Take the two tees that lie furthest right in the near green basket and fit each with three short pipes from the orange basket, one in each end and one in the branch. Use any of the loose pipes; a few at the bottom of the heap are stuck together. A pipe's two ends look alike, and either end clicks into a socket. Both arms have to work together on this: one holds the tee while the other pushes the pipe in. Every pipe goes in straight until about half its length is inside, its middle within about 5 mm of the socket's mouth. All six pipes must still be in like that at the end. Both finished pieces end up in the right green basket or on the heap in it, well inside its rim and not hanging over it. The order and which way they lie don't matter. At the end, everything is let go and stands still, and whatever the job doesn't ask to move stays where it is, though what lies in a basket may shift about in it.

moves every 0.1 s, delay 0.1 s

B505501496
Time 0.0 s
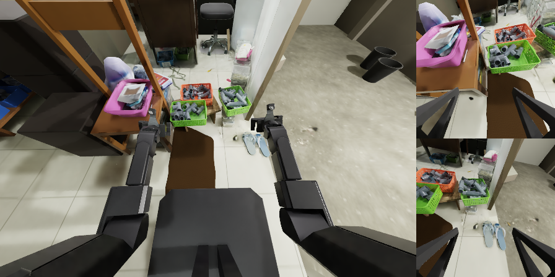C560 R575627353508550586599484500099e582607234 L433631347487555583598517504099e432607230

R498498501 L498499500 B510502493
R498498501 L498499500 B515502491
R498498501 L498499500 B518503490
R498498501 L498499499 B520503490
R498498501 L498498500 B520504490
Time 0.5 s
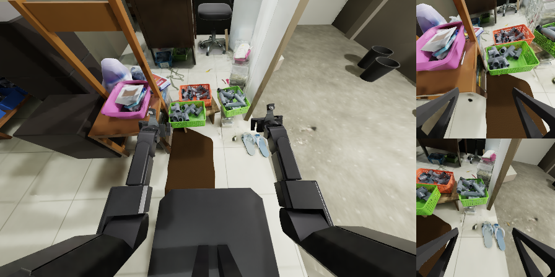C561 R576627354508550586599484500099e582607235 L434631348487555583598517504099e433607231

R499498501 L498499500 B520504490
R499498501 B520504489
B520504489
B520504489
B520504490
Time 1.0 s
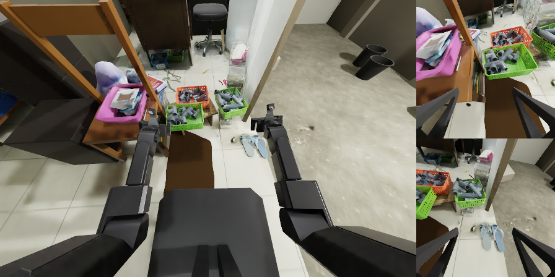C561 R574628350508550586599484500099e581608231 L432633344487555583598517504099e431609227

B520504490
B520503490
B520503489
B521503489
B521504489
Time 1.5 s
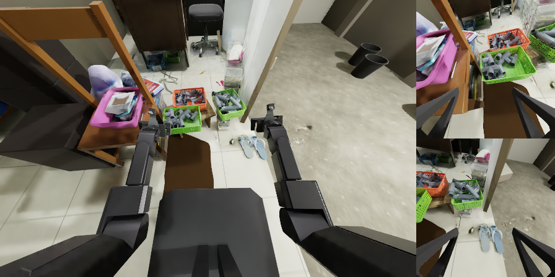C561 R573628356508550586599484500099e580608238 L432632351487555583598517504099e430608234

B521504490
B520504490
B520504490
B520504489
B520504489
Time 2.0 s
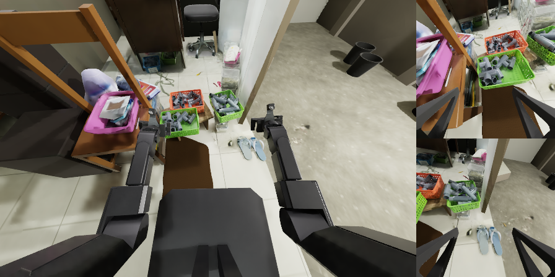C561 R576627354509550586599484500099e582607235 L434631349487555583598517503099e432607232

B520504489
B520504490
B520504490
B520504490
B520504489
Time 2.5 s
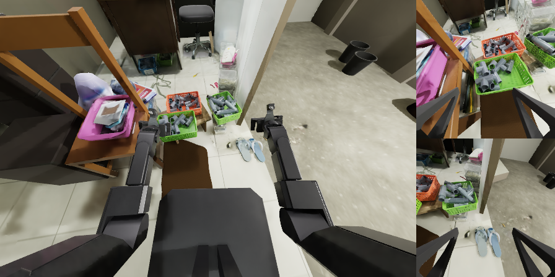C561 R575623355509550586599484499099e581603236 L434628351488555583598517503099e432604233

B520504489
B520504489
B520503490
B520503490
B521504490
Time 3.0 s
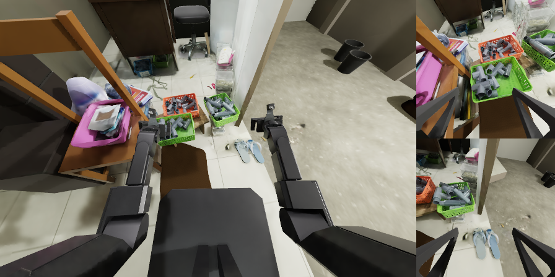C561 R573628354508550586599484500099e580608235 L432632349487555583598517503099e430608232

B521504490
B521504489
B520503489
B520503489
B520503490
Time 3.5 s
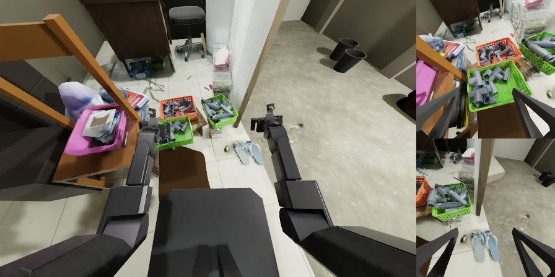C561 R576624354508550586599484500099e582604235 L434629349487555583598517504099e433604231

B520503490
B520503490
B520503489
B520503489
B520503489
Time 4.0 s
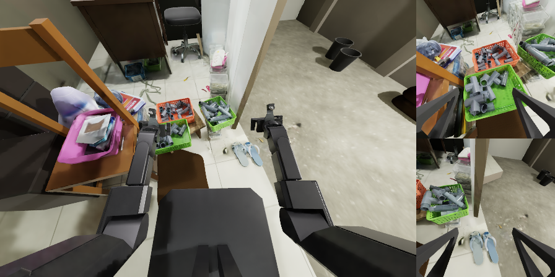C561 R573625355507550586599484501099e581605237 L432629348486555583598517505099e432605231

B521503490
B521502490
B521502490
B521502490
B520502489
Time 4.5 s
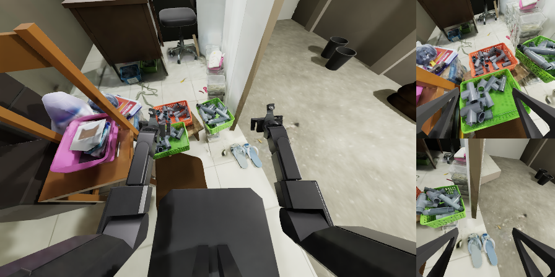C561 R576630356509550586599484500099e582610237 L435634351488555583598517503099e433610234

B520502489
B520503489
B520503489
B520503490
B521502490
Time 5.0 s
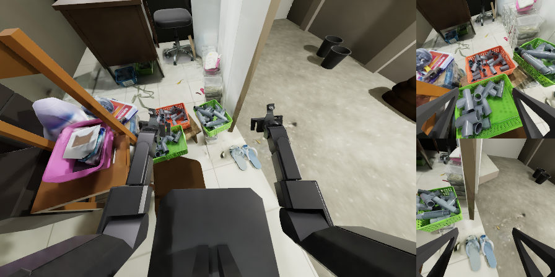C560 R577624355508550586599484501099e584604237 L435629349487555583598517504099e435605232

B521502490
B521502489
B521502489
B520502490
B520503490
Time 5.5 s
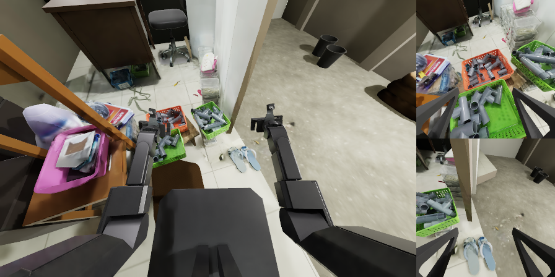C560 R570624354508550586599484500099e576604235 L428629349487555583598517504099e426605232

B520503490
B520503489
B521502489
B521502489
B521502490
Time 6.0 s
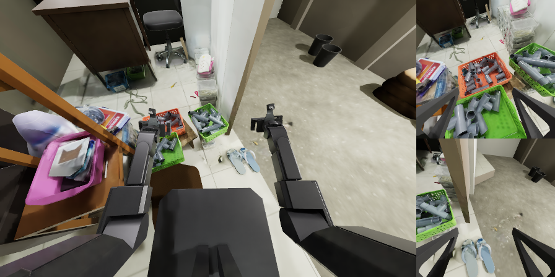C561 R575625353508550586599484500099e581605234 L433630347487555583598517504099e432606230

B521502490
B520503490
B520503490
B520503489
B520502489
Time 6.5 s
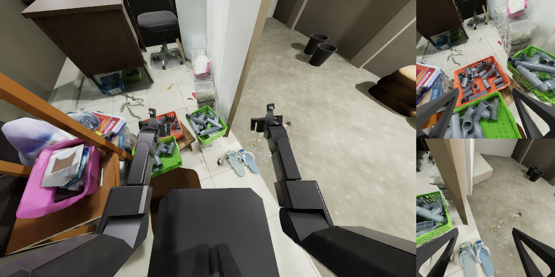C560 R576625355508550586599484500099e582605236 L434629350487555583598517504099e432605232

B521502489
B521502490
B521503490
B521503490
B520503489
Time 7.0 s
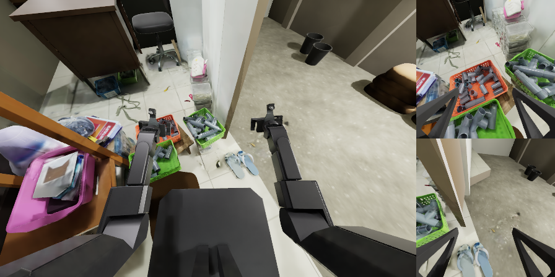C562 R578630352508550586599484501099e585610234 L436635346487555583598517504099e436610229

B520503489
B520502489
B520502489
B521502490
B521502490
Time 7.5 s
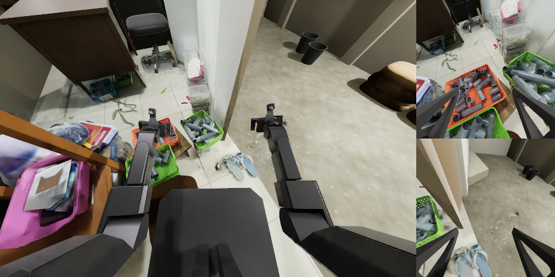C561 R574626355508550586599484500099e581606236 L432631349487555583598517504099e431607232

B521503490
B516502493
B511501495
B506501498
hold
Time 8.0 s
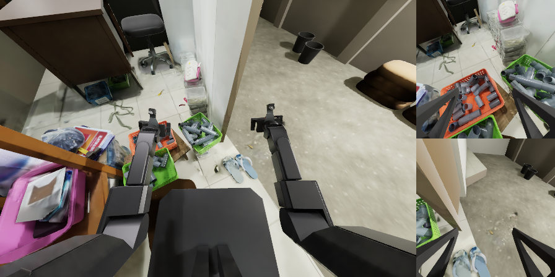C561 R575628353508550586599484500099e582608234 L434632348487555583598517504099e432608230

hold
hold
hold
R491501497500497500460 L498501501498502501500
R483502494501494499460 L496503502496504502500
R471503489502490498472 L491504504494507503500
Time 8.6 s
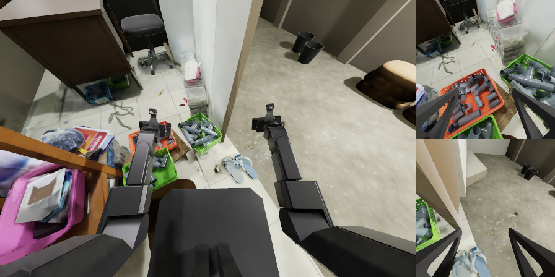C561 R573627353506549587599484503065e582608234 L434633347489557582598518501099e431607231

R464507483501487497493 L488505507492508503500
R465508483500487498500 L487505507493507504500
R466505485501487498500 L489506506493508504500
R467503485502487497500 L491509504492509503500
R468505483501488497500 L488508506492508503500
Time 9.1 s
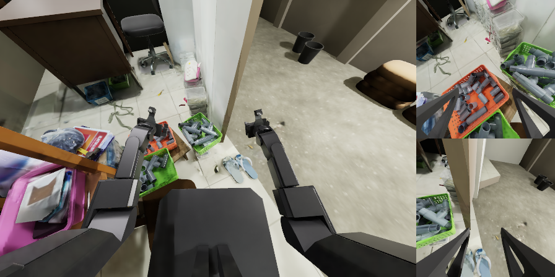C561 R556629347488546588595480523056e582608230 L430637349498567574596522483099e422603236

R467507483500488497500 L487507506492508504500
R465505484501487497500 L488507506492508504500
R467505484501487497500 L489508505492507503500
R467506483501487497500 L488508505492507504500
R466507482501487497500 L488508505492508504500
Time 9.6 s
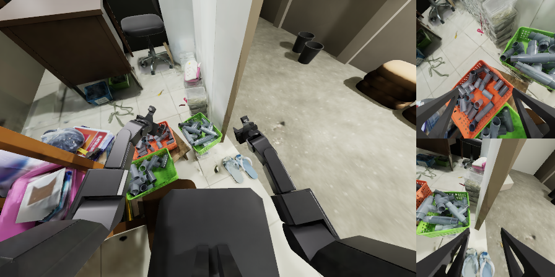C561 R539631341471544585587476542056e583608229 L426640351504576564591523466099e414598243

R467506483501487497500 L487507505492508503500
R467506483501487498500 L486507505492507503500
R467506483501487497500 L486508505491508504500
R468507483501488497500 L488509505491507504500
R466506484501487498500 L486508505492507504500
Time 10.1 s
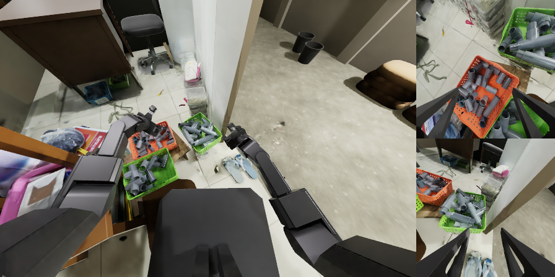C561 R522633334455543578575471559056e584608230 L422644353509585552583522449099e408591252

R466506485501487497500 L487509504492508503500
R467506487501488497500 L485509503491507504500
R467504489501488498500 L484508504491506504500
R465502491502487497500 L484508504491507504500
R465502491502487497500 L484508503492507504500
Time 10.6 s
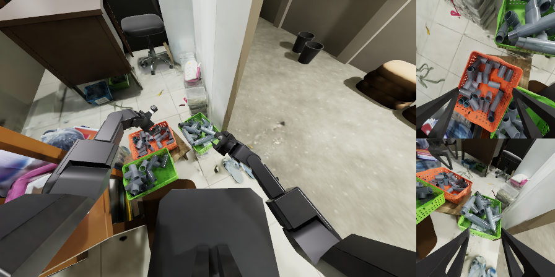C561 R507636326441544568559466573056e583608233 L419648354513592538573517434099e405583264

R464502491502487498500 L482508503492507505500
R462502490502487499500 L483509502491507505500
R463502490502488499500 L484508503491506504500
R462502490502488498500 L486508503491507504500
R462502489502487498500 L487510501490507504500
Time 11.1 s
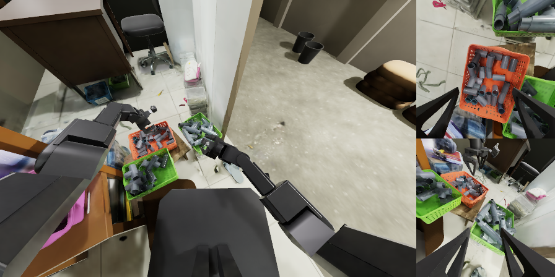C561 R491638319429545555541463583056e579608240 L411651356511596524561513422099e407570279

R463501490502487498500 L493511501490507503500
R464485490502487498500 L493493500489507504500
R477487495501492499500 L493492496491503504500
R488490502502497502500 L491500499497499502500e500500504
R495500503 L494512495e494514496
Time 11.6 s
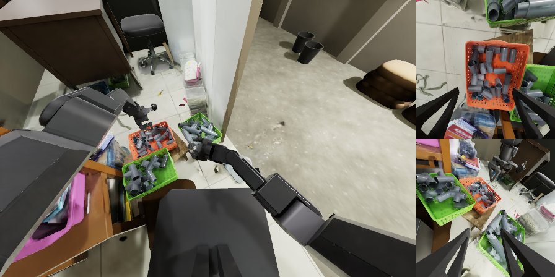C561 R479636315423546544526460588056e575608245 L410648359509599512552506415099e416556296

R497506502 L495517494
R497508502 L496517496
R497508502 L497515498
R483489497501495500500 L494497500497504502500
R483486497502495500500 L494495500496504502500e504495509
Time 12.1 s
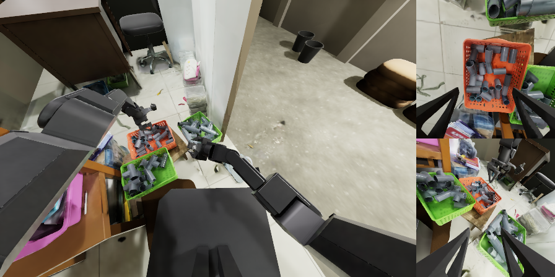C560 R479635313423549542524461589056e576606246 L410648356510599509551503414099e416554295

R485486501503497502500 L495495506
R494500501 L500505507
R498512500 L502515501
R498513501 L502517499e500516499
R498513501 L502517499e500516499
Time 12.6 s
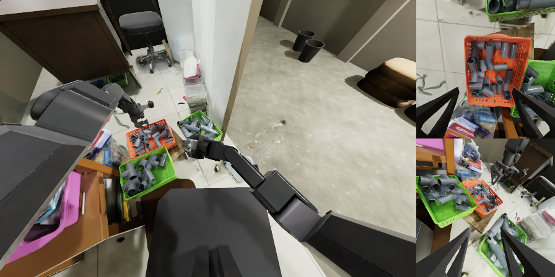C560 R473628314421546541522459589056e572605248 L405643358508599509551504414099e414550297

R498512501 L502516499
R487494496501495500500 L499498500497503501500
R487493497501495500500 L499498500497503501500
R488491501502497502500 L499499506
R494501501 L503505506e499510500
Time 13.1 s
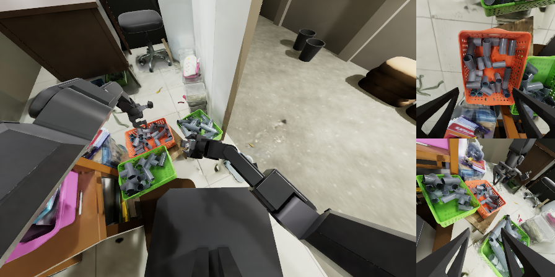C561 R470624312420547538518459589056e572605249 L405639357507600506549502413099e414549297

R498510500 L503513500e499515499
R498512500 L502514500
R499512500 L502515499
R487493496501496500500 L499497500497503501500
R487490496501496500500 L499495501497503501500
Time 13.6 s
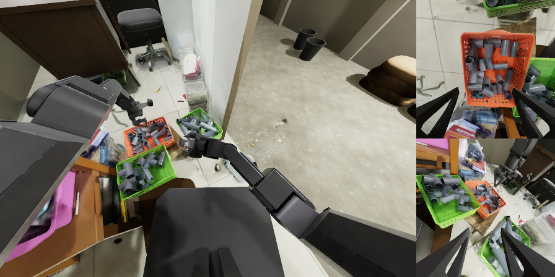C560 R471624313420548535515460590056e573604253 L406639356507600503548499412099e416547298

R488489499502497502500 L498496506
R495500501 L500503507
R499510501 L500512500
R499511501 L500514499
R499512501 L500516499
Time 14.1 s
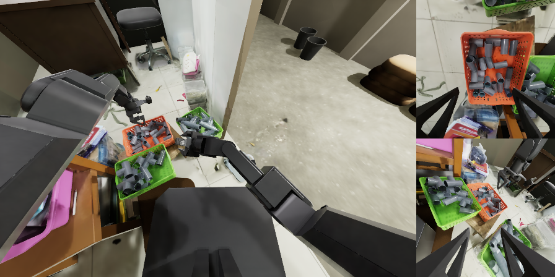C561 R467618311419547535515459590056e568604251 L404634358506600504546500411099e414544298

R490510497501497500500 L498499500497503501500
R490507498501497500500 L498499500497503501500
R491504499 L498502508
R496503501 L500510505
R497503500 L499514501
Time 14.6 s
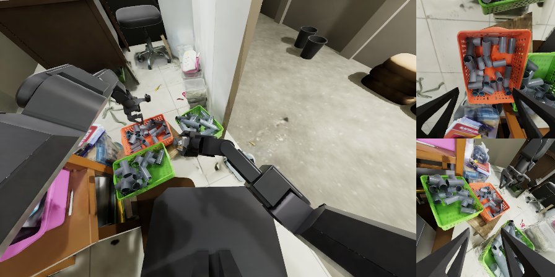C560 R467616312419548533513459590056e569602254 L406629359506600500544498410099e415540301

R497501502 L499515500
R490502499501496501500 L497499501499502501500e501502503
R492502499501497500500 L498499502
R496504500 L497500505
R498505498 L500505505
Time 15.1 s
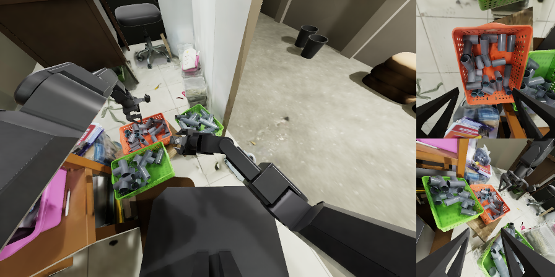C560 R467614313417547531510457590056e570603257 L407629359505600498543496410099e418541302

R499504499 L500511502
R500503499e501510504 L498511499e500511500
R492501498501497501500e498510508 L498499501498501501500e500505502
R494505499502497500500 L501499503
R496508498 L499503507
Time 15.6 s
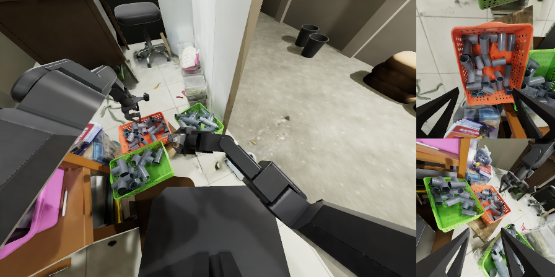C561 R461607310416545530509457590056e566600256 L402623358505600499542497409099e414537300

R499509497e499513502 L500510500e499512500
R498506498e499512503 L501512501e501512501
R494506498500498500500e497511506 L501501503500502500500e501506502
R494506497 L500501502
R496504497 L500502505
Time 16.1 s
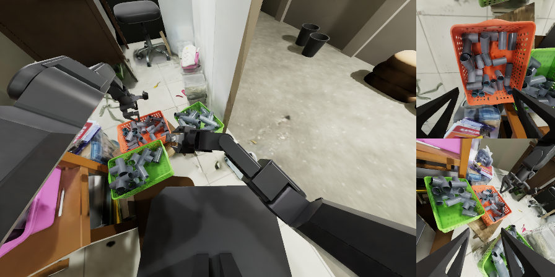C561 R460608307417546530508457590056e564602255 L401625354505600496541495409099e413538298

R499504498e500510505 L501505505
R498503498e499511507 L502500504e501506502
R498505500e500511506 L502505505e502508502
R496509497501498499500e498512506 L502500503499501500500
R496507496 L501502502
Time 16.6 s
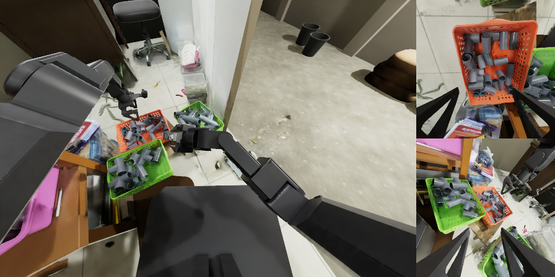C561 R457608309416547527506457590056e562603260 L398625355503600494541493409099e412538300

R497504498 L502507508
R495504497501498500500 L502500507
R496507498 L501505503e503506503
R499508500 L502506503
R500506500e501508506 L498508500
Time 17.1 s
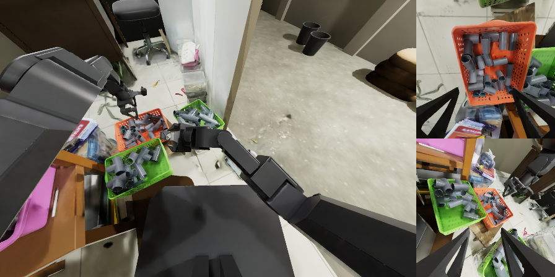C560 R458607312417547528506456590056e563604264 L402624362504600496539494408099e415538306

R496504498500498500500e499509509 L499500502499502500500e501506502
R496506498 L499502503
R498508498 L497507506e502508502
R495509497e498510503 L499504504e501508501
R496509497 L500507501e500510500
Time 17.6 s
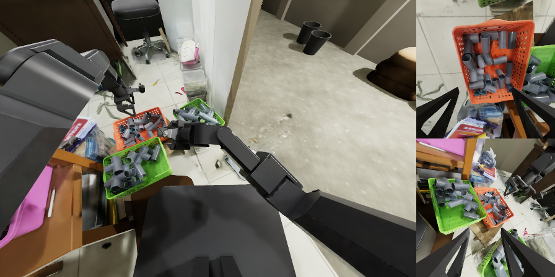C561 R457599311415546525503456590056e564600268 L399616360501600494539494408099e415532305

R499509497 L508511503
R498506498499498498500e499508507 L505499502499501499500
R496504499 L502502502e503506503
R498506500 L502506506e503508503
R498509498 L499512504e504510502
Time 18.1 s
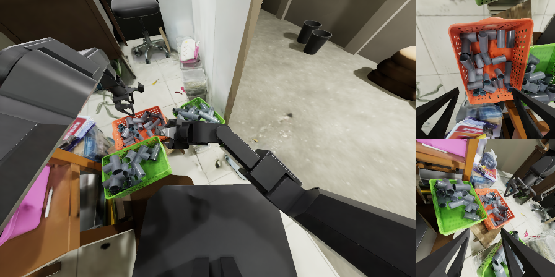C561 R453598308416548525503457590056e559599265 L398614358503600494537493407099e412532302

R496507497 L503506501499501500500
R496505498 L502506501
R499505498e502505507 L502509502
R498503499e504504507 L502509506e502508501
R501511499503498499500e504504502 L502513502e501510500
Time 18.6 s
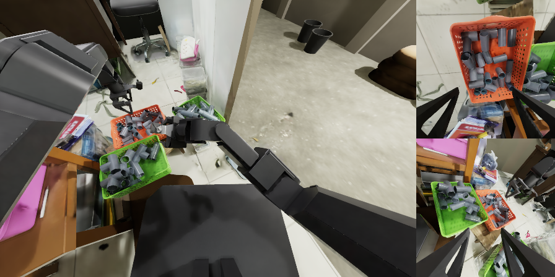C560 R453592309415546524502457590056e561598269 L400611360503600493537492407099e415530304

R504518499e504506494 L503512501
R504515500e504503494 L501510501
R505513499 L502506500
R505510499 L503504499
R505510499 L503503499
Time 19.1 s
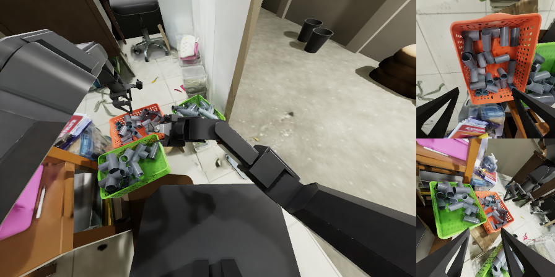C560 R453586308414545524501455589056e561592270 L399606359503600494538493408099e415525303

R505510499 L503503500
R505510499 L502503500
R503509498 L502503499
R501507498 L501503499
R501505498 L500503499
R501504499 L500502500
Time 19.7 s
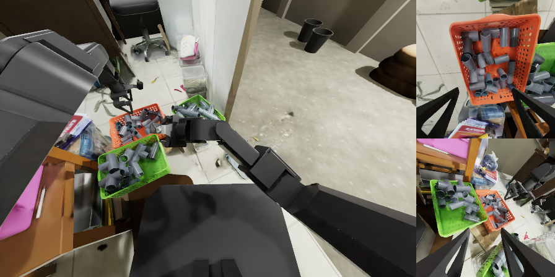C560 R454588308415546523501456590056e562592270 L399607358503600493537493408099e415525303

R500503499
R500502499
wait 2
L503499503501501500500
L505498506
L502505512505502502500
L501502510505501501500
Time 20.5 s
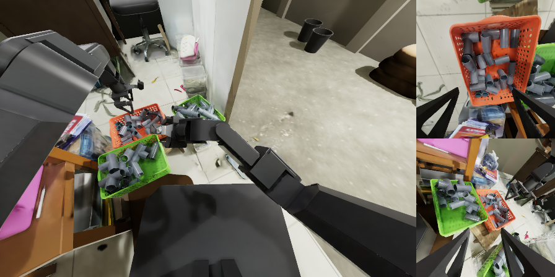C560 R454589307415547523500456590056e562593270 L400607361502600497537496407099e416525304

L500496501
Re504491501 L497506506504500501500
Re504488501 L497502505504500501500e496499496
R500493502e503486501 L499494500e495494496
R500491504e501486501 L502485500
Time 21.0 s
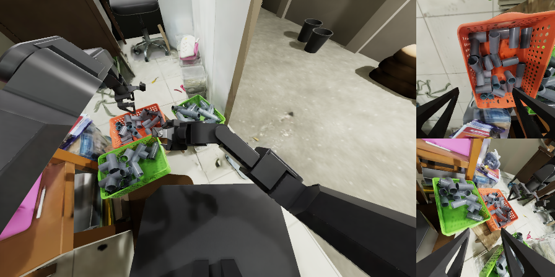C560 R454592307415547522500456590056e563592269 L400612362500600500536500407099e414530301

R501491503e501488502 L498478505507500502500e453527465
R501491502 L495477508513500503500e444546452
R501492501499500500500 L490484503515500503460
R500494501498499500500 L496486502514498501460
R501494503498498500500 L504485502517496501461
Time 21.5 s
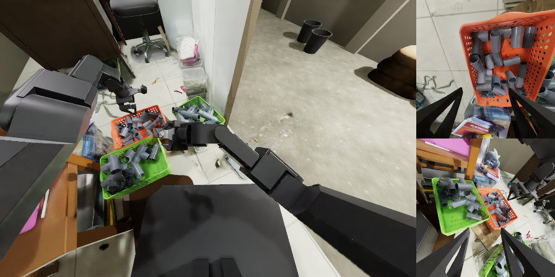C560 R454598308415548522500457590056e563597270 L400616363495600508537510408075e402550290

R502493505497498500500 L504485499519494502481
R503491509497498499500 L502489492520494503500e484538455
R504489512497498499500e503488518 L497487491520493505500e484528457
R505488514498498500500 L495482492520494508500
R505490513498498499500 L501484492519494505500
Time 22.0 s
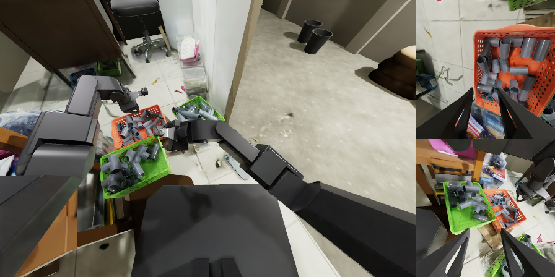C560 R455598306415551513494466594056e563595272 L403614361487593536548537420045e397570271

R504492510497498499500 L503487488516492502500
R503490510498498499500 L501489485513489500500
R503489511497498499500 L503492483509487496500
R504488512497498500500 L507496482507486493500
R504489513498498500500 L511497483506485490500
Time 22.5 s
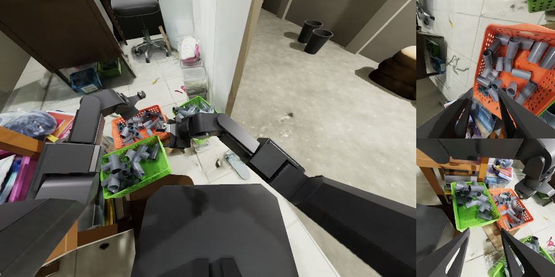C560 R456598306416554503487475596056e564592277 L403613354477584550562552442045e399582255

R504489512498498499500 L509498481505485490500
R504490513497498499500 L507497482506485491500
R504490512497498500500 L507497481506484491500
R504491512497499499500 L507498480505484491500
R504490511498498499500 L507498481505485491500
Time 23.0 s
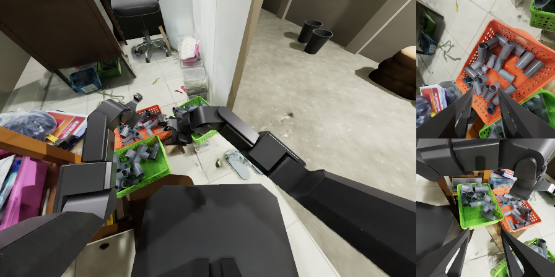C560 R458597307417556492481484597056e564589281 L407615343476584549586542470045e410594244

R504489511498497499500 L506497481506484491500
R504490511497498499500 L505497481506484491500
R504492510497498499500 L505498480505484492500
R503493507497497499500 L503498480505484492500
R503492508498497498500 L504498480505484492500
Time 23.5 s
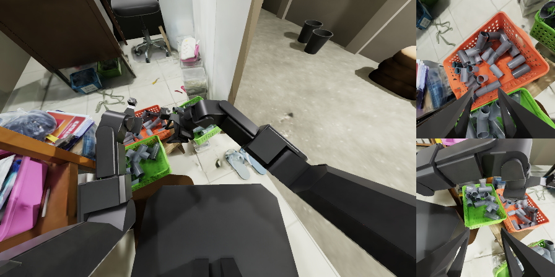C560 R459595308419555483475493597056e565586285 L411617334476584549596528499045e423602235

R503492509498497498500 L504499479505483492500
R503492508497497499500 L505498480505483491500
R503493508497498499500 L504498480505483491500
R503493508497497498500 L503498480505483492500
R503492508497497498500 L503499479505484492500
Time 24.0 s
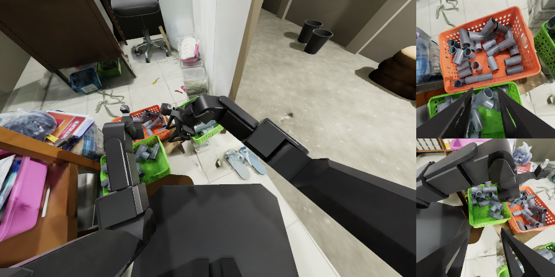C560 R461595308421555473469502595056e564582289 L413619324475585547595511530045e438607228

R503491510498497498500 L504499479504484492500
R503491507497497499500 L502499478504483492500
R503493508497497499500 L503498480505483492500
R503493508497497499500 L502499478505483492500e519500486
R503492509497498498500 L502500479505483492500e514499485
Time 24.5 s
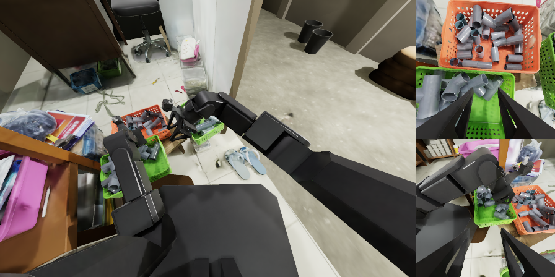C560 R462594308424554465464510593056e564578293 L416622315475586545584496555045e452609224

R502491508498497498500 L503500479504484492500
R502492507498497498500 L506499481504484491500
R502492508497497498500 L506499481505483491500e515498488
R502492507497497499500 L502499479505483492500e505498485
R501492508498497499500 L502500479504486493500
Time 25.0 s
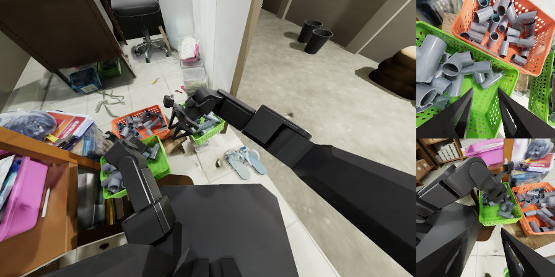C560 R464593309428553455459519589056e563573297 L420625303476587542558478578045e462609218

R500491506498497499500 L499504488504489495500
R500491506498498499500 L501510495503492496500e495499491
R499491506 L498513495501494497500e483500489
R498491506500499500500 L496510497
R498491505e497487508 L494506500
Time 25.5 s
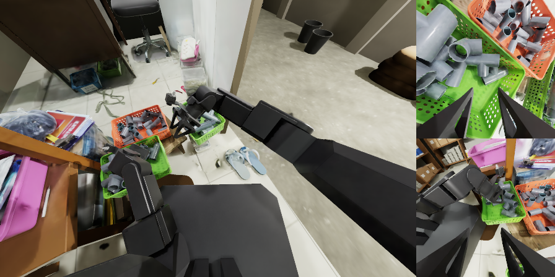C560 R465593310430551450457525586056e563570299 L420629299476587543545471584045e461608213

R498490505 L496506502e479500496
R498491504502498499500 L495506501e473499495
R498490504 L492505500499502503500
R498490505 L494505501
R498490505 L497506501e484499498
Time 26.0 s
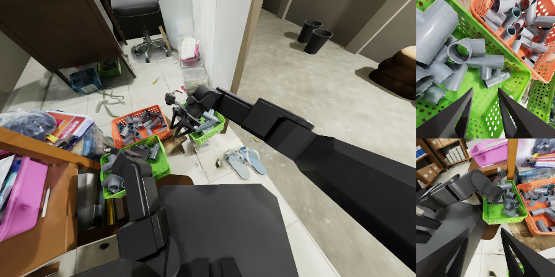C560 R465593310432552449455526586056e562568301 L420633300476587543545470584045e455608211

R498492503 L497504501e481499498
R498494501 L494500500
R499496501 L495498500
R499497500 L497498500
R499497500 L497498500
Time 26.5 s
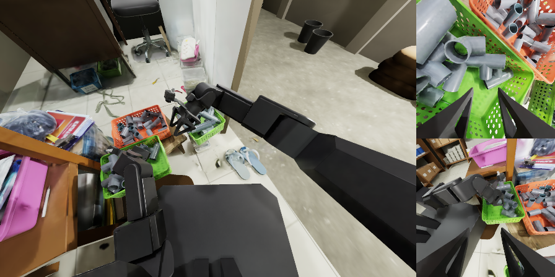C560 R465591311431552449455525586056e562566302 L420634301476587543545470584045e451608210

R499498500 L497498500
R499498500 L497498500
hold
hold
hold
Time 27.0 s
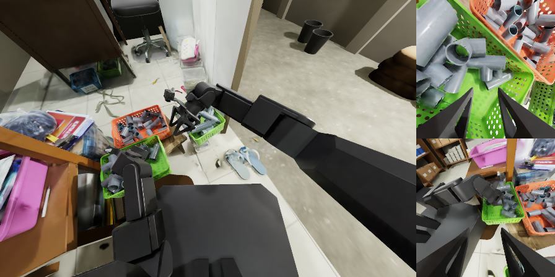C560 R465591311431552449455525586056e562566302 L419634301475587543545471584045e451608209

hold
L499503500505502498511
L497507499510504497511
L489513493511502499507
L489516495512503498500e490492473
L491520502505501498500e486496490
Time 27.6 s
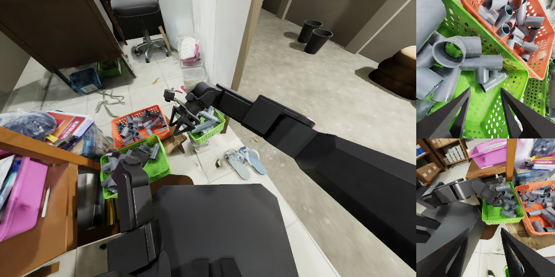C560 R465591311431552449455525586056e562566302 L419638303484577562548452573055e450607203

L488520504
L495514511
L499508514
L498507512
L498506510e491500508
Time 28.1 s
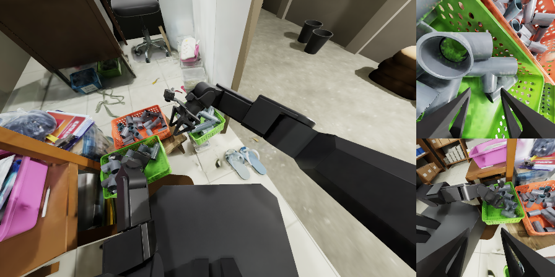C560 R465591311431552449455525586056e562566302 L416646304483579560549454574055e446606203

L497504509e489499506
L498502509
L499503509
L500504510
L499504509
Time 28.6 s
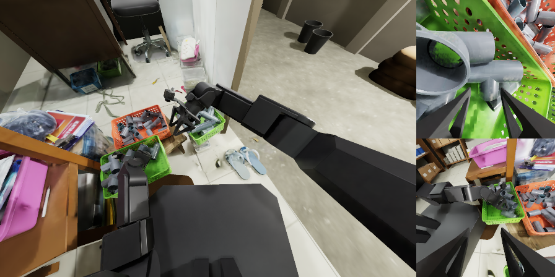C560 R465591311431552449455525586056e562566302 L415648306483578560549454574055e444607204

L499502506
L499500504
L499498504501500500460
L499498504501500500460
L499498503501500501460
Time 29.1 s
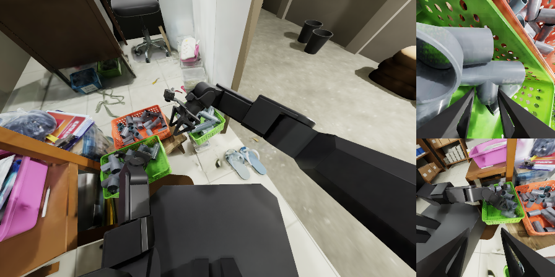C560 R465591311431552449455525586056e562566302 L416649307484578560549453573040e444607205

L499498502500499500462
L499498502500499500462
L499497503501500500462
L500498502
L499498501
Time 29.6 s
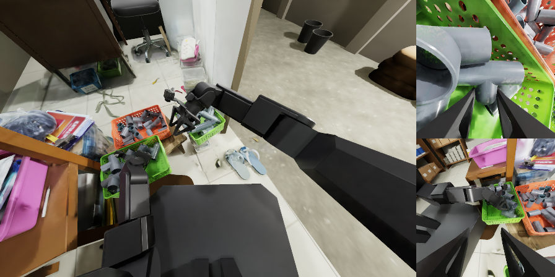C560 R465591311431552449455525586056e562566302 L415649308483578560549453574038e444607206

L500498501
L500498501
L499498501
L500498501
L500498501
L500498501
L500498501
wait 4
L503494499
R500500500500501498500 L506490498
R501500499501502496500 L512480496
R501498498502501495500 L516472494
R502497498503501495500 L516464496
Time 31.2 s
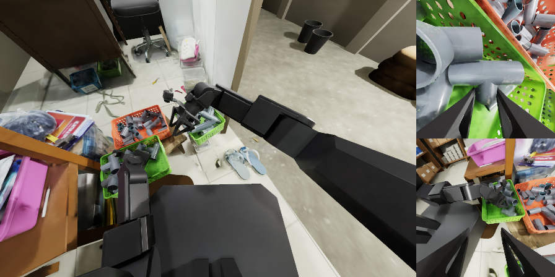C560 R464591311433555450457526587057e562566302 L417643307483578560548453574038e443607206

R503497500502502495500 L511462495e493497496
R505499500502501496500 L506465496e489497498
R505500500502501496500 L504464496501503504490
R505500501502502495500 L503462495500502505490
R505499500502502496500 L505466497501503504490
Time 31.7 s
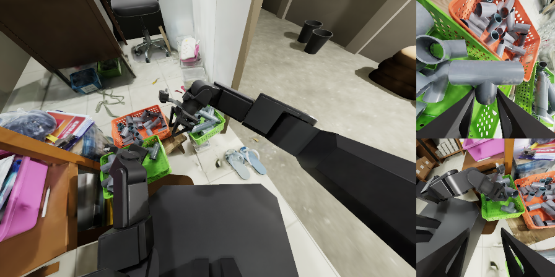C560 R464591310436561453461527588057e563565303 L420629306483578559548454575038e442607206

R505499501503502495500 L510473497502507508490
R505500501503502494500 L513477495501509514490
R505499500503502494500 L520482491500511516490
R505499500503502493500e507487506 L522487488499511516490
R506500501503502493500e507485507 L522488487499511516490
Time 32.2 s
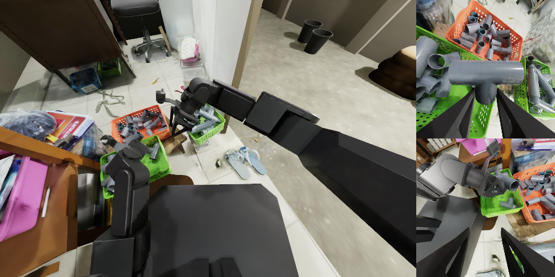C560 R465591310441568457467528590057e564562304 L426616305473573563567467567038e437606205

R506499502504501494500 L522487489500512515490
R505496501501500498500 L521487488499512515490
R505495501499498500500 L519488487499511517490
R505493505498498502500 L521488488500511516490
R505493509498498502500e501484507 L522489487499511515490
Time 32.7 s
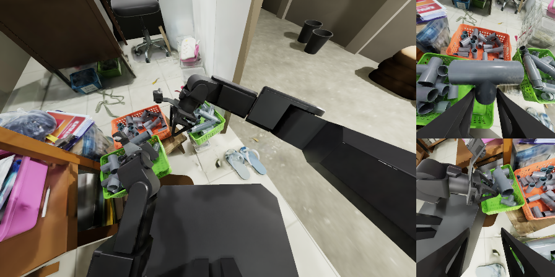C560 R466589310443570456465527590057e564558306 L435609302465563569585490552038e435604201

R504494509497498503500e499484507 L521488488499511515490
R506495511498497502500 L521487489499511515490
R505496510496498502500 L520488487499511516490
R504497509497498502500 L520489487499511515490
R501494507497497503500 L520491489499511515490
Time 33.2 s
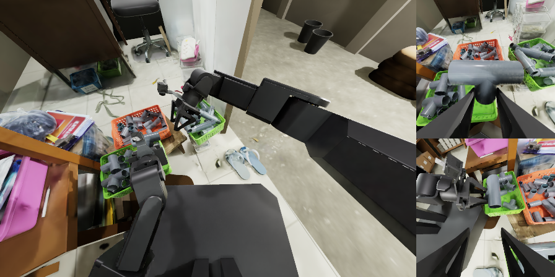C560 R468585313442563449457530585057e563553308 L444602298461551576592517536038e434603197

R500492506497497503500 L519490492499510516490
R499498505498498501500 L516494497499509516490
R497501502e494491504 L514498502500509516490
R494505498e495495502 L511501505500508517490
R495505496 L511504505499507514490
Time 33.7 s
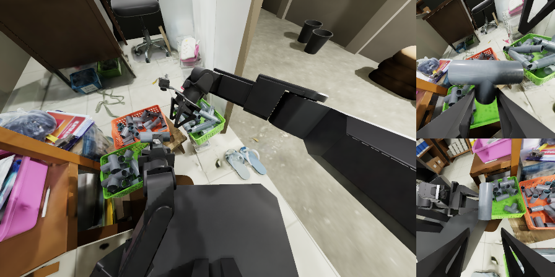C560 R467584314442559444453532582057e560551310 L450598299459539582587543523038e432602197

R495505496 L509502506500506511490
R495506495 L507500505501505510490
R495507494 L506501504500504509490
R494507492 L507501503500504509490
R495507492 L505500502500503507490
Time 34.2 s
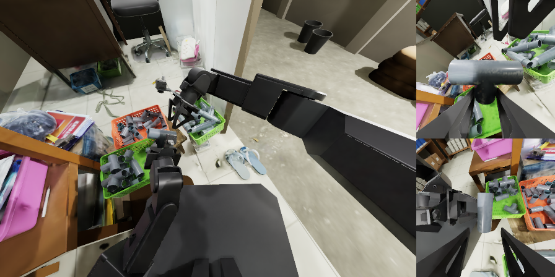C560 R465585313443561445453530583057e559550310 L453597302459532586581556518038e430603199

R496508492 L504502500500502504490
R496508492 L503501500500502503490
R496506493 L503501499
R497505494
R498504495 L502500498
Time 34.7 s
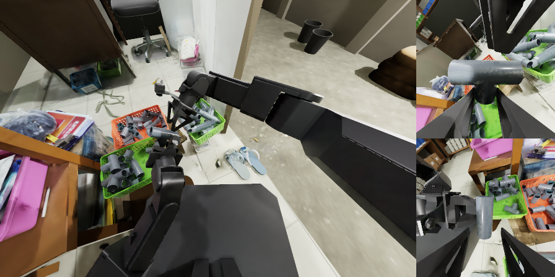C560 R464586312443561445453531583057e558552309 L454598303460530587579560516038e429603201

R499504496 L502500498
R499504496 L502500498
R499504496
R499502496
R499499498
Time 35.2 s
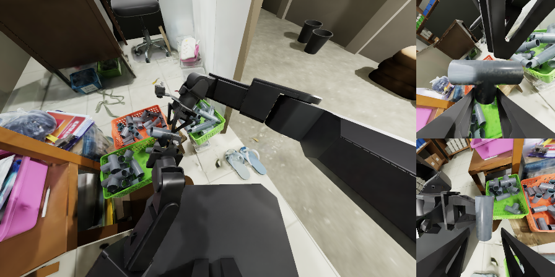C560 R464588311443560445453531583057e558553309 L454597303460530587579560515038e429603201

R499498499
hold
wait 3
R495502495500500501500
R490504491500501502500
R491501490
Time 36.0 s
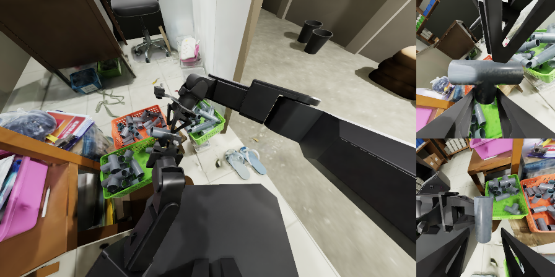C560 R462589310441560446454530583057e558554308 L455597303460529587578560515038e429602201

R493501491
R494501495
R494502494
R494503493
R496501496
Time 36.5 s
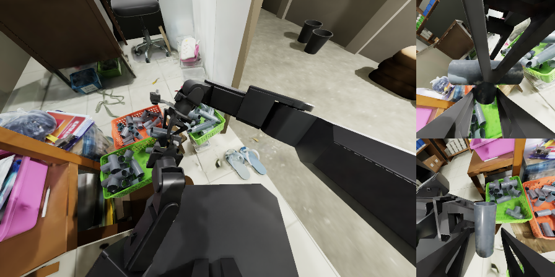C560 R459591307441559445453530583057e556557307 L455598303460530587578560515038e429602201

R497500497
R496501497
R495503496
R496502496
R498500498499501501460
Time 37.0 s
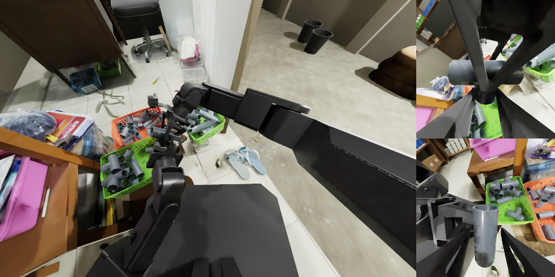C560 R457592305441559445453530583057e555559306 L455598303460530587578560515038e429602201

R500499501500501500460
R501499500500500500460
R501499501500500500463
R501499501500500500463
R501499501500500500463
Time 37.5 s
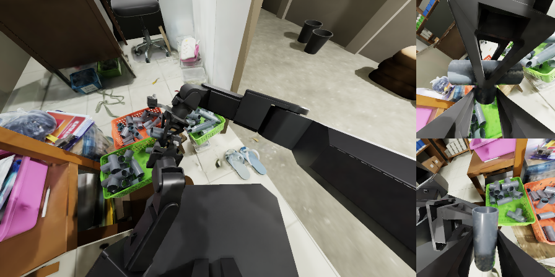C560 R457592305441559445453530583037e554559306 L455598303461530587578560515038e429602200

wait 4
L500499500500500500515
L500499500500500500515
L500499500500500500514
hold
hold
hold
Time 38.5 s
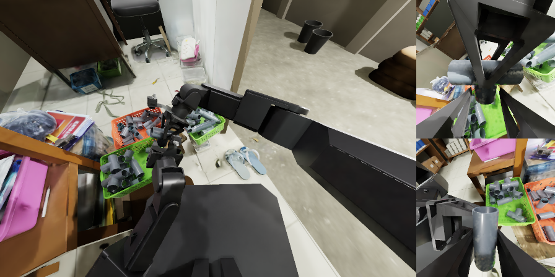C560 R457592305441559445453530583037e554559306 L455598303461530587578560515051e429602199

hold
L501499495
L501499489
L504502477
L506503470
R501492505499501500490 L510515472499499498500
R501485510497501501490 L512525479499498498500
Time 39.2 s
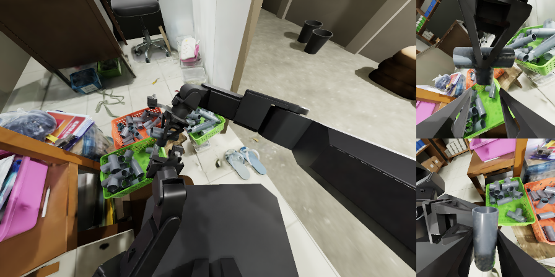C560 R457591305440557444453531582037e554558307 L456599293460528587578561516051e430600192

R500487511 L510522489497498499500
R501482520499502500490 L511526492497499499500
R501474523496502501490 L510526494499498499500
R500468528496503501490 L513536491496498499500
R498480518 L511525493497499499500
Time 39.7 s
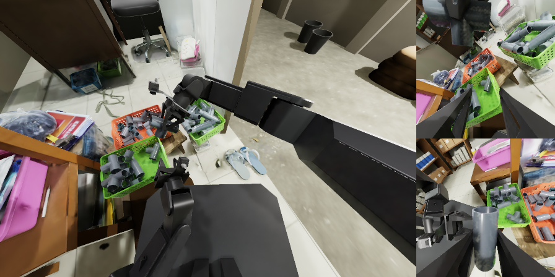C560 R458581313437551441455537581037e554553309 L460611289457529586578560518051e435599187

R498482516498502500490 L508523495497498499500
R499476518495502501490 L507525496498497499500
R498470525496503501490 L509530496497497498500
R499476521494506501490e497476507 L497524508495495498500
R499486515490509501490e504488504 L485515520494493499500
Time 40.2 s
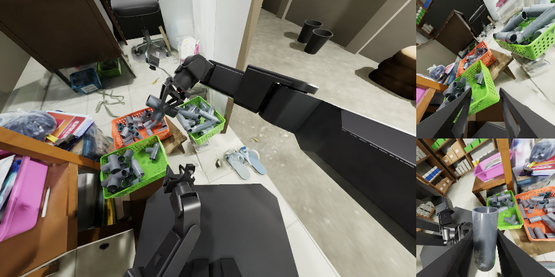C560 R457569321431542440457543579037e553546311 L463623286455533583577561517051e439601188

R504500508490509499490 L474501532497491499500
R507502506490510501490 L473496533498492499500
R507504500491508502490 L477495527498493499500
R504506496489508503490 L476495526497493499500
R503503497489509503490 L474495528497493499500
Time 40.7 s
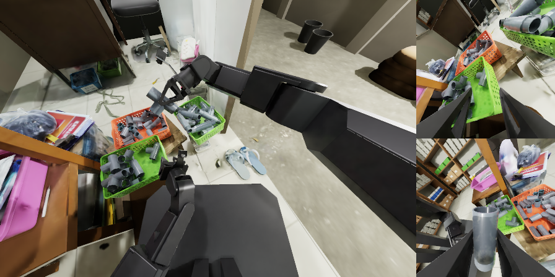C560 R458570324423534446470555578037e557546311 L452625297447539575575562521051e439604196

R504501497490507503490 L475492528499493500500
R505501498490507503490 L474493528498493500500
R503501499489509503490 L473498527496493499500
R504502497490508503490 L474496526497494500500
R505502497491508503490e515521488 L473495527497494500500
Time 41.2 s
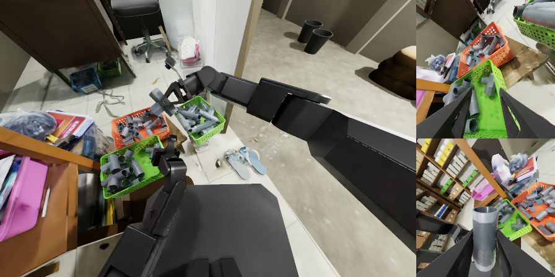C560 R459572325414522455480569570037e564554308 L439623311438544565573564525051e437606209

R504501498490509503490e515522487 L473497527496493499500
R504500497491508504490 L474496527498493500500
R505502497491508503490 L474496528498493500500
R504500499489509503490 L474499526495493499500
R504501497490507503490 L474497525496494500500
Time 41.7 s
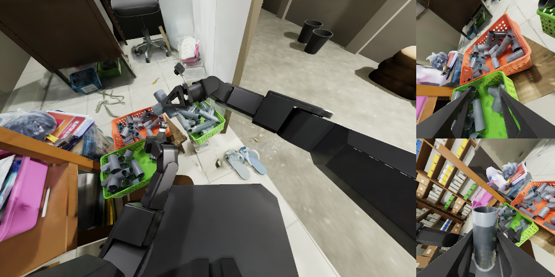C560 R460573326406512467489579560037e570562303 L428624322432549555570566527051e434607223

R504502497491507503490 L473495527498494500500
R504501499489509503490e510521483 L473499526496493499500
R505501498490508503490e510522482 L475498525496493500500e502497529
R505500497491509504490 L474496527497493500500e503496531
R504501498491509502490 L474498526496492499500
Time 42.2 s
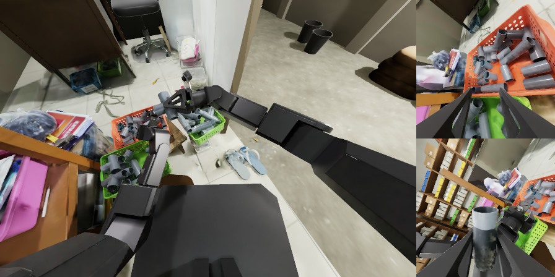C560 R460576326402504480494588546037e575570297 L415622333427551545566568530051e431605237

R505499498492508503490 L479498525496493499500
R505500498491508503490e506520482 L478497526496494498500
R504501498489509503490e505523479 L475500525495493498500
R504500498490508504490 L474499523496493499500e501490531
R503499496492506503490 L478503519498495500500e503492524
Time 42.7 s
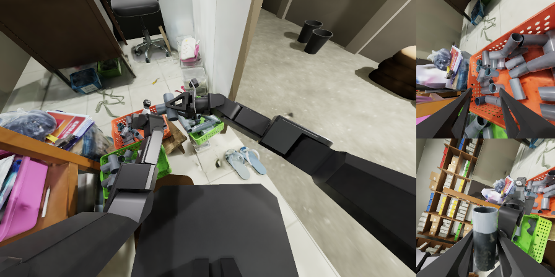C560 R462578326400499495498595532037e577577290 L403622345423555533564570532051e431602250

R504498499493507503490 L485510513498496499500
R505499498494506502490e501516482 L490514509497497498500
R504501497494504502490e499517482 L491510509499498498500
R502498498496504503490 L494505508
R498496497497502502490 L497506505
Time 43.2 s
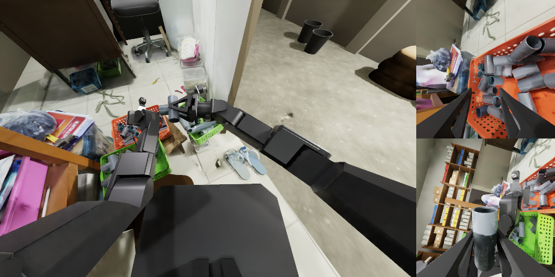C560 R464579327400498506500597522037e578582285 L397626349422555529562572532051e430599257

R498494497498502502490 L498506504
R498495497497502502490e494511489 L498506504500499498500
R498497496497501502490e493513487 L498505504
R498496497498502503490 L498504505
R498496497 L499504504
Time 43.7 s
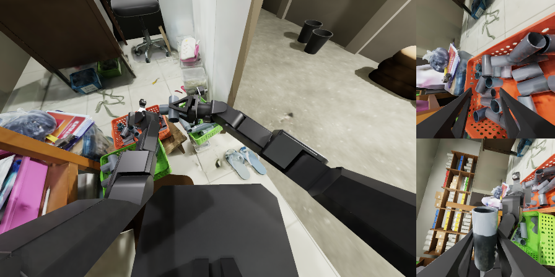C560 R464579327400498509499598518037e577586281 L395630350422555529562572532051e430598258

R499496498 L500501503
R499497498e496505495 L501499503
R499497498e497505495 L501498503
R498497498 L501498503
R498497498 L501498503
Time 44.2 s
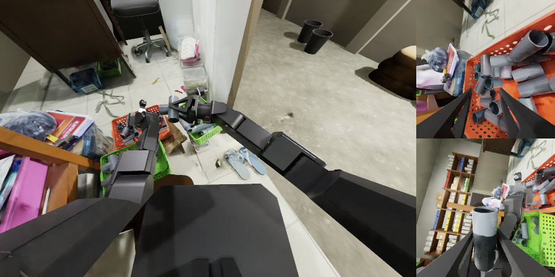C560 R464579327401497510499598518037e577587280 L395631350422555528562572531051e430598259

L501498503
L502497503
L501498502
hold
hold
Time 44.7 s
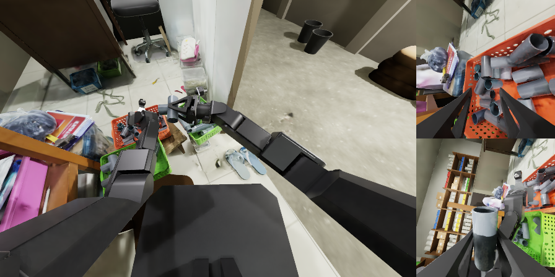C560 R464578327401496510498598518037e576587280 L395630351422556528563571533051e430597261

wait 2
L494504503500498500500
L488509505500497500500
L483515507498496499500
L482518506498496500500
L487514503498497500500
L489513499497499499500
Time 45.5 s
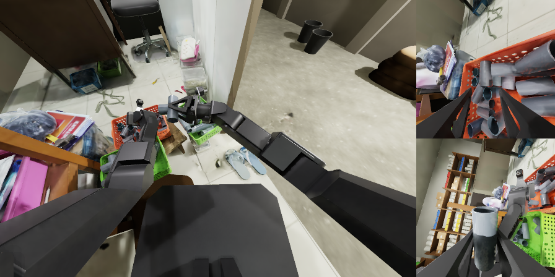C560 R464578327401496510498598518037e576587280 L389634355421556525561570536051e430595266

L487510499
L487505499
L488502500
L491503501
L490504500
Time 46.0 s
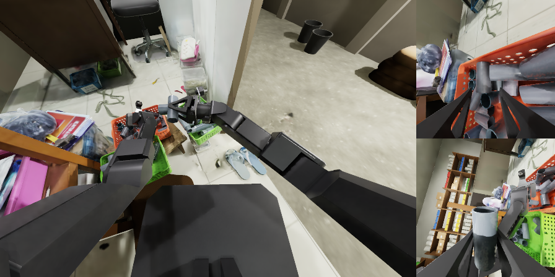C560 R464578327401496510498598518037e576587280 L385639356422557525562570535051e429592269

L490503499
L490503499
L490503500
L490503500
L492501499
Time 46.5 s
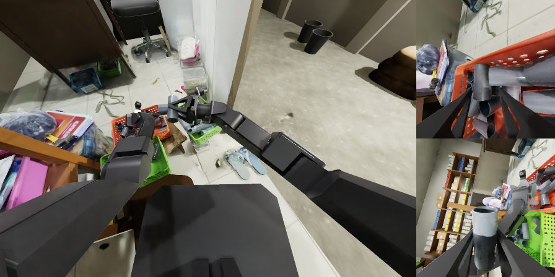C560 R464578327401496510498598518037e576587280 L383641356422557525562570535051e428591271

L494500498
L496499498500499501460
L496498499500499501460
L497498500500500500462
L500500499500501500472
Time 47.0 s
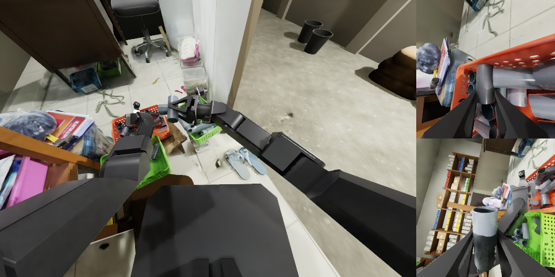C560 R464578327401496510498598518037e576587280 L381641356421557524561570536029e428590272

L499500499500500500472
L500500499500500500472
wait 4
L501495498
L502490498
L504477499
L504467500
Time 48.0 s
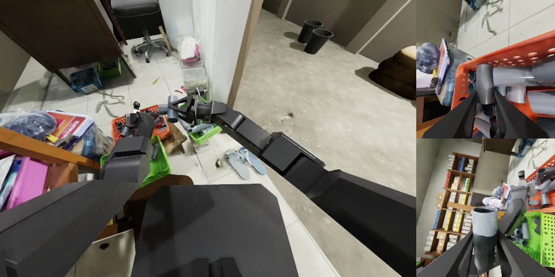C560 R464578327401496510498598518037e576587280 L382640355422559522563570535029e427591270

R500500500499500501490e495505494 L504456501503502503490
R499501501e494506494 L503452500504502502490
R498501502 L501463500504502502490
R497505505501500502490 L509472493506506500490
R495509509502500504490 L519480483506510497490
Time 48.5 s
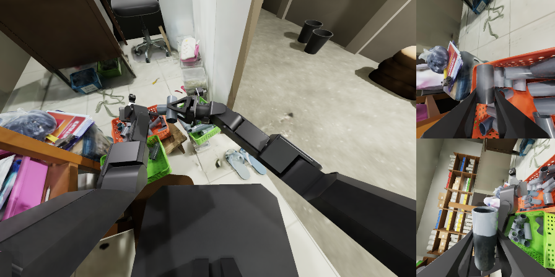C560 R463577326401493509495598519037e574589278 L386624354424559527565568534029e425595261

R496513509 L516486482506507498490
R495516509500500502490 L517486483507508498490
R496514509502499504490 L523482485508511496490
R494515511500500503490 L519484481508509498490
R495516511500501503490 L519490477507509497490
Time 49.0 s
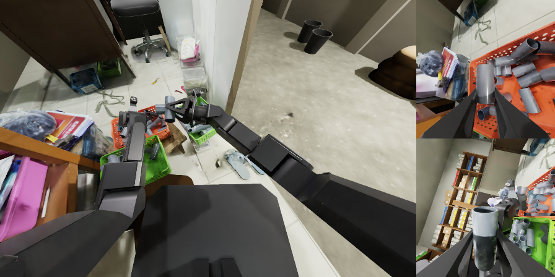C560 R459581329402484507486597522037e568590278 L396622343434561544575560529029e425601245

R495515511501500504490 L523488478507511495490
R494516510500500502490 L519485481507509497490
R494516511499500502490 L519486480507509497490
R495513512501500504490 L523487479508511495490
R495512513500500504490 L518488478506509497490
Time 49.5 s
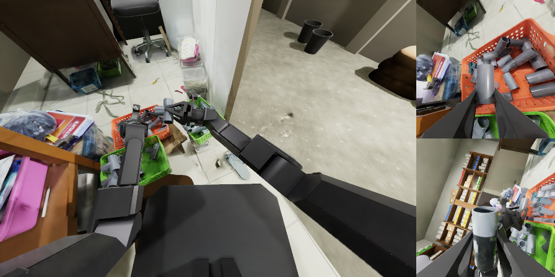C560 R456586331403475504477594525037e560591279 L409619334451561562585548520029e425604228

R495512513500500503490 L518490477505509497490
R495510514502501504490 L522487479507511495490
R496507515501501503490 L518487480506509497490
R495506511500502500490 L519491478505509497490
R497504506502504500490 L524488480506512494490
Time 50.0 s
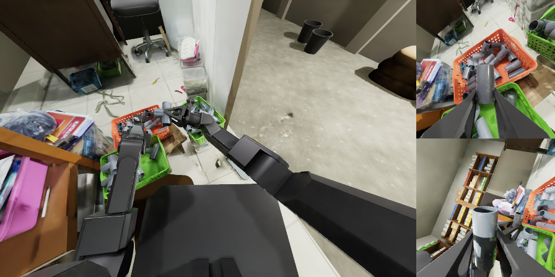C560 R453591333405468504471592525037e552591279 L419617324468558575592539508029e423603212

R498502503503503499490 L519490482505509496490
R497503497502504498490 L517490481505509497490
R497504493502506497490 L524489481506511495490
R499503489501503498490 L518491482504509497490
R500505488501502498490 L520493481503510496490
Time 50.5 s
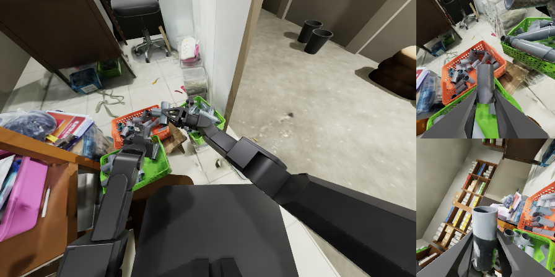C560 R450591332406469511474591531037e551592278 L430614315488554583595530495029e421599199

R501507490503504496490e512501497 L525490480505512495490
R501506490502503497490e512500499 L520492481504509497490
R501506490502499497490 L520496481503509497490
R502504495 L522492485504510495490
R501504497 L520492484503509496490
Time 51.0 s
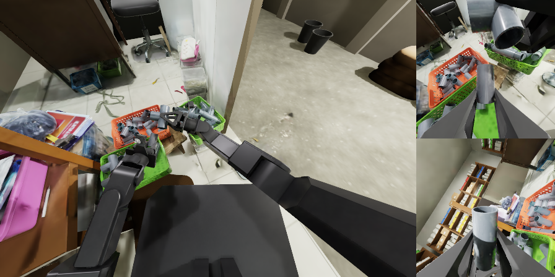C560 R450592329406470515477591534037e554593276 L441611307507547588595523480029e418595190

R501505497 L513496488502506498490
R501505497 L512494494502505499490
R502505497 L512492498502505499490
R502505497e507496505 L513491498502505498490
R502504498e507495506 L511493498501504499490
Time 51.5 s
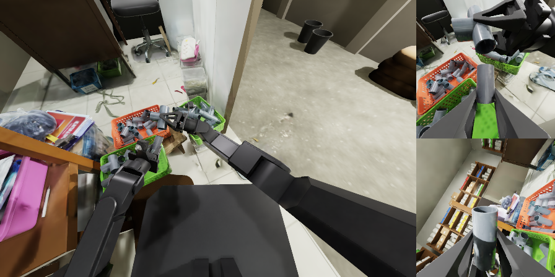C560 R450593328406471515478591534037e554593276 L447609304517543589594520473029e417593187

R502501501 L508494498
R502495505 L507494501
R501494505 L506493504
R500495505 L506492506501501499490
R500497503 L505491507
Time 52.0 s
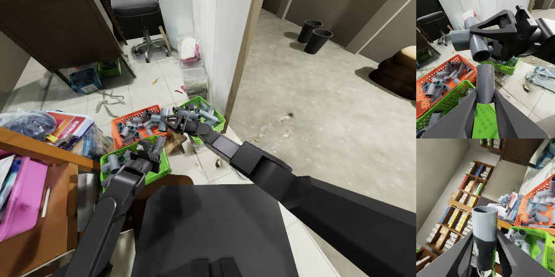C560 R450594328405472514478591534037e555593277 L449608304519544588594520471029e416593187

L504493505
Re503496504 L503495503
Re503496504 L503495503
L503495503
R502501502 L502495502
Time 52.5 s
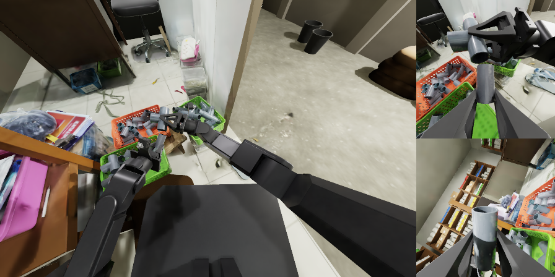C560 R450593328405471514478591534037e555592278 L450607305519542588594519470029e416593189

R502500501 L501497501
hold
hold
R499498500
R499498499
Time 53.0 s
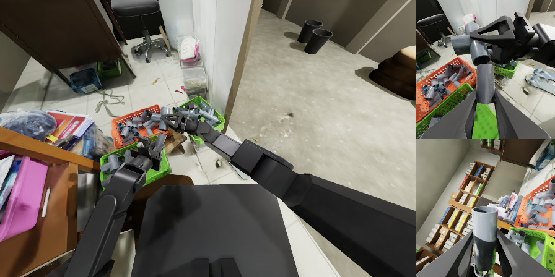C560 R450594328405472515478591535037e556592278 L450606306519542589593519470029e416594190

R499497499
R499498499
hold
hold
R499498500
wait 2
L501500503501500500490
L502500506502501500490
L501502507502501500490
L499504506
L499505505500500501490
L499502506
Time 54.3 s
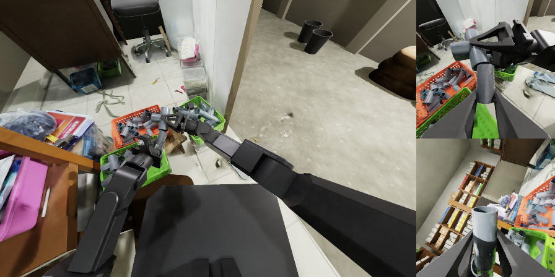C560 R450594328405472515478591535037e556592278 L451605308521539590593520470029e416594192

L498500507
L498500507
L498498508
R500501498 L498497508501499500490
R500501498 L499497508
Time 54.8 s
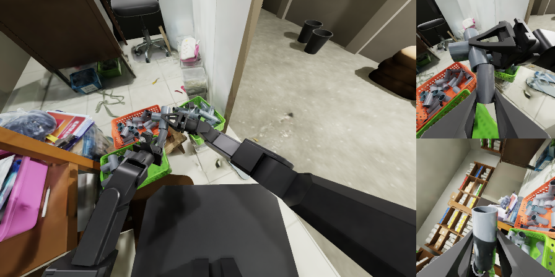C560 R451593330405472516479591535037e556591279 L451605310521540589593520469029e416595194

R499502496 L497497507
R499503495 L496498507
R499502495 L495499508
R499502495 L495500508
R498501494 L494500507
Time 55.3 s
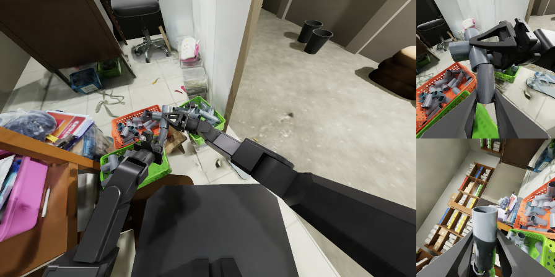C560 R451594331405472517479591535037e556591279 L451605311522539589593520469029e416596195

R497501494 L494499506500498500490
R497501494 L494500506499497500490
R497501494 L494499507499497500490
R497501494 L495498505498496499490
R498500496 L497499502496494498490
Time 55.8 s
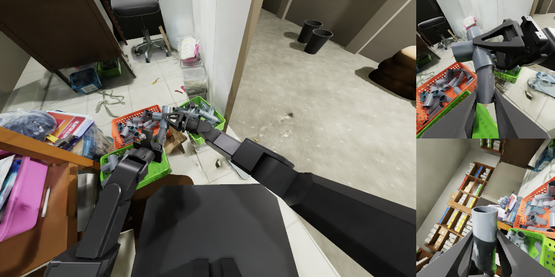C560 R451594330405472516479591535037e556591279 L450605313520541589593520470029e417597197

R498500496 L498499501494491497490
R499499497 L500497500492489497490
R499499497 L501497499491488497490
R499499497 L502496499491489497490
R499499498 L502496499492491498490
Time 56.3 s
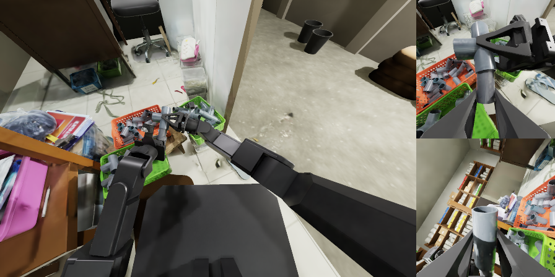C560 R451594329405473515479592534037e556591279 L451605312509553584598511483029e426601199

R500497500 L502494501493491498490
R500497500 L503495501493490498490
R500497501 L504496502495493498490
L503496504498497498490
L500497505
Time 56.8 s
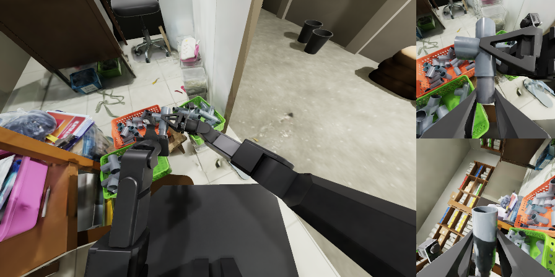C560 R451594329405472515478591534037e556592279 L453603312500563578600506495029e435605205

L500497506
L501496507
L501495508
L501494510502499500490
R499501498 L500492511503500501490
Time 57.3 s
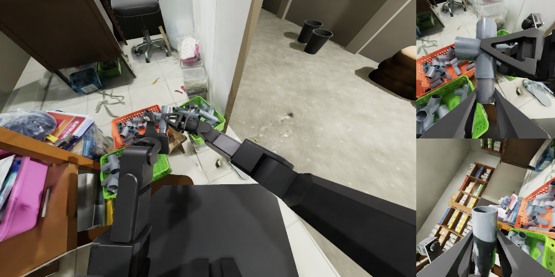C560 R451593330406471517478591535037e556592279 L453602313500564577600505495029e436606208

R498502497 L500491512504500501490
R498503496 L499490513504500501490
R497503495 L499488514504500501490
R497504493 L499488515505500501490
R496506492 L500500500500500500490
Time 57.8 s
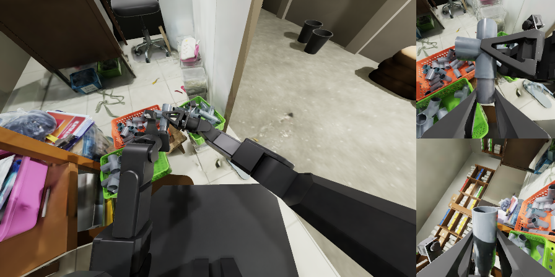C560 R452592332406470518478591535037e556591279 L454601316500563578600506495029e436606210

R495507490500498498490 L500500500
R495507490500498498490
R496506490500498498490
R496505490499497498490 L499500502
R496505490 L499499502
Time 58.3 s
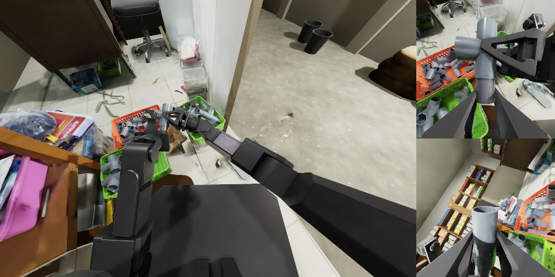C560 R452592332406471518479591535037e556591279 L453601315500564577600506495029e436606210

R497504490 L499499502
R497505491 L500499502
R497504491 L500499502
R497505491 L499500500
R497505491 L499500499
R497505491 L499500500504499504490
R497504491 L499500501506497508490
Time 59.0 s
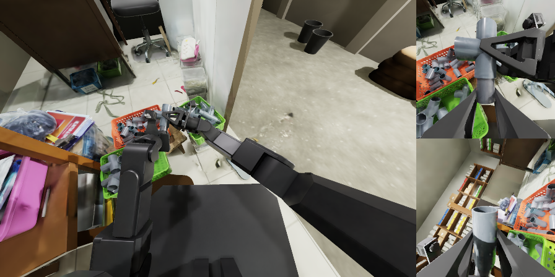C560 R452592331406472517479591535037e556591279 L453601315498562578600508495029e436606210

R497505492 L502500503501497501490
R498506493 L503499506496498492490
R498505494 L502495508498499493490
R498503494 L501493510499502495490
R497504493 L502492512497506493490
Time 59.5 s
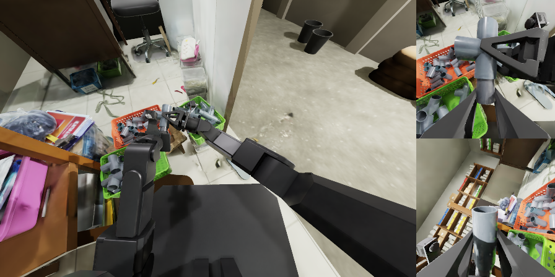C560 R452593331405472518480591535037e557591279 L454602315501566575600502497029e437607211

R496503492 L499491512500505497490
R494502491 L497490514505503505490
R493503489500497500490 L497491514508501509490
R493503488500497500490 L499490516507499506490
R493504490 L499492513503497501490
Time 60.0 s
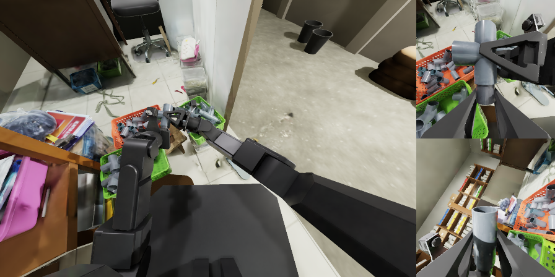C560 R453592332406471518479591535037e557591279 L454601318503565576599506492029e435607214

R493505490 L500491514503497500490
R493505489500497499490 L500489516504497500490
R493505488500497499490 L500488518504498500490
R492504487500496499490 L499486519504499499490
R491504485500495499490 L500500500500500500490
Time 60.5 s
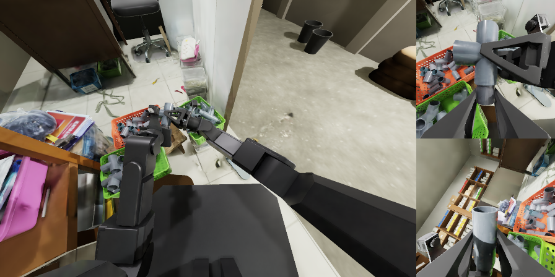C560 R453592334407471521480591535037e557591279 L455601319501567575600506493029e436607216

R490505484500495498490 L500500500
R490504484500495499490 L499500500
R492501486500497500490 L499498503
R492502486500497500490 L499497503
R492502486500497500490 L499500498
R492502486500496500490 L498502492
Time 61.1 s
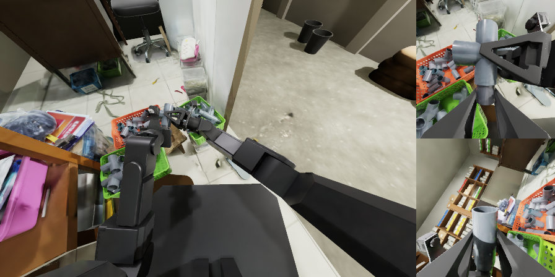C560 R453593333406472519480592535037e557591279 L454602319501567574600506494029e436607214

R492502486500497500490 L498504487500500500520
R493500490 L498504486500500500520
R495498494 L500500486500500500518
R500496502 L499500483
R502498504e503494507 L498496478
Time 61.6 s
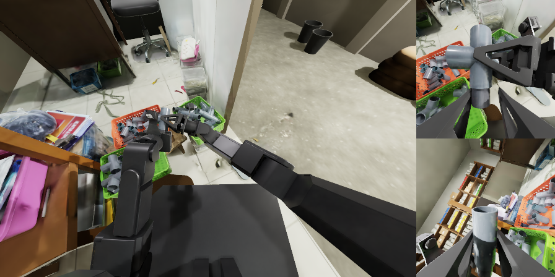C560 R450594328405472515479591534037e556592278 L454602314501565576600505494047e436606209

R503499505e503494507 L496494473499499500500
R506499509503500497490 L490497480499494499500
R511495518506502497490 L485500492499489497500
R518494528512503495490 L480504504499485495500
R525497535515503493490 L479506509499483494500
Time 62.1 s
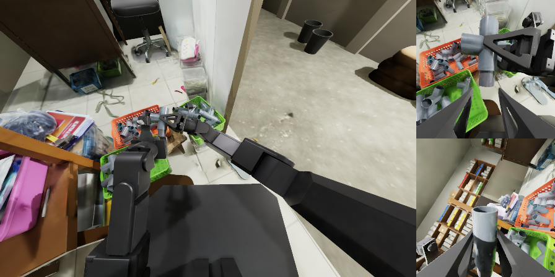C560 R450593328405473512479590539037e556590281 L451600307497566575600502503047e438605203

R529498543516505492490 L478507512499483495500
R530497545517505492490 L479509512499484494500
R521499532510504495490 L486508507498490496500
R522499532510505495490 L484508507498489497500e502501511
R524498532515504494490 L479508509498485496500e502501515
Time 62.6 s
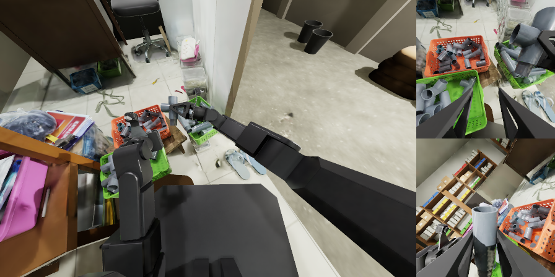C560 R459592341402480508489577563037e558580291 L441601312483566573595491530047e447608210

R523497533517504493490 L479509512498484495500
R517496526517504494490 L478508513499483495500
R507499509517503496490 L479510511498483494500e508501521
R502503500517502496490 L480511511498484494500e501500523
R500498495517500497490 L478509512498484495500
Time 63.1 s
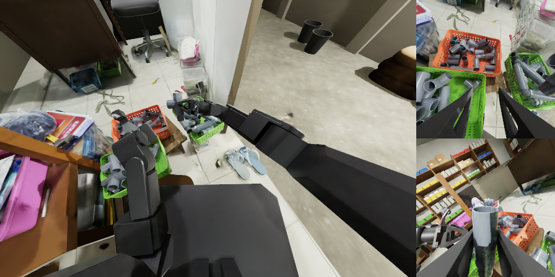C560 R463593348401487506498556583037e559574297 L432603317472569567583481553047e450609218

R499495495518500497490 L476509512498484495500
R498492494519499498490 L477509512498483495500
R496493491519498498490 L480511511498483494500e499498526
R496494491519499497490 L481513513497484493500e493496528
R496494490519498497490 L477512514496486496500
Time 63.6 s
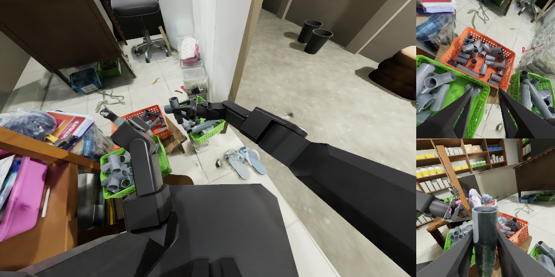C560 R460595343400493502500527596037e561573297 L421606323461572557561473575047e452608232

R497494489517498498490 L473513519493486497500
R496495489516498497490 L471516521491487498500
R499495492512498498490 L478515518492491498500e487492529
R499497491511498499490 L477516515491492499500e484490528
R499499493513499498490 L472518517489491500500
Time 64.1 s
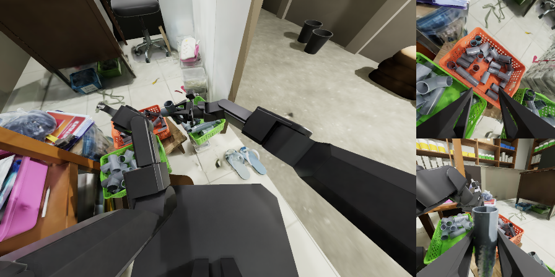C560 R457596339400498499499497600037e563572297 L410611333455579541542478588047e448604251

R499498491511498498490 L476517520489492499500
R498499490512498498490e505502497 L474515521490492499500
R498500490513498498490e505503496 L472520518489490499500
R499497491510499500490 L474520515489491499500
R499500490509499499490 L480521511491494499500
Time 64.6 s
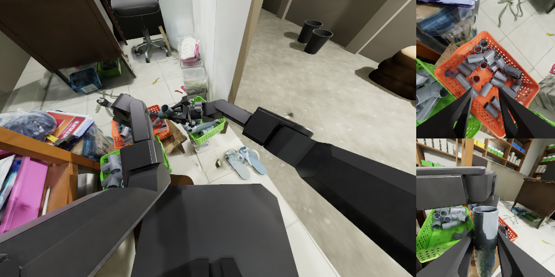C560 R454595335400504497496474596037e564572297 L399617344454586523528489595047e443598265

R501503490508499499490 L483524505493496500500
R501505490506499499490 L487526501494497498500
R500506489505499499490 L489521500495497499500
R501506491504499499490 L490513501496497500500
R502505492502498499490 L493512499497498499500
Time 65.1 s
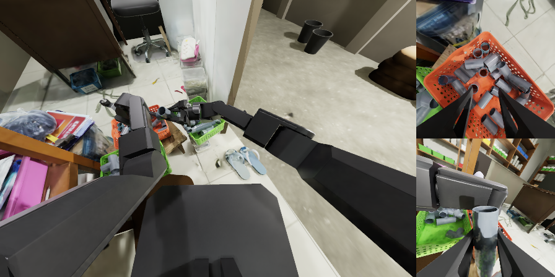C560 R453595333400506498496461592037e565573297 L394624348452587516524495597047e441594272

R503505493502499499490 L494512497
R503505494 L494512495
R503504494501499500490 L494511496
R502506494502499499490 L494511496
R503506494 L494510497
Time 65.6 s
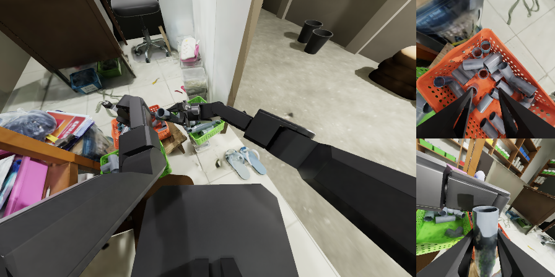C560 R452595332400507498495457590037e565573297 L393628348453587515523496597047e440593273

R503505494 L495507497
R504505495 L496504497
R504506496 L496502496
R504506495 L496502496
R503505497 L496501497
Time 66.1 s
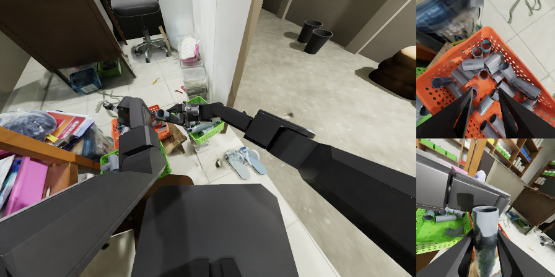C560 R453596331400508498494457590037e566573296 L393629348453587514522496597047e440593273

R501501498 L498501498
hold
hold
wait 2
L497507500499497498500
L493515501499494495500
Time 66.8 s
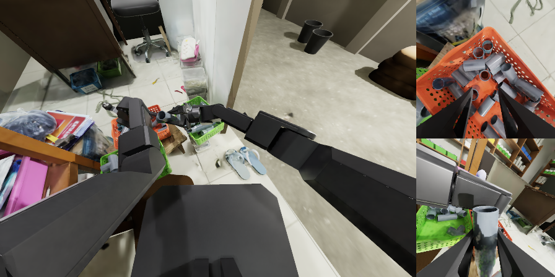C560 R453597331400508497494457590037e566574296 L392630347453587513522497598047e439592274

L491520503499492493500
L490519504498492494500
L495514502498495495500
L498512501498498497500
L498513500
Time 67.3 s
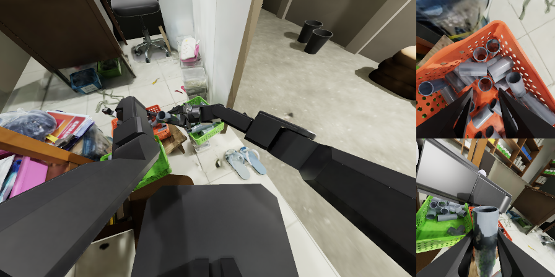C560 R453597331400508497494457590037e566574296 L387639348458591507510497599047e436587280

L499509500
L498506501
L498505503
L498505502
L499504502
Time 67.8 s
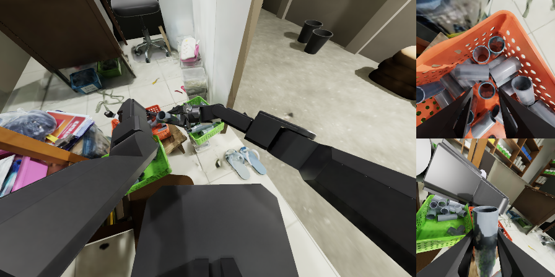C560 R453597331400508497494457590037e566574296 L386643348459591506510498599047e435586281

L498504502
L498505502
L498504501
L499502501
hold
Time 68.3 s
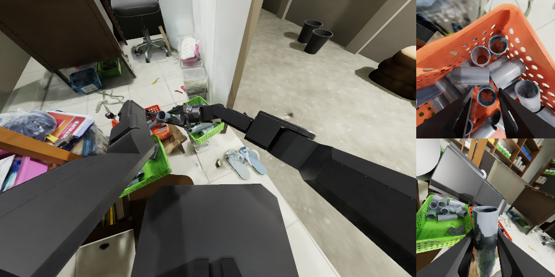C560 R453597331400508497494457590037e566574296 L385646348459591506510498599047e434584282

L501498502501500499460
L500497502501500499460
L500497501501499500467
L500498501501500500472
L501499501500500499472
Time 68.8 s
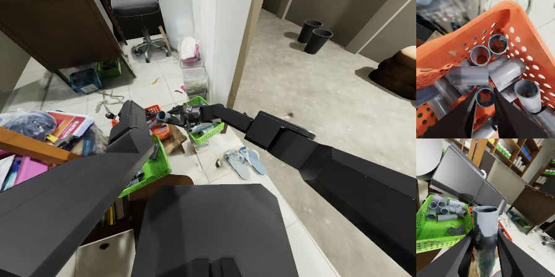C560 R453597331400508497494457590037e566574296 L385646348460591506510498599028e434584282

L500499500500500500472
hold
L500498501
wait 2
L502494500
L503488499
L503476499
R500499500501500500490 L506470497
R499500500503499500490 L508467499
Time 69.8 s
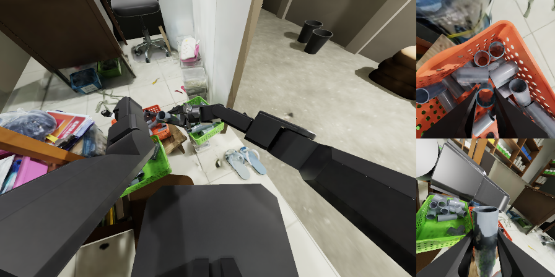C560 R453597331400508497494457590037e566574296 L385639348462592506509498600029e434585281

R498501499505499500490 L506463501
R497502500505499499490 L502463502501501503490
R496502500506499499490 L501464500502502503490
R494503500509499499490 L502464496502503503490
R494501500508499500490 L499470495502502504490
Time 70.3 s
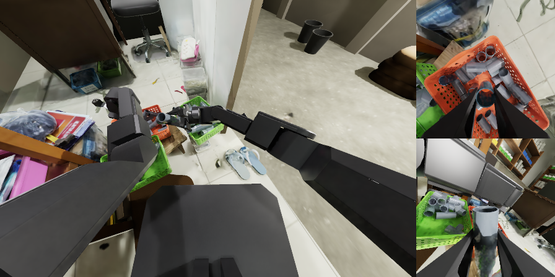C560 R453599330400508497493448585037e565574296 L389621348462592508512497599029e434588277

R491500499508498500490 L499480490506507506490
R489500499511498500490 L503486484508511508490
R489501500512498500490 L508495474509513509490e513532453
R490501501511498500490 L512496476510515508490e514529451
R490502502512498499490 L516494479512515506490
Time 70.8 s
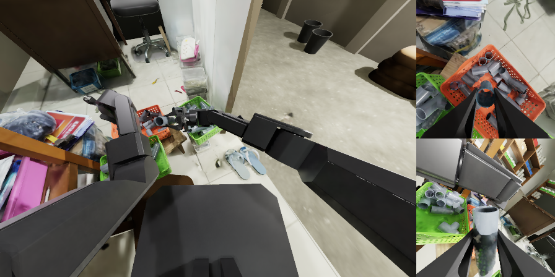C560 R449600328400506495492435575037e563574297 L390615341455585527532487594029e435597262

R490500502512498499490 L513492478511515508490
R490499503512498500490 L512493476511514509490
R490499503513498500490 L513493477511515508490
R490500503512498499490 L517492475510515508490
R490499502512498499490 L520490473510514509490
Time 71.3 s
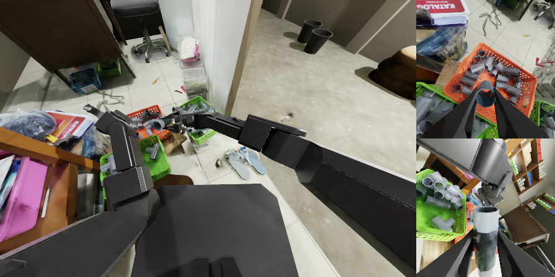C560 R446602327401507492490421561037e559573297 L396613332456571554558477578029e437606239

R491498503511498500490 L525487474509512508490
R492498503509498500490 L530486475507510506490
R492500504509499499490 L535485479507511505490
R493499505509499499490 L535485478507510505490
R493498504509499499490 L533486476506509505490
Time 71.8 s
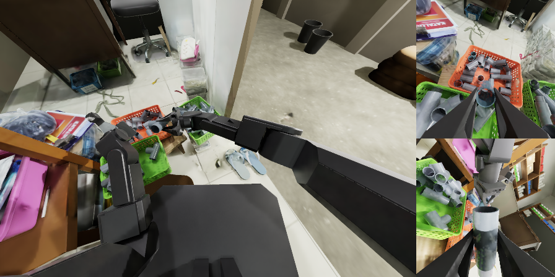C560 R443604326401507491489413548037e556573298 L408606321459557571575477562029e440608218

R493498504509499499490 L534486477506509504490
R494497504506499500490 L524490484504507502490
R493497504506499500490 L524490483504507503490
R493498504508499499490 L527487481506508505490
R493498503509499499490 L533488475506509505490
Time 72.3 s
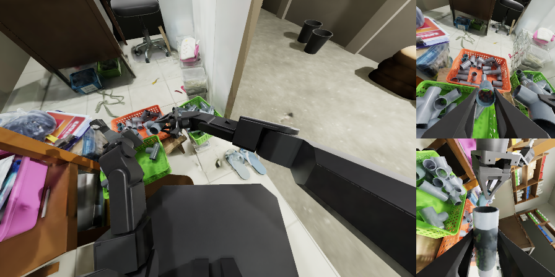C560 R441604326401507490489409540037e554573298 L419601315464547581584478550029e442606205

R494497504507499499490 L523493481503505502490e499492473
R495497504505499499490 L523491483504506502490e496491476
R495496505506499499490 L526486485506508505490
R495496504505499500490 L524490479503508504490
R495496504505500500490 L520492483503506504490
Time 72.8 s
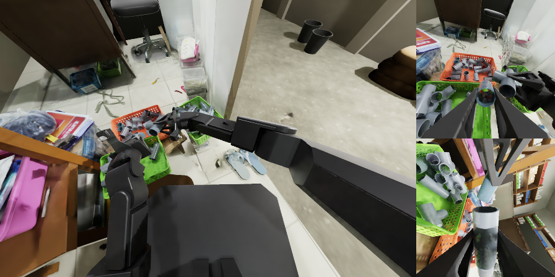C560 R440605325401508489489406532037e552572298 L433596305473538589591479536029e443603191

R496497504504500499490 L513491489503503503490
R497497504 L513496492502503502490
R497496504 L512497494502504503490e493494491
R496496505 L512499494501504503490e492494491
R496495504 L510498495501504503490
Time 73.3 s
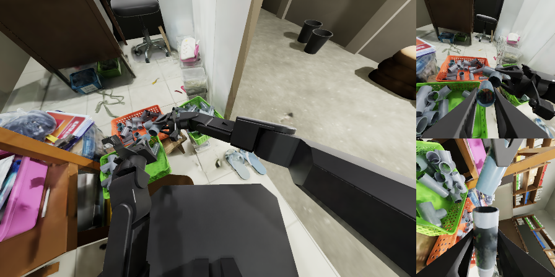C560 R440605326401508489489405530037e552572298 L438594303477532592594481530029e443600186

R497495503 L507498495501502502490
R500498502 L504501498
L502503502
L501505504
L501504504
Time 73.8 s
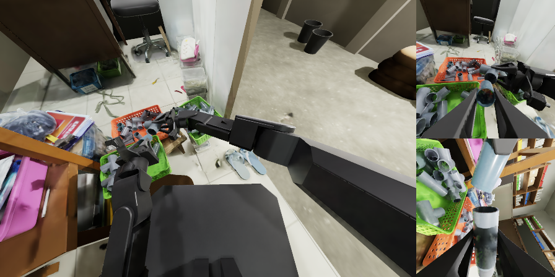C560 R439604326401509489488405529037e551571299 L440594302478530593595483528029e441599184

L501503503
L501501502
hold
hold
hold
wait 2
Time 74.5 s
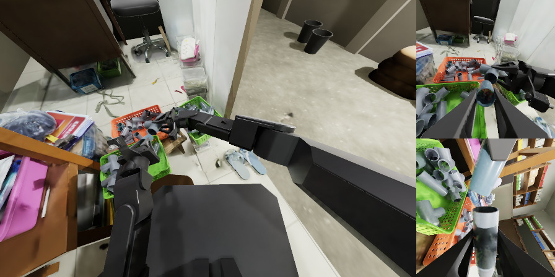C560 R439604326401509489488405529037e551571299 L440595303478530593595483528029e441600185

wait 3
L500500503502501500490
L500500506504501500490
L499503507503501500490
L499504507503500500490
L499503507503500500490
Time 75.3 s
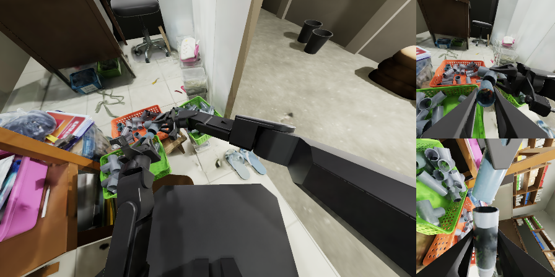C560 R439604326401509489488405529037e551571299 L440594306479525595595483526029e441600186

L500503505502500499490
L499503505
L500503506
L501502507
L501501506
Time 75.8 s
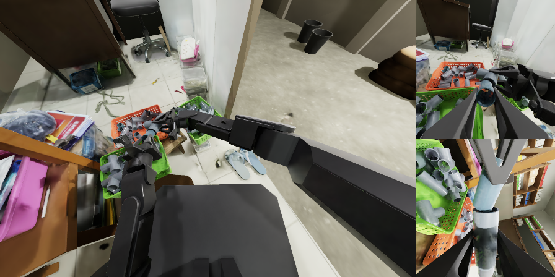C560 R439605327401509489488405529037e551571299 L440596309479522595595483525029e440601189

L502501505
R499498498 L502501506500501499490
R499498497 L502499506
R499498497 L502498505
R499498496 L502496504
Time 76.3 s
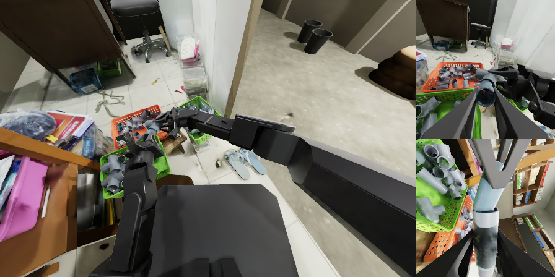C560 R439605328401510490488405529037e551571299 L441596311480522595595483524029e440602191

R499498496 L502496504
R498498495 L503495504502500498490
R498498495 L503493504503501498490
R498498494 L503493504503501499490e495500504
R498498494 L503493505504501498490
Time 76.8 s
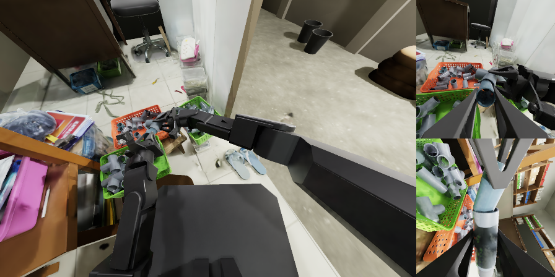C560 R439605328401510490488405528037e551571299 L441596311480522596595482524029e440602191

R498499496 L502495503505503498490
R498499496 L502496501506504498490
R498499495 L501498499509505498490
R498500495 L500500498512506496490
R498500495 L499502498512507497490
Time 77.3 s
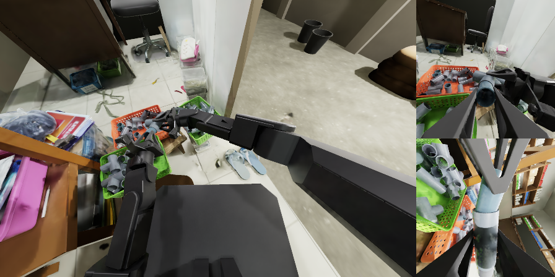C560 R439604328401509490489405528037e551571299 L441596312486508599595474515029e435601190

R499501496 L499503498511506497490
R499501497 L498504497510506496490
R499502497 L498506498508505497490
R499502498 L498507499507505498490
R499502498 L498508499507504497490
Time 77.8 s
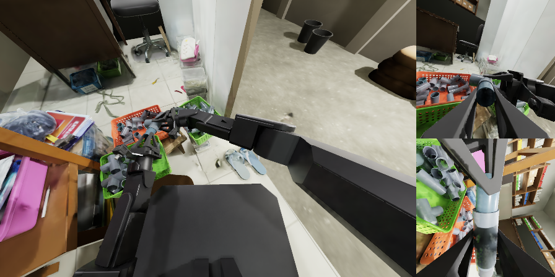C560 R439604327401509489489405528037e551571299 L440597312495491599595469502029e429598188

L499507502503503498490
L500505506
L501501508
L502502508501501499490
L503502505
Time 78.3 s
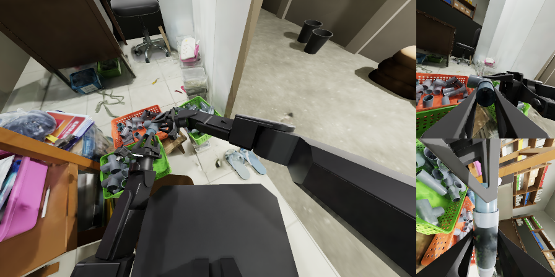C560 R439604327401509489488405528037e551571299 L440599314498485599595468497029e427598190

L504502506
L504500506
L505500508
R500498499 L506500509
R499497497 L507500510499501498490
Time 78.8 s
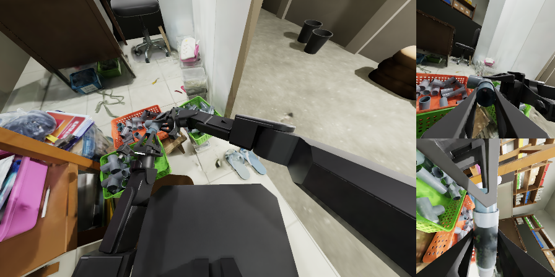C560 R439605328401510491488405529037e551571299 L440600316498485599595468496029e427599193

R499496495 L506500508
R497495493 L505499508
R496494491501497501490 L506499509500501499490
R495494490500497501490 L507499511
R494493489500496502490 L506499510500501498490
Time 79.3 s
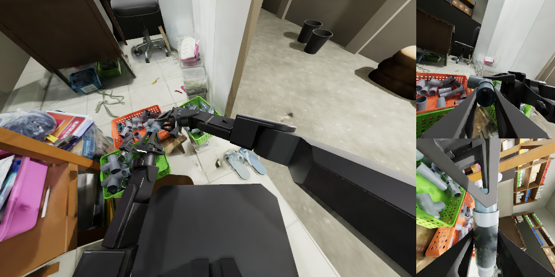C560 R441606331401511494488405529037e551571299 L442601318500486599594468496028e427600195

R492492486501495502490 L506499511
R491492485501495502490 L500500500500500500490
R490492483500495502490 L500500500
R490491483500494502490
R490491484501495502490
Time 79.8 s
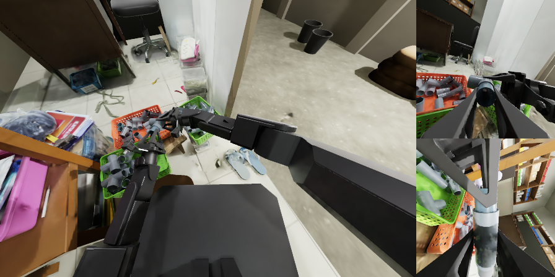C560 R442606331401511494488405529037e552571299 L442601319500486599594467495028e427600195

R490491484501495502490
R490491484500495502490 L499499496
R490491484500495502490 L498498491
R490491484501495502490 L498496486499500500520
R490492486501496502490 L499497484499500499520
R492493490500497502490 L499497483499500499518
R499497499 L499498482
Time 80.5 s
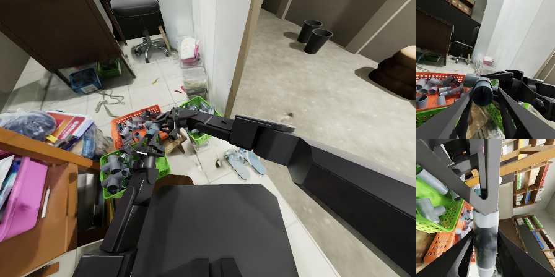C560 R438604326401509489488405529037e551571299 L442601315500486599594467495046e426598191

R502499503 L498498474499501501500
R504501504 L497496468499502502500
R504501504 L497491470499505507500
R504501504 L498486477498509510500
R504500503 L499480484499512513500
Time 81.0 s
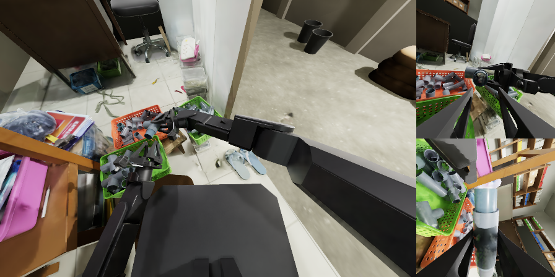C560 R438604326401509488488405528037e551572298 L443600303509489599596474488046e420591182

R505499502500501501490 L499479485499512514500
R512495498498502504490 L501481485498512514500
R520493493495503506490 L501481484498513514500
R526491490493503509490 L501480484498513514500
R527486490494503510490 L501480484498513515500
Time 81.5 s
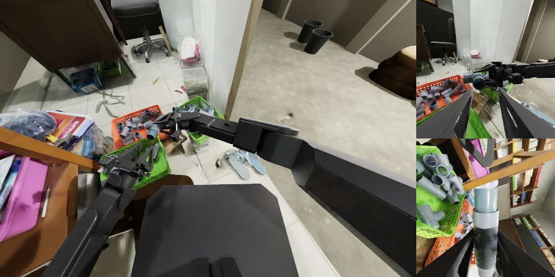C560 R444603324400501491496406534037e557574296 L443592297533499594594497467046e403579180

R525483490494503511490 L503480484499513514500
R525482489494503511490 L503481485499513514500
R525484490494504510490 L502482485498513514500
R527484490494503511490 L503481484498513515500
R525484490496503511490 L503480484498513514500
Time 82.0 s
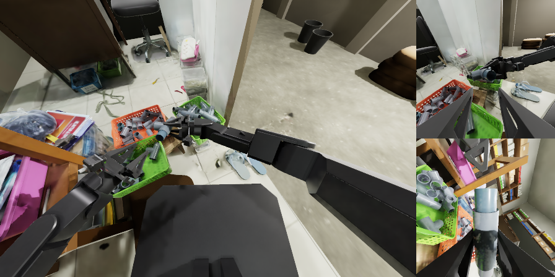C560 R456597318401483497513411543037e570581289 L444585290552514584582518446046e387562182

R523486491497503509490 L504480484498514513500
R515489490501500508490 L504481485498514514500
R509492492506499507490 L504481485498514514500
R504496494509499505490 L504481486498514513500
R503500495509499504490 L503484487497513513500e485465512
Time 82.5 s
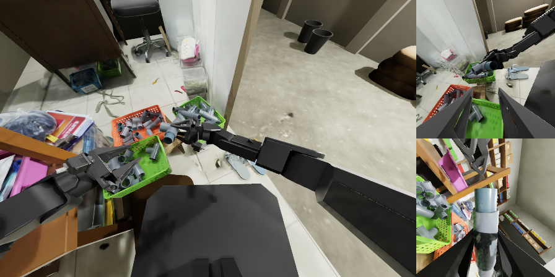C560 R463592313405470494525411539037e575584284 L445578284565533569560533427046e374543189

R501502495509498503490 L495494500496513514500e484469524
R499502494510498503490 L487503512497512513500
R497500494509498503490 L479512523496511513500
R498502494507498503490 L474516528496508512500
R498502495506499502490 L479516523496506510500
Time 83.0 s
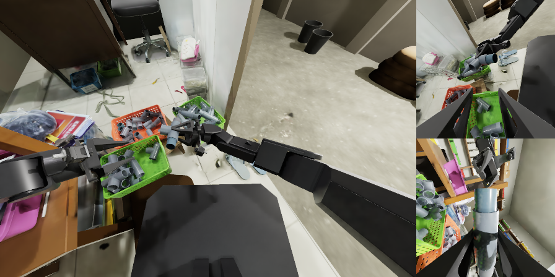C560 R464591309407465485531408524037e574585283 L440581289568552551534539414046e367525208

R498503495506499502490 L479517522496506510500
R498501494507498503490 L478518523495507511500
R497502496506499502490 L477517522495507512500
R497502495506499502490 L476522515492510515500
R499502494507498502490 L478525518493507511500
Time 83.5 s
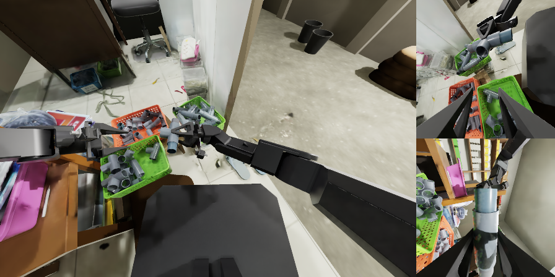C560 R464591307410463478535407514037e571586283 L431588300565566538515538409046e368499241

R498503495506498501490 L479521519494505510500
R498502495506499502490 L479516524496506510500
R498501494507498503490 L478517525496507510500
R497502495506498502490 L478519522496506511500
R497502495506499502490 L479517524497507511500
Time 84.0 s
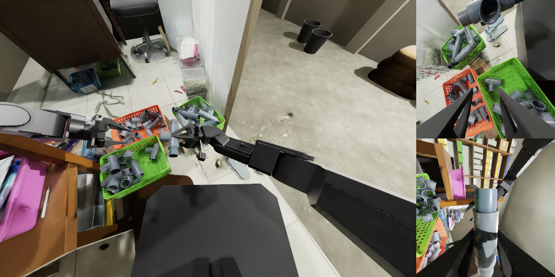C560 R464592303413462470539408504037e569587283 L420597309556579525498531405046e378491264

R498501495507499502490 L479517525496508510500
R498502495506499502490 L480518523496507510500
R498502495506499502490 L479517525497507511500
R498502495507498502490 L478518524497507511500
R498501496506498502490 L480518523497507510500
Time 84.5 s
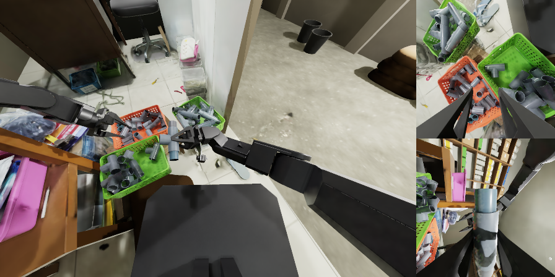C560 R464592300416462462543410494037e567587283 L410605320544589511480522405046e389492281

R497500497506499502490 L480517524497507510500
R498500496507499503490 L478519525496508511500
R498499497506499503490 L481517524497507510500
R497500497506499502490 L481518524497507510500
R498499497507499503490 L478519524497507511500
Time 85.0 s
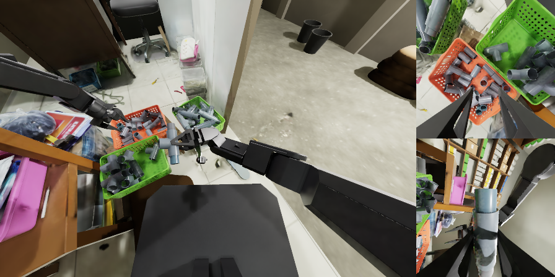C560 R464592296419463454548414485037e564587283 L401612331530595500464512408046e402499295

R498499498507499503490 L480519522497506510500
R498499499506500502490 L485521515498505507500e525527519
R498499499505500502490 L487522510499503506500e520527515
R499498500505500502490 L491523504497502505500
R497499500504500501490 L495520503498501503500
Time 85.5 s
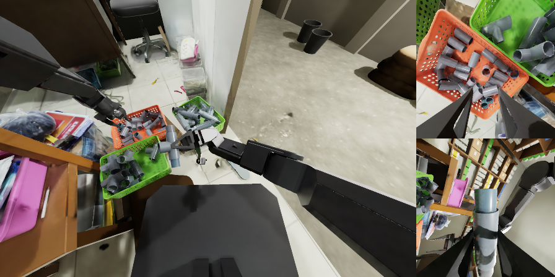C560 R465593294422464449552418477037e562588283 L394621338518598494454503411046e412509303

R498498501503500501490 L496514503
R498498502 L498512500
R498498502502500501490 L501511499
R499498502e501500508 L502513498e509513504
R498498503502500501490e502502509 L496515493496505505500e501513501
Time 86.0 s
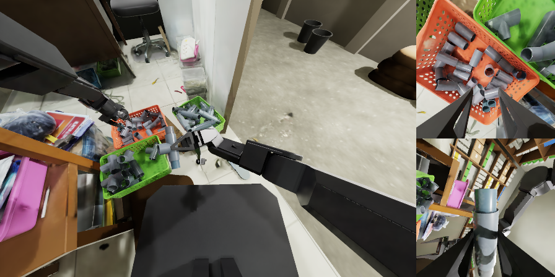C560 R464593293422465448553419476037e562588283 L393624340516598494454502411046e416515306

R500499500504498500490 L505516499501498496500
R501500503504499501490 L497518494
R502502503503499500490 L497516494
R502503504 L497513494
R503502504 L497510494
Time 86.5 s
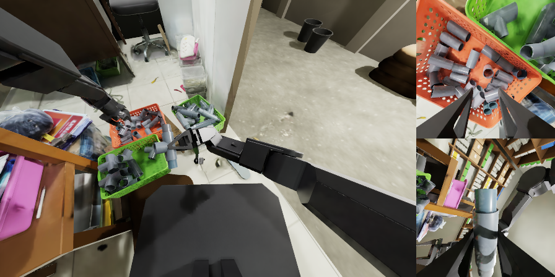C560 R463585291424464446556421475037e562582284 L394620338515599493453501412046e417511305

R502499504 L497507494e501506501
R502498504 L497506494
R502498504 L498506494
R502498504 L501505496
R501499504 L501505496
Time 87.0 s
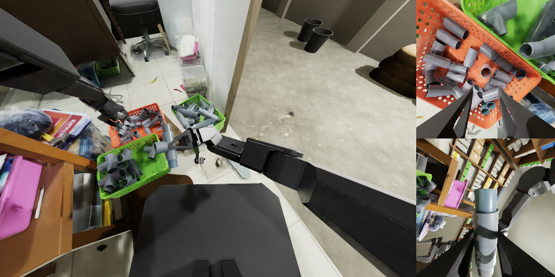C560 R469591292424464446555421474037e567588285 L398626339515599493453501412046e422518306

L502504497
L502503499
hold
hold
hold
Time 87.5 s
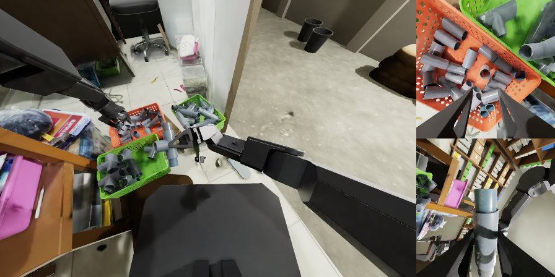C560 R469590293424465446555421474037e567588286 L398627338516598493454501411046e422518306

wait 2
L501505500
L501509499
L503512499
R502502499 L503512499
R502503500 L502511499
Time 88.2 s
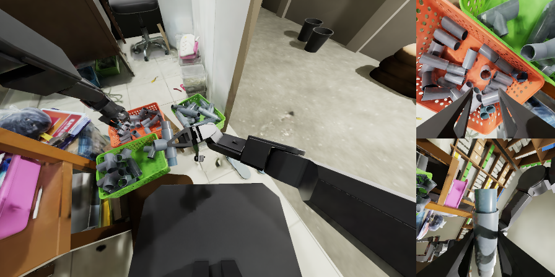C560 R469589293424465445555421474037e568588287 L398628338516598493454501411046e423519306

L504511498
L504511499e511510504
L504511498e511511504
L500510497498502503500
L503512497
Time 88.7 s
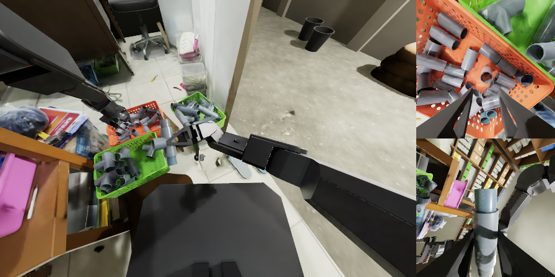C561 R466584290424465445555421474037e567585285 L396626335516599494455502411046e422517304

L504513498
L504512498
L504513498
L504512498
L505513498
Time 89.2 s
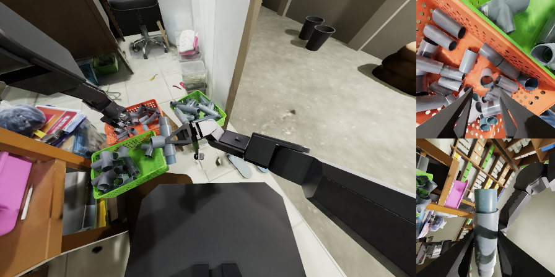C561 R460581290424465445555421474037e562584286 L391627336516599494454502411046e416518305

L504511498
L504509498
L504510498
L503510498
L503512498
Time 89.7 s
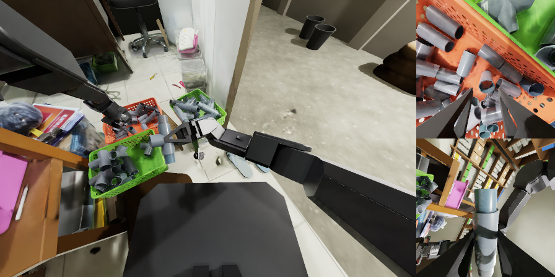C561 R463578293424465445555421474037e566584290 L394628339516599494455502411046e420518308

L503511498
R500503499 L503511498
L503511498
L503511498
L503508498
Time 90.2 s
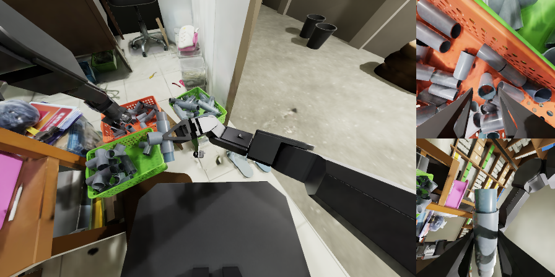C560 R466575293425465444555421475037e570582291 L397627337516599494456502410046e423517307

L503505499
L503503499499500500460
L503502499499500500460
L502502499499501501467
L501502499499501501472
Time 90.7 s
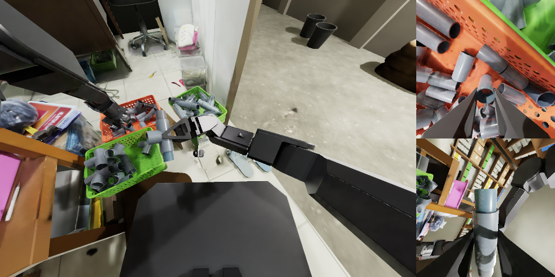C561 R464575293424465446555421474037e568583290 L396629339516599493454501411029e422519309

L501501499500501500472
L501501498500500500472
L501501498
L501501499
L501501499
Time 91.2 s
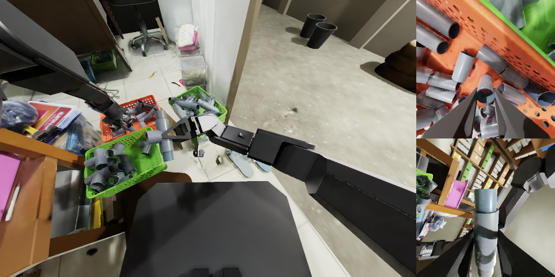C561 R464575293424465446555421474037e568583290 L397629339515599494454501411029e422518309

L501502499
L501501499
L501501499
L501501499
L501501499
L501502499
L501496499
L501491500
L500480501
L498469506
R499500502500502500490 L497460508
R498499503500503501490 L496459505
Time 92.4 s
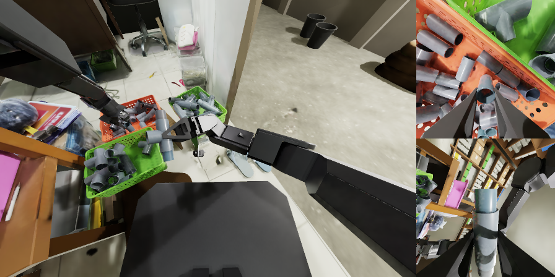C561 R464575294423465447554421473037e568583290 L398620338516598493454501411029e422510308

R499499502 L496467502
R498500503499503502490 L497467502
R497499505498505503490 L497464500500501500490
R497499505497506503490 L497461502
R496502504497506503490 L503462500500501497490
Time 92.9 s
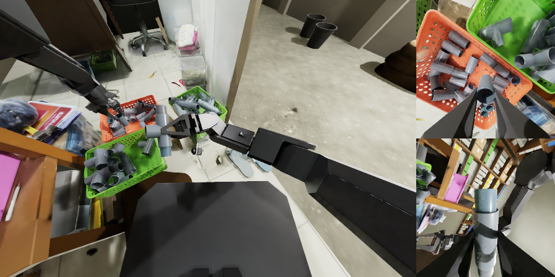C561 R463572298420463453554422468037e569583290 L399603338516598492454500411029e422495305

R496503502497505503490 L511466493498501495490e492470486
R496503502496505503490 L512470492498501495490e492473485
R495502503496505503490 L519470493499501491490
R494502502497505503490 L516471490498501492490
R493502501497505503490 L517471488497501492490
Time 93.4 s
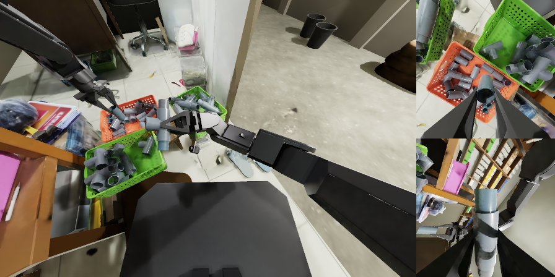C561 R463571302417459462554424464037e569585288 L407589332527595485452500412029e422482300

R493501501496505504490 L518471488497501492490
R493502502496505504490 L519471489497501492490
R493502502496505504490 L519471489498501492490
R493502503496506504490 L520471490498502492490
R494503503496506503490 L521470489497502492490
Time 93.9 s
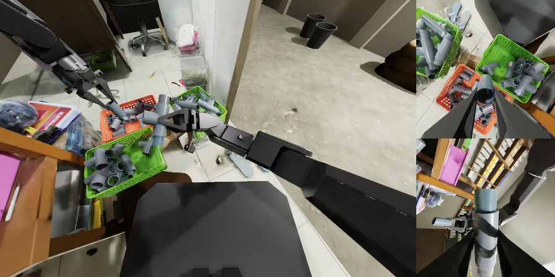C561 R461569305416454471554426460037e568587286 L418575325541588477451500413029e422472294

R494504502496505503490 L520472490498502493490
R493503502496505503490 L520471490498502492490
R492503503496505503490 L522470490497502492490
R493503502496505504490 L521471490498503493490
R494504502496504503490 L522471490498503492490e496484483
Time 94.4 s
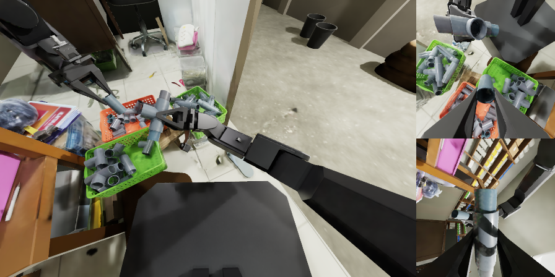C561 R460567308416450480554428457037e566589284 L427563318552580471450501413029e422464288

R495506499497502502490 L521472491498502492490e494486483
R495506499497501501490 L517476493499502493490
R495506499497501501490 L511482494500500495490
R495506497497501501490 L510488495500500496490
R495507496 L511492496500500496490
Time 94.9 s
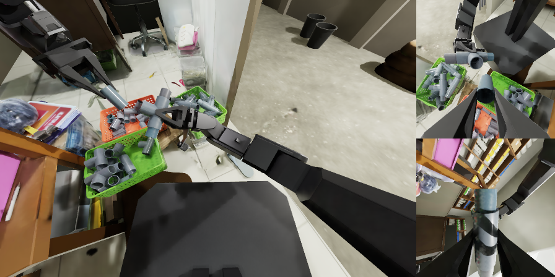C561 R460566309416448484553428455037e565590283 L436553313559573465447501415029e422458283

R496507495 L510494497500500496490
R496506496 L508494498501501497490e491499493
R496506496 L507494499e491499492
R497506497 L504495501502500497490
R498504499 L501499501
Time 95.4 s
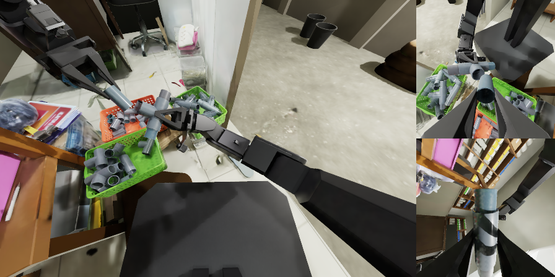C561 R459567308417447485554428456037e564591282 L441551310562569462447501415029e421457281

R499503500 L502502502
L503504501
L502503501
L500501502
L499501502
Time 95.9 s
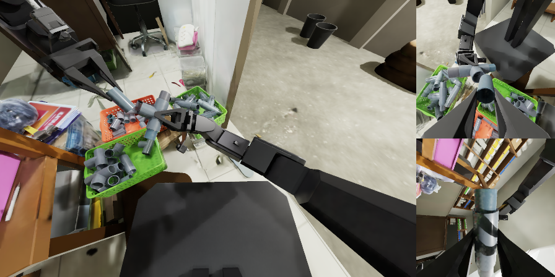C561 R459568308417447485554428457037e564591282 L443552309562569463447502415029e421457281

L499501503
L499501503
L499501503
L499501503
L499500502
hold
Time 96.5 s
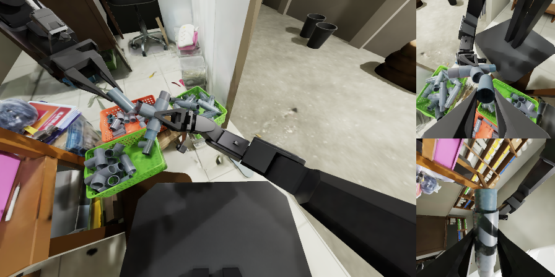C561 R458568308417447485554428457037e564591281 L443552309563568463447503415029e420458281

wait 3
L501503502
L503505504501499499490
L505506504
L504507504501498499490
L503505503
L503505501
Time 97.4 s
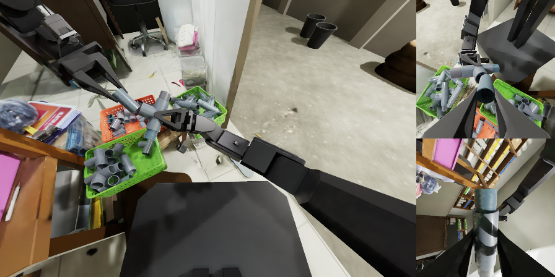C561 R458568308417447485554428457037e564591281 L444554311564568465449505414029e420459282

L504505500
L506506499
L506505499
L506505499
L506505499499501500490
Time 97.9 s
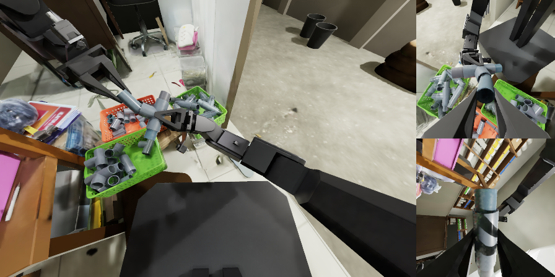C561 R458568308416447486553427457037e564591281 L446556312565568467450506414029e420460283

L506505499
L506503499
L505501500
L506500502
L505500502500501500490
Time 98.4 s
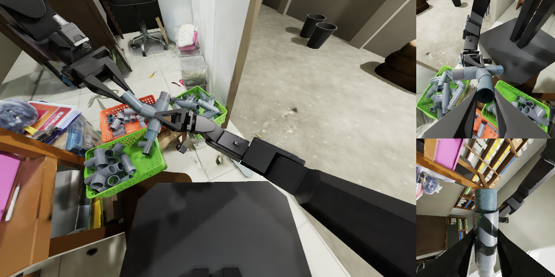C561 R458568309416447486553427457037e564591281 L447556312565568466450506414029e420460284

L505500501500500499490
L506500502501500498490
L506500502
L506500501502498496490
L505500501503496494490
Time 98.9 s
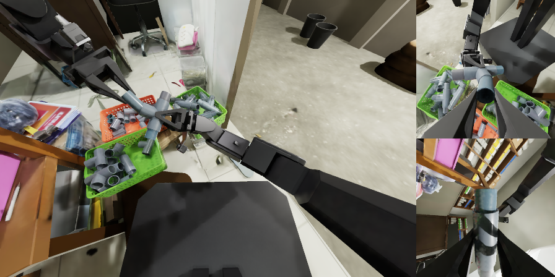C561 R459568310416447487553427457037e564591281 L448556313566568468451507413029e418461283

R499499497 L503500499504494490490
R498499496 L502500497505493489490
R498499495 L501501495506493488490
R498499495 L500501494506493489490
R498499495 L499500494505493490490
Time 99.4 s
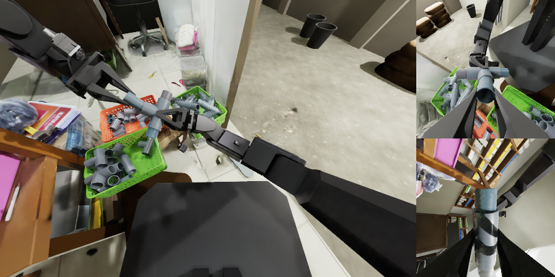C561 R459568310416447487553427457037e564591281 L448558312581557483464524410029e407465278

R498500496 L499501494505494491490
R498500497 L500502495505494492490
R498501498 L500503495503494493490
L503503496501497496490e487509493
L505504498
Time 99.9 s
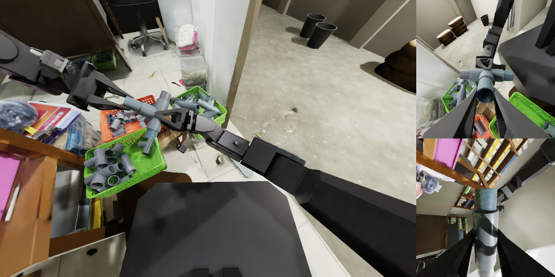C561 R458568309416447486553427457037e564591281 L447559310588547494476533409029e397470273

L507505499
L507506499500501499490
L506505499
L506506499
L507506500499501500490
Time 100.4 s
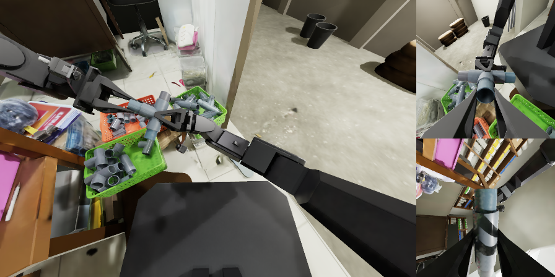C561 R458568309416447486553427457037e564591281 L450561310589546494476534409029e396472274

L507506499
L508508499498502500490
L509508498498502500490
R499497499 L509507498498502501490
R498495498 L509507496498503501490
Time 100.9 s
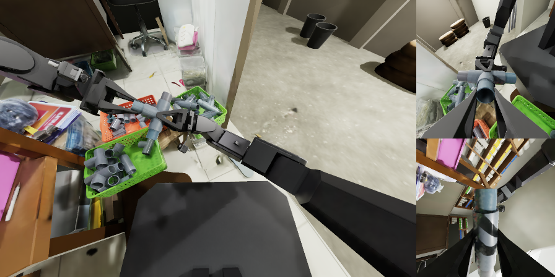C561 R459570309416448487552426457037e565591281 L451563311589545494477534409029e396473276

R497495497 L511508496497503500490
R497494497 L500500500500500500490
R496492496 L500500500
R495492496
R496492496 L501501499
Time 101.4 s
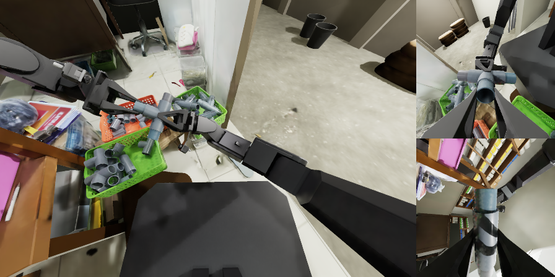C561 R460570310415448487552426457037e565591281 L451564311589545494477533408029e397474277

R496492496
R496492496 L499499499
R496492496 L496497499
R496492496 L494495500500500500520
R497494497 L493494501501500500520
R499496499 L492495501501501501518
R502503504 L490495502
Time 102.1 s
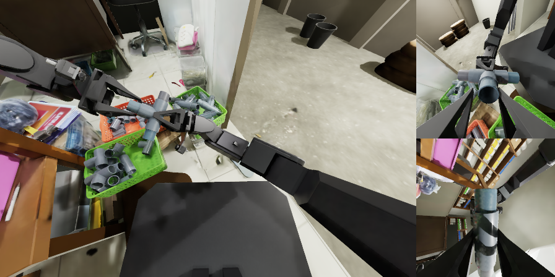C561 R457567307417446485555428458037e563592281 L450562310589544493477533408046e396473275

R504507506 L484493503
R503506505 L480490502
R504506508501501496490 L478491504502500502500
R506507510502502493490 L480495503503501502500
R508506517504503487490 L485503502505503504505
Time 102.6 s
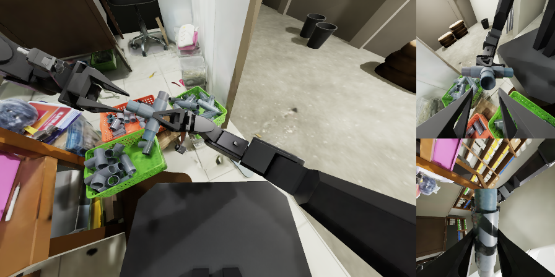C561 R458569309415450485551426457037e566590283 L442558311589545492474533409046e395471272

R510504519505502484490 L488510500507505505505
R512500519507502483490 L491513499507507506500
R511500518508502482490 L492515498507507506500
R511502516507501482490 L493517498506507506500
R510502517507501483490 L493518496506507506500
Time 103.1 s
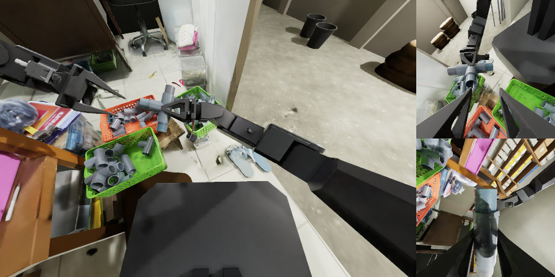C561 R462572319403477487526418449037e575581289 L438563310583554488462541417050e394472271

R510502518507502483490 L493518496506508506500e496508501
R510502518507502482490 L494516496506508505500
R511502518507502482490 L495516497507507505500
R510501519507502482490 L494516496506507506500
R510503519507501482490 L495516495506508505500
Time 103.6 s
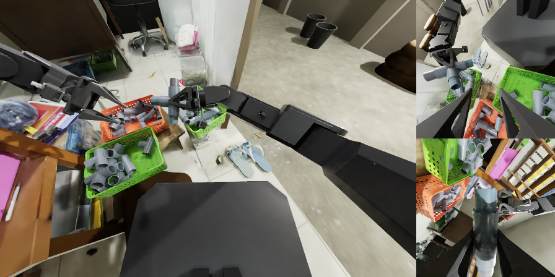C561 R467575329401511491496419441037e582569297 L434570310575565486447547429050e392474272

R510503519507501482490 L495518494506508506500
R511503521507503482490 L495518494505508505500
R511503521507503482490 L495517493505508505500
R511503520506502482490 L495518494506508506500
R510503521506502482490 L496516493506508505500
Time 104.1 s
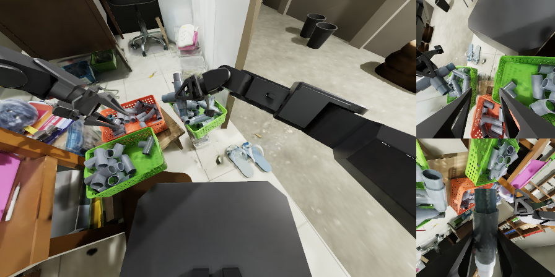C561 R472578340412547497467433433037e583554305 L431578309564575486431549447050e392477274

R510504523506503482490 L495517492505508505500
R510505524506503482490 L494518492505508506500
R508505523506502482490 L494519492505507506500
R505505522506502481490 L495518492505508506500
R506504523506503481490 L495518491505508506500
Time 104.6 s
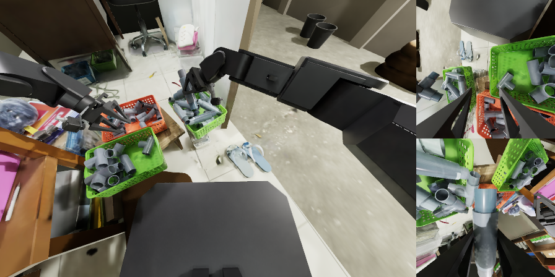C561 R478581350432573507445455430037e580540310 L428586309554583488420547463050e392479276

R507503523506503482490 L495517492505508505500
R508504524506503482490 L495517492504509505500
R508505524506503482490 L495518492505508506500
R508505524506503481490 L495518492505508506500
R508504524506503481490 L496517491505509506500
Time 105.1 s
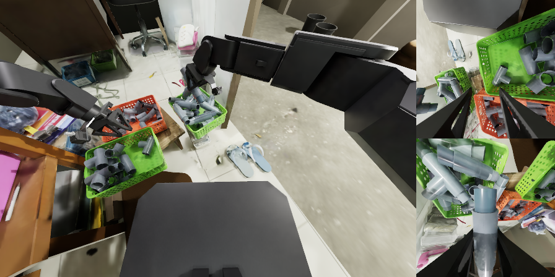C561 R483584360459590517432482429037e570529314 L424593308544590493411542480050e392481278

R508504525507503481490 L495517492505508506500
R509504526507503482490 L496517491504508506500
R510504525506504482490 L496517492505509506500
R511504526506504481490 L496517492505509506500
R510503526507504481490 L496516492505509506500
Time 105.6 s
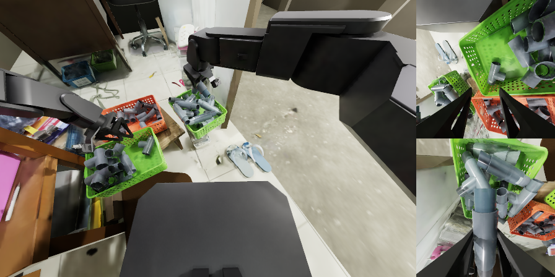C561 R488587371491596527428513432037e556521316 L421601307534594500406534497050e393484280

R510502526507504481490 L496517492505509506500
R508509521505503485490 L497518492504508506500
R507515518504503489490 L497520492503508506500
R506520511503503494490 L500521493501506504500
R504524504501502497490 L502519494499503502500
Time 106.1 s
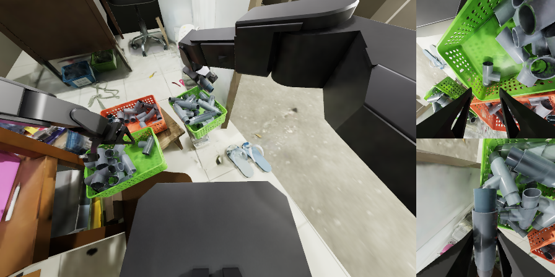C561 R491590380514593535431534436037e542520316 L419609305525597505404525511050e394488284

R502527497 L502516497
R500523497 L502512502501503501500
R498518498 L501510504501503502500
R498513498 L500507502
R499514498 L501506502
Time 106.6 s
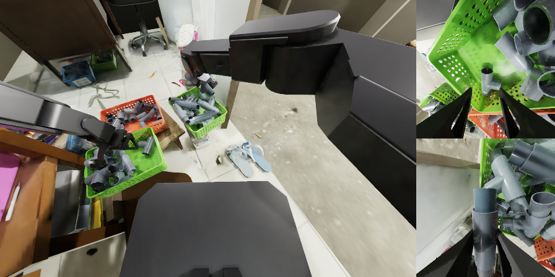C561 R492596380515593535431535437037e540524315 L420615303525597504404524512050e395493287

R500515498 L501507503
R499517497 L501509502
R499517497 L501509502
R498514497 L501507502
R499510497 L501504502
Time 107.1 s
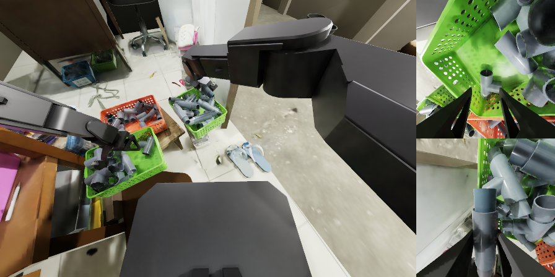C561 R492600380515593535431535437037e539525315 L420618303525597504404524512050e395496289

R499508497 L501501502
R499508498 L501501502
R499508498 L501501502
R499507498 L500501502
R499507497
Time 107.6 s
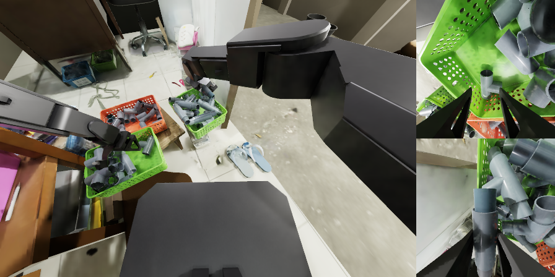C561 R492601380515593534431535437037e539526315 L420618304524597504404524513050e396496289

R499504498
R499502499
hold
hold
hold
hold
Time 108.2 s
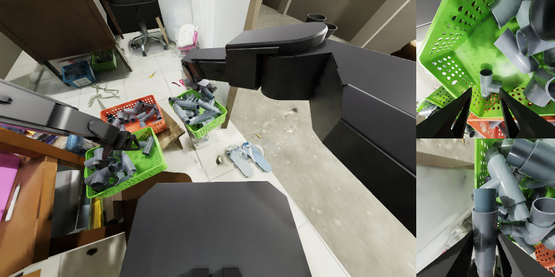C561 R492601379515593534431535436037e538527315 L420618304524597504404523513050e396496290

hold
R500505500
R500507500
R501506500
R501506501
R501506502
R501506501
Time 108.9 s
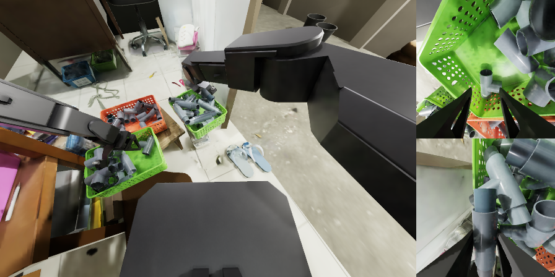C561 R492604379515593534431535437037e538528314 L420618304524597504404523513050e396496290

R500507500
R500507500
R501507500
R502505499
R502505499
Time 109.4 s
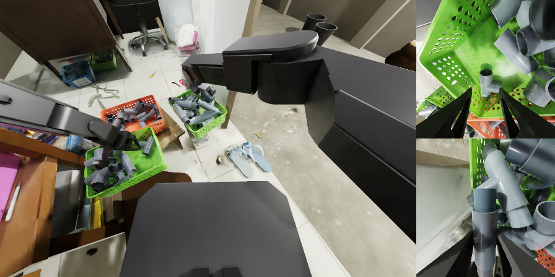C561 R491605380515593535431535437037e537529314 L420618304524597504404523513050e396496290

R502505499
R502505499
R502505499
R500500500
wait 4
R500500500500500500521 L502509501
R500500500500500500521 L504517503500499499500
R500500500500500500520 L506524503
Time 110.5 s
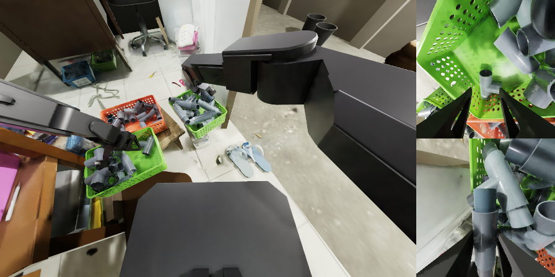C561 R491605380515592535431535437053e537529314 L421621304524597504404523513050e397499291

L505525506
R499495499 L505522506
R498490498 L505517505
R496479495 L504514504e512513511
R494469494 L504514503e514512512
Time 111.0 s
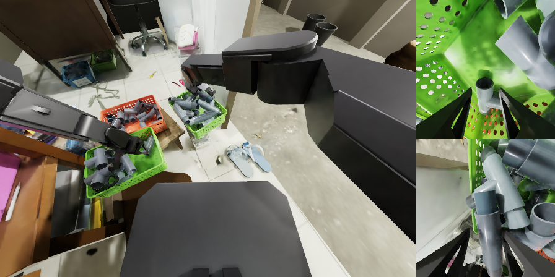C561 R490605377517593533431535436057e537528314 L423631306526597505404525513050e400508296

R495457497502499502500 L502514501
R497452499503499502500 L500513499
R497466500502499502500 L500507500
R496469499 L501503501
R497470498 L501500504e509499505
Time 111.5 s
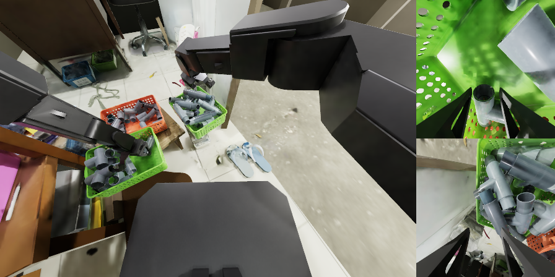C561 R489592374517593534432535436057e541519315 L423635305524597504404523514050e404512299

R498464500 L501500503e510499506
R499466503502500502500 L498500501
R500473502 L498499502
R500482502e501481499
R500482501e500480498 L499499501500499499460
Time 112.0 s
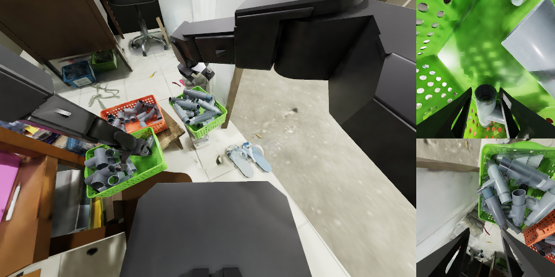C561 R487583373514594532431532435057e542514315 L424636306525597504404524513050e407512301

R504480504504499499500 L499499502500499500460e508499504
R500482501 L498500502501499500462e509499505
R501485501 L498501501500501501463
R502484503 L502500502500501500463
R502482503e500483497 L502500503
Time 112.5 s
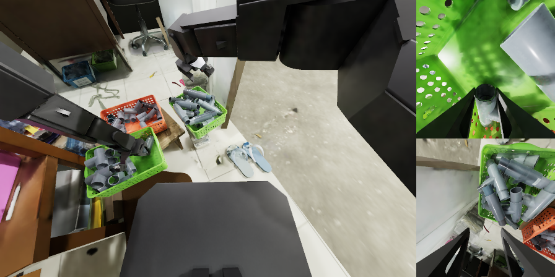C561 R487578373515593534432535435057e542509315 L424636305525597504404524512037e408512302

R502484502e499482497 L501500502
R504485505503500498500
R501491502
R500494502
R500493502
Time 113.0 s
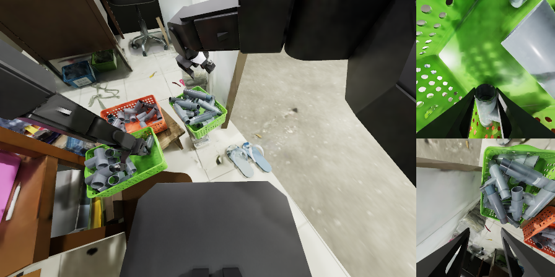C561 R488576373515593534431535436057e542506314 L424635306525597504404524513037e408512302

R500493501
R500494501
R500496501
hold
hold
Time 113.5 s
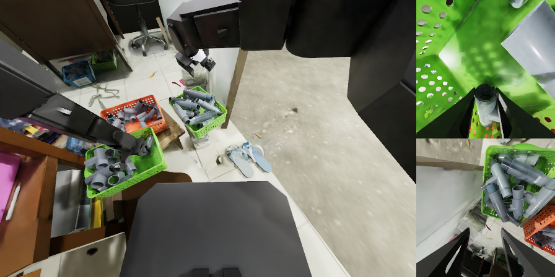C561 R488574374515592535431535436057e542505314 L424635306525597504404525513037e409511302

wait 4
R498499493503498501500 L499497499
R495497486505497502500 L498493498
R491495474509493502500 L498487497
R490493469512492502500 L499483496
R490497468508491501500 L499485495
R488497468505493505500 L498480494
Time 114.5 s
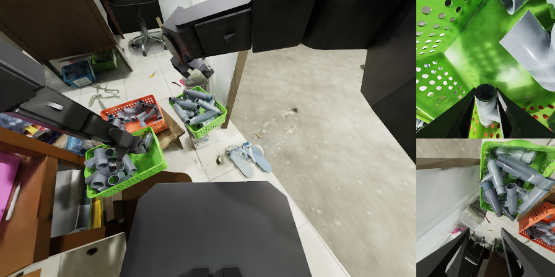C561 R484571364509587548433541438057e546502314 L423630306525597504404524513037e408506301

R489495469504496509500 L497474492
R490492471500497512500 L499466495
R487492474496498515500 L501464495
R491496483495500513500 L502474494
R493502481493501513500 L503474494500499498490
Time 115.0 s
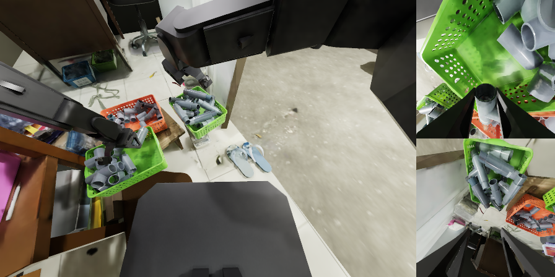C561 R479565351491586551430530436057e553502314 L422614308524597507404523513037e406491295

R491503477492501515500 L504471491500499497490
R493502481494500512500 L504477492
R493501481494500513500 L508482495503499494490
R491499478492502516500e517523501 L511484492504499491490
R489498473490501519500e519529501 L511479495507498489490
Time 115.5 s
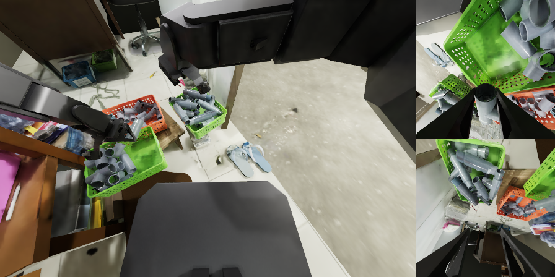C561 R475563342472586542424507436057e561510315 L423602307530595512405528513037e402482287

R489497473492500519500 L512479500509498488490
R489497473492501519500 L513482498509499488490
R490498472491501518500 L513482497508498488490
R489496472491501519500 L514481497508498488490
R490495474491501519500 L514480498509499489490
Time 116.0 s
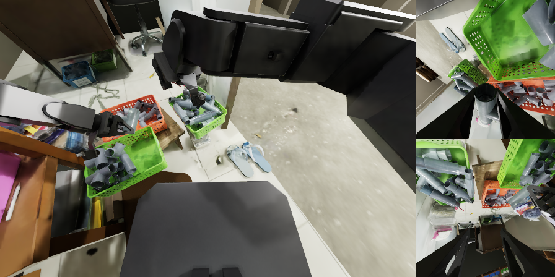C561 R469559330447578533426476438057e567525315 L428591311545584530411542516037e393478276

R491496474491501519500 L517479494509501489490
R491495475491502519500 L522477490510504490490
R491495474491502519500 L526476487509506490490
R489495473492501519500 L529475484509507490490
R489495474492500517500 L527476485509506491490
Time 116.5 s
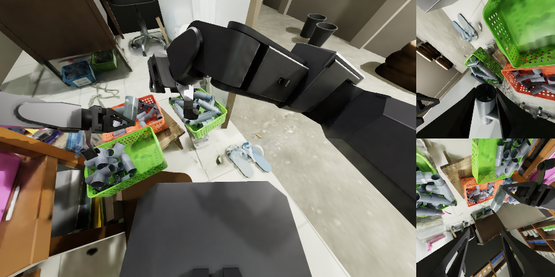C561 R465555319426562527436447445057e569545311 L436579310558569542419550530037e386476265

R488495476492500515500 L525479485507506492490
R490496482494500512500 L521484487506506494490
R489501488495500509500 L518487488505504495490e490505486
R488505493496501506500 L515490489503503495490e490506488
R487505495497501505500 L515490490503504495490
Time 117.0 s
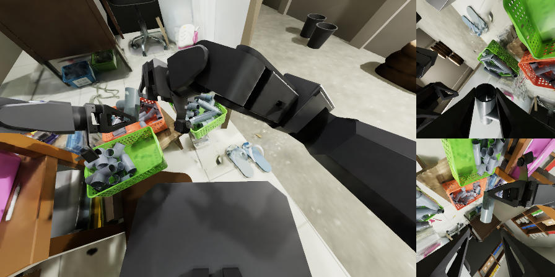C561 R460554312417550522446433449057e567558307 L443571306566560545425552540037e383475259

R489505498497501504500 L513492493503504496490
R493506501497501503500 L510494494502503497490
R495507505498502502500 L508497494501502498490
R494507506e497505498 L507498495
R492508505 L507498495
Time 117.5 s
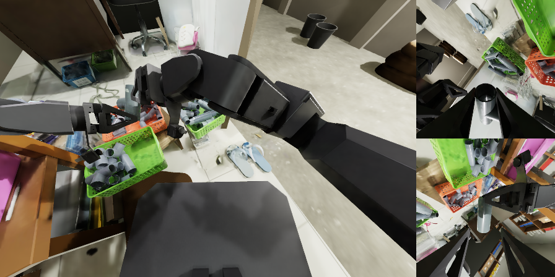C561 R457554311414547522449430450057e564561306 L446569305568557545427553544037e382476257

R492510503 L506498495
R494507503 L506498495
R496506502 L506499495
R498505502 L505500495
R498505502 L504500497
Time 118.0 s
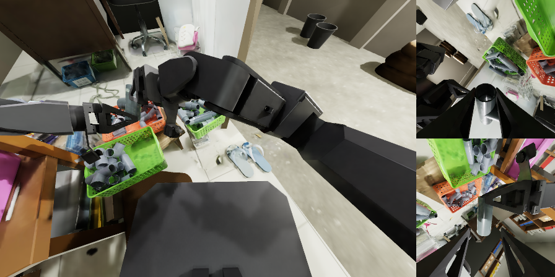C561 R455555311415547522449430450057e563561306 L446568305569557545428553544037e382476257

R498505502 L502501498
R498505502 L502501499
R498505501 L501502498
R499504500
R500504500
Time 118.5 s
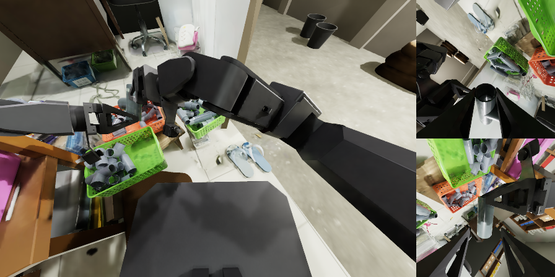C561 R455556312415547522448430451057e562562306 L447568305570556545428553545036e382476257

R500502500
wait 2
R493505501498499501500
R486509502497499502500
R489509503497500501500
R490508502497500501500
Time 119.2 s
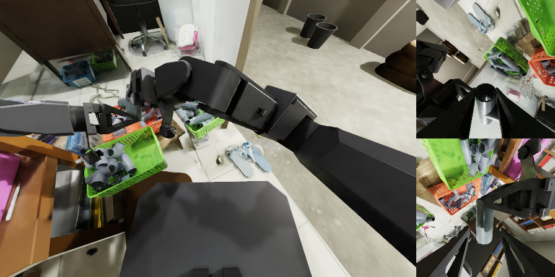C561 R452558312414546520450427452057e560564305 L447568305570556545428553545036e382476256

R491506503
R490507502
R492506503499500501500
R494505502
R495506502
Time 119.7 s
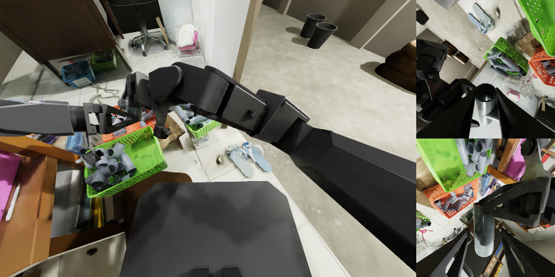C561 R447560313413545519452425454057e557566304 L447568305570556545428553545036e382476256

R494504502e497496503
R493504501e497496503
R494504501
R496499502500499500460
R499498501500499500460
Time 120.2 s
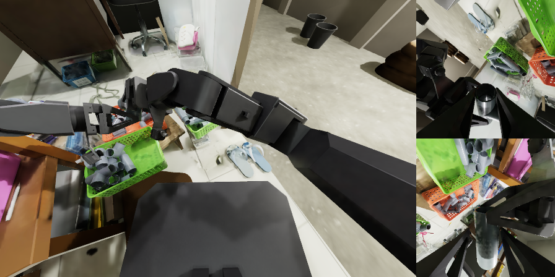C561 R444563313413545518452425455044e556566304 L447568305570556545428553545036e382476256

R501498502501500500460
R501498502501500499463
R501498501500500499463
R501498502500500499463
R501498502
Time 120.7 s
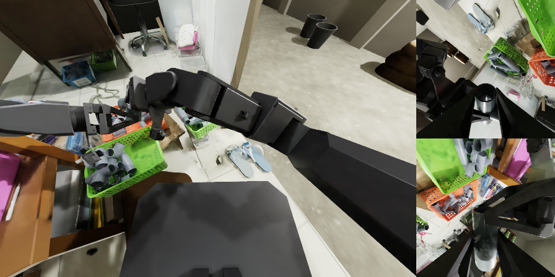C561 R444562313412545518452425455037e556566304 L447568305570556544428554545036e382476256

R501498502
R500498501
R500499501
hold
hold
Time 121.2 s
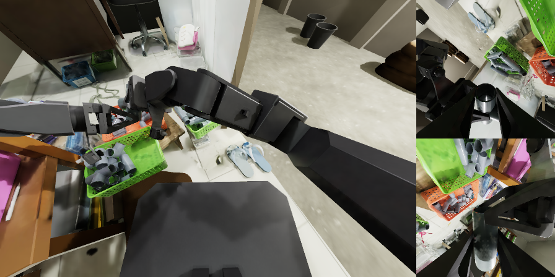C561 R444562313413545518452425454037e555565304 L447567305570556545429554545036e382476256

hold
L500501500500500500516
L500501500500500500516
L500501501500500500515
hold
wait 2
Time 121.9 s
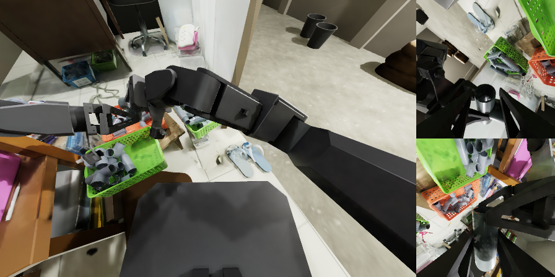C561 R444562313413546518451425455037e555565305 L447568305570556545428554545050e381476256

hold
L495499495
L490497490
L481496487502499501500
L479497484502500502500
R501501500 L480511496502502507488
L483524511503505512488
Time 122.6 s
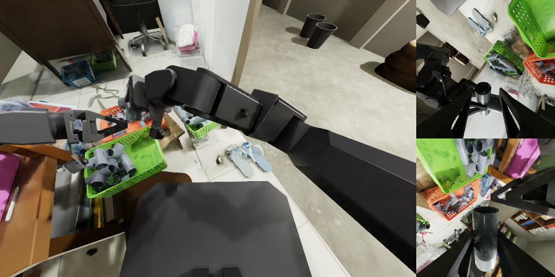C561 R444562313413546518451425455037e555565305 L440568298568559543427549548046e380475250

L490520513502503508493
R504499505498501501490 L490520517502502508500
R507496509495501502490 L490524521504505512500
R509496512495502502490 L489526519502504512500
R512495518493503502490e512497502 L489524520503505512500e509508525
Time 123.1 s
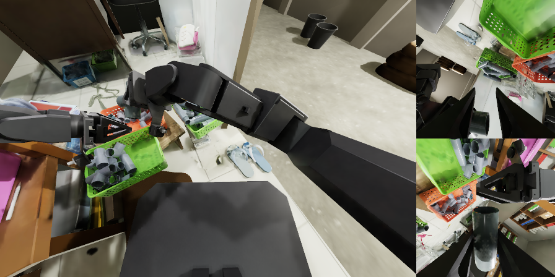C561 R445559314412544516453422457037e556565305 L436581305560569540424534555038e381480259

R517495521490504502490e515496502 L489525523504506514500e512509529
R518493527493505501490 L490525520502504511500
R516490526494505502490 L490521523503505512500
R515492522494504502490 L487520530504505514500
R515494521494504502490 L488519529503505513500
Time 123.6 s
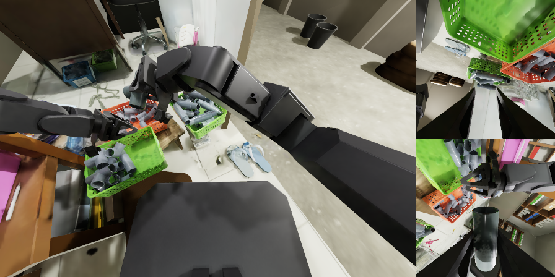C561 R450556321410542512456415471037e560565304 L430592315547579538424515563038e387483272

R511502519499503502490 L487515532504504512500
R506509516503503504490 L486514535505503512500
R505516514504503503490 L485514538505503514500
R503526510503503503490 L486513537504504514500
R502529509505502503490 L487512538504504513500
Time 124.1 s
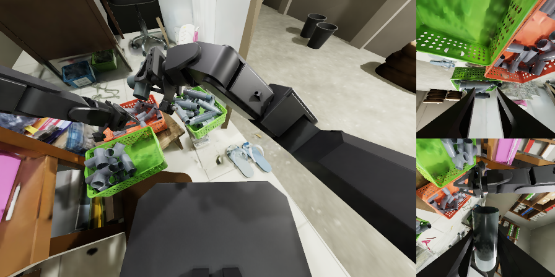C561 R452555326407535515462413469037e563567303 L425599328534585540426497568038e396486284

R501531507505502502490 L485513539505503513500
R501531508506502502490 L485513538505504514500
R500529508506502503490 L486513537504504514500
R501532508505502502490 L487512539504503513500
R501531507505502502490 L490515535504503510500
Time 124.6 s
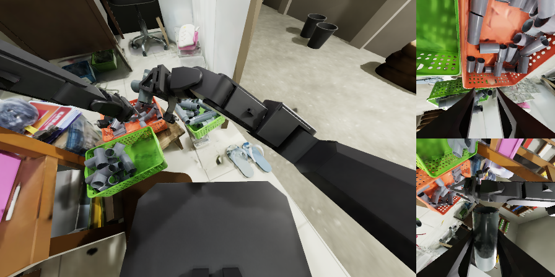C561 R449563329405522521471415457037e565574298 L417607345515589543434476571038e407492296

R502529507504502501490 L493517527504502507500
R502526505503502500490 L494517520503501506500
R502523505503502500490 L496513516502502505500
R502520503502501500490 L499508516502502503500
R503520503501501499490 L500506513
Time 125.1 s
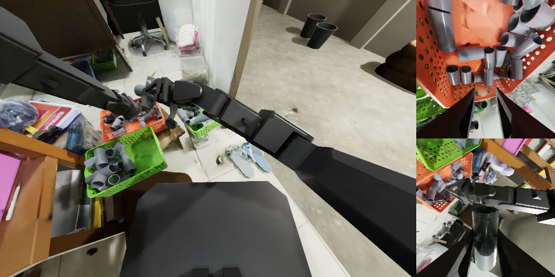C561 R448568332404515524475417450037e566578295 L414614353507589545438468572038e414499302

R503518503 L500507509
R503516502501501499490 L501508506e512508507
R503515502 L502507506e513507507
R503517501501501499490 L501507505
R503516501 L499507505
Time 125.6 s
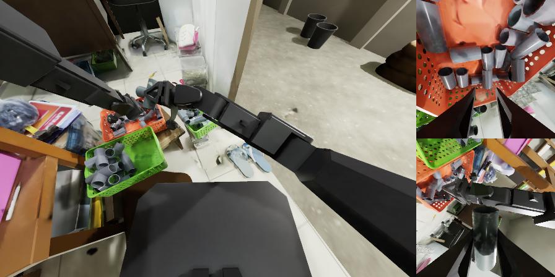C561 R448570333404512525476418448037e565578294 L415617356508588546439468573038e416503305

R503516500 L499506503
R503514500 L501502504
R503512500 L501499504
R503511500 L501499504
R503511500 L501499504
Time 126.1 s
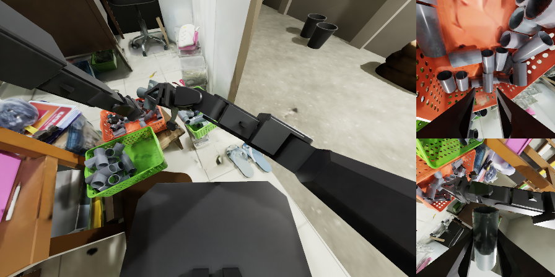C561 R448571333404512525476418448037e566579294 L414619355507589546439468572038e417505305

R503511500 L501499503
R503510500 L501500502
R502506500
R501503500
hold
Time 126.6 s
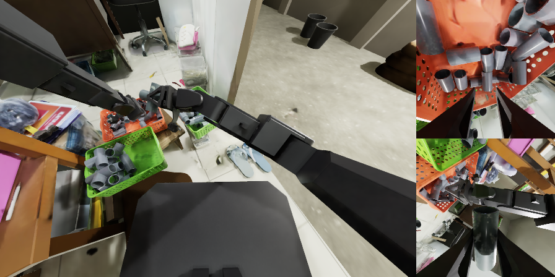C561 R449574333404514525475418448037e566580293 L414619356507588546439467572038e417504305

hold
R497504492501499500490 L501492504498501499506
R493506484501498500490 L503485507495503497506
R489508472501496499490 L503472516495504496500
R485506464502494499490 L501463523495504495500
R484501463502494500490 L500465523496503496500
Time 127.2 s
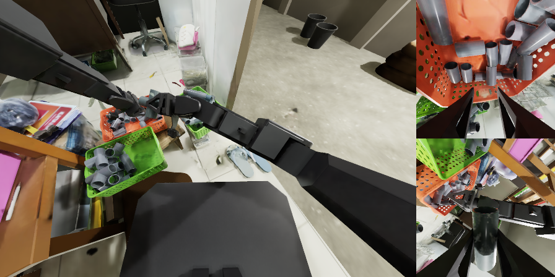C561 R446578325404516523474420446037e565581292 L417612357517593534442482579043e418502305

R485502467501495500490 L499480521498502498500
R484499469501494500490 L502494515499502498500
R484497471501495501490 L502501511499501498500
R487496476501496501490 L501507505e509511506
R489497479501496501490 L500506504498501499500e510510506
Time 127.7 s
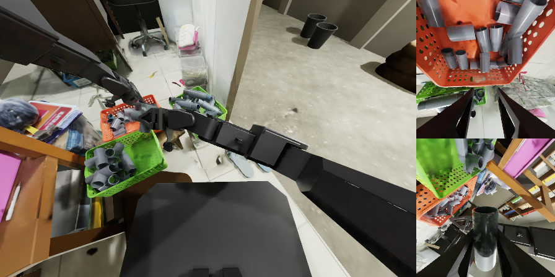C561 R442582314403518518475422443037e563583290 L418607364523592531442488581043e420501306

R492495485501497501490 L499503502
R492494488 L497507503
R492494487 L497510500
R491495486500497502490 L499513498
R491495485500497501490 L501512499
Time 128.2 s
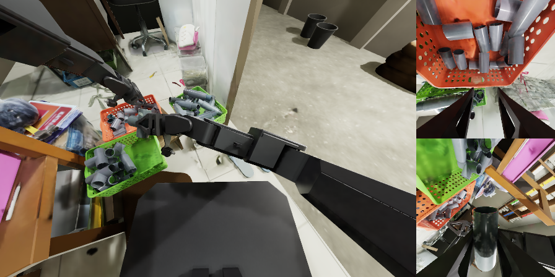C561 R441583311403519516475422442037e562584290 L418609364523593528444489582043e422504307

R492496487501497501490 L501510500
R492494486501497502490 L501510500
R494494490 L500507499
R494493492 L501504499
R494492494 L501502500e504502502
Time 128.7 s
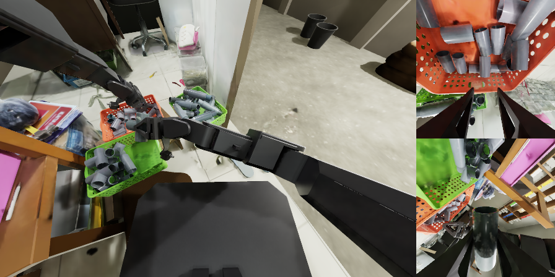C561 R440584308403519515476422442037e562585289 L418612365522593528444489582043e423506308

R495492494 L501502500
R495493494 L499502499
R495493494 L498502499
R496494495 L497502499
R498497497 L498502499
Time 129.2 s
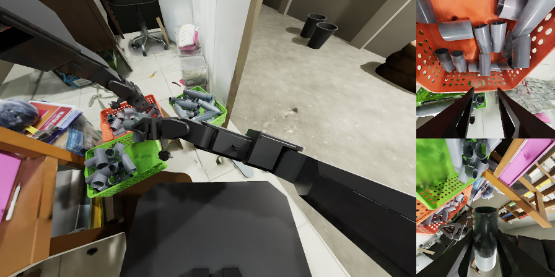C561 R438582307403518514478422441037e561585289 L419612365523593529444489582043e424507309

L498502499
L499502498
L499502498
L500502499
L500502499
L500502499
L500502499
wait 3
L502509502
L503517503
L506525506501500499500
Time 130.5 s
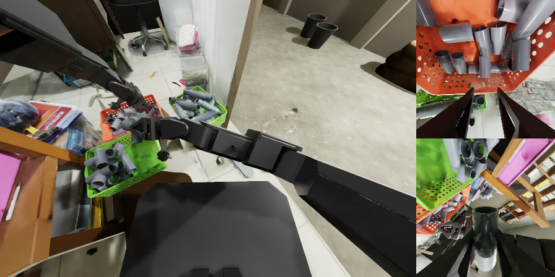C561 R438581307402518514478422441037e561585289 L418615364522594528444489582043e425509309

L510523509
L510514510
L508508511
L507503512
L507506509e513513504
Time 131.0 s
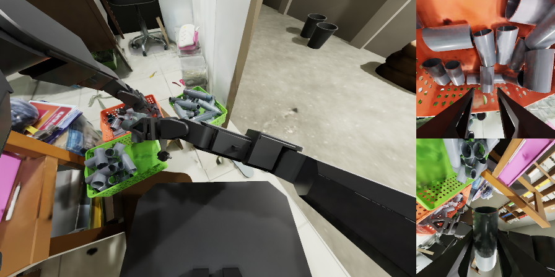C561 R438581306403518514478422441037e560585289 L421622367526591531440490580043e427518311

R500501502 L501509502499504504500e512510503
L505505507502498496500e501511500
R501501505 L495509504
R501500506 L502508507e505512501
R501498506 L504507506502500500500
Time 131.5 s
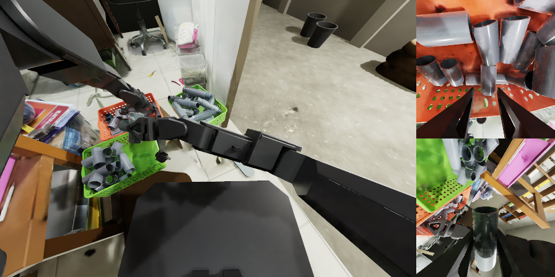C561 R440579303403518513477422442037e562584287 L423622364524593528443490582043e433518310

R501496506 L504503506
R501495505 L505502502
R501498502 L503500502
L503500501
L504500502
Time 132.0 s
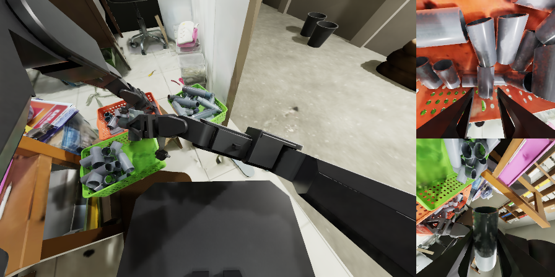C561 R440577304403518514478422441037e562583288 L423621366523593530443488581043e435518310

L504500502
L503500502
hold
hold
hold
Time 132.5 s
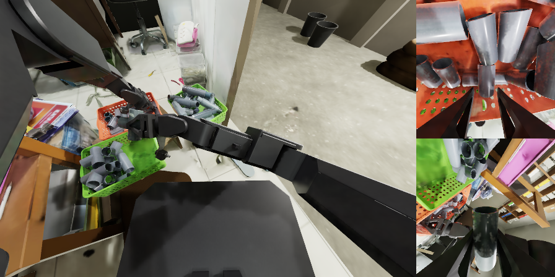C561 R440577304403517514478422441037e562583288 L424621366524593530443488582043e436518310

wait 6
L499498499
L498494498
L497489495
L495481495500501500500
L492475493
L490473490
L489477489e484473493
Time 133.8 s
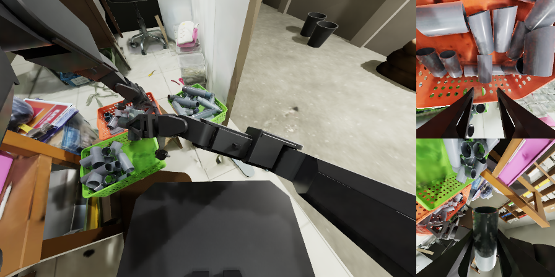C561 R440576304402517514478422441037e562583288 L424612365524592530445488583043e435510310

L489483490e483479492
L495493492
L499498494
L500500496
L499500498
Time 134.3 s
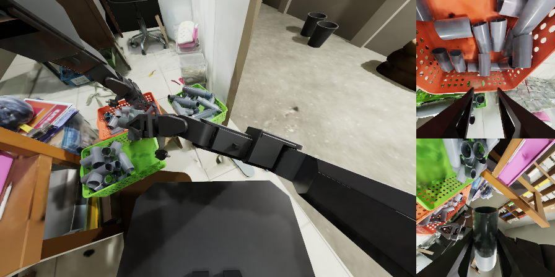C561 R440576304402517514478422441037e562583288 L421607363524592530444488582043e432503308

L498499499
L498499499
L497499499
L498500498
L500502498
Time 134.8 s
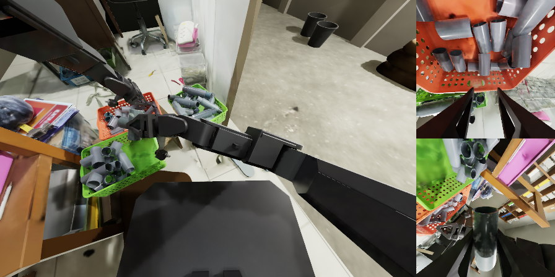C561 R440576304402517514478422441037e562583288 L421607363524592530444488582043e431503308

L500502499
hold
hold
L499509501502499497500
L498517502504499493500
L500528501502499494500
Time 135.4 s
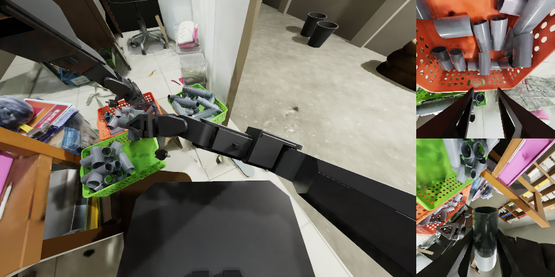C561 R440576304402517514478422441037e562583288 L422608364529590533444488582043e430505308

L500532502
L505521505
L506512509
L508511509
L509510507
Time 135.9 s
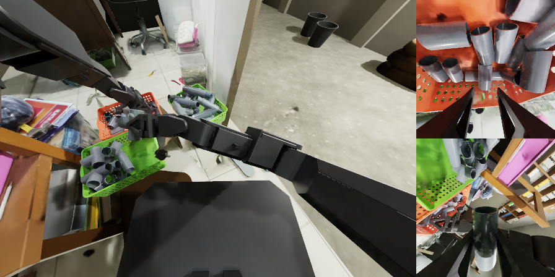C561 R440576304402517514478422441037e562583288 L420617365529589534442488581043e429514308

L510513503
L509511504
L508508504
L506507500
L503505500
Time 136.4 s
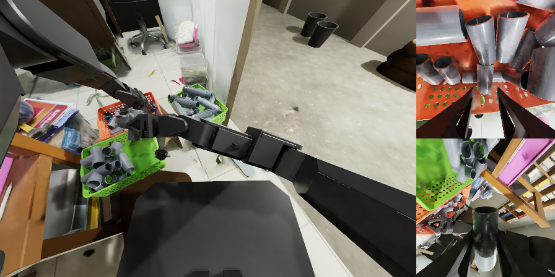C561 R440576304402517514478422441037e562583288 L423619366530589534442489581043e432517309

L501505500
L503504501
L504503501
L502502501
hold
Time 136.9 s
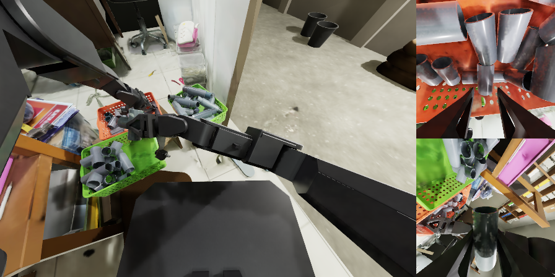C561 R440576304402517514478422441037e562583288 L423620366530589533443489581043e433518310

hold
L500502500
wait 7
L498497498
L496492497
L492480493
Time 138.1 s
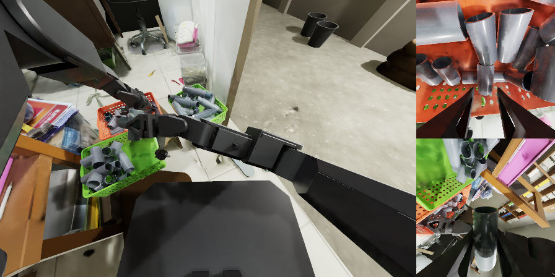C561 R440576304402517514478422441037e562583288 L423620366530589533442489581043e433517310

L489468490
L487466491
L486474489
L491489489
L495498492
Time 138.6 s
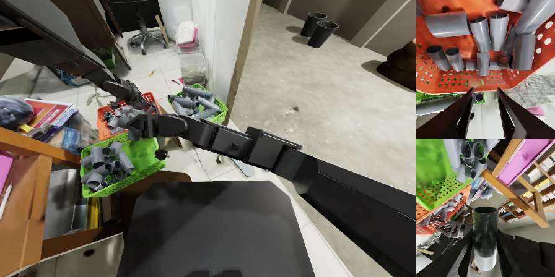C561 R440576304402517514478422441037e562583288 L421608364530589534443488581043e432506308

L496500495
L495499497
L495499497
L495499497
L496499499
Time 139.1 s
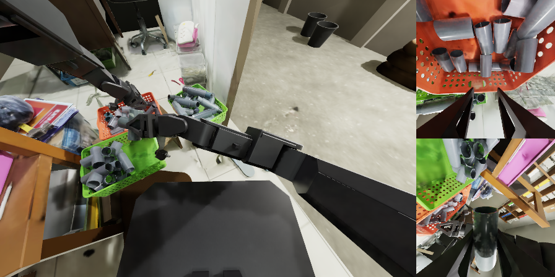C561 R440576304402517514478422441037e562583288 L420608362530589533443489581043e431505308

L498499500
hold
hold
hold
hold
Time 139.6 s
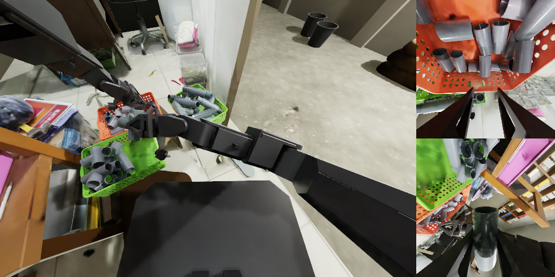C561 R440576304402517514478422441037e562583288 L419608362530589533443489581043e431506308

hold
L503508502500499500496
L506516505499500501500
L510524507498501502500
L512528508
L514519509
L512513510
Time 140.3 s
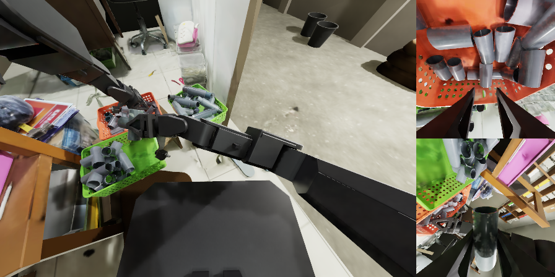C561 R440576304402517514478422441037e562583288 L420615363528591531443490581039e432511309

L509512509
L509512506
L511512504
L510510506
L511511506e507509502
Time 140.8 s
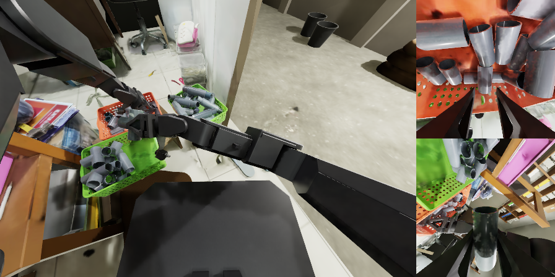C561 R440576304402517514478422441037e562583288 L421619365528591532443489581039e433516310

L510508503501500500500e506507501
L510506501
L508504501
L508504501
L508504501
L508505501
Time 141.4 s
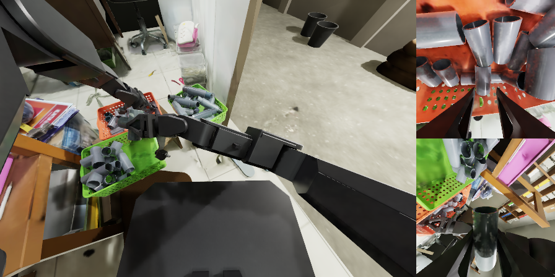C561 R440576304402517514478422441037e562583288 L422620366527590533442487581039e434518310

L507505500
L504504499
L501502500
hold
hold
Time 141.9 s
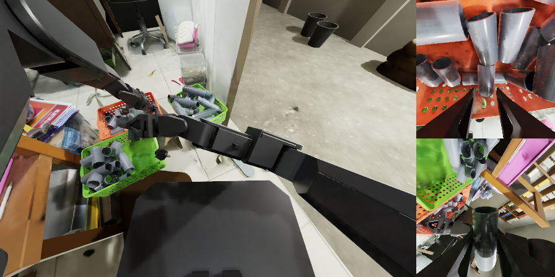C561 R440576304402517514478422441037e562583288 L424621366528590533443488581039e435517310

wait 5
L499498499
L498495498
L495487497499501501500
L493480495
L489471496
L487470493
L486476490e485474493
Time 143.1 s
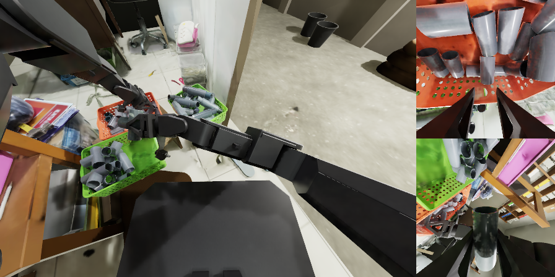C561 R440576304402517514478422441037e562583288 L424612364528591531444489582039e434510309

L485481490e483479492
L490490493
L495495497
L497498499
L496498499
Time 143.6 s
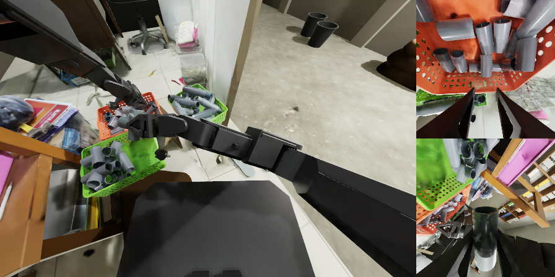C561 R440576304402517514478422441037e562583288 L421608362528591531444489582039e431504308

L496498499
L496497500
L497498500
hold
hold
hold
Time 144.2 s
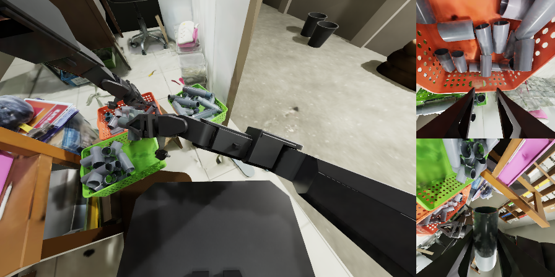C561 R440576304402517514478422441037e562583288 L420607362528591531443489582039e431505308

hold
L500506504495503499509
L500511507491505499509
L498520519495504501506
L503523517498503502500
L507514514
L509503509
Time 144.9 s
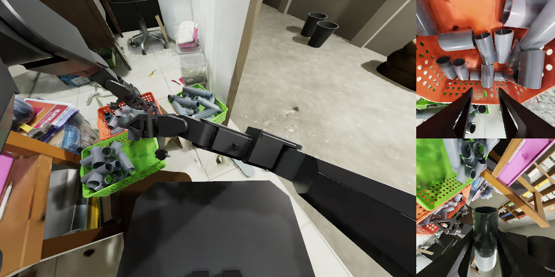C561 R440576304402517514478422441037e562583288 L420615363529594518448500585047e431516309

L506499507
L505499506
L505499506
L505501502
L504502501
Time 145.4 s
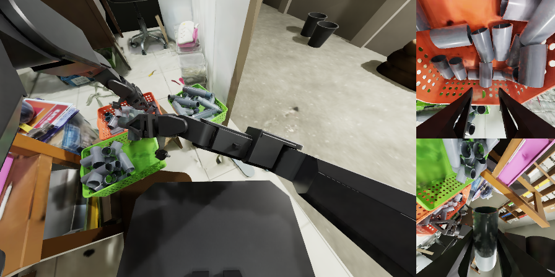C561 R440576304402517514478422441037e562583288 L421614364529594519448499586047e432518309

L502502500
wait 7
L499497499
L498494499
L495487497499500499500
L492481496
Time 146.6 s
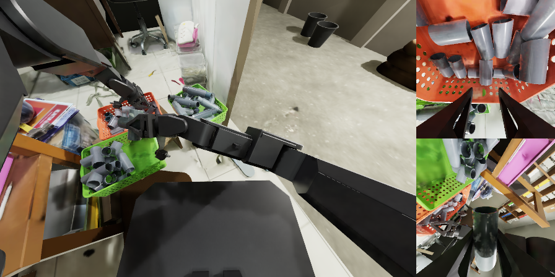C561 R440576304402517514478422441037e562583288 L422613364531593519449499586047e433516309

L491483498
L489488496499500500500
L489496494
L489500496
L490501497
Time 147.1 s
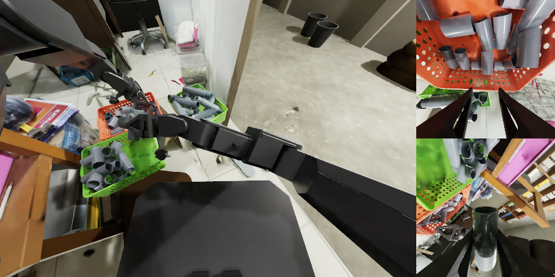C561 R440576304402517514478422441037e562583288 L422607364533593518450501586047e432512309

L491500497
L491500497
L491501497
L492500498
L495500499
hold
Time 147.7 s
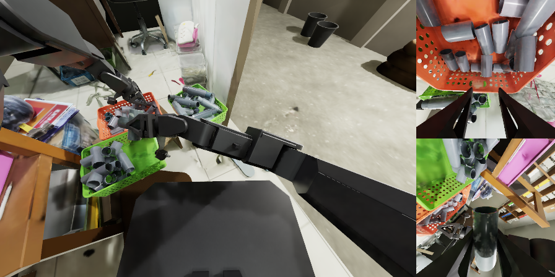C561 R440576304402517514478422441037e562583288 L420607364531593518449501586047e431512309

hold
hold
hold
L500506499504498500500
L501511497509497499500
L507521491506497498500
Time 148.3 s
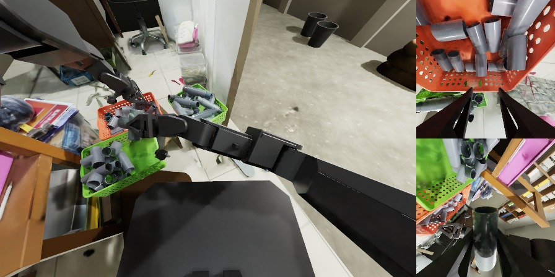C561 R440576304402517514478422441037e562583288 L419607367530591528447491585047e431512309

L511529490501498498500
L510524494
L512522497
L512517504
L511514506
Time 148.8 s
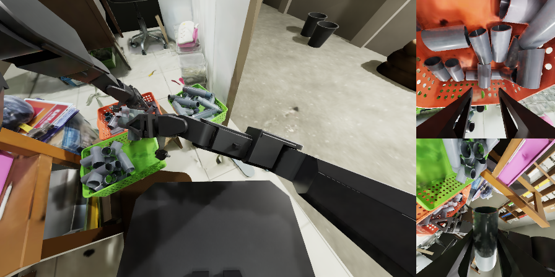C561 R440576304402517514478422441037e562583288 L419616364530590530445491583047e430514309

L513513505
L512511504502500499500
L511509502
L509508497
L508507496
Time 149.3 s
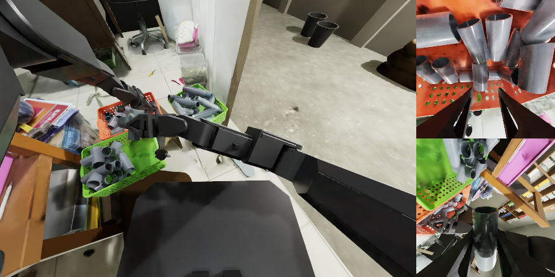C561 R440576304402517514478422441037e562583288 L421618367530590533445488583047e432517309

L508507496
L509507497
L508507497
L506506497
L503505498
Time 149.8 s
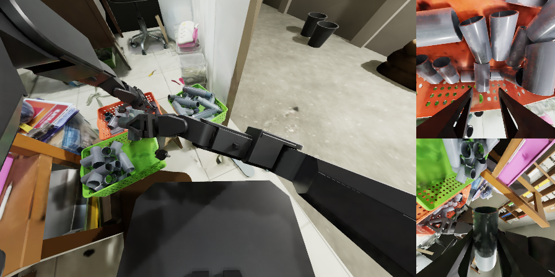C561 R440576304402517514478422441037e562583288 L422619366530590532445489583047e433518309

L501503499
L501502499
L501502500
hold
hold
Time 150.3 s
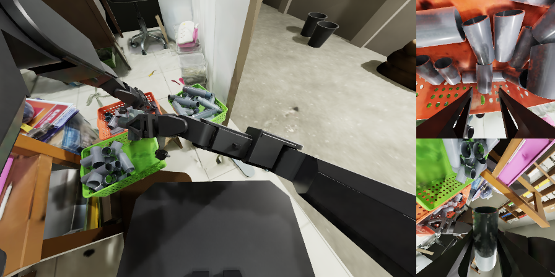C561 R440576304402517514478422441037e562583288 L423619366530590532445489583047e433518310

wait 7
L499496499
L497492497
L493480494499500500500
L488466494
L486464497
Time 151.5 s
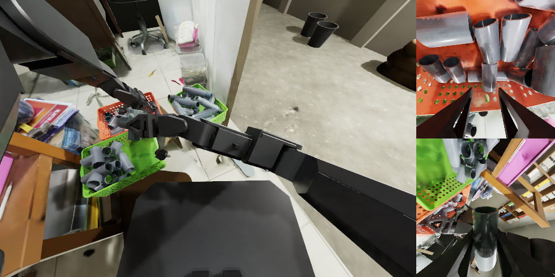C561 R440576304402517514478422441037e562583288 L423616363531590530446491584047e433515309

L485472494
L489488494
L494497495
L494498498
L494498499
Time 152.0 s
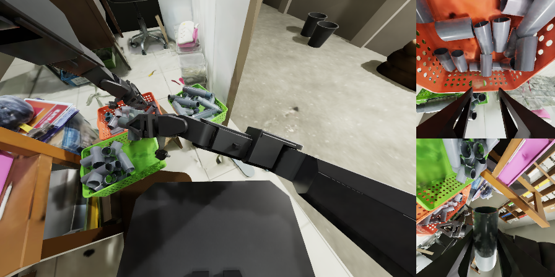C561 R440576304402517514478422441037e562583288 L421608362531590530446491583047e431506308

L494498499
L494498500
L495497500
L497498501
L499499501
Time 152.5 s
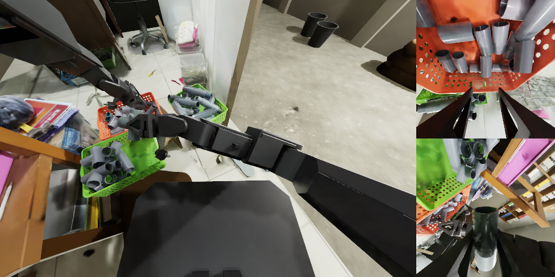C561 R440576304402517514478422441037e562583288 L420607362531590530445491583047e430505308

hold
hold
L502508502502498501496
L505516505504496502500
L511525503504494501500
L514531499503495501500
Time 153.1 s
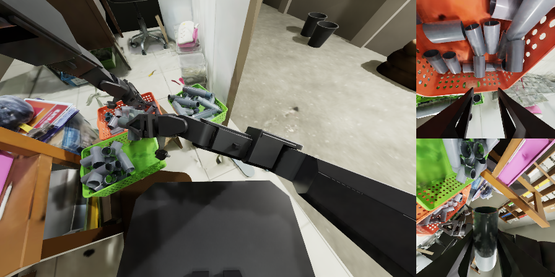C561 R440576304402517514478422441037e562583288 L417609366525588540440482578044e431506308

L517526495
L517519498
L512514505
L510513505
L510512506
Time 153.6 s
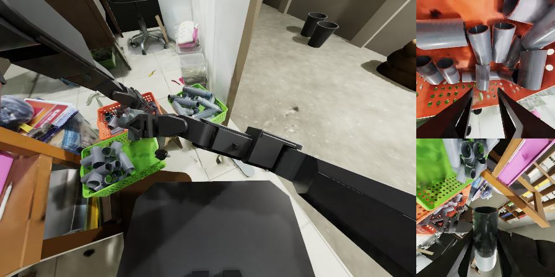C561 R440576304402517514478422441037e562583288 L420618364525589539439482577044e432512309

L509509507e500510501
L510510507e500511501
L508509505
L504510504
L506510504
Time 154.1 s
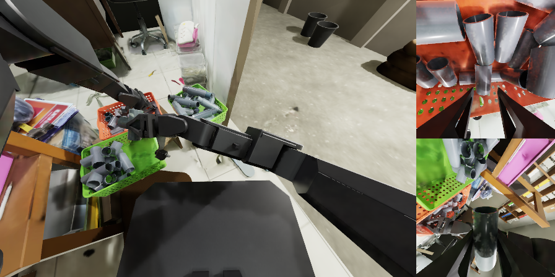C561 R440576304402517514478422441037e562583288 L423620367525588540439482578044e433515309

L506510504
L505508503
L506507502
L506505502500500500460
L505506502500500500460
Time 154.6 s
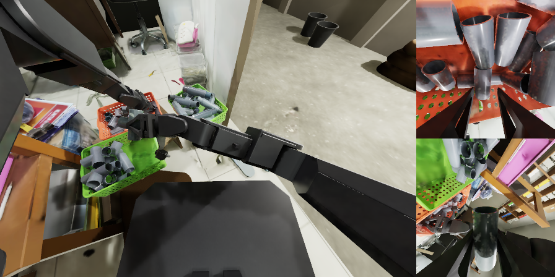C561 R440576304402517514478422441037e562583288 L423622367524588540439482577029e434517310

L505505501500501499471
L505505500500501499475
L505506500499500500475
L504506499499500500475
L504505498
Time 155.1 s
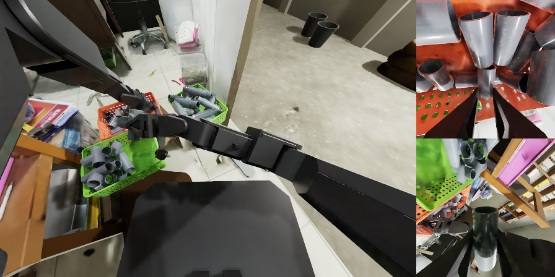C561 R440576304402517514478422441037e562583288 L423622368524588541439481577026e435518310

L503505498
L503505498
L503505498
L503505498
L503505498
L502505498
L503505498
L502505498499500500519
L502505498499500500519
L503504498499500500517
hold
L497497502
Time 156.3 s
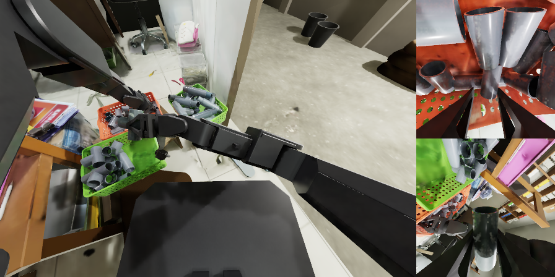C561 R440576304402517514478422441037e562583288 L424624367524589540439482577042e436519310

L497497502
L497497502
L497495500
L497492498
L495484495
L491480491
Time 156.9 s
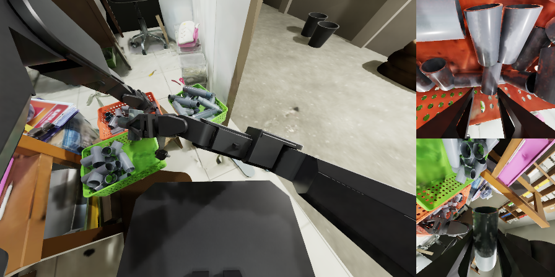C561 R440576304402517514478422441037e562583288 L425621367524588540439482577042e435514310

L488473487
L486469483e482463491
L489474484e483468490
L492480487
L498493491
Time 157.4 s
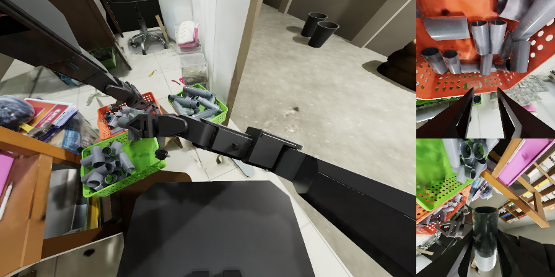C561 R440576304402517514478422441037e562583288 L420607363524588541438481576042e431502307

L499500493
L497501497
L497500498
L497500498
L496500498
L497500498
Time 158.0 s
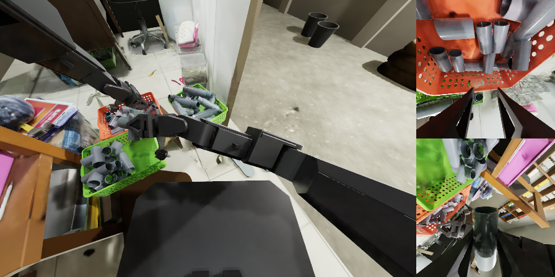C561 R440576304402517514478422441037e562583288 L421607361524588540439482577042e430500307

L498500499
hold
hold
hold
R500500502 L496500497500498501490
R500500504498500500490 L492499495499495502490
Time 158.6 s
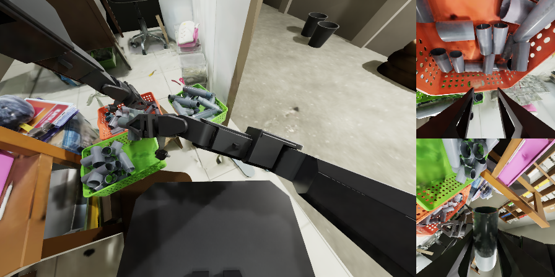C561 R440576304402517514478422441037e562583288 L420607361523588541439481577039e430499306

R500500510496500500490 L486496490496489504494
R500498515496501501490 L482495487495485506500
R499498518496501501490 L482493484495484506500
R498498515495500502490 L483495482494484506500
R497498515494501502490 L483496482494484506500
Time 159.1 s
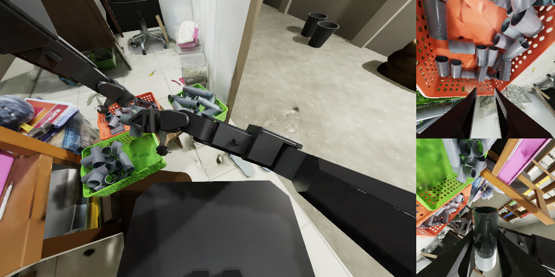C561 R440576308402518512479418447037e562582289 L410603355503593537423479560032e430493305

R498498516494501501490 L483496484495484506500
R498497516495501501490 L484495484494485506500
R498496516495501501490 L484494484494485506500
R498497515495501502490e497494507 L484494486495485507500e500492497
R497497515495500502490e497493507 L485494486495485507500e501493497
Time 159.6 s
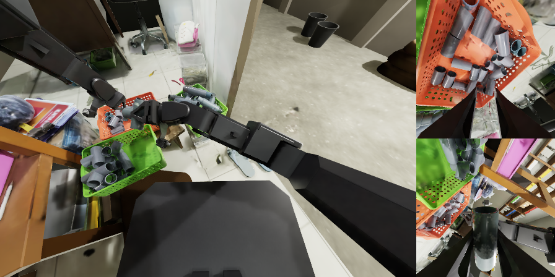C561 R440575314402517510481412456037e561581290 L397600346481595525411472537032e430488303

R498499516496500500490 L487495486495485505500
R498500515495501501490 L486494487495485506500
R498498515494501502490 L483494487495485507500
R498497515494500501490 L484494488495486507500
R498497515496501501490 L489503493497490505500
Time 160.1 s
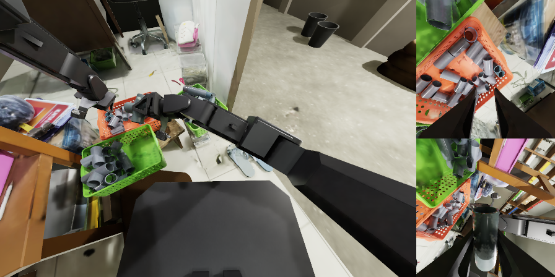C561 R440575320402517509481409463037e560579291 L389598338467594509407466515032e430486302

R498496513497501501490 L494511498499494503500
R498498508497500501490e498494506 L495516498498496502500
R498498507498500501490 L497515499498498501500
R498500505 L499512502e496511502
R499504502498500500490 L500510504
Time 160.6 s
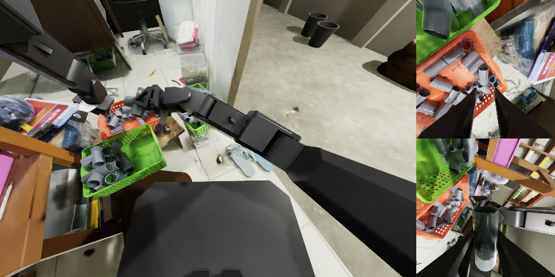C561 R440573325402516509482407467037e559577293 L385601335461592503408461508032e430490304

R498503501 L501512503
R498502501 L499513501
R498502501 L499512502
R498501501498500500490 L500512503
R497501501e500495505 L500509502
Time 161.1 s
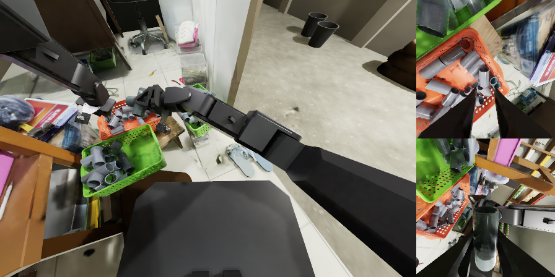C561 R440574325402516509482407468037e559576294 L385604336462592502408462508032e429493304

R497500500e500495505 L500507501
R498502500 L501504502
R500504500 L501504502
R500504499 L501504502
R500504500 L501504502
R500503500 L501504501
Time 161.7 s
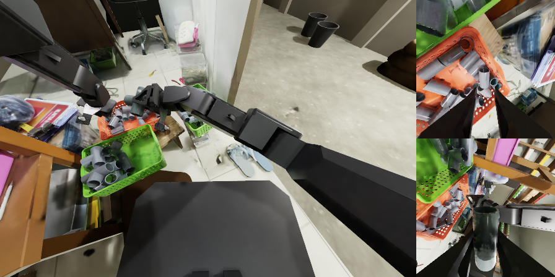C561 R439573325402516508483407469037e559575295 L385605336462592502408462508032e429494305

R500502500 L500503500
L500502501
hold
hold
hold
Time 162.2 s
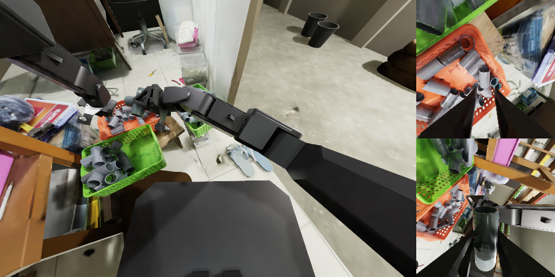C561 R439574325402516508482407469037e559575295 L385606336462592502408462508032e429497305

hold
L499507501495498501500
L498512503490496502500
L495520508490497502500
L495522512492498502500
L498513512497500501500
L498511509
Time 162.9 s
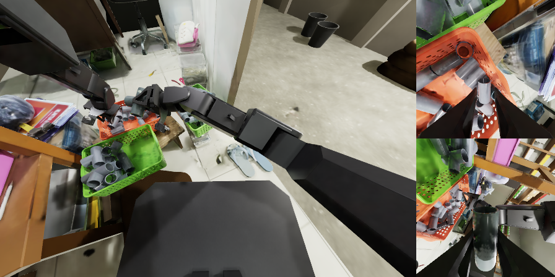C561 R439574325402516508482407469037e559575295 L381615335461591484408462509032e429507308

L497510506
L496511504
L498513499
L497510500
L496508501
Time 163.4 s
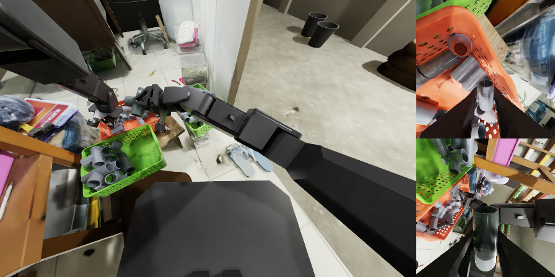C561 R439574325402516508482407469037e559575295 L380619336461591485408462510032e429512308

L496507500
L497507500
L497507500e493506498
L497507500e493506498
L497506500
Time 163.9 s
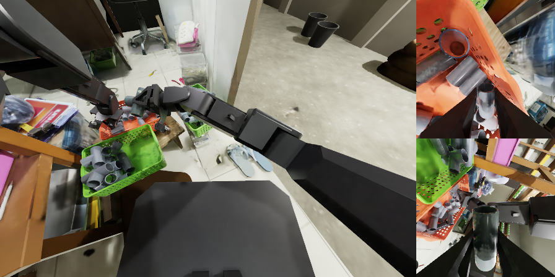C561 R439574325402516508482407469037e559575295 L379622336461591486408462510032e428516308

L498503500
hold
L500500501500500501467
L501500501500500501467
L501500501500500500472
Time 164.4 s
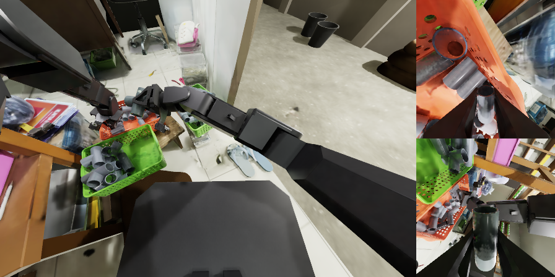C561 R439574325402516508482407469037e559575295 L378623336461591486408461509029e427516308

L502500501500500500472
L501500501500500500472
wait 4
L501495500
L502491499
L504480498
L505472496
L503465494
L502463494
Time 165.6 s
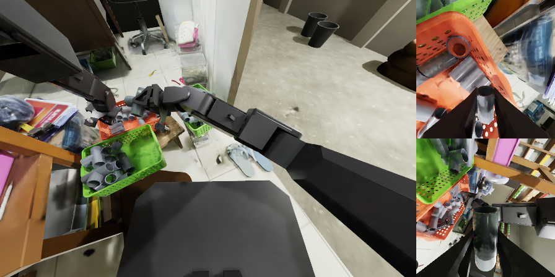C561 R439574325402516508482407469037e559575295 L380613336461591487408462508029e427507307

L501471495
R500504498501500501490 L507474490500503498490
R501507495502501503490e504503498 L514474484500505495490
R501510495e504503498 L512480485500503495490
R504518493500500500490 L515488483501505494490
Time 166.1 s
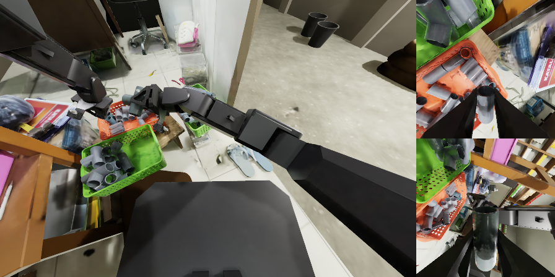C561 R439574324401513509485407467037e559576294 L384598334465593491407466511029e426491303

R505518493501502503490 L521496473501508492490
R504521491500502502490 L522497467499506491490
R504523489498500501490 L522493470500506490490e485476482
R503515493 L524494471501508490490e484478481
R502512497499500501490 L524495472501505490490
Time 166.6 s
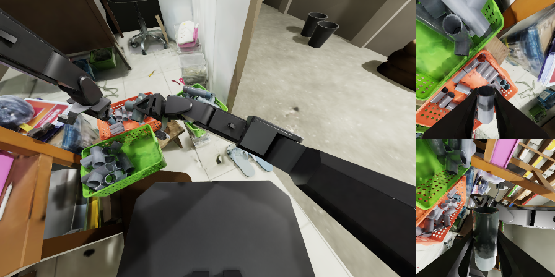C561 R439576321401507510490407464037e560578292 L394596324477597498405478524029e423479296

R501508498498498501490 L527495473501507490490
R500506501497497500490 L529494473501509489490
R499502504497498500490 L525494473501506490490
R498498506497498500490 L523494473501506490490
R496490507497496501490 L525494470501508489490
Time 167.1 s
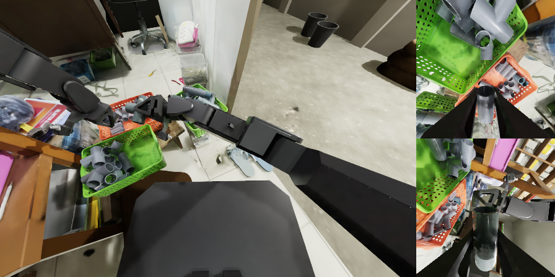C561 R440578321400507504492406467037e560578293 L407593314493600505407492536029e418471289

R495486508499497502490 L523494473501506490490
R496488507499498502490 L524494472501506491490
R497493504498498501490e497492507 L526494471501508490490
R498495505e498492507 L524494472501506490490
R498498503 L523495475501506491490
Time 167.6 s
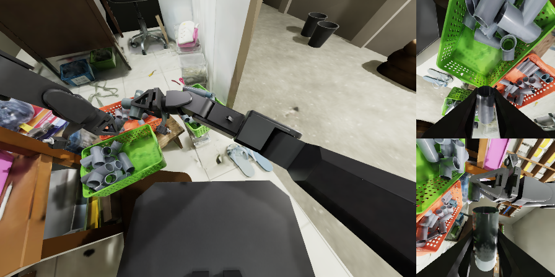C561 R438572323400505499496405469037e559575295 L419589304511599509413505549029e413466282

R499502501 L523495475501507491490
R499504500 L522494477501506491490
R499503500 L514496482500503494490
R499503500 L512496489500502495490
R499503500 L513495493501503496490
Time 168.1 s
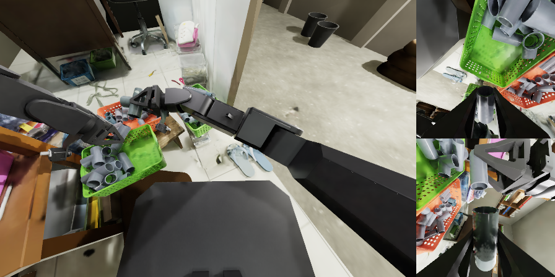C561 R438572323400505499495405469037e559573296 L428587296523597509419514556029e410464278

R499503499 L512495495501503496490
R499502499 L512496496500502497490
R499502499 L510496498501502497490
R499502499 L509496500e496499495
R499502499e501496503 L507495503
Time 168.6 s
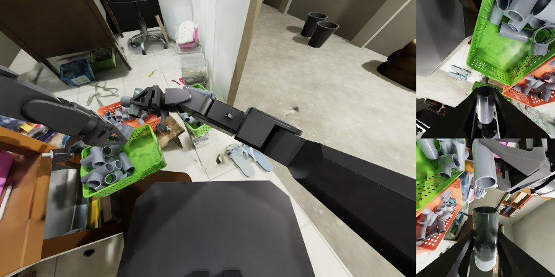C561 R438572323400505499495405469037e558573296 L432585295527596510421516559029e410463277

R499502499e501496504 L507496504
R501501500 L504497504
R503498504 L502498502
R502499503
R501499502
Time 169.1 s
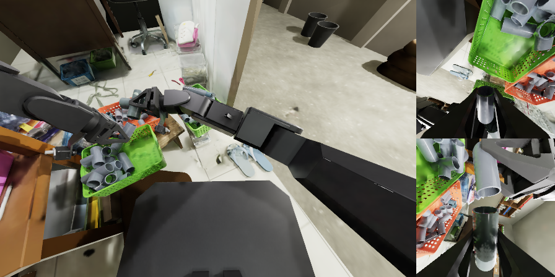C561 R437573322400505498495405470037e558573297 L434584296528596510422517560029e409463276

hold
hold
hold
hold
hold
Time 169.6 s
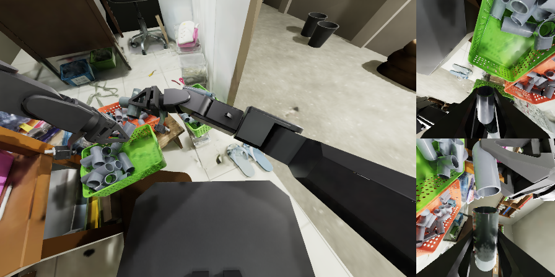C561 R437572323400505498496405469037e558572297 L434584297528595510422517560029e410463276

hold
hold
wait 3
L501500503
L501500506501501501490
L501499508501502501490
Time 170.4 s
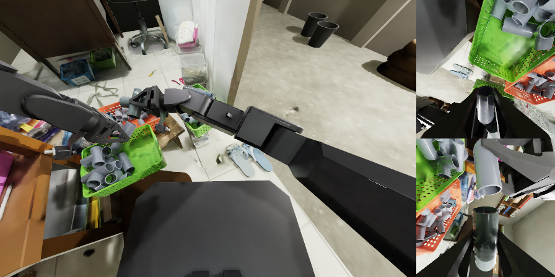C561 R437572323400505499496405469037e558572297 L434583296528595510421517559029e410463276

L500499510501503501490
L499500512502503501490
L499500511502503501490
L500500509
L500500509
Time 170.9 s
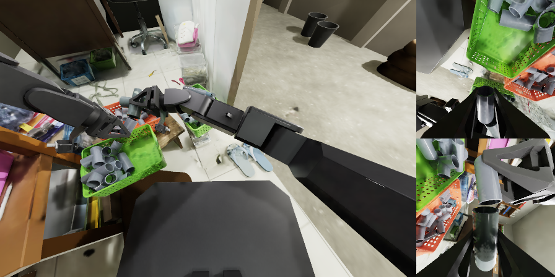C561 R437572323400505499496405469037e558572297 L434582300529595511423516562029e410462276

L501500509
L501500509
L501501507
L500501509
R499501498 L500500510502500501490
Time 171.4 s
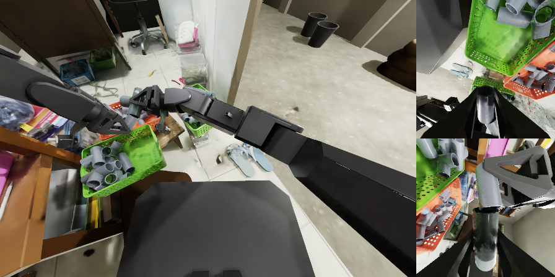C561 R438572323400505499495405469037e559572297 L435581302528596509424516562029e412462276

R499501498 L500500512
R499502498 L499500512
R499502498 L499500512
R499502498 L497500512
R499501498 L496500513
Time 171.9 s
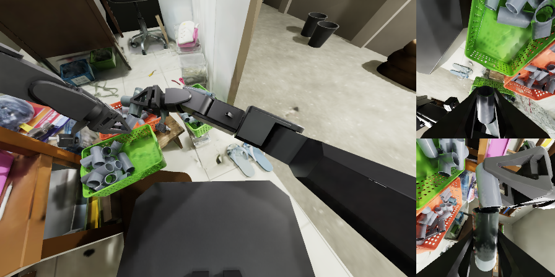C561 R438573324400505500495405469037e559572297 L435581303528596508424517563029e412462277

R500501498 L496500513
R500502498 L495500513502498501490
R500501498 L495500514502497500490
R499501497 L494500514503497500490
R499501497 L494500514502495500490
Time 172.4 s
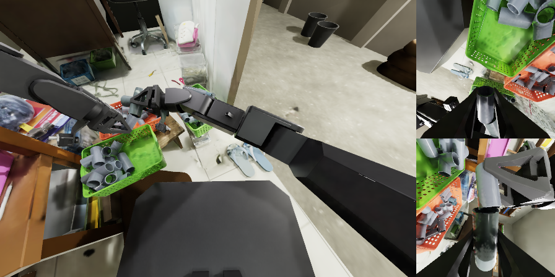C561 R438572324400505500495405469037e559572297 L435581303529595507423519561029e412462277

R499501497 L495499513501493500490
R499501497 L497499512500490499490
R500502497 L498499511498487499490
R500502497 L500499508498488499490
R499502497 L501499507498489498490
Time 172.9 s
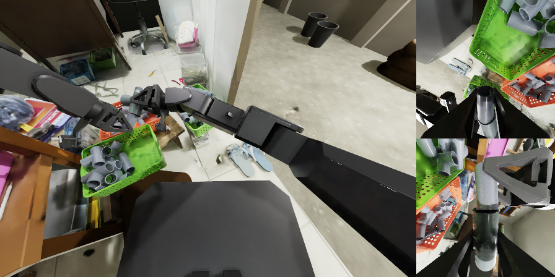C561 R438572324400505500496405469037e559572297 L436581303531595506414525545029e412462277

R499502496 L503499505498489498490
R499503498 L503499504497489499490
R499502498 L504498503496490499490
L503499503498493499490e498501498
L502498506e499501499
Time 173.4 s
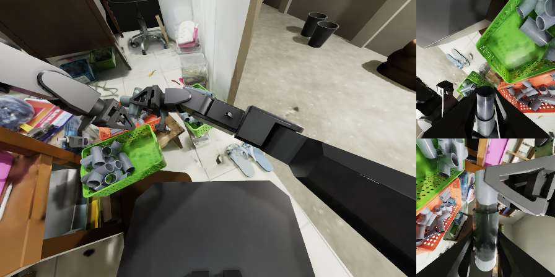C561 R438572323400505499496405469037e559572297 L438580304533594506408531526029e412462277

L502498508
L502497510
L501497511
L501498510
R501501502 L501498511
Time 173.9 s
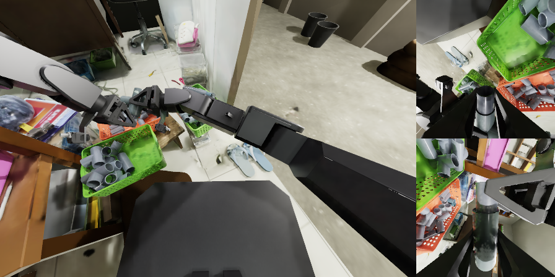C561 R438572323400505499496405469037e559572297 L438579306534594506408531525029e412462277

R501502501 L501497514503501501490
R500502501 L502497515504501500490
R500503499 L501497516504502501490
R500503499 L501497516504502501490
R500503499 L501495518504502501490
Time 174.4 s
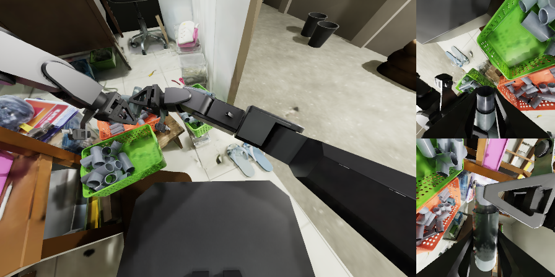C561 R438571324400504500496405469037e559572297 L439578309534594506409531526028e413462277

R500504499 L500496516504501501490
R500503499 L501495519505501501490
R499504498 L501494521505502501490
R499504497 L501493523506502501490
R499504497 L501492524507501501490
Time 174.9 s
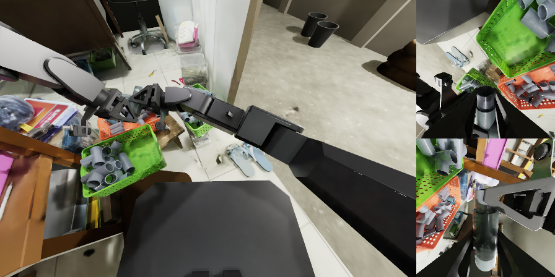C561 R438571325400504501496405469037e559572297 L439578310533594505409531527028e413462278

R499504495 L501491525507501501490
R499505494 L501491527507502501490
R498505493 L501490528508501500490
R497505492500497499490 L501489530508501501490
R496505491500497499490 L500488531509501501490
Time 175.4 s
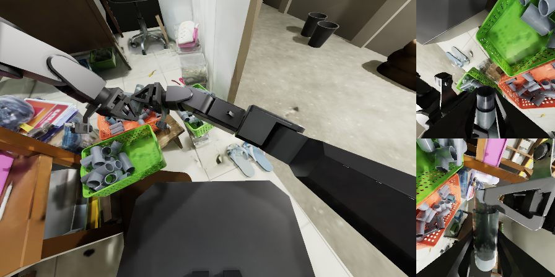C561 R439571326400504502496405469037e559572297 L440578311534594505409531529028e414462279

R496506490500497499490 L500488531509500501490
R496507487499496499490 L500500500500500500490
R495507487499496499490 L500500500
R495507488500497499490 L500499503
R496506490 L500499505
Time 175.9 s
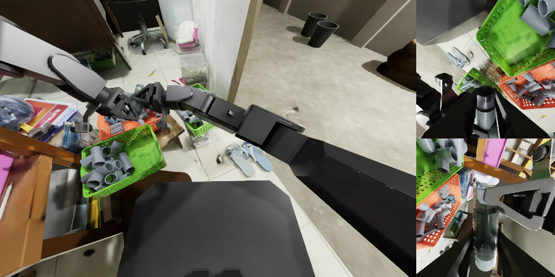C561 R439571326400504501496405469037e559572297 L440578311533594504409531529028e414462279

R496506490 L500499506
R496505490 L499500502502500500520
R496506490 L498501499502500500520
R496505491 L497497496502500500518
R498499496 L495494491
R498496499 L490490485
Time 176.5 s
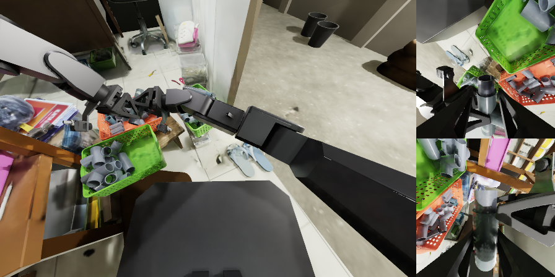C561 R438573324400506499495405469037e559572297 L439575312533594508409530530046e414460276

R498497499 L486488481499499500500
R500498498501498501490 L479495491499494500489
R503499497503497501490 L475505501498491501489
R506500497506495502490 L471515510498489501494
R509501496508492502490 L468519518499487502500
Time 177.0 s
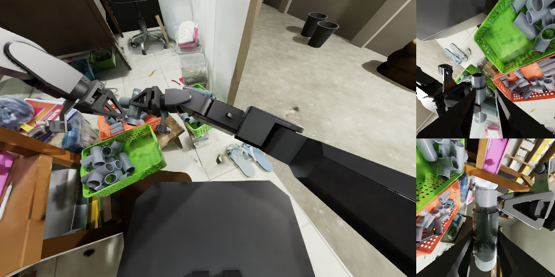C561 R438570320400502492501407465037e559572297 L431572311532594511407530521035e409459271

R509506499507494501490e506493505 L471520515499488502500
R512508502507494500490 L471519516499489502500
R512502497510491501490 L466518522500487502500
R510498503509494501490 L470518518500489502500
R510502505509495500490 L472519515500489502500
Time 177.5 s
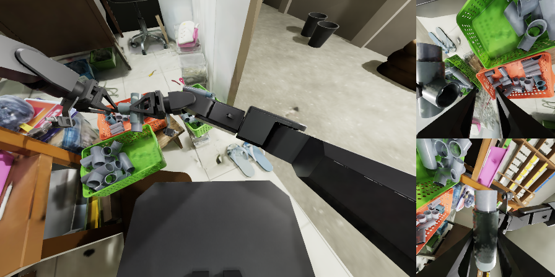C561 R441571315403498477512412454037e560571298 L417579320527595517404528502035e406465275

R512502503510493501490 L472520516499488502500
R512503505508494500490 L474519515499490502500
R512503506509495500490 L473518516500490502500e489521507
R512502503511493501490 L472518517500488501500e489522507
R511503505509494501490 L474518515500489500500
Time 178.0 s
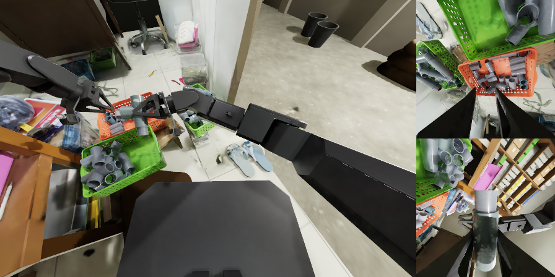C561 R445570310408498461526421444037e560569299 L405585329522595522405526483035e403473279

R510503506509495500490 L473519515499490502500
R511502503510493501490 L472518518501489503500
R509500502509494501490 L475517515501491503500
R508500503509494501490 L476517514503492505500
R510498497512489502490 L474517518506491508500
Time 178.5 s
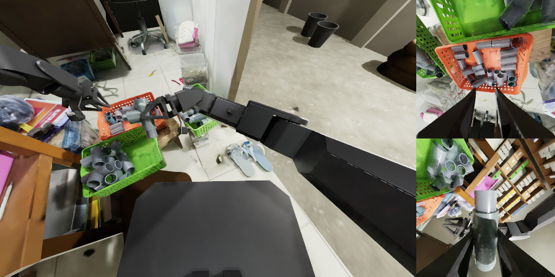C561 R450571307414501448537431437037e559567301 L394591337513595528408522468035e402480284

R510498497513489503490 L473519518506491510500
R508496499511490503490 L477520516506493510500
R505499502507495501490 L488514511503497506500
R503498504506497501490 L496516507501499503500
R506498501507495501490 L496519507501499502500
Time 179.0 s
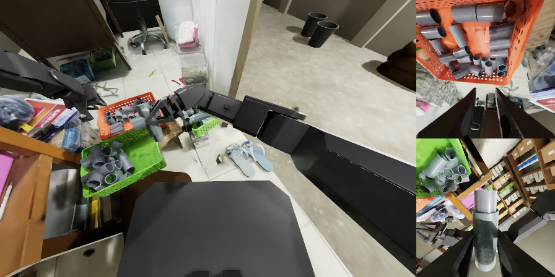C561 R454571302424506435552444435037e556564302 L384596345497592539410515459035e403487288

R505498503507495501490 L496523504500499502500
R504496503505496501490 L496520503
R502497505503498500490 L498513503500500502500
R502498505503499500490 L500512502
R501497505503499501490e498488506 L502513501
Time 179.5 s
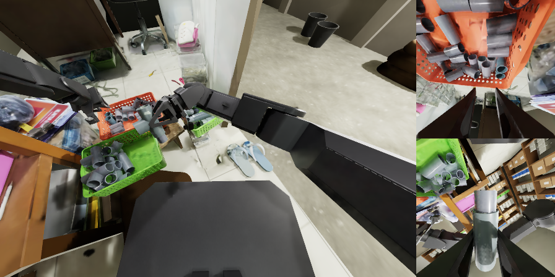C561 R456571301429510430557450435037e555562303 L382602347494591540410513458035e403493291

R502497505503499501490e498488507 L502514499
R502498506503499499490 L501514499
R502497506503499500490 L502513500
R501497505 L501512500
R500496506 L501509499
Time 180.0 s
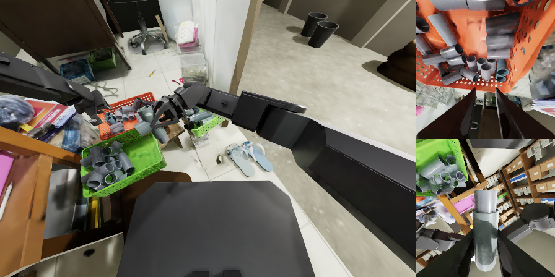C561 R457571300432511428560453435037e554560304 L382606347494592540410513458035e404496292

R500497506 L501506499
R500497506 L502506499
R500497506 L502506499
R500497506 L502505498
R500497505 L501503499
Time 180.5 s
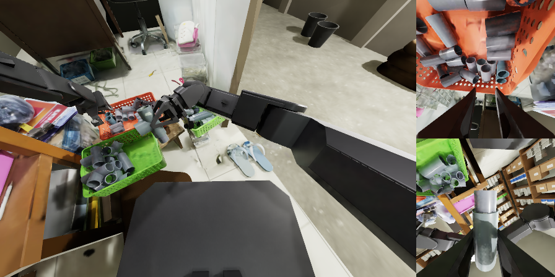C561 R457571300431512428560454435037e554559305 L382607347494592539410512458035e404497293

R500499503 L501502499
L501502499
L501502499
L501502499
L500502499
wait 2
L502507502500499505510
L505513504501498510510
L509522507500499510506
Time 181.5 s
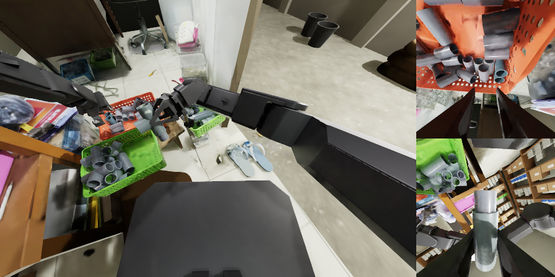C561 R457570301431512428560454435037e554558305 L381609349485590541410505456044e406499295

L509526508500500507500
L502519505500500504500
L495512507
L493509511
L494508510
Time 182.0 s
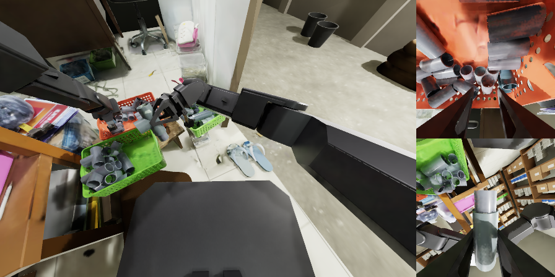C561 R457570301431512428560454435037e554558305 L383618351480589540410500456044e412506300

L496510506
L497506507
L497506508
L498506506
L497506506
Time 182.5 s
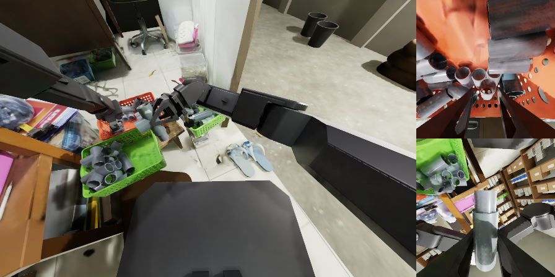C561 R457570301431512428560454435037e554558305 L382622353480589540410499456044e414512302

L497505506
L497505506e508510504
L498503505e508507504
L496501503
L496499502
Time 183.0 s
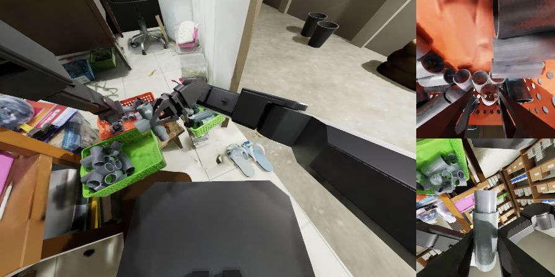C561 R457570301431512428560454435037e554558305 L382624355480589540410500456044e415515303

L496499501500500501460
L497500500500500501460
L498500501500500500469
L498500501500500500472
L498500501500500500472
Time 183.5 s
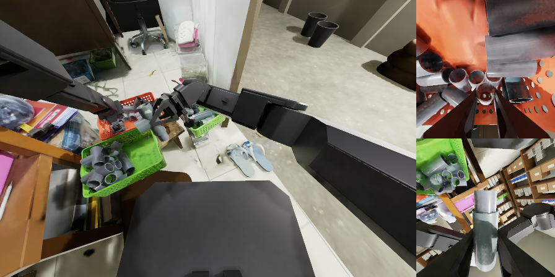C561 R457570301431512428560454435037e554558305 L382624355480589540410500456029e416515303

L498500500500500500472
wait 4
L497495500
L496490500
L495479500
L494469502
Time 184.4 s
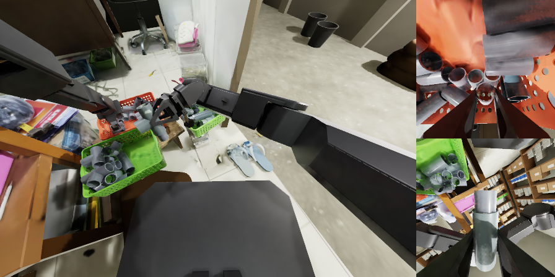C561 R457570301431512428560454435037e554558305 L381623355480590539410500456029e415513303

L494461501
L496461498
L499467497
L508471492500502498490
L515473486499504496490
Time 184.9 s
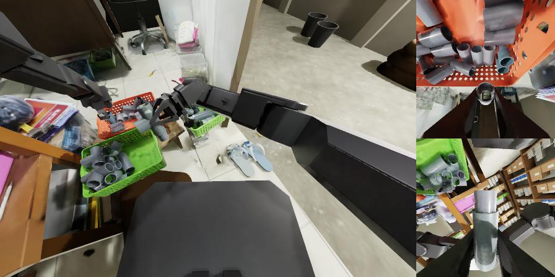C561 R457570301431512428560454435037e554558305 L379604356480589542410500457029e413497299

L515479485499503495490
L521486483500505494490
R501501501 L529493477499508493490
R501501501501500499490 L534495472498508491490
R501501502502499499490e500493504 L534492475499508491490
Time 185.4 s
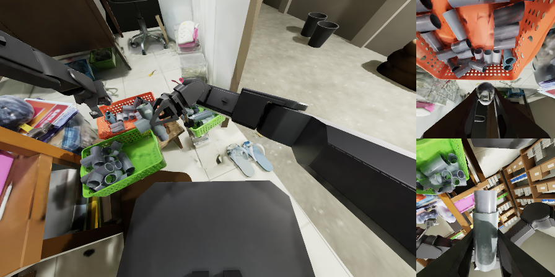C561 R457570301431512428560454435037e554558305 L390595349493590543406509466029e411486293

R502501502503499499490 L535493475499509491490
R501501503503500498490 L535493474499509491490
R501501502 L523496481499505494490
R502501502502499499490 L521495480499505494490
R502501502503499498490 L525493476499508494490
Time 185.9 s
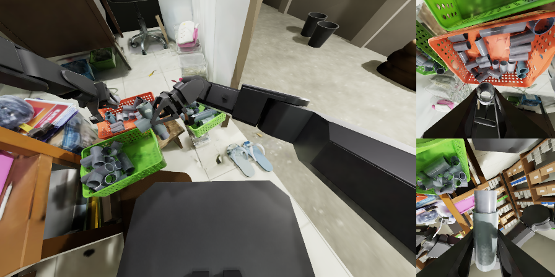C561 R458570302433516428560455434037e554555307 L403592341508590543404519479029e408478287

R501500503503500498490 L530490472499509492490
R501501502503499498490 L528489468498510494490
R502502502504499498490 L524489465497510495490
R501501502503499498490 L523488463497509495490
L515493476498505497490
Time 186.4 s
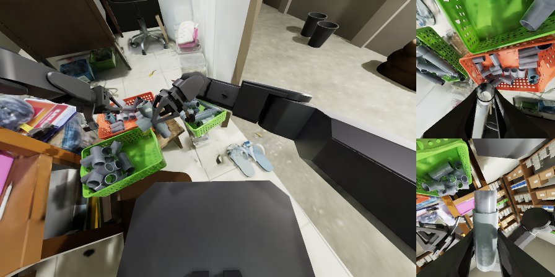C561 R458569303434522428560457432037e554553308 L414586328522590538403526494029e406472281

R501501501502500499490 L515494474498506497490e490492484
R501501501502500499490 L518491469498509497490e489490481
R502501501504499499490 L522486464498509495490
R501501502503499499490 L516492475498507497490
R501501502 L516493475498507497490
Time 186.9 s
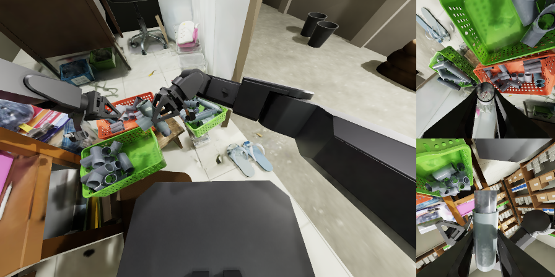C561 R458569304435525428560458431037e554551308 L420582317528590533404528505029e404466274

L517491469498509497490
R500501500501500499490 L522486463497509496490
Re500495502 L516491475498506497490
L516492474498507497490
R501502501 L518491469498510497490
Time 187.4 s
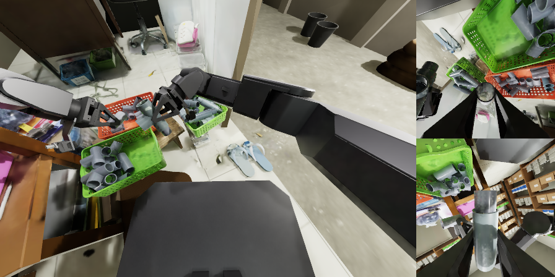C561 R458569304435526428559459431037e554550309 L426578305534590526406531517029e403461268

R501502500 L523486464498510496490
L517492475498506497490
L516492474498507497490e494495484
L517491472498509497490e494494482
L519488472499507496490
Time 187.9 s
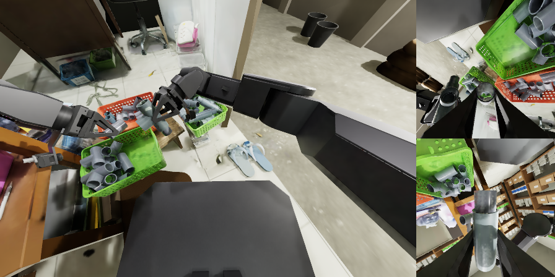C561 R458569304435527428559459431037e554549309 L432573293540590519410534529029e403458263

L516491475499507497490
L512495483499505498490
L513496488499504498490
L514496489499505498490
L514496490499506498490
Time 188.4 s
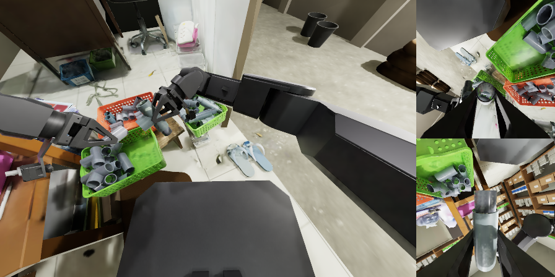C561 R458569304436527428559459431037e554549309 L437571286544589514413537533029e402456258

L513495492500505498490
L511495494500504499490
L511497497500504500490
L510498502500503500490
L510500503
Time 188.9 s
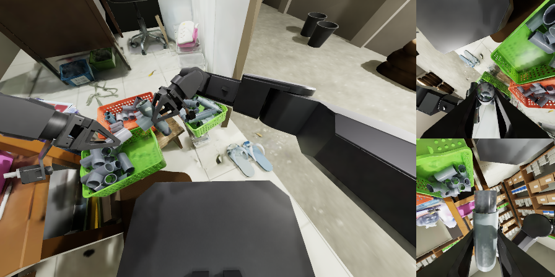C561 R458569304436527428560459431037e553549309 L440570285545588512415538537029e403455259

L507502501
L505501499
L504500499
L504500499
L504500499
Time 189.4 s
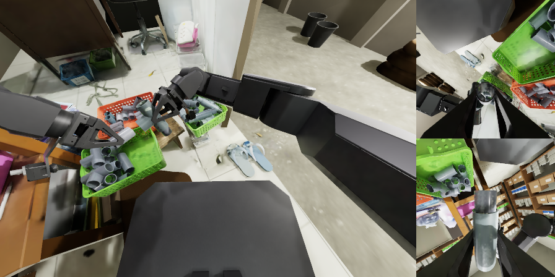C561 R458569304436527428560459431037e553549309 L442570286546588511416539538029e404455260

L503500498
L502501498
L501501499
L503501501501500499490
L506502502502499499490
L508502502
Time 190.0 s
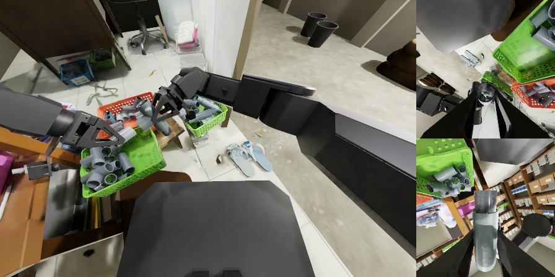C561 R458569304436527428560459431037e553549309 L442570287545588513416538538029e404455261

L509502499501499499490
L508502501502498499490
L509502500
L508502500
L507500502
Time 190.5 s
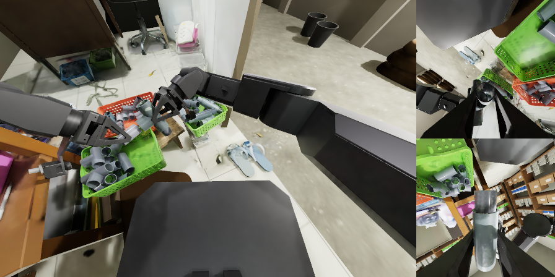C561 R458569304436527428560459431037e554549309 L446571289546587516415538536029e405456263

L506500504
L505500504
L504500504501500500490
L504499505
L504498504
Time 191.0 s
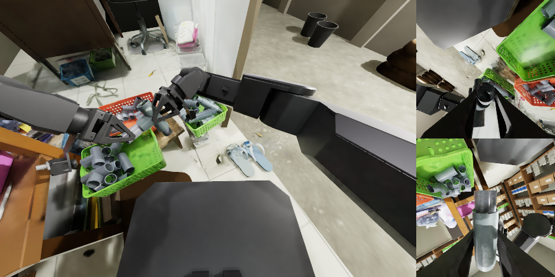C561 R459570304436527429559459431037e554549309 L448570290546587516415538536029e407456265

L504498503
L504497501
L504497501
L504497501502501498490
L504497501503502498490
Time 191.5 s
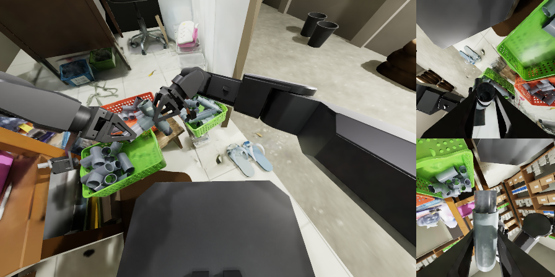C561 R459570304435527429559459431037e554549309 L448570290545588516415538536029e408455265

L505496500503503497490e501499499
L504497499502503498490e502499499
L502498500503504497490
L502499500505505496490
R499502501 L501500501506506493490
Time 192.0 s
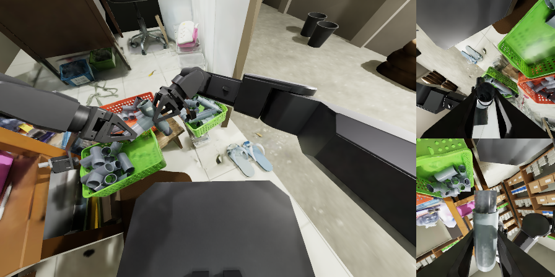C561 R459569304436527428560459431037e554549309 L449570290548586517417538542029e407456265

R499502501 L501502501507509491490
R500502501 L500503503508509490490
R500502501 L500504504508509490490
R500502501 L500503503507507492490
R501502502 L500504505506506493490
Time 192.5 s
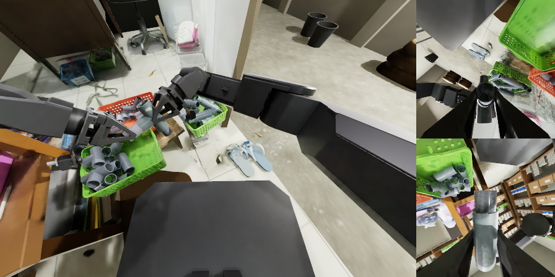C561 R459569303436527428560459431037e554549309 L449571292562576519432541561029e397464262

R501502501 L500504506506507493490
R501502501 L500504505505505494490
L501502506503502497490
L503501507
L505500506
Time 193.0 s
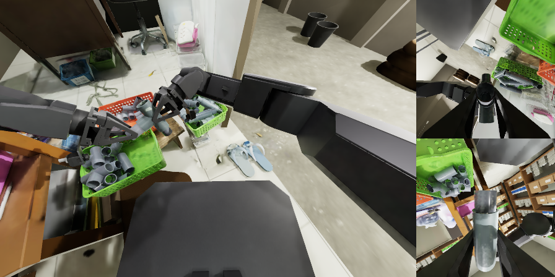C561 R459569303436527428560459431037e554549309 L450572293568571518440541569029e392469262

L504500506501501499490
L504500505
L504499506
L504499506
L506498507
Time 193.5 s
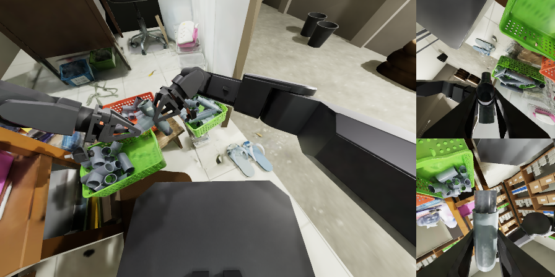C561 R459570304435527429559459431037e554549309 L451572296569570518441541569029e393470264

R498500498 L506497508
R497499497 L507496508
R498500497 L505496506
R498499496 L506495507
R497499496 L507494509503500498490
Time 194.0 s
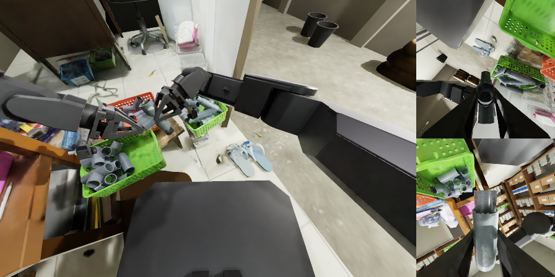C561 R460570305435528429558458430037e555549309 L452572297568571517440541568029e395469267

R497499495 L509493511504500498490
R496498494 L508492511504500498490
R495497493 L509491512504501498490
R494497492500498502490 L510490513504501497490
R494497491500497502490 L500500500500500500490
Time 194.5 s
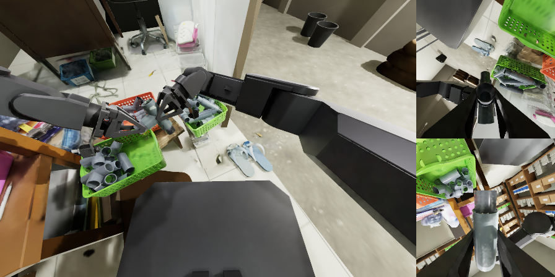C561 R461571307434528430557458429037e555549309 L453573299568572517440541569029e396469268

R493496490500497502490 L500500500
R492496490500497501490
R493496491500497502490 L501498503
R493496491500497502490 L501498503
R493496491499498502490 L498498501
R493495491499498502490 L496499498
R494495491500497502490 L494499497501500500520
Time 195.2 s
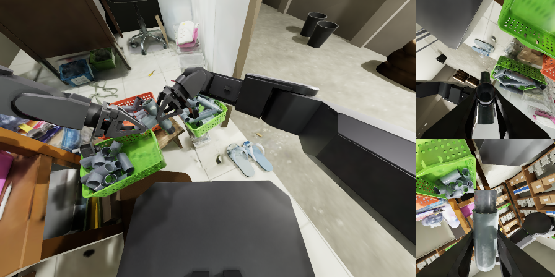C561 R460571306434528430557458429037e555549309 L453573299568572516440541568029e396469268

R494496491500497502490 L494499495501500499520
R496497493 L491497495501500499518
L489493494
R503502502 L481489494502498500500
R503503504 L474488491502496500500
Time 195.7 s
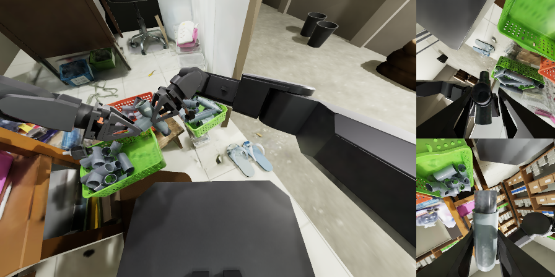C561 R458569303436527428560459431037e553549309 L449571296568572516440541569046e393469264

R503503504 L474494497504491498500
R503503503 L477501503505486497500
R502503502 L480506504504484496500
R502504502499501498490 L482506505504483496500
R502506500497502495490 L483507506505482496500
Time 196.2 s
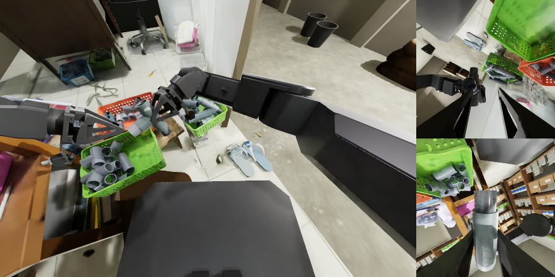C561 R458569303436526428560459431037e554549309 L436570297563568537426538556046e386470251

R502508499496503493490 L483507505505482496500e482517479
R503509494495502492490 L484506504504482495500
R502509492494502491490 L484506506505482495500
R502509492494501491490 L484507505505483496500
R502509493494501491490 L485507505505483495500
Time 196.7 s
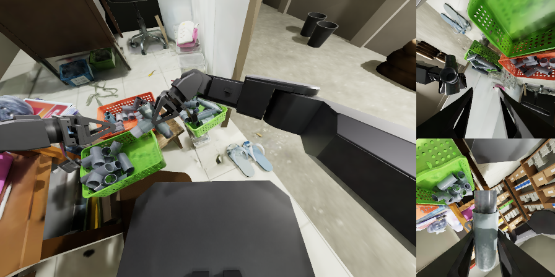C561 R458572303435528429549444433037e556549309 L426574302550561562413537533046e379476244

R501509493495502490490 L485507505504483495500
R502509493495502491490 L485508506504483495500
R503508493495502491490 L485507506505483496500
R502508494494502491490 L485508506505483495500
R502507493494501491490 L486507506505483495500
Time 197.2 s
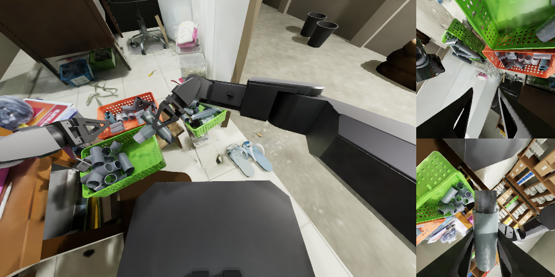C561 R458577301436530430534429438037e558549309 L416577306530553579409540508046e374485240

R502507494495502491490 L485507507506482496500
R502507494495502491490 L487506507506483495500
R503506495495502491490 L488506508506484494500
R502506495496502490490 L485506508506483495500
R502505495496502490490 L484506509506482495500
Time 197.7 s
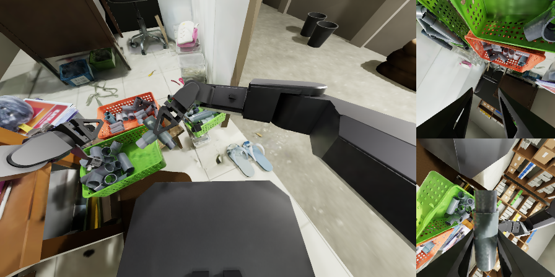C561 R459582298437533429518418446037e559549309 L406581309504545589412544482046e369498233

R502504496496502491490 L486502510505483496500
R502504496495502491490 L488495511505483495500
R502505496495502491490 L494477514504484494500
R502505497496501492490 L500466514501485494500
R502502499498500495490 L506466513504492496500
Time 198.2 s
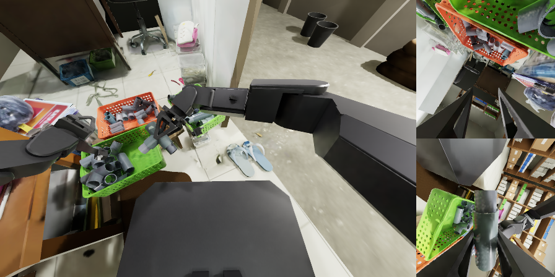C561 R459585296439534429504411454037e560548309 L397579312479545587423547457046e365512226

R502501499499500495490 L510471512505494494500e499528492
R501501499499501495490 L503483504498493496500
R501501499499500496490 L506474512503494496500
R501500499499500497490 L505482508502495497500
R501500500500501497490 L507484508503497496500
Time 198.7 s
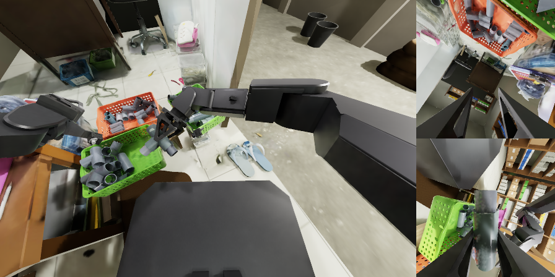C561 R459587295440535428496409459037e560548309 L398567316468547582433551446046e365524223

R501500500 L505491504502499498500
R502499500501499498490 L504490505503498498500
R502499501500500498490 L503492504501498498500
R501499501500500498490 L505490507502498497500
R502499501500500498490 L502490505501497498500
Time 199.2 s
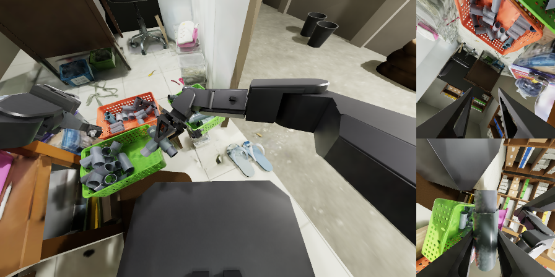C561 R459588295440536428493408460037e560548309 L398563316465549580436551442046e366530225

R501499501500500497490 L503490506502498498500
R502499501 L503493505502499498500e500502506
R501498501 L502496504
R501498501 L499500503
R501498501 L497500502
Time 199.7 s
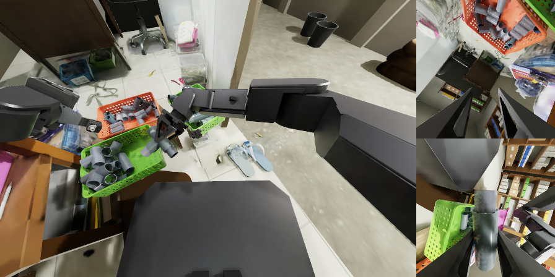C561 R459588295440536428491408461037e560547309 L400561318466548581439554442046e366533227

R501498501 L498499502
L498500501
L499499502
hold
hold
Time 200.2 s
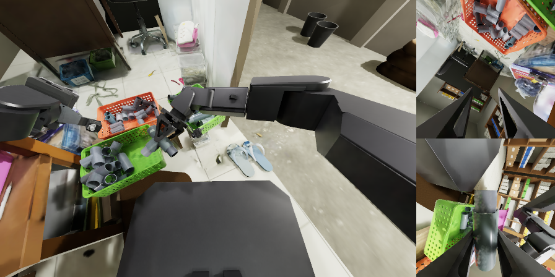C561 R459587295441537428491409460037e560546310 L399561318466548581439554442046e366533227

hold
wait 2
L501505503497501499500
L501509506494502498500
L502513513490504496500
L504520517486506494500
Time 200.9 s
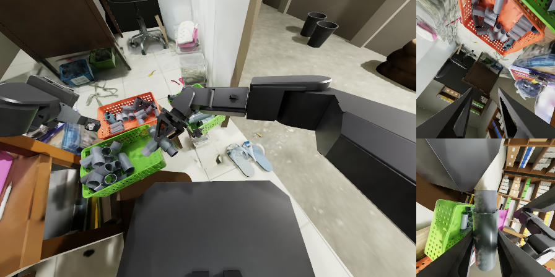C561 R459587295441537429491409460037e560546310 L399564320470556577437549439046e366532230

L504522520485505494500e503496526
L503523519483505494500
L502523520483506495500
L504524519484506494500
L504525518483506494500
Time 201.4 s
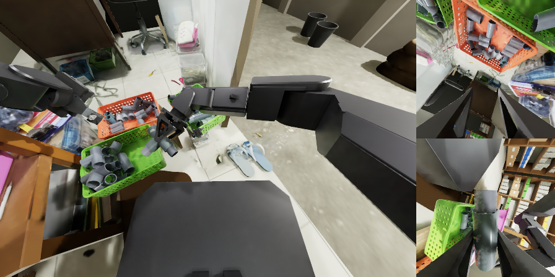C561 R459587295441537429491409460037e560546310 L401574328485579559435537434046e368529243

L503524519483505495500
L503523520484505495500
L504524519483506494500
L501524519483505495500
L500523520483504496500
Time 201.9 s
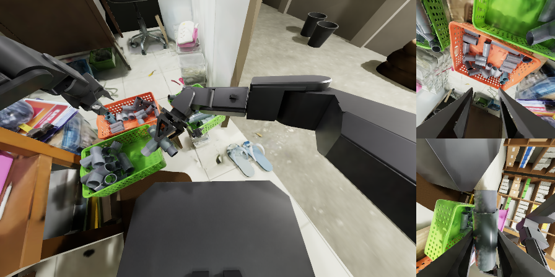C561 R459587295441537429491409460037e560546310 L404585337501594533430525433046e373524258

L501524520483505496500
L501523521484505496500
L499523520484504496500
L498523520483505496500
L498523521483505496500
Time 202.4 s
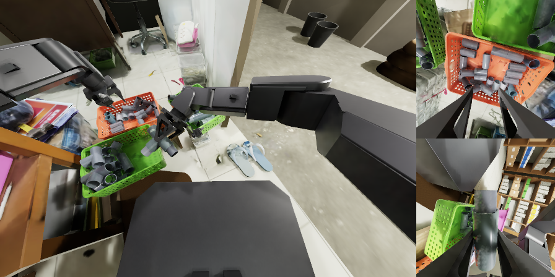C561 R459587295441537429491409460037e560546310 L406596345515599502423513437046e384521276

L498523521484504497500
L497524516489501499500
L496524510494499500500e526507523
L497523503495500499500e519507516
L495520500495501502500
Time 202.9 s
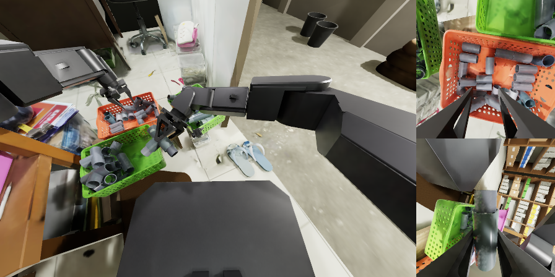C561 R459584299441537428491409460037e560543314 L406602354520597483420506440046e397520294

L501512502
L504514499
L503515496
L503515496
L505514497
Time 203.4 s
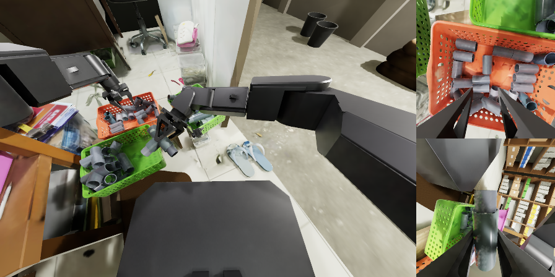C561 R459587295441537429491409460037e560546310 L406609351519596482420505440046e400525293

L506514497e508504506
L506514497e508504506
L502510497
L503503502
L504503501
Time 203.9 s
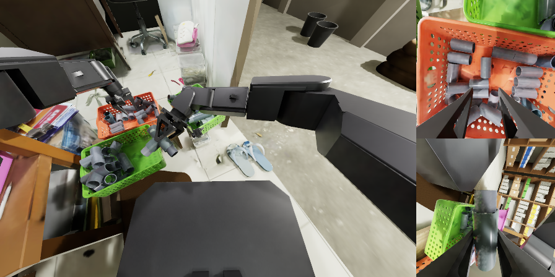C561 R459587295441537429491409460037e560546310 L406613350519596481420504440046e401526294

L505503501
L505503500
L505503500
L504503500
L503502500
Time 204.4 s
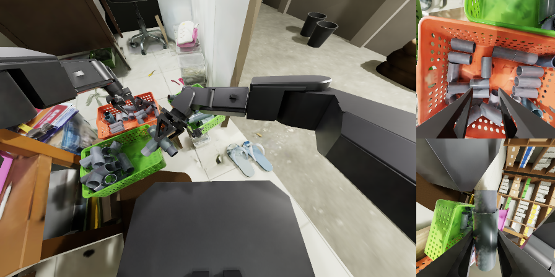C561 R459587295441537429491409460037e560546310 L406613351519596481420504440046e401526294

L502502500
hold
L500502499
L500502499
L500502499
L500502499
L500502499
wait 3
L500510498499499500500
L500518497498499500500
L501528495497499500500
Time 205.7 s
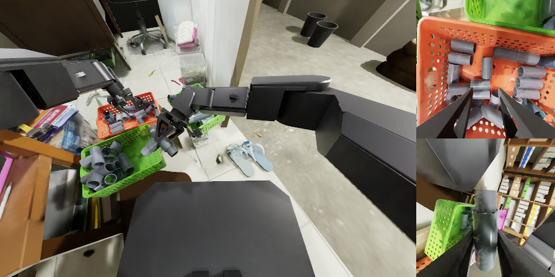C561 R459587295441537429491409460037e560546310 L407616350519596480420504440046e403528295

L501528496
L499519498
L500514499499498500500
L501512500
L503510500
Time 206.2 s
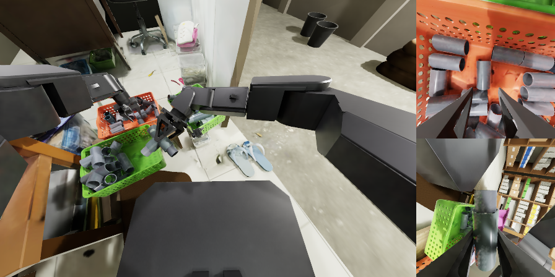C561 R459587295441537429491409460037e560546310 L407626348518596478420501440046e406534296

L503509498
L502508500
L503509500
L504508499
L504507499
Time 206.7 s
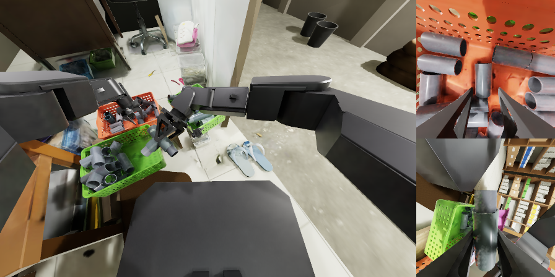C561 R459587295441537429491409460037e560546310 L408630347518596477420501440046e408537297

L503506500e506501503
L503508499e507502504
L498504500
L499500502
L499499503501499500460
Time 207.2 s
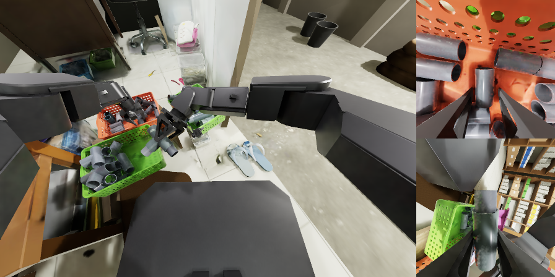C561 R459587295441537429491409460037e560546310 L409632347519595477420502440046e409538297

L499499502500499500460
L500499502500499500467
L500499503501500500472
L501499502500500500472
L500500500500500500472
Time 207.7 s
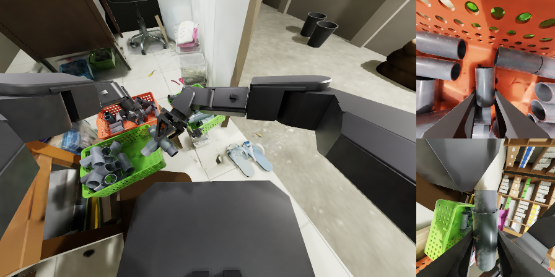C561 R459587295441537429491409460037e560546310 L409633347519596478420502439029e409538297

hold
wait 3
L499494501
L499488501
L501476501
L498468499
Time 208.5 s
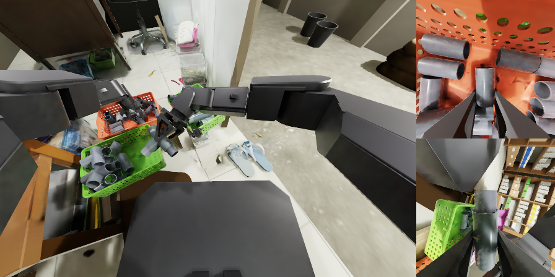C561 R459587295441537429491409460037e560546310 L410628348519596478421501439029e408534297

L497463499
L499463499
L502466498
L502466497
L501465496501503501490
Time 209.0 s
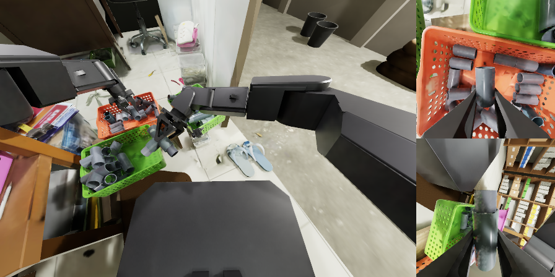C561 R459587295441537429491409460037e560546310 L410612348520596478421502438029e402523294

L501463496501503501490
L501476496
R499500499 L505479492502505502490
R499499499500499501490 L509477486502507504490e490476489
R499498498 L513469484503509504490e489471486
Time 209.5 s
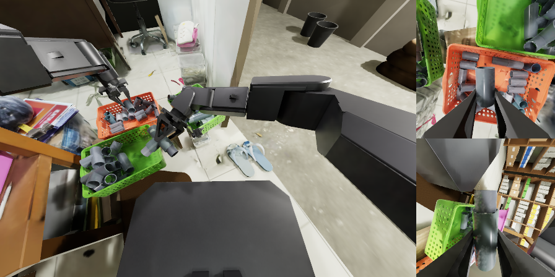C561 R459587295441537428490409460037e560546310 L411598346516596479419501442029e397513290

R498499499 L511476491503507502490
R497496498499499501490 L513481488503508502490
R496494497498499502490 L512480483503508505490
R495493497498499502490 L516470482504510505490
R495493497499499502490 L513476489503508503490
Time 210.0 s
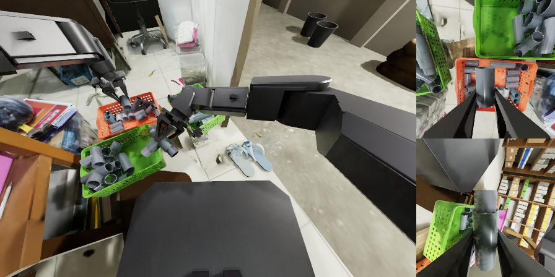C561 R460587294442536427491408462037e559546310 L418583340507598484412498453029e393502285

R493492496498498503490 L513481487503508503490
R492489496498498504490 L511479484503508505490
R491489496498498504490 L516471483504510504490
R493492497498499503490 L512477490504507503490
R493493498 L511480487503507503490
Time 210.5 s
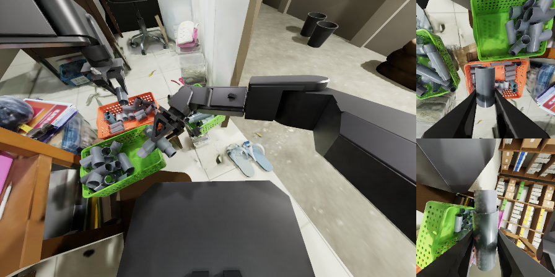C561 R458583292443532424495407464037e558546310 L425571335499599490407495464028e393493281

R493492497498499503490 L511478484503508505490
R492490496497498503490 L516470483505510505490
R492492497498499503490 L513478489504508503490
R492492497498499503490 L514483486504508501490
R493490497497499503490 L514481482506508501490
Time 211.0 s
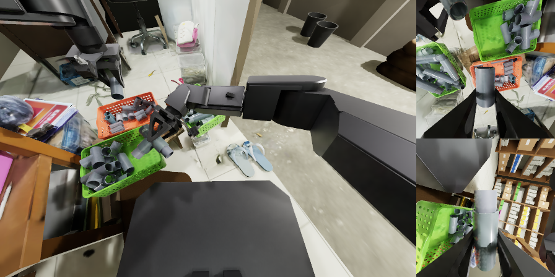C561 R457580291444529422498406466037e557546310 L431561328492600495404491473028e392486276

R492492497498499503490 L513483486505507500490
R493494497 L507495489507503493490
R494495498499500502490 L503510488508499487490
R495496499 L502520480507497483490
R496497500 L503522481508498483490
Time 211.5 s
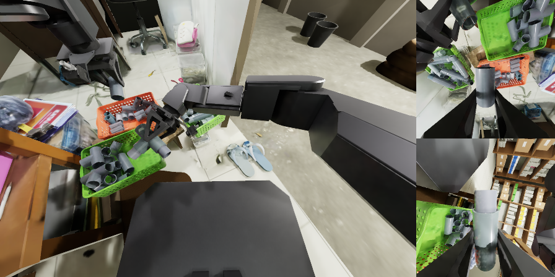C561 R456575294445527421501405468037e556543314 L434556327505599510403508475028e384487272

R496498499 L504519482508499482490
R496498499 L502517482508498483490
R497499499 L499512488505498490490
L502509487502499494490
L505508490503500495490
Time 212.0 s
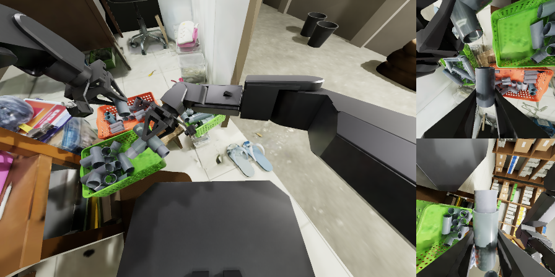C561 R455577290445526421502405468037e555546310 L436565318527594523409532475028e373504255

L504510487502500496490
Re498497501 L500509488500499496490
Re497497501 L502505492
R501505499 L501505493
R501502501 L502506491
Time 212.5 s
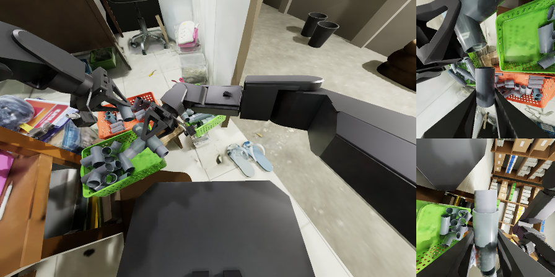C561 R455577289444524421502405470037e555546310 L438568314531592525410537476028e371507252

L502506490
L502505491
L501503494
L500502496
L499502497
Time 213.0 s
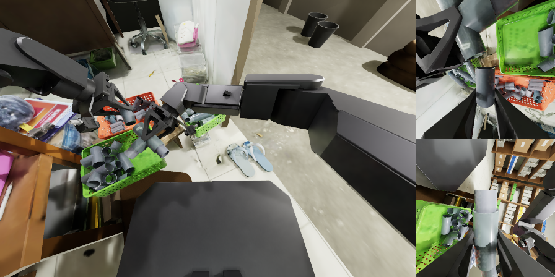C561 R455577290444525421502405469037e555545310 L439569312532592525410537476028e371507252

L499502497
L499502497
L499502498
hold
hold
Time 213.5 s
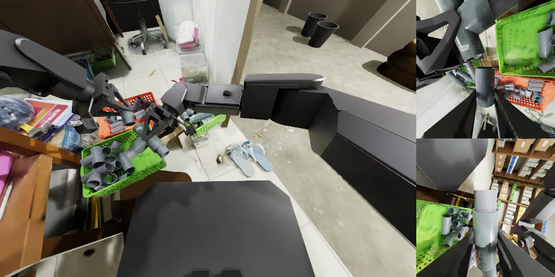C561 R455577290444525421502405468037e555545310 L439570311532592525410537476028e371508251

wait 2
L502503500
L505504499500501500490
L507505497
L509505497499503500490
L509506498498503500490
L508505499
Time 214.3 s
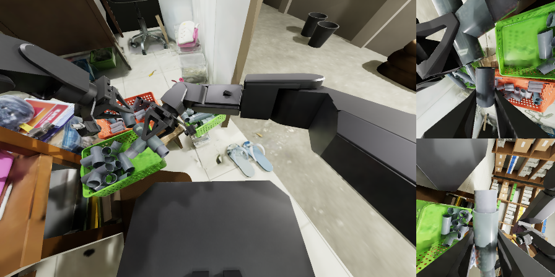C561 R455577290444525421502405469037e555545310 L440571311532592524410537476028e371508252

L508505498
L508504496
L510504494
L511503495
L511503495499503499490
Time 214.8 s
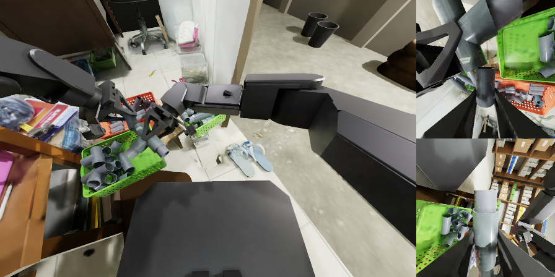C561 R455577290444525421502405469037e555545310 L442572309532592523410537476028e371509253

L510503495499503499490
L509502495
L509502496
L510502496498503500490
L512501496498503500490
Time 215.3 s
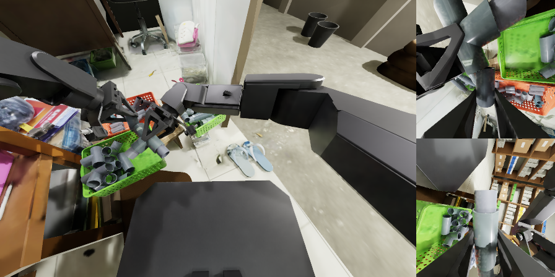C561 R455577289445525421502405469037e555545310 L442573309531592524410537476028e372509254

L513500497499503499490
L513499498499503498490
L511500497498502498490
L510501497498501498490
L510501498498500498490
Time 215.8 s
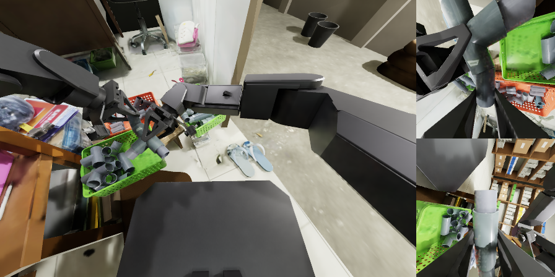C561 R455577289445525421502405468037e555545310 L445572308532592523411538475028e372509255

L506502499498498497490
L506501499498497496490
L504502499498493494490
L502502499497491492490
L500502499497490491490
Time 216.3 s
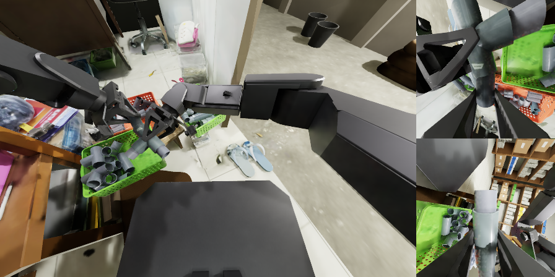C561 R455577289445525420502405468037e555545310 L445573307536590524418543463028e371511253

L498502499497488491490
L498501500498490493490
L497502500499491494490
L498503498498490494490
L498504498498493495490
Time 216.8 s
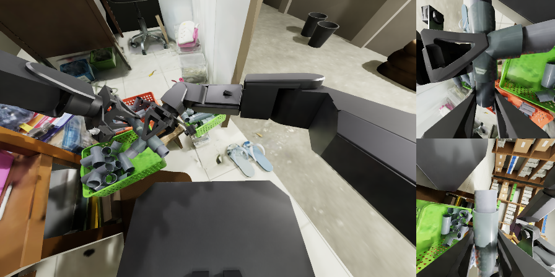C561 R455577290444525421502405468037e555545310 L445574306542586527430550449028e369513248

R500502499 L501503498499497498490
L502503497
L504503495
L505504493498500499490
L505504493
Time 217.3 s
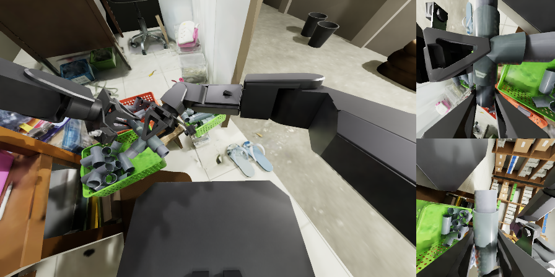C561 R455577290444525421502405468037e555545310 L445575305544585529435552445028e369513246

L505505493
L506505492498502500490
L507505491498503500490
L509506490498503500490
L509507488498503500490
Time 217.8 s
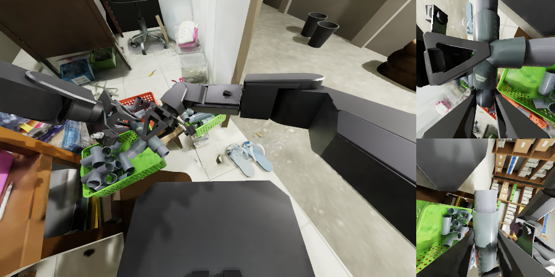C561 R455577290445525421502405468037e555545310 L446575304543585530435552445028e369513246

L509507488497503499490
L508507488496503499490
L510508486496504499490
L511509484496504500490
L512509483496505499490
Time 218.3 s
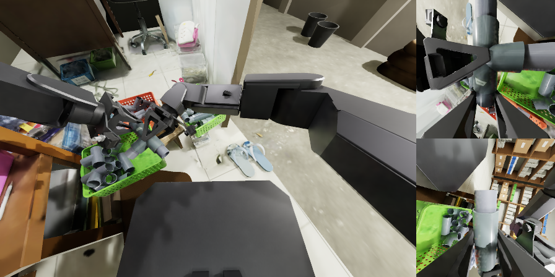C561 R455577289445526420501405468037e555545310 L447575303543585530434552446028e369513246

L514510482495505499490
R499499502 L514511480495505499490
R498499503 L516511479494506498490
R498498503 L516510479494506498490
R498498505 L515509480494506498490
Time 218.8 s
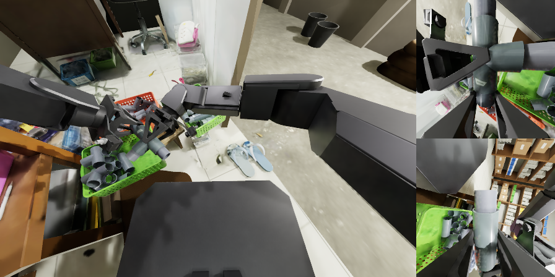C561 R455578288446526420501405469037e555545310 L447576302542585530435552445028e369514246

R498497505 L515509480494506498490
R498497505 L515509481495506498490
R498497505 L515509481495506498490
R497497505 L515509481494506499490
R497497505 L514508481494506499490
R497497505 L515508481495507498490
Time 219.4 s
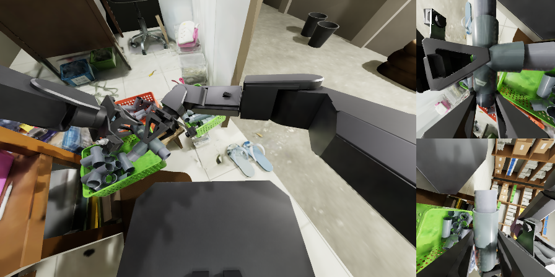C561 R456578288446526420501405469037e555545310 L447577301542585530435552445028e369514246

R497496506 L515508482495507498490
R497496506 L514508482495506499490
R497497506 L514508482495506499490
R497497506 L510506486495506498490
R497496506 L505505491495506498490
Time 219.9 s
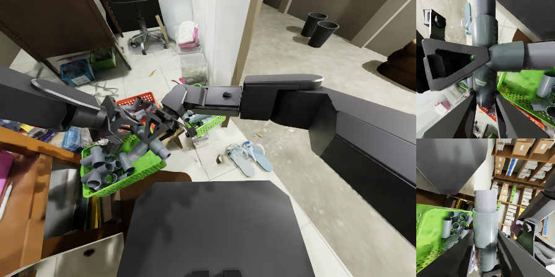C561 R456578288447526419501405469037e555545310 L447577301543586529434552445028e369514246

R497496506 L501503495495505498520
R497497506 L496502499496503499520
R498497506 L493497500498502500518
R498497505 L493491503
R499498504 L483484503
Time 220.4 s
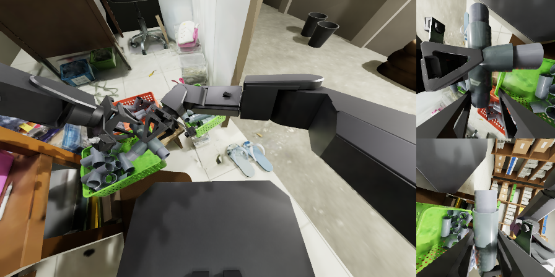C561 R455577289445525420502405469037e555545310 L446576300546586522432550446047e368513244

R499500503 L473480502
R502500511499503501490 L467485500501497501500
R504499518498506502490 L469492497501497501500
R507499527497510503490 L482496500
R512502535496513503490 L493497503
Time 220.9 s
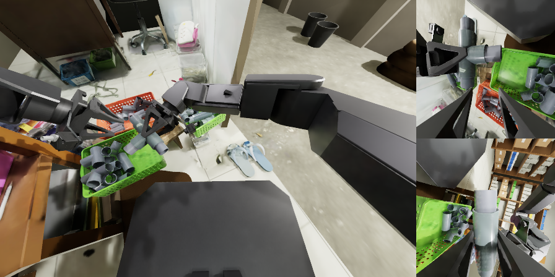C561 R455576295439523424502405470037e557546310 L434570297546586521432549446047e366510234

R512504533496513503490 L499499504
R511506531495513503490 L499499504
R510505530494513503490 L499499504
R510505530495513503490 L499499504
R512505532496513504490 L499500504
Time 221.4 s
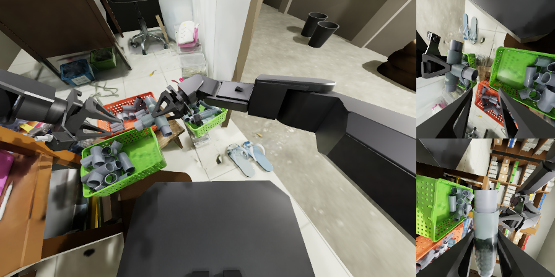C561 R459574313422515440501404474037e564547309 L434570297546586522432550446047e366510232

R512505533495514504490 L499501502
R511507531495513503490 L499501501
R512506531495513503490
R511506533495514504490
R511506529496512503490
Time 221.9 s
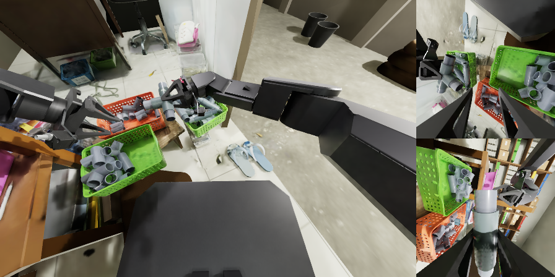C561 R462573330409506459503402478037e569550308 L434570298546586522432550446047e366510232

R511508527495515501490
R511507525494518501490
R512508515494518500490
R510508505495517499490
R506506496496515499490
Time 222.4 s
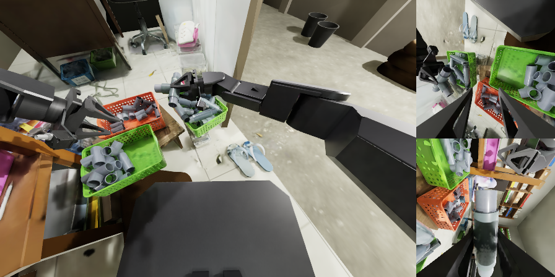C561 R467575345400504493497401485037e575551306 L433570298546586522432550446047e366510232

R504505495496514499490
R504506494495514499490
R505506496495516499490e516513490
R506505497496516499490e514514490
R505504496496515499490
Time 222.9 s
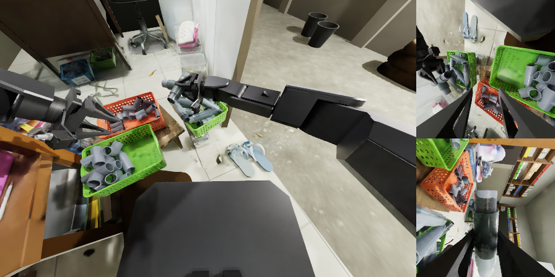C561 R470576350403508523490401493037e582553303 L433570298546586522432550446047e366510232

R504503497496515499490
R504502498496515500490
R504504497495516500490
R504506498495516499490
R503505497495515500490
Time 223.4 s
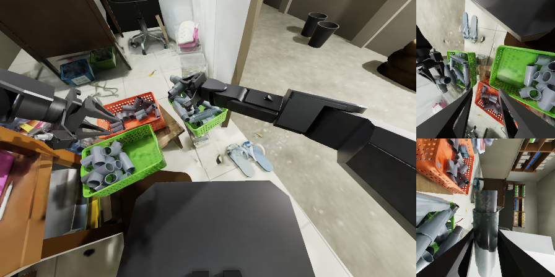C561 R475577356419515557485401504037e584556301 L433570298546586522432550446047e366510232

R501504498495516500490
R499504497495516500490
R494503495495514500490
R494503496495514500490
R497504498495515500490
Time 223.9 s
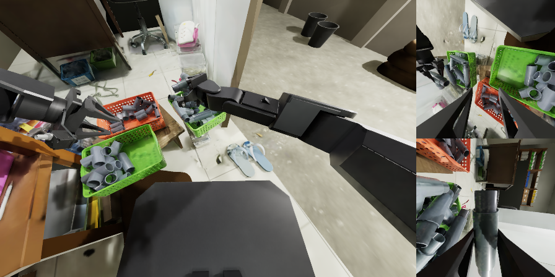C561 R480578362445521581485402515037e581560300 L433570298546586522432550446047e366510232

R498505498495515501490e481518496
R498506499495516500490e479519496
R498507501495517500490
R498507502495516500490
R500509504495517499490
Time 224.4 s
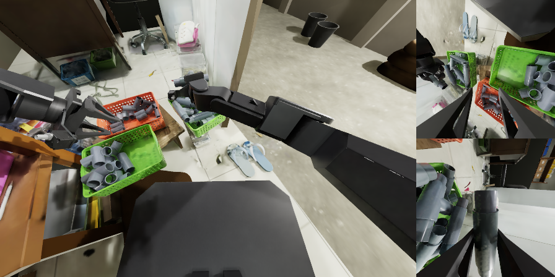C561 R483577365475527593490404525037e571565300 L433570298546586522432550446047e366510232

R502511504494517499490
R498515502494513500490
R497516500496508500490
R499518499497506499490
R499514498498504499490
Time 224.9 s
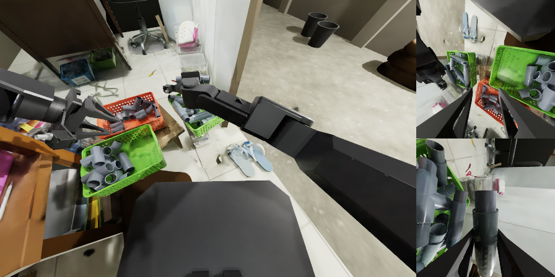C561 R485581369497532595495406532037e563567300 L433570298546586522432550446047e366510232

R497512496
R495512495
R496514495
R496515494
R495512493
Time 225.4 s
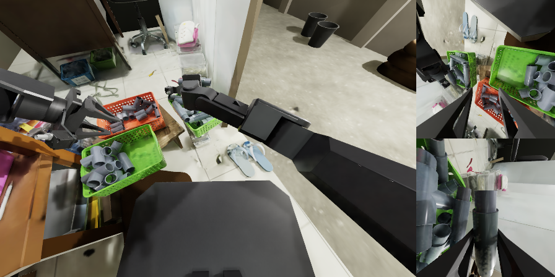C561 R486584369500533595496406533037e561568299 L433570298546586522432550446047e366510232

R494509493
R494508494
R494507494
R494507493
R494507493
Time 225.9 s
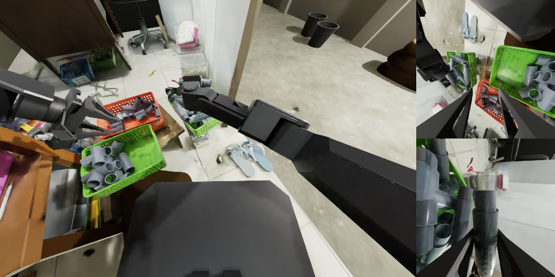C561 R486585369500533594496406533037e561569299 L433570298546586522432550446047e366510232

R494506494
R496503496
R498501498
hold
hold
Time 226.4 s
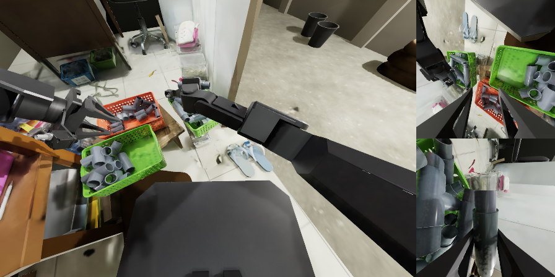C561 R485586368499534594495406533037e561570299 L433570298546586522432550446047e366510232

R499504499
R499506499
R500507500
R501509501
R501509501
R502510501
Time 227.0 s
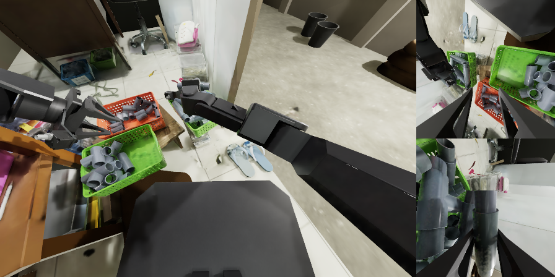C561 R484588368498533594495406533037e561571298 L433570298546586522432550446047e366510232

R501510501
R501510501
R501510501
R501508501
R501507501
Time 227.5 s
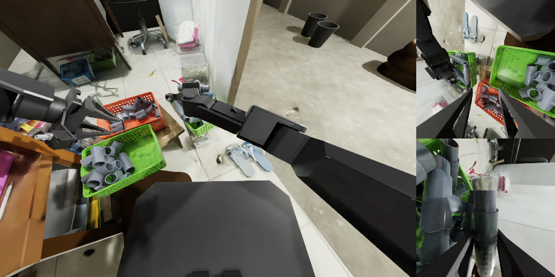C561 R484590368498532595496405532037e560572297 L433570298546586522432550446047e366510232

R502507501
R502507500
R502507501
R500500500500500500490
R500500500
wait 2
R500500500500500500521
R500500500500500500521
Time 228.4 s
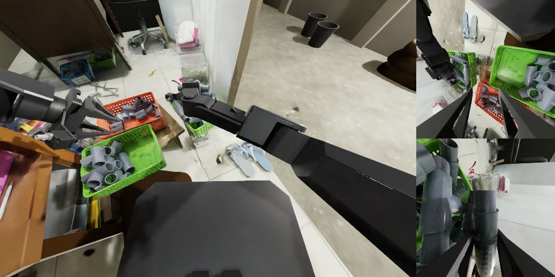C561 R484590368498532595496405532037e560572297 L433570298546586522432550446047e366510232

R500500500500500500520
hold
hold
hold
hold
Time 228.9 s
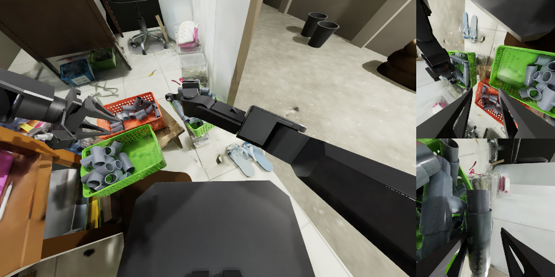C561 R484590368498532595496405532056e560572297 L433570298546586522432550446047e366510232

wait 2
R500498497
R500496494
R500492486
R500489479
R500485475
R503482475
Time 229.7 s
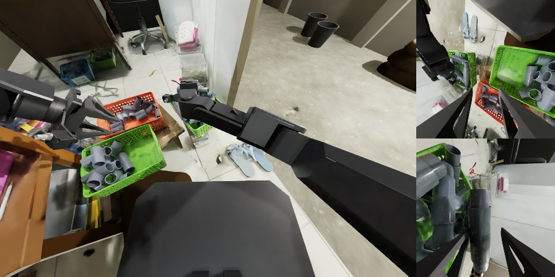C561 R483586361498533595495406533057e561572297 L433570298546586522432550446047e366510232

R503469477
R502459478
R502458486502499502500e500501500
R502461494503499502500e498502499
R503476499502501503500
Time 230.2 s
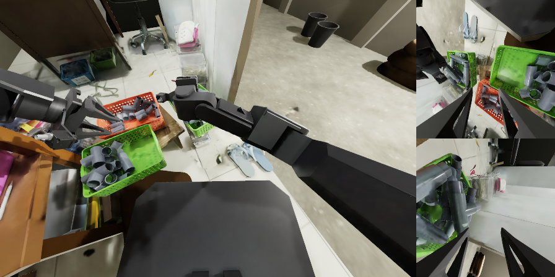C561 R485572352499533594493406533057e562573296 L433570298546586522432550446047e366510232

R498489498501500503500
R500496499
R500497500
R500497500
R500498500
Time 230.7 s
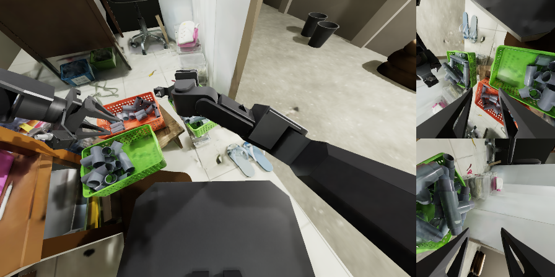C561 R485570351498533595495406532057e562573296 L433570298546586522432550446047e366510232

hold
hold
hold
hold
hold
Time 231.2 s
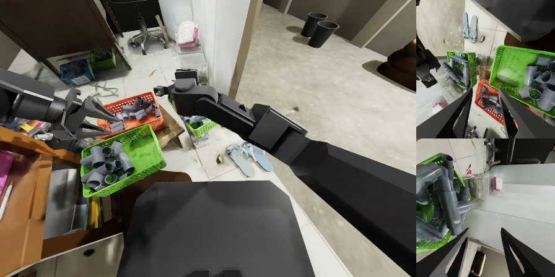C561 R485570351498532595496405532057e562573296 L433570298546586522432550446047e366510232

hold
hold
hold
hold
hold
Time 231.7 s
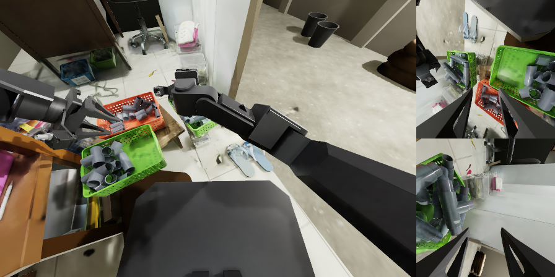C561 R485569351498532595496405532057e562573296 L433570298546586522432550446047e366510232

hold
hold
hold
hold
hold
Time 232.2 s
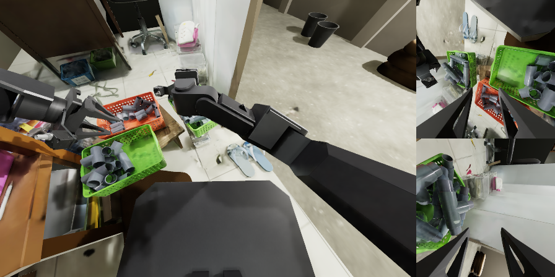C561 R485569351498532595496405532057e562573296 L433570298546586522432550446047e366510232

done
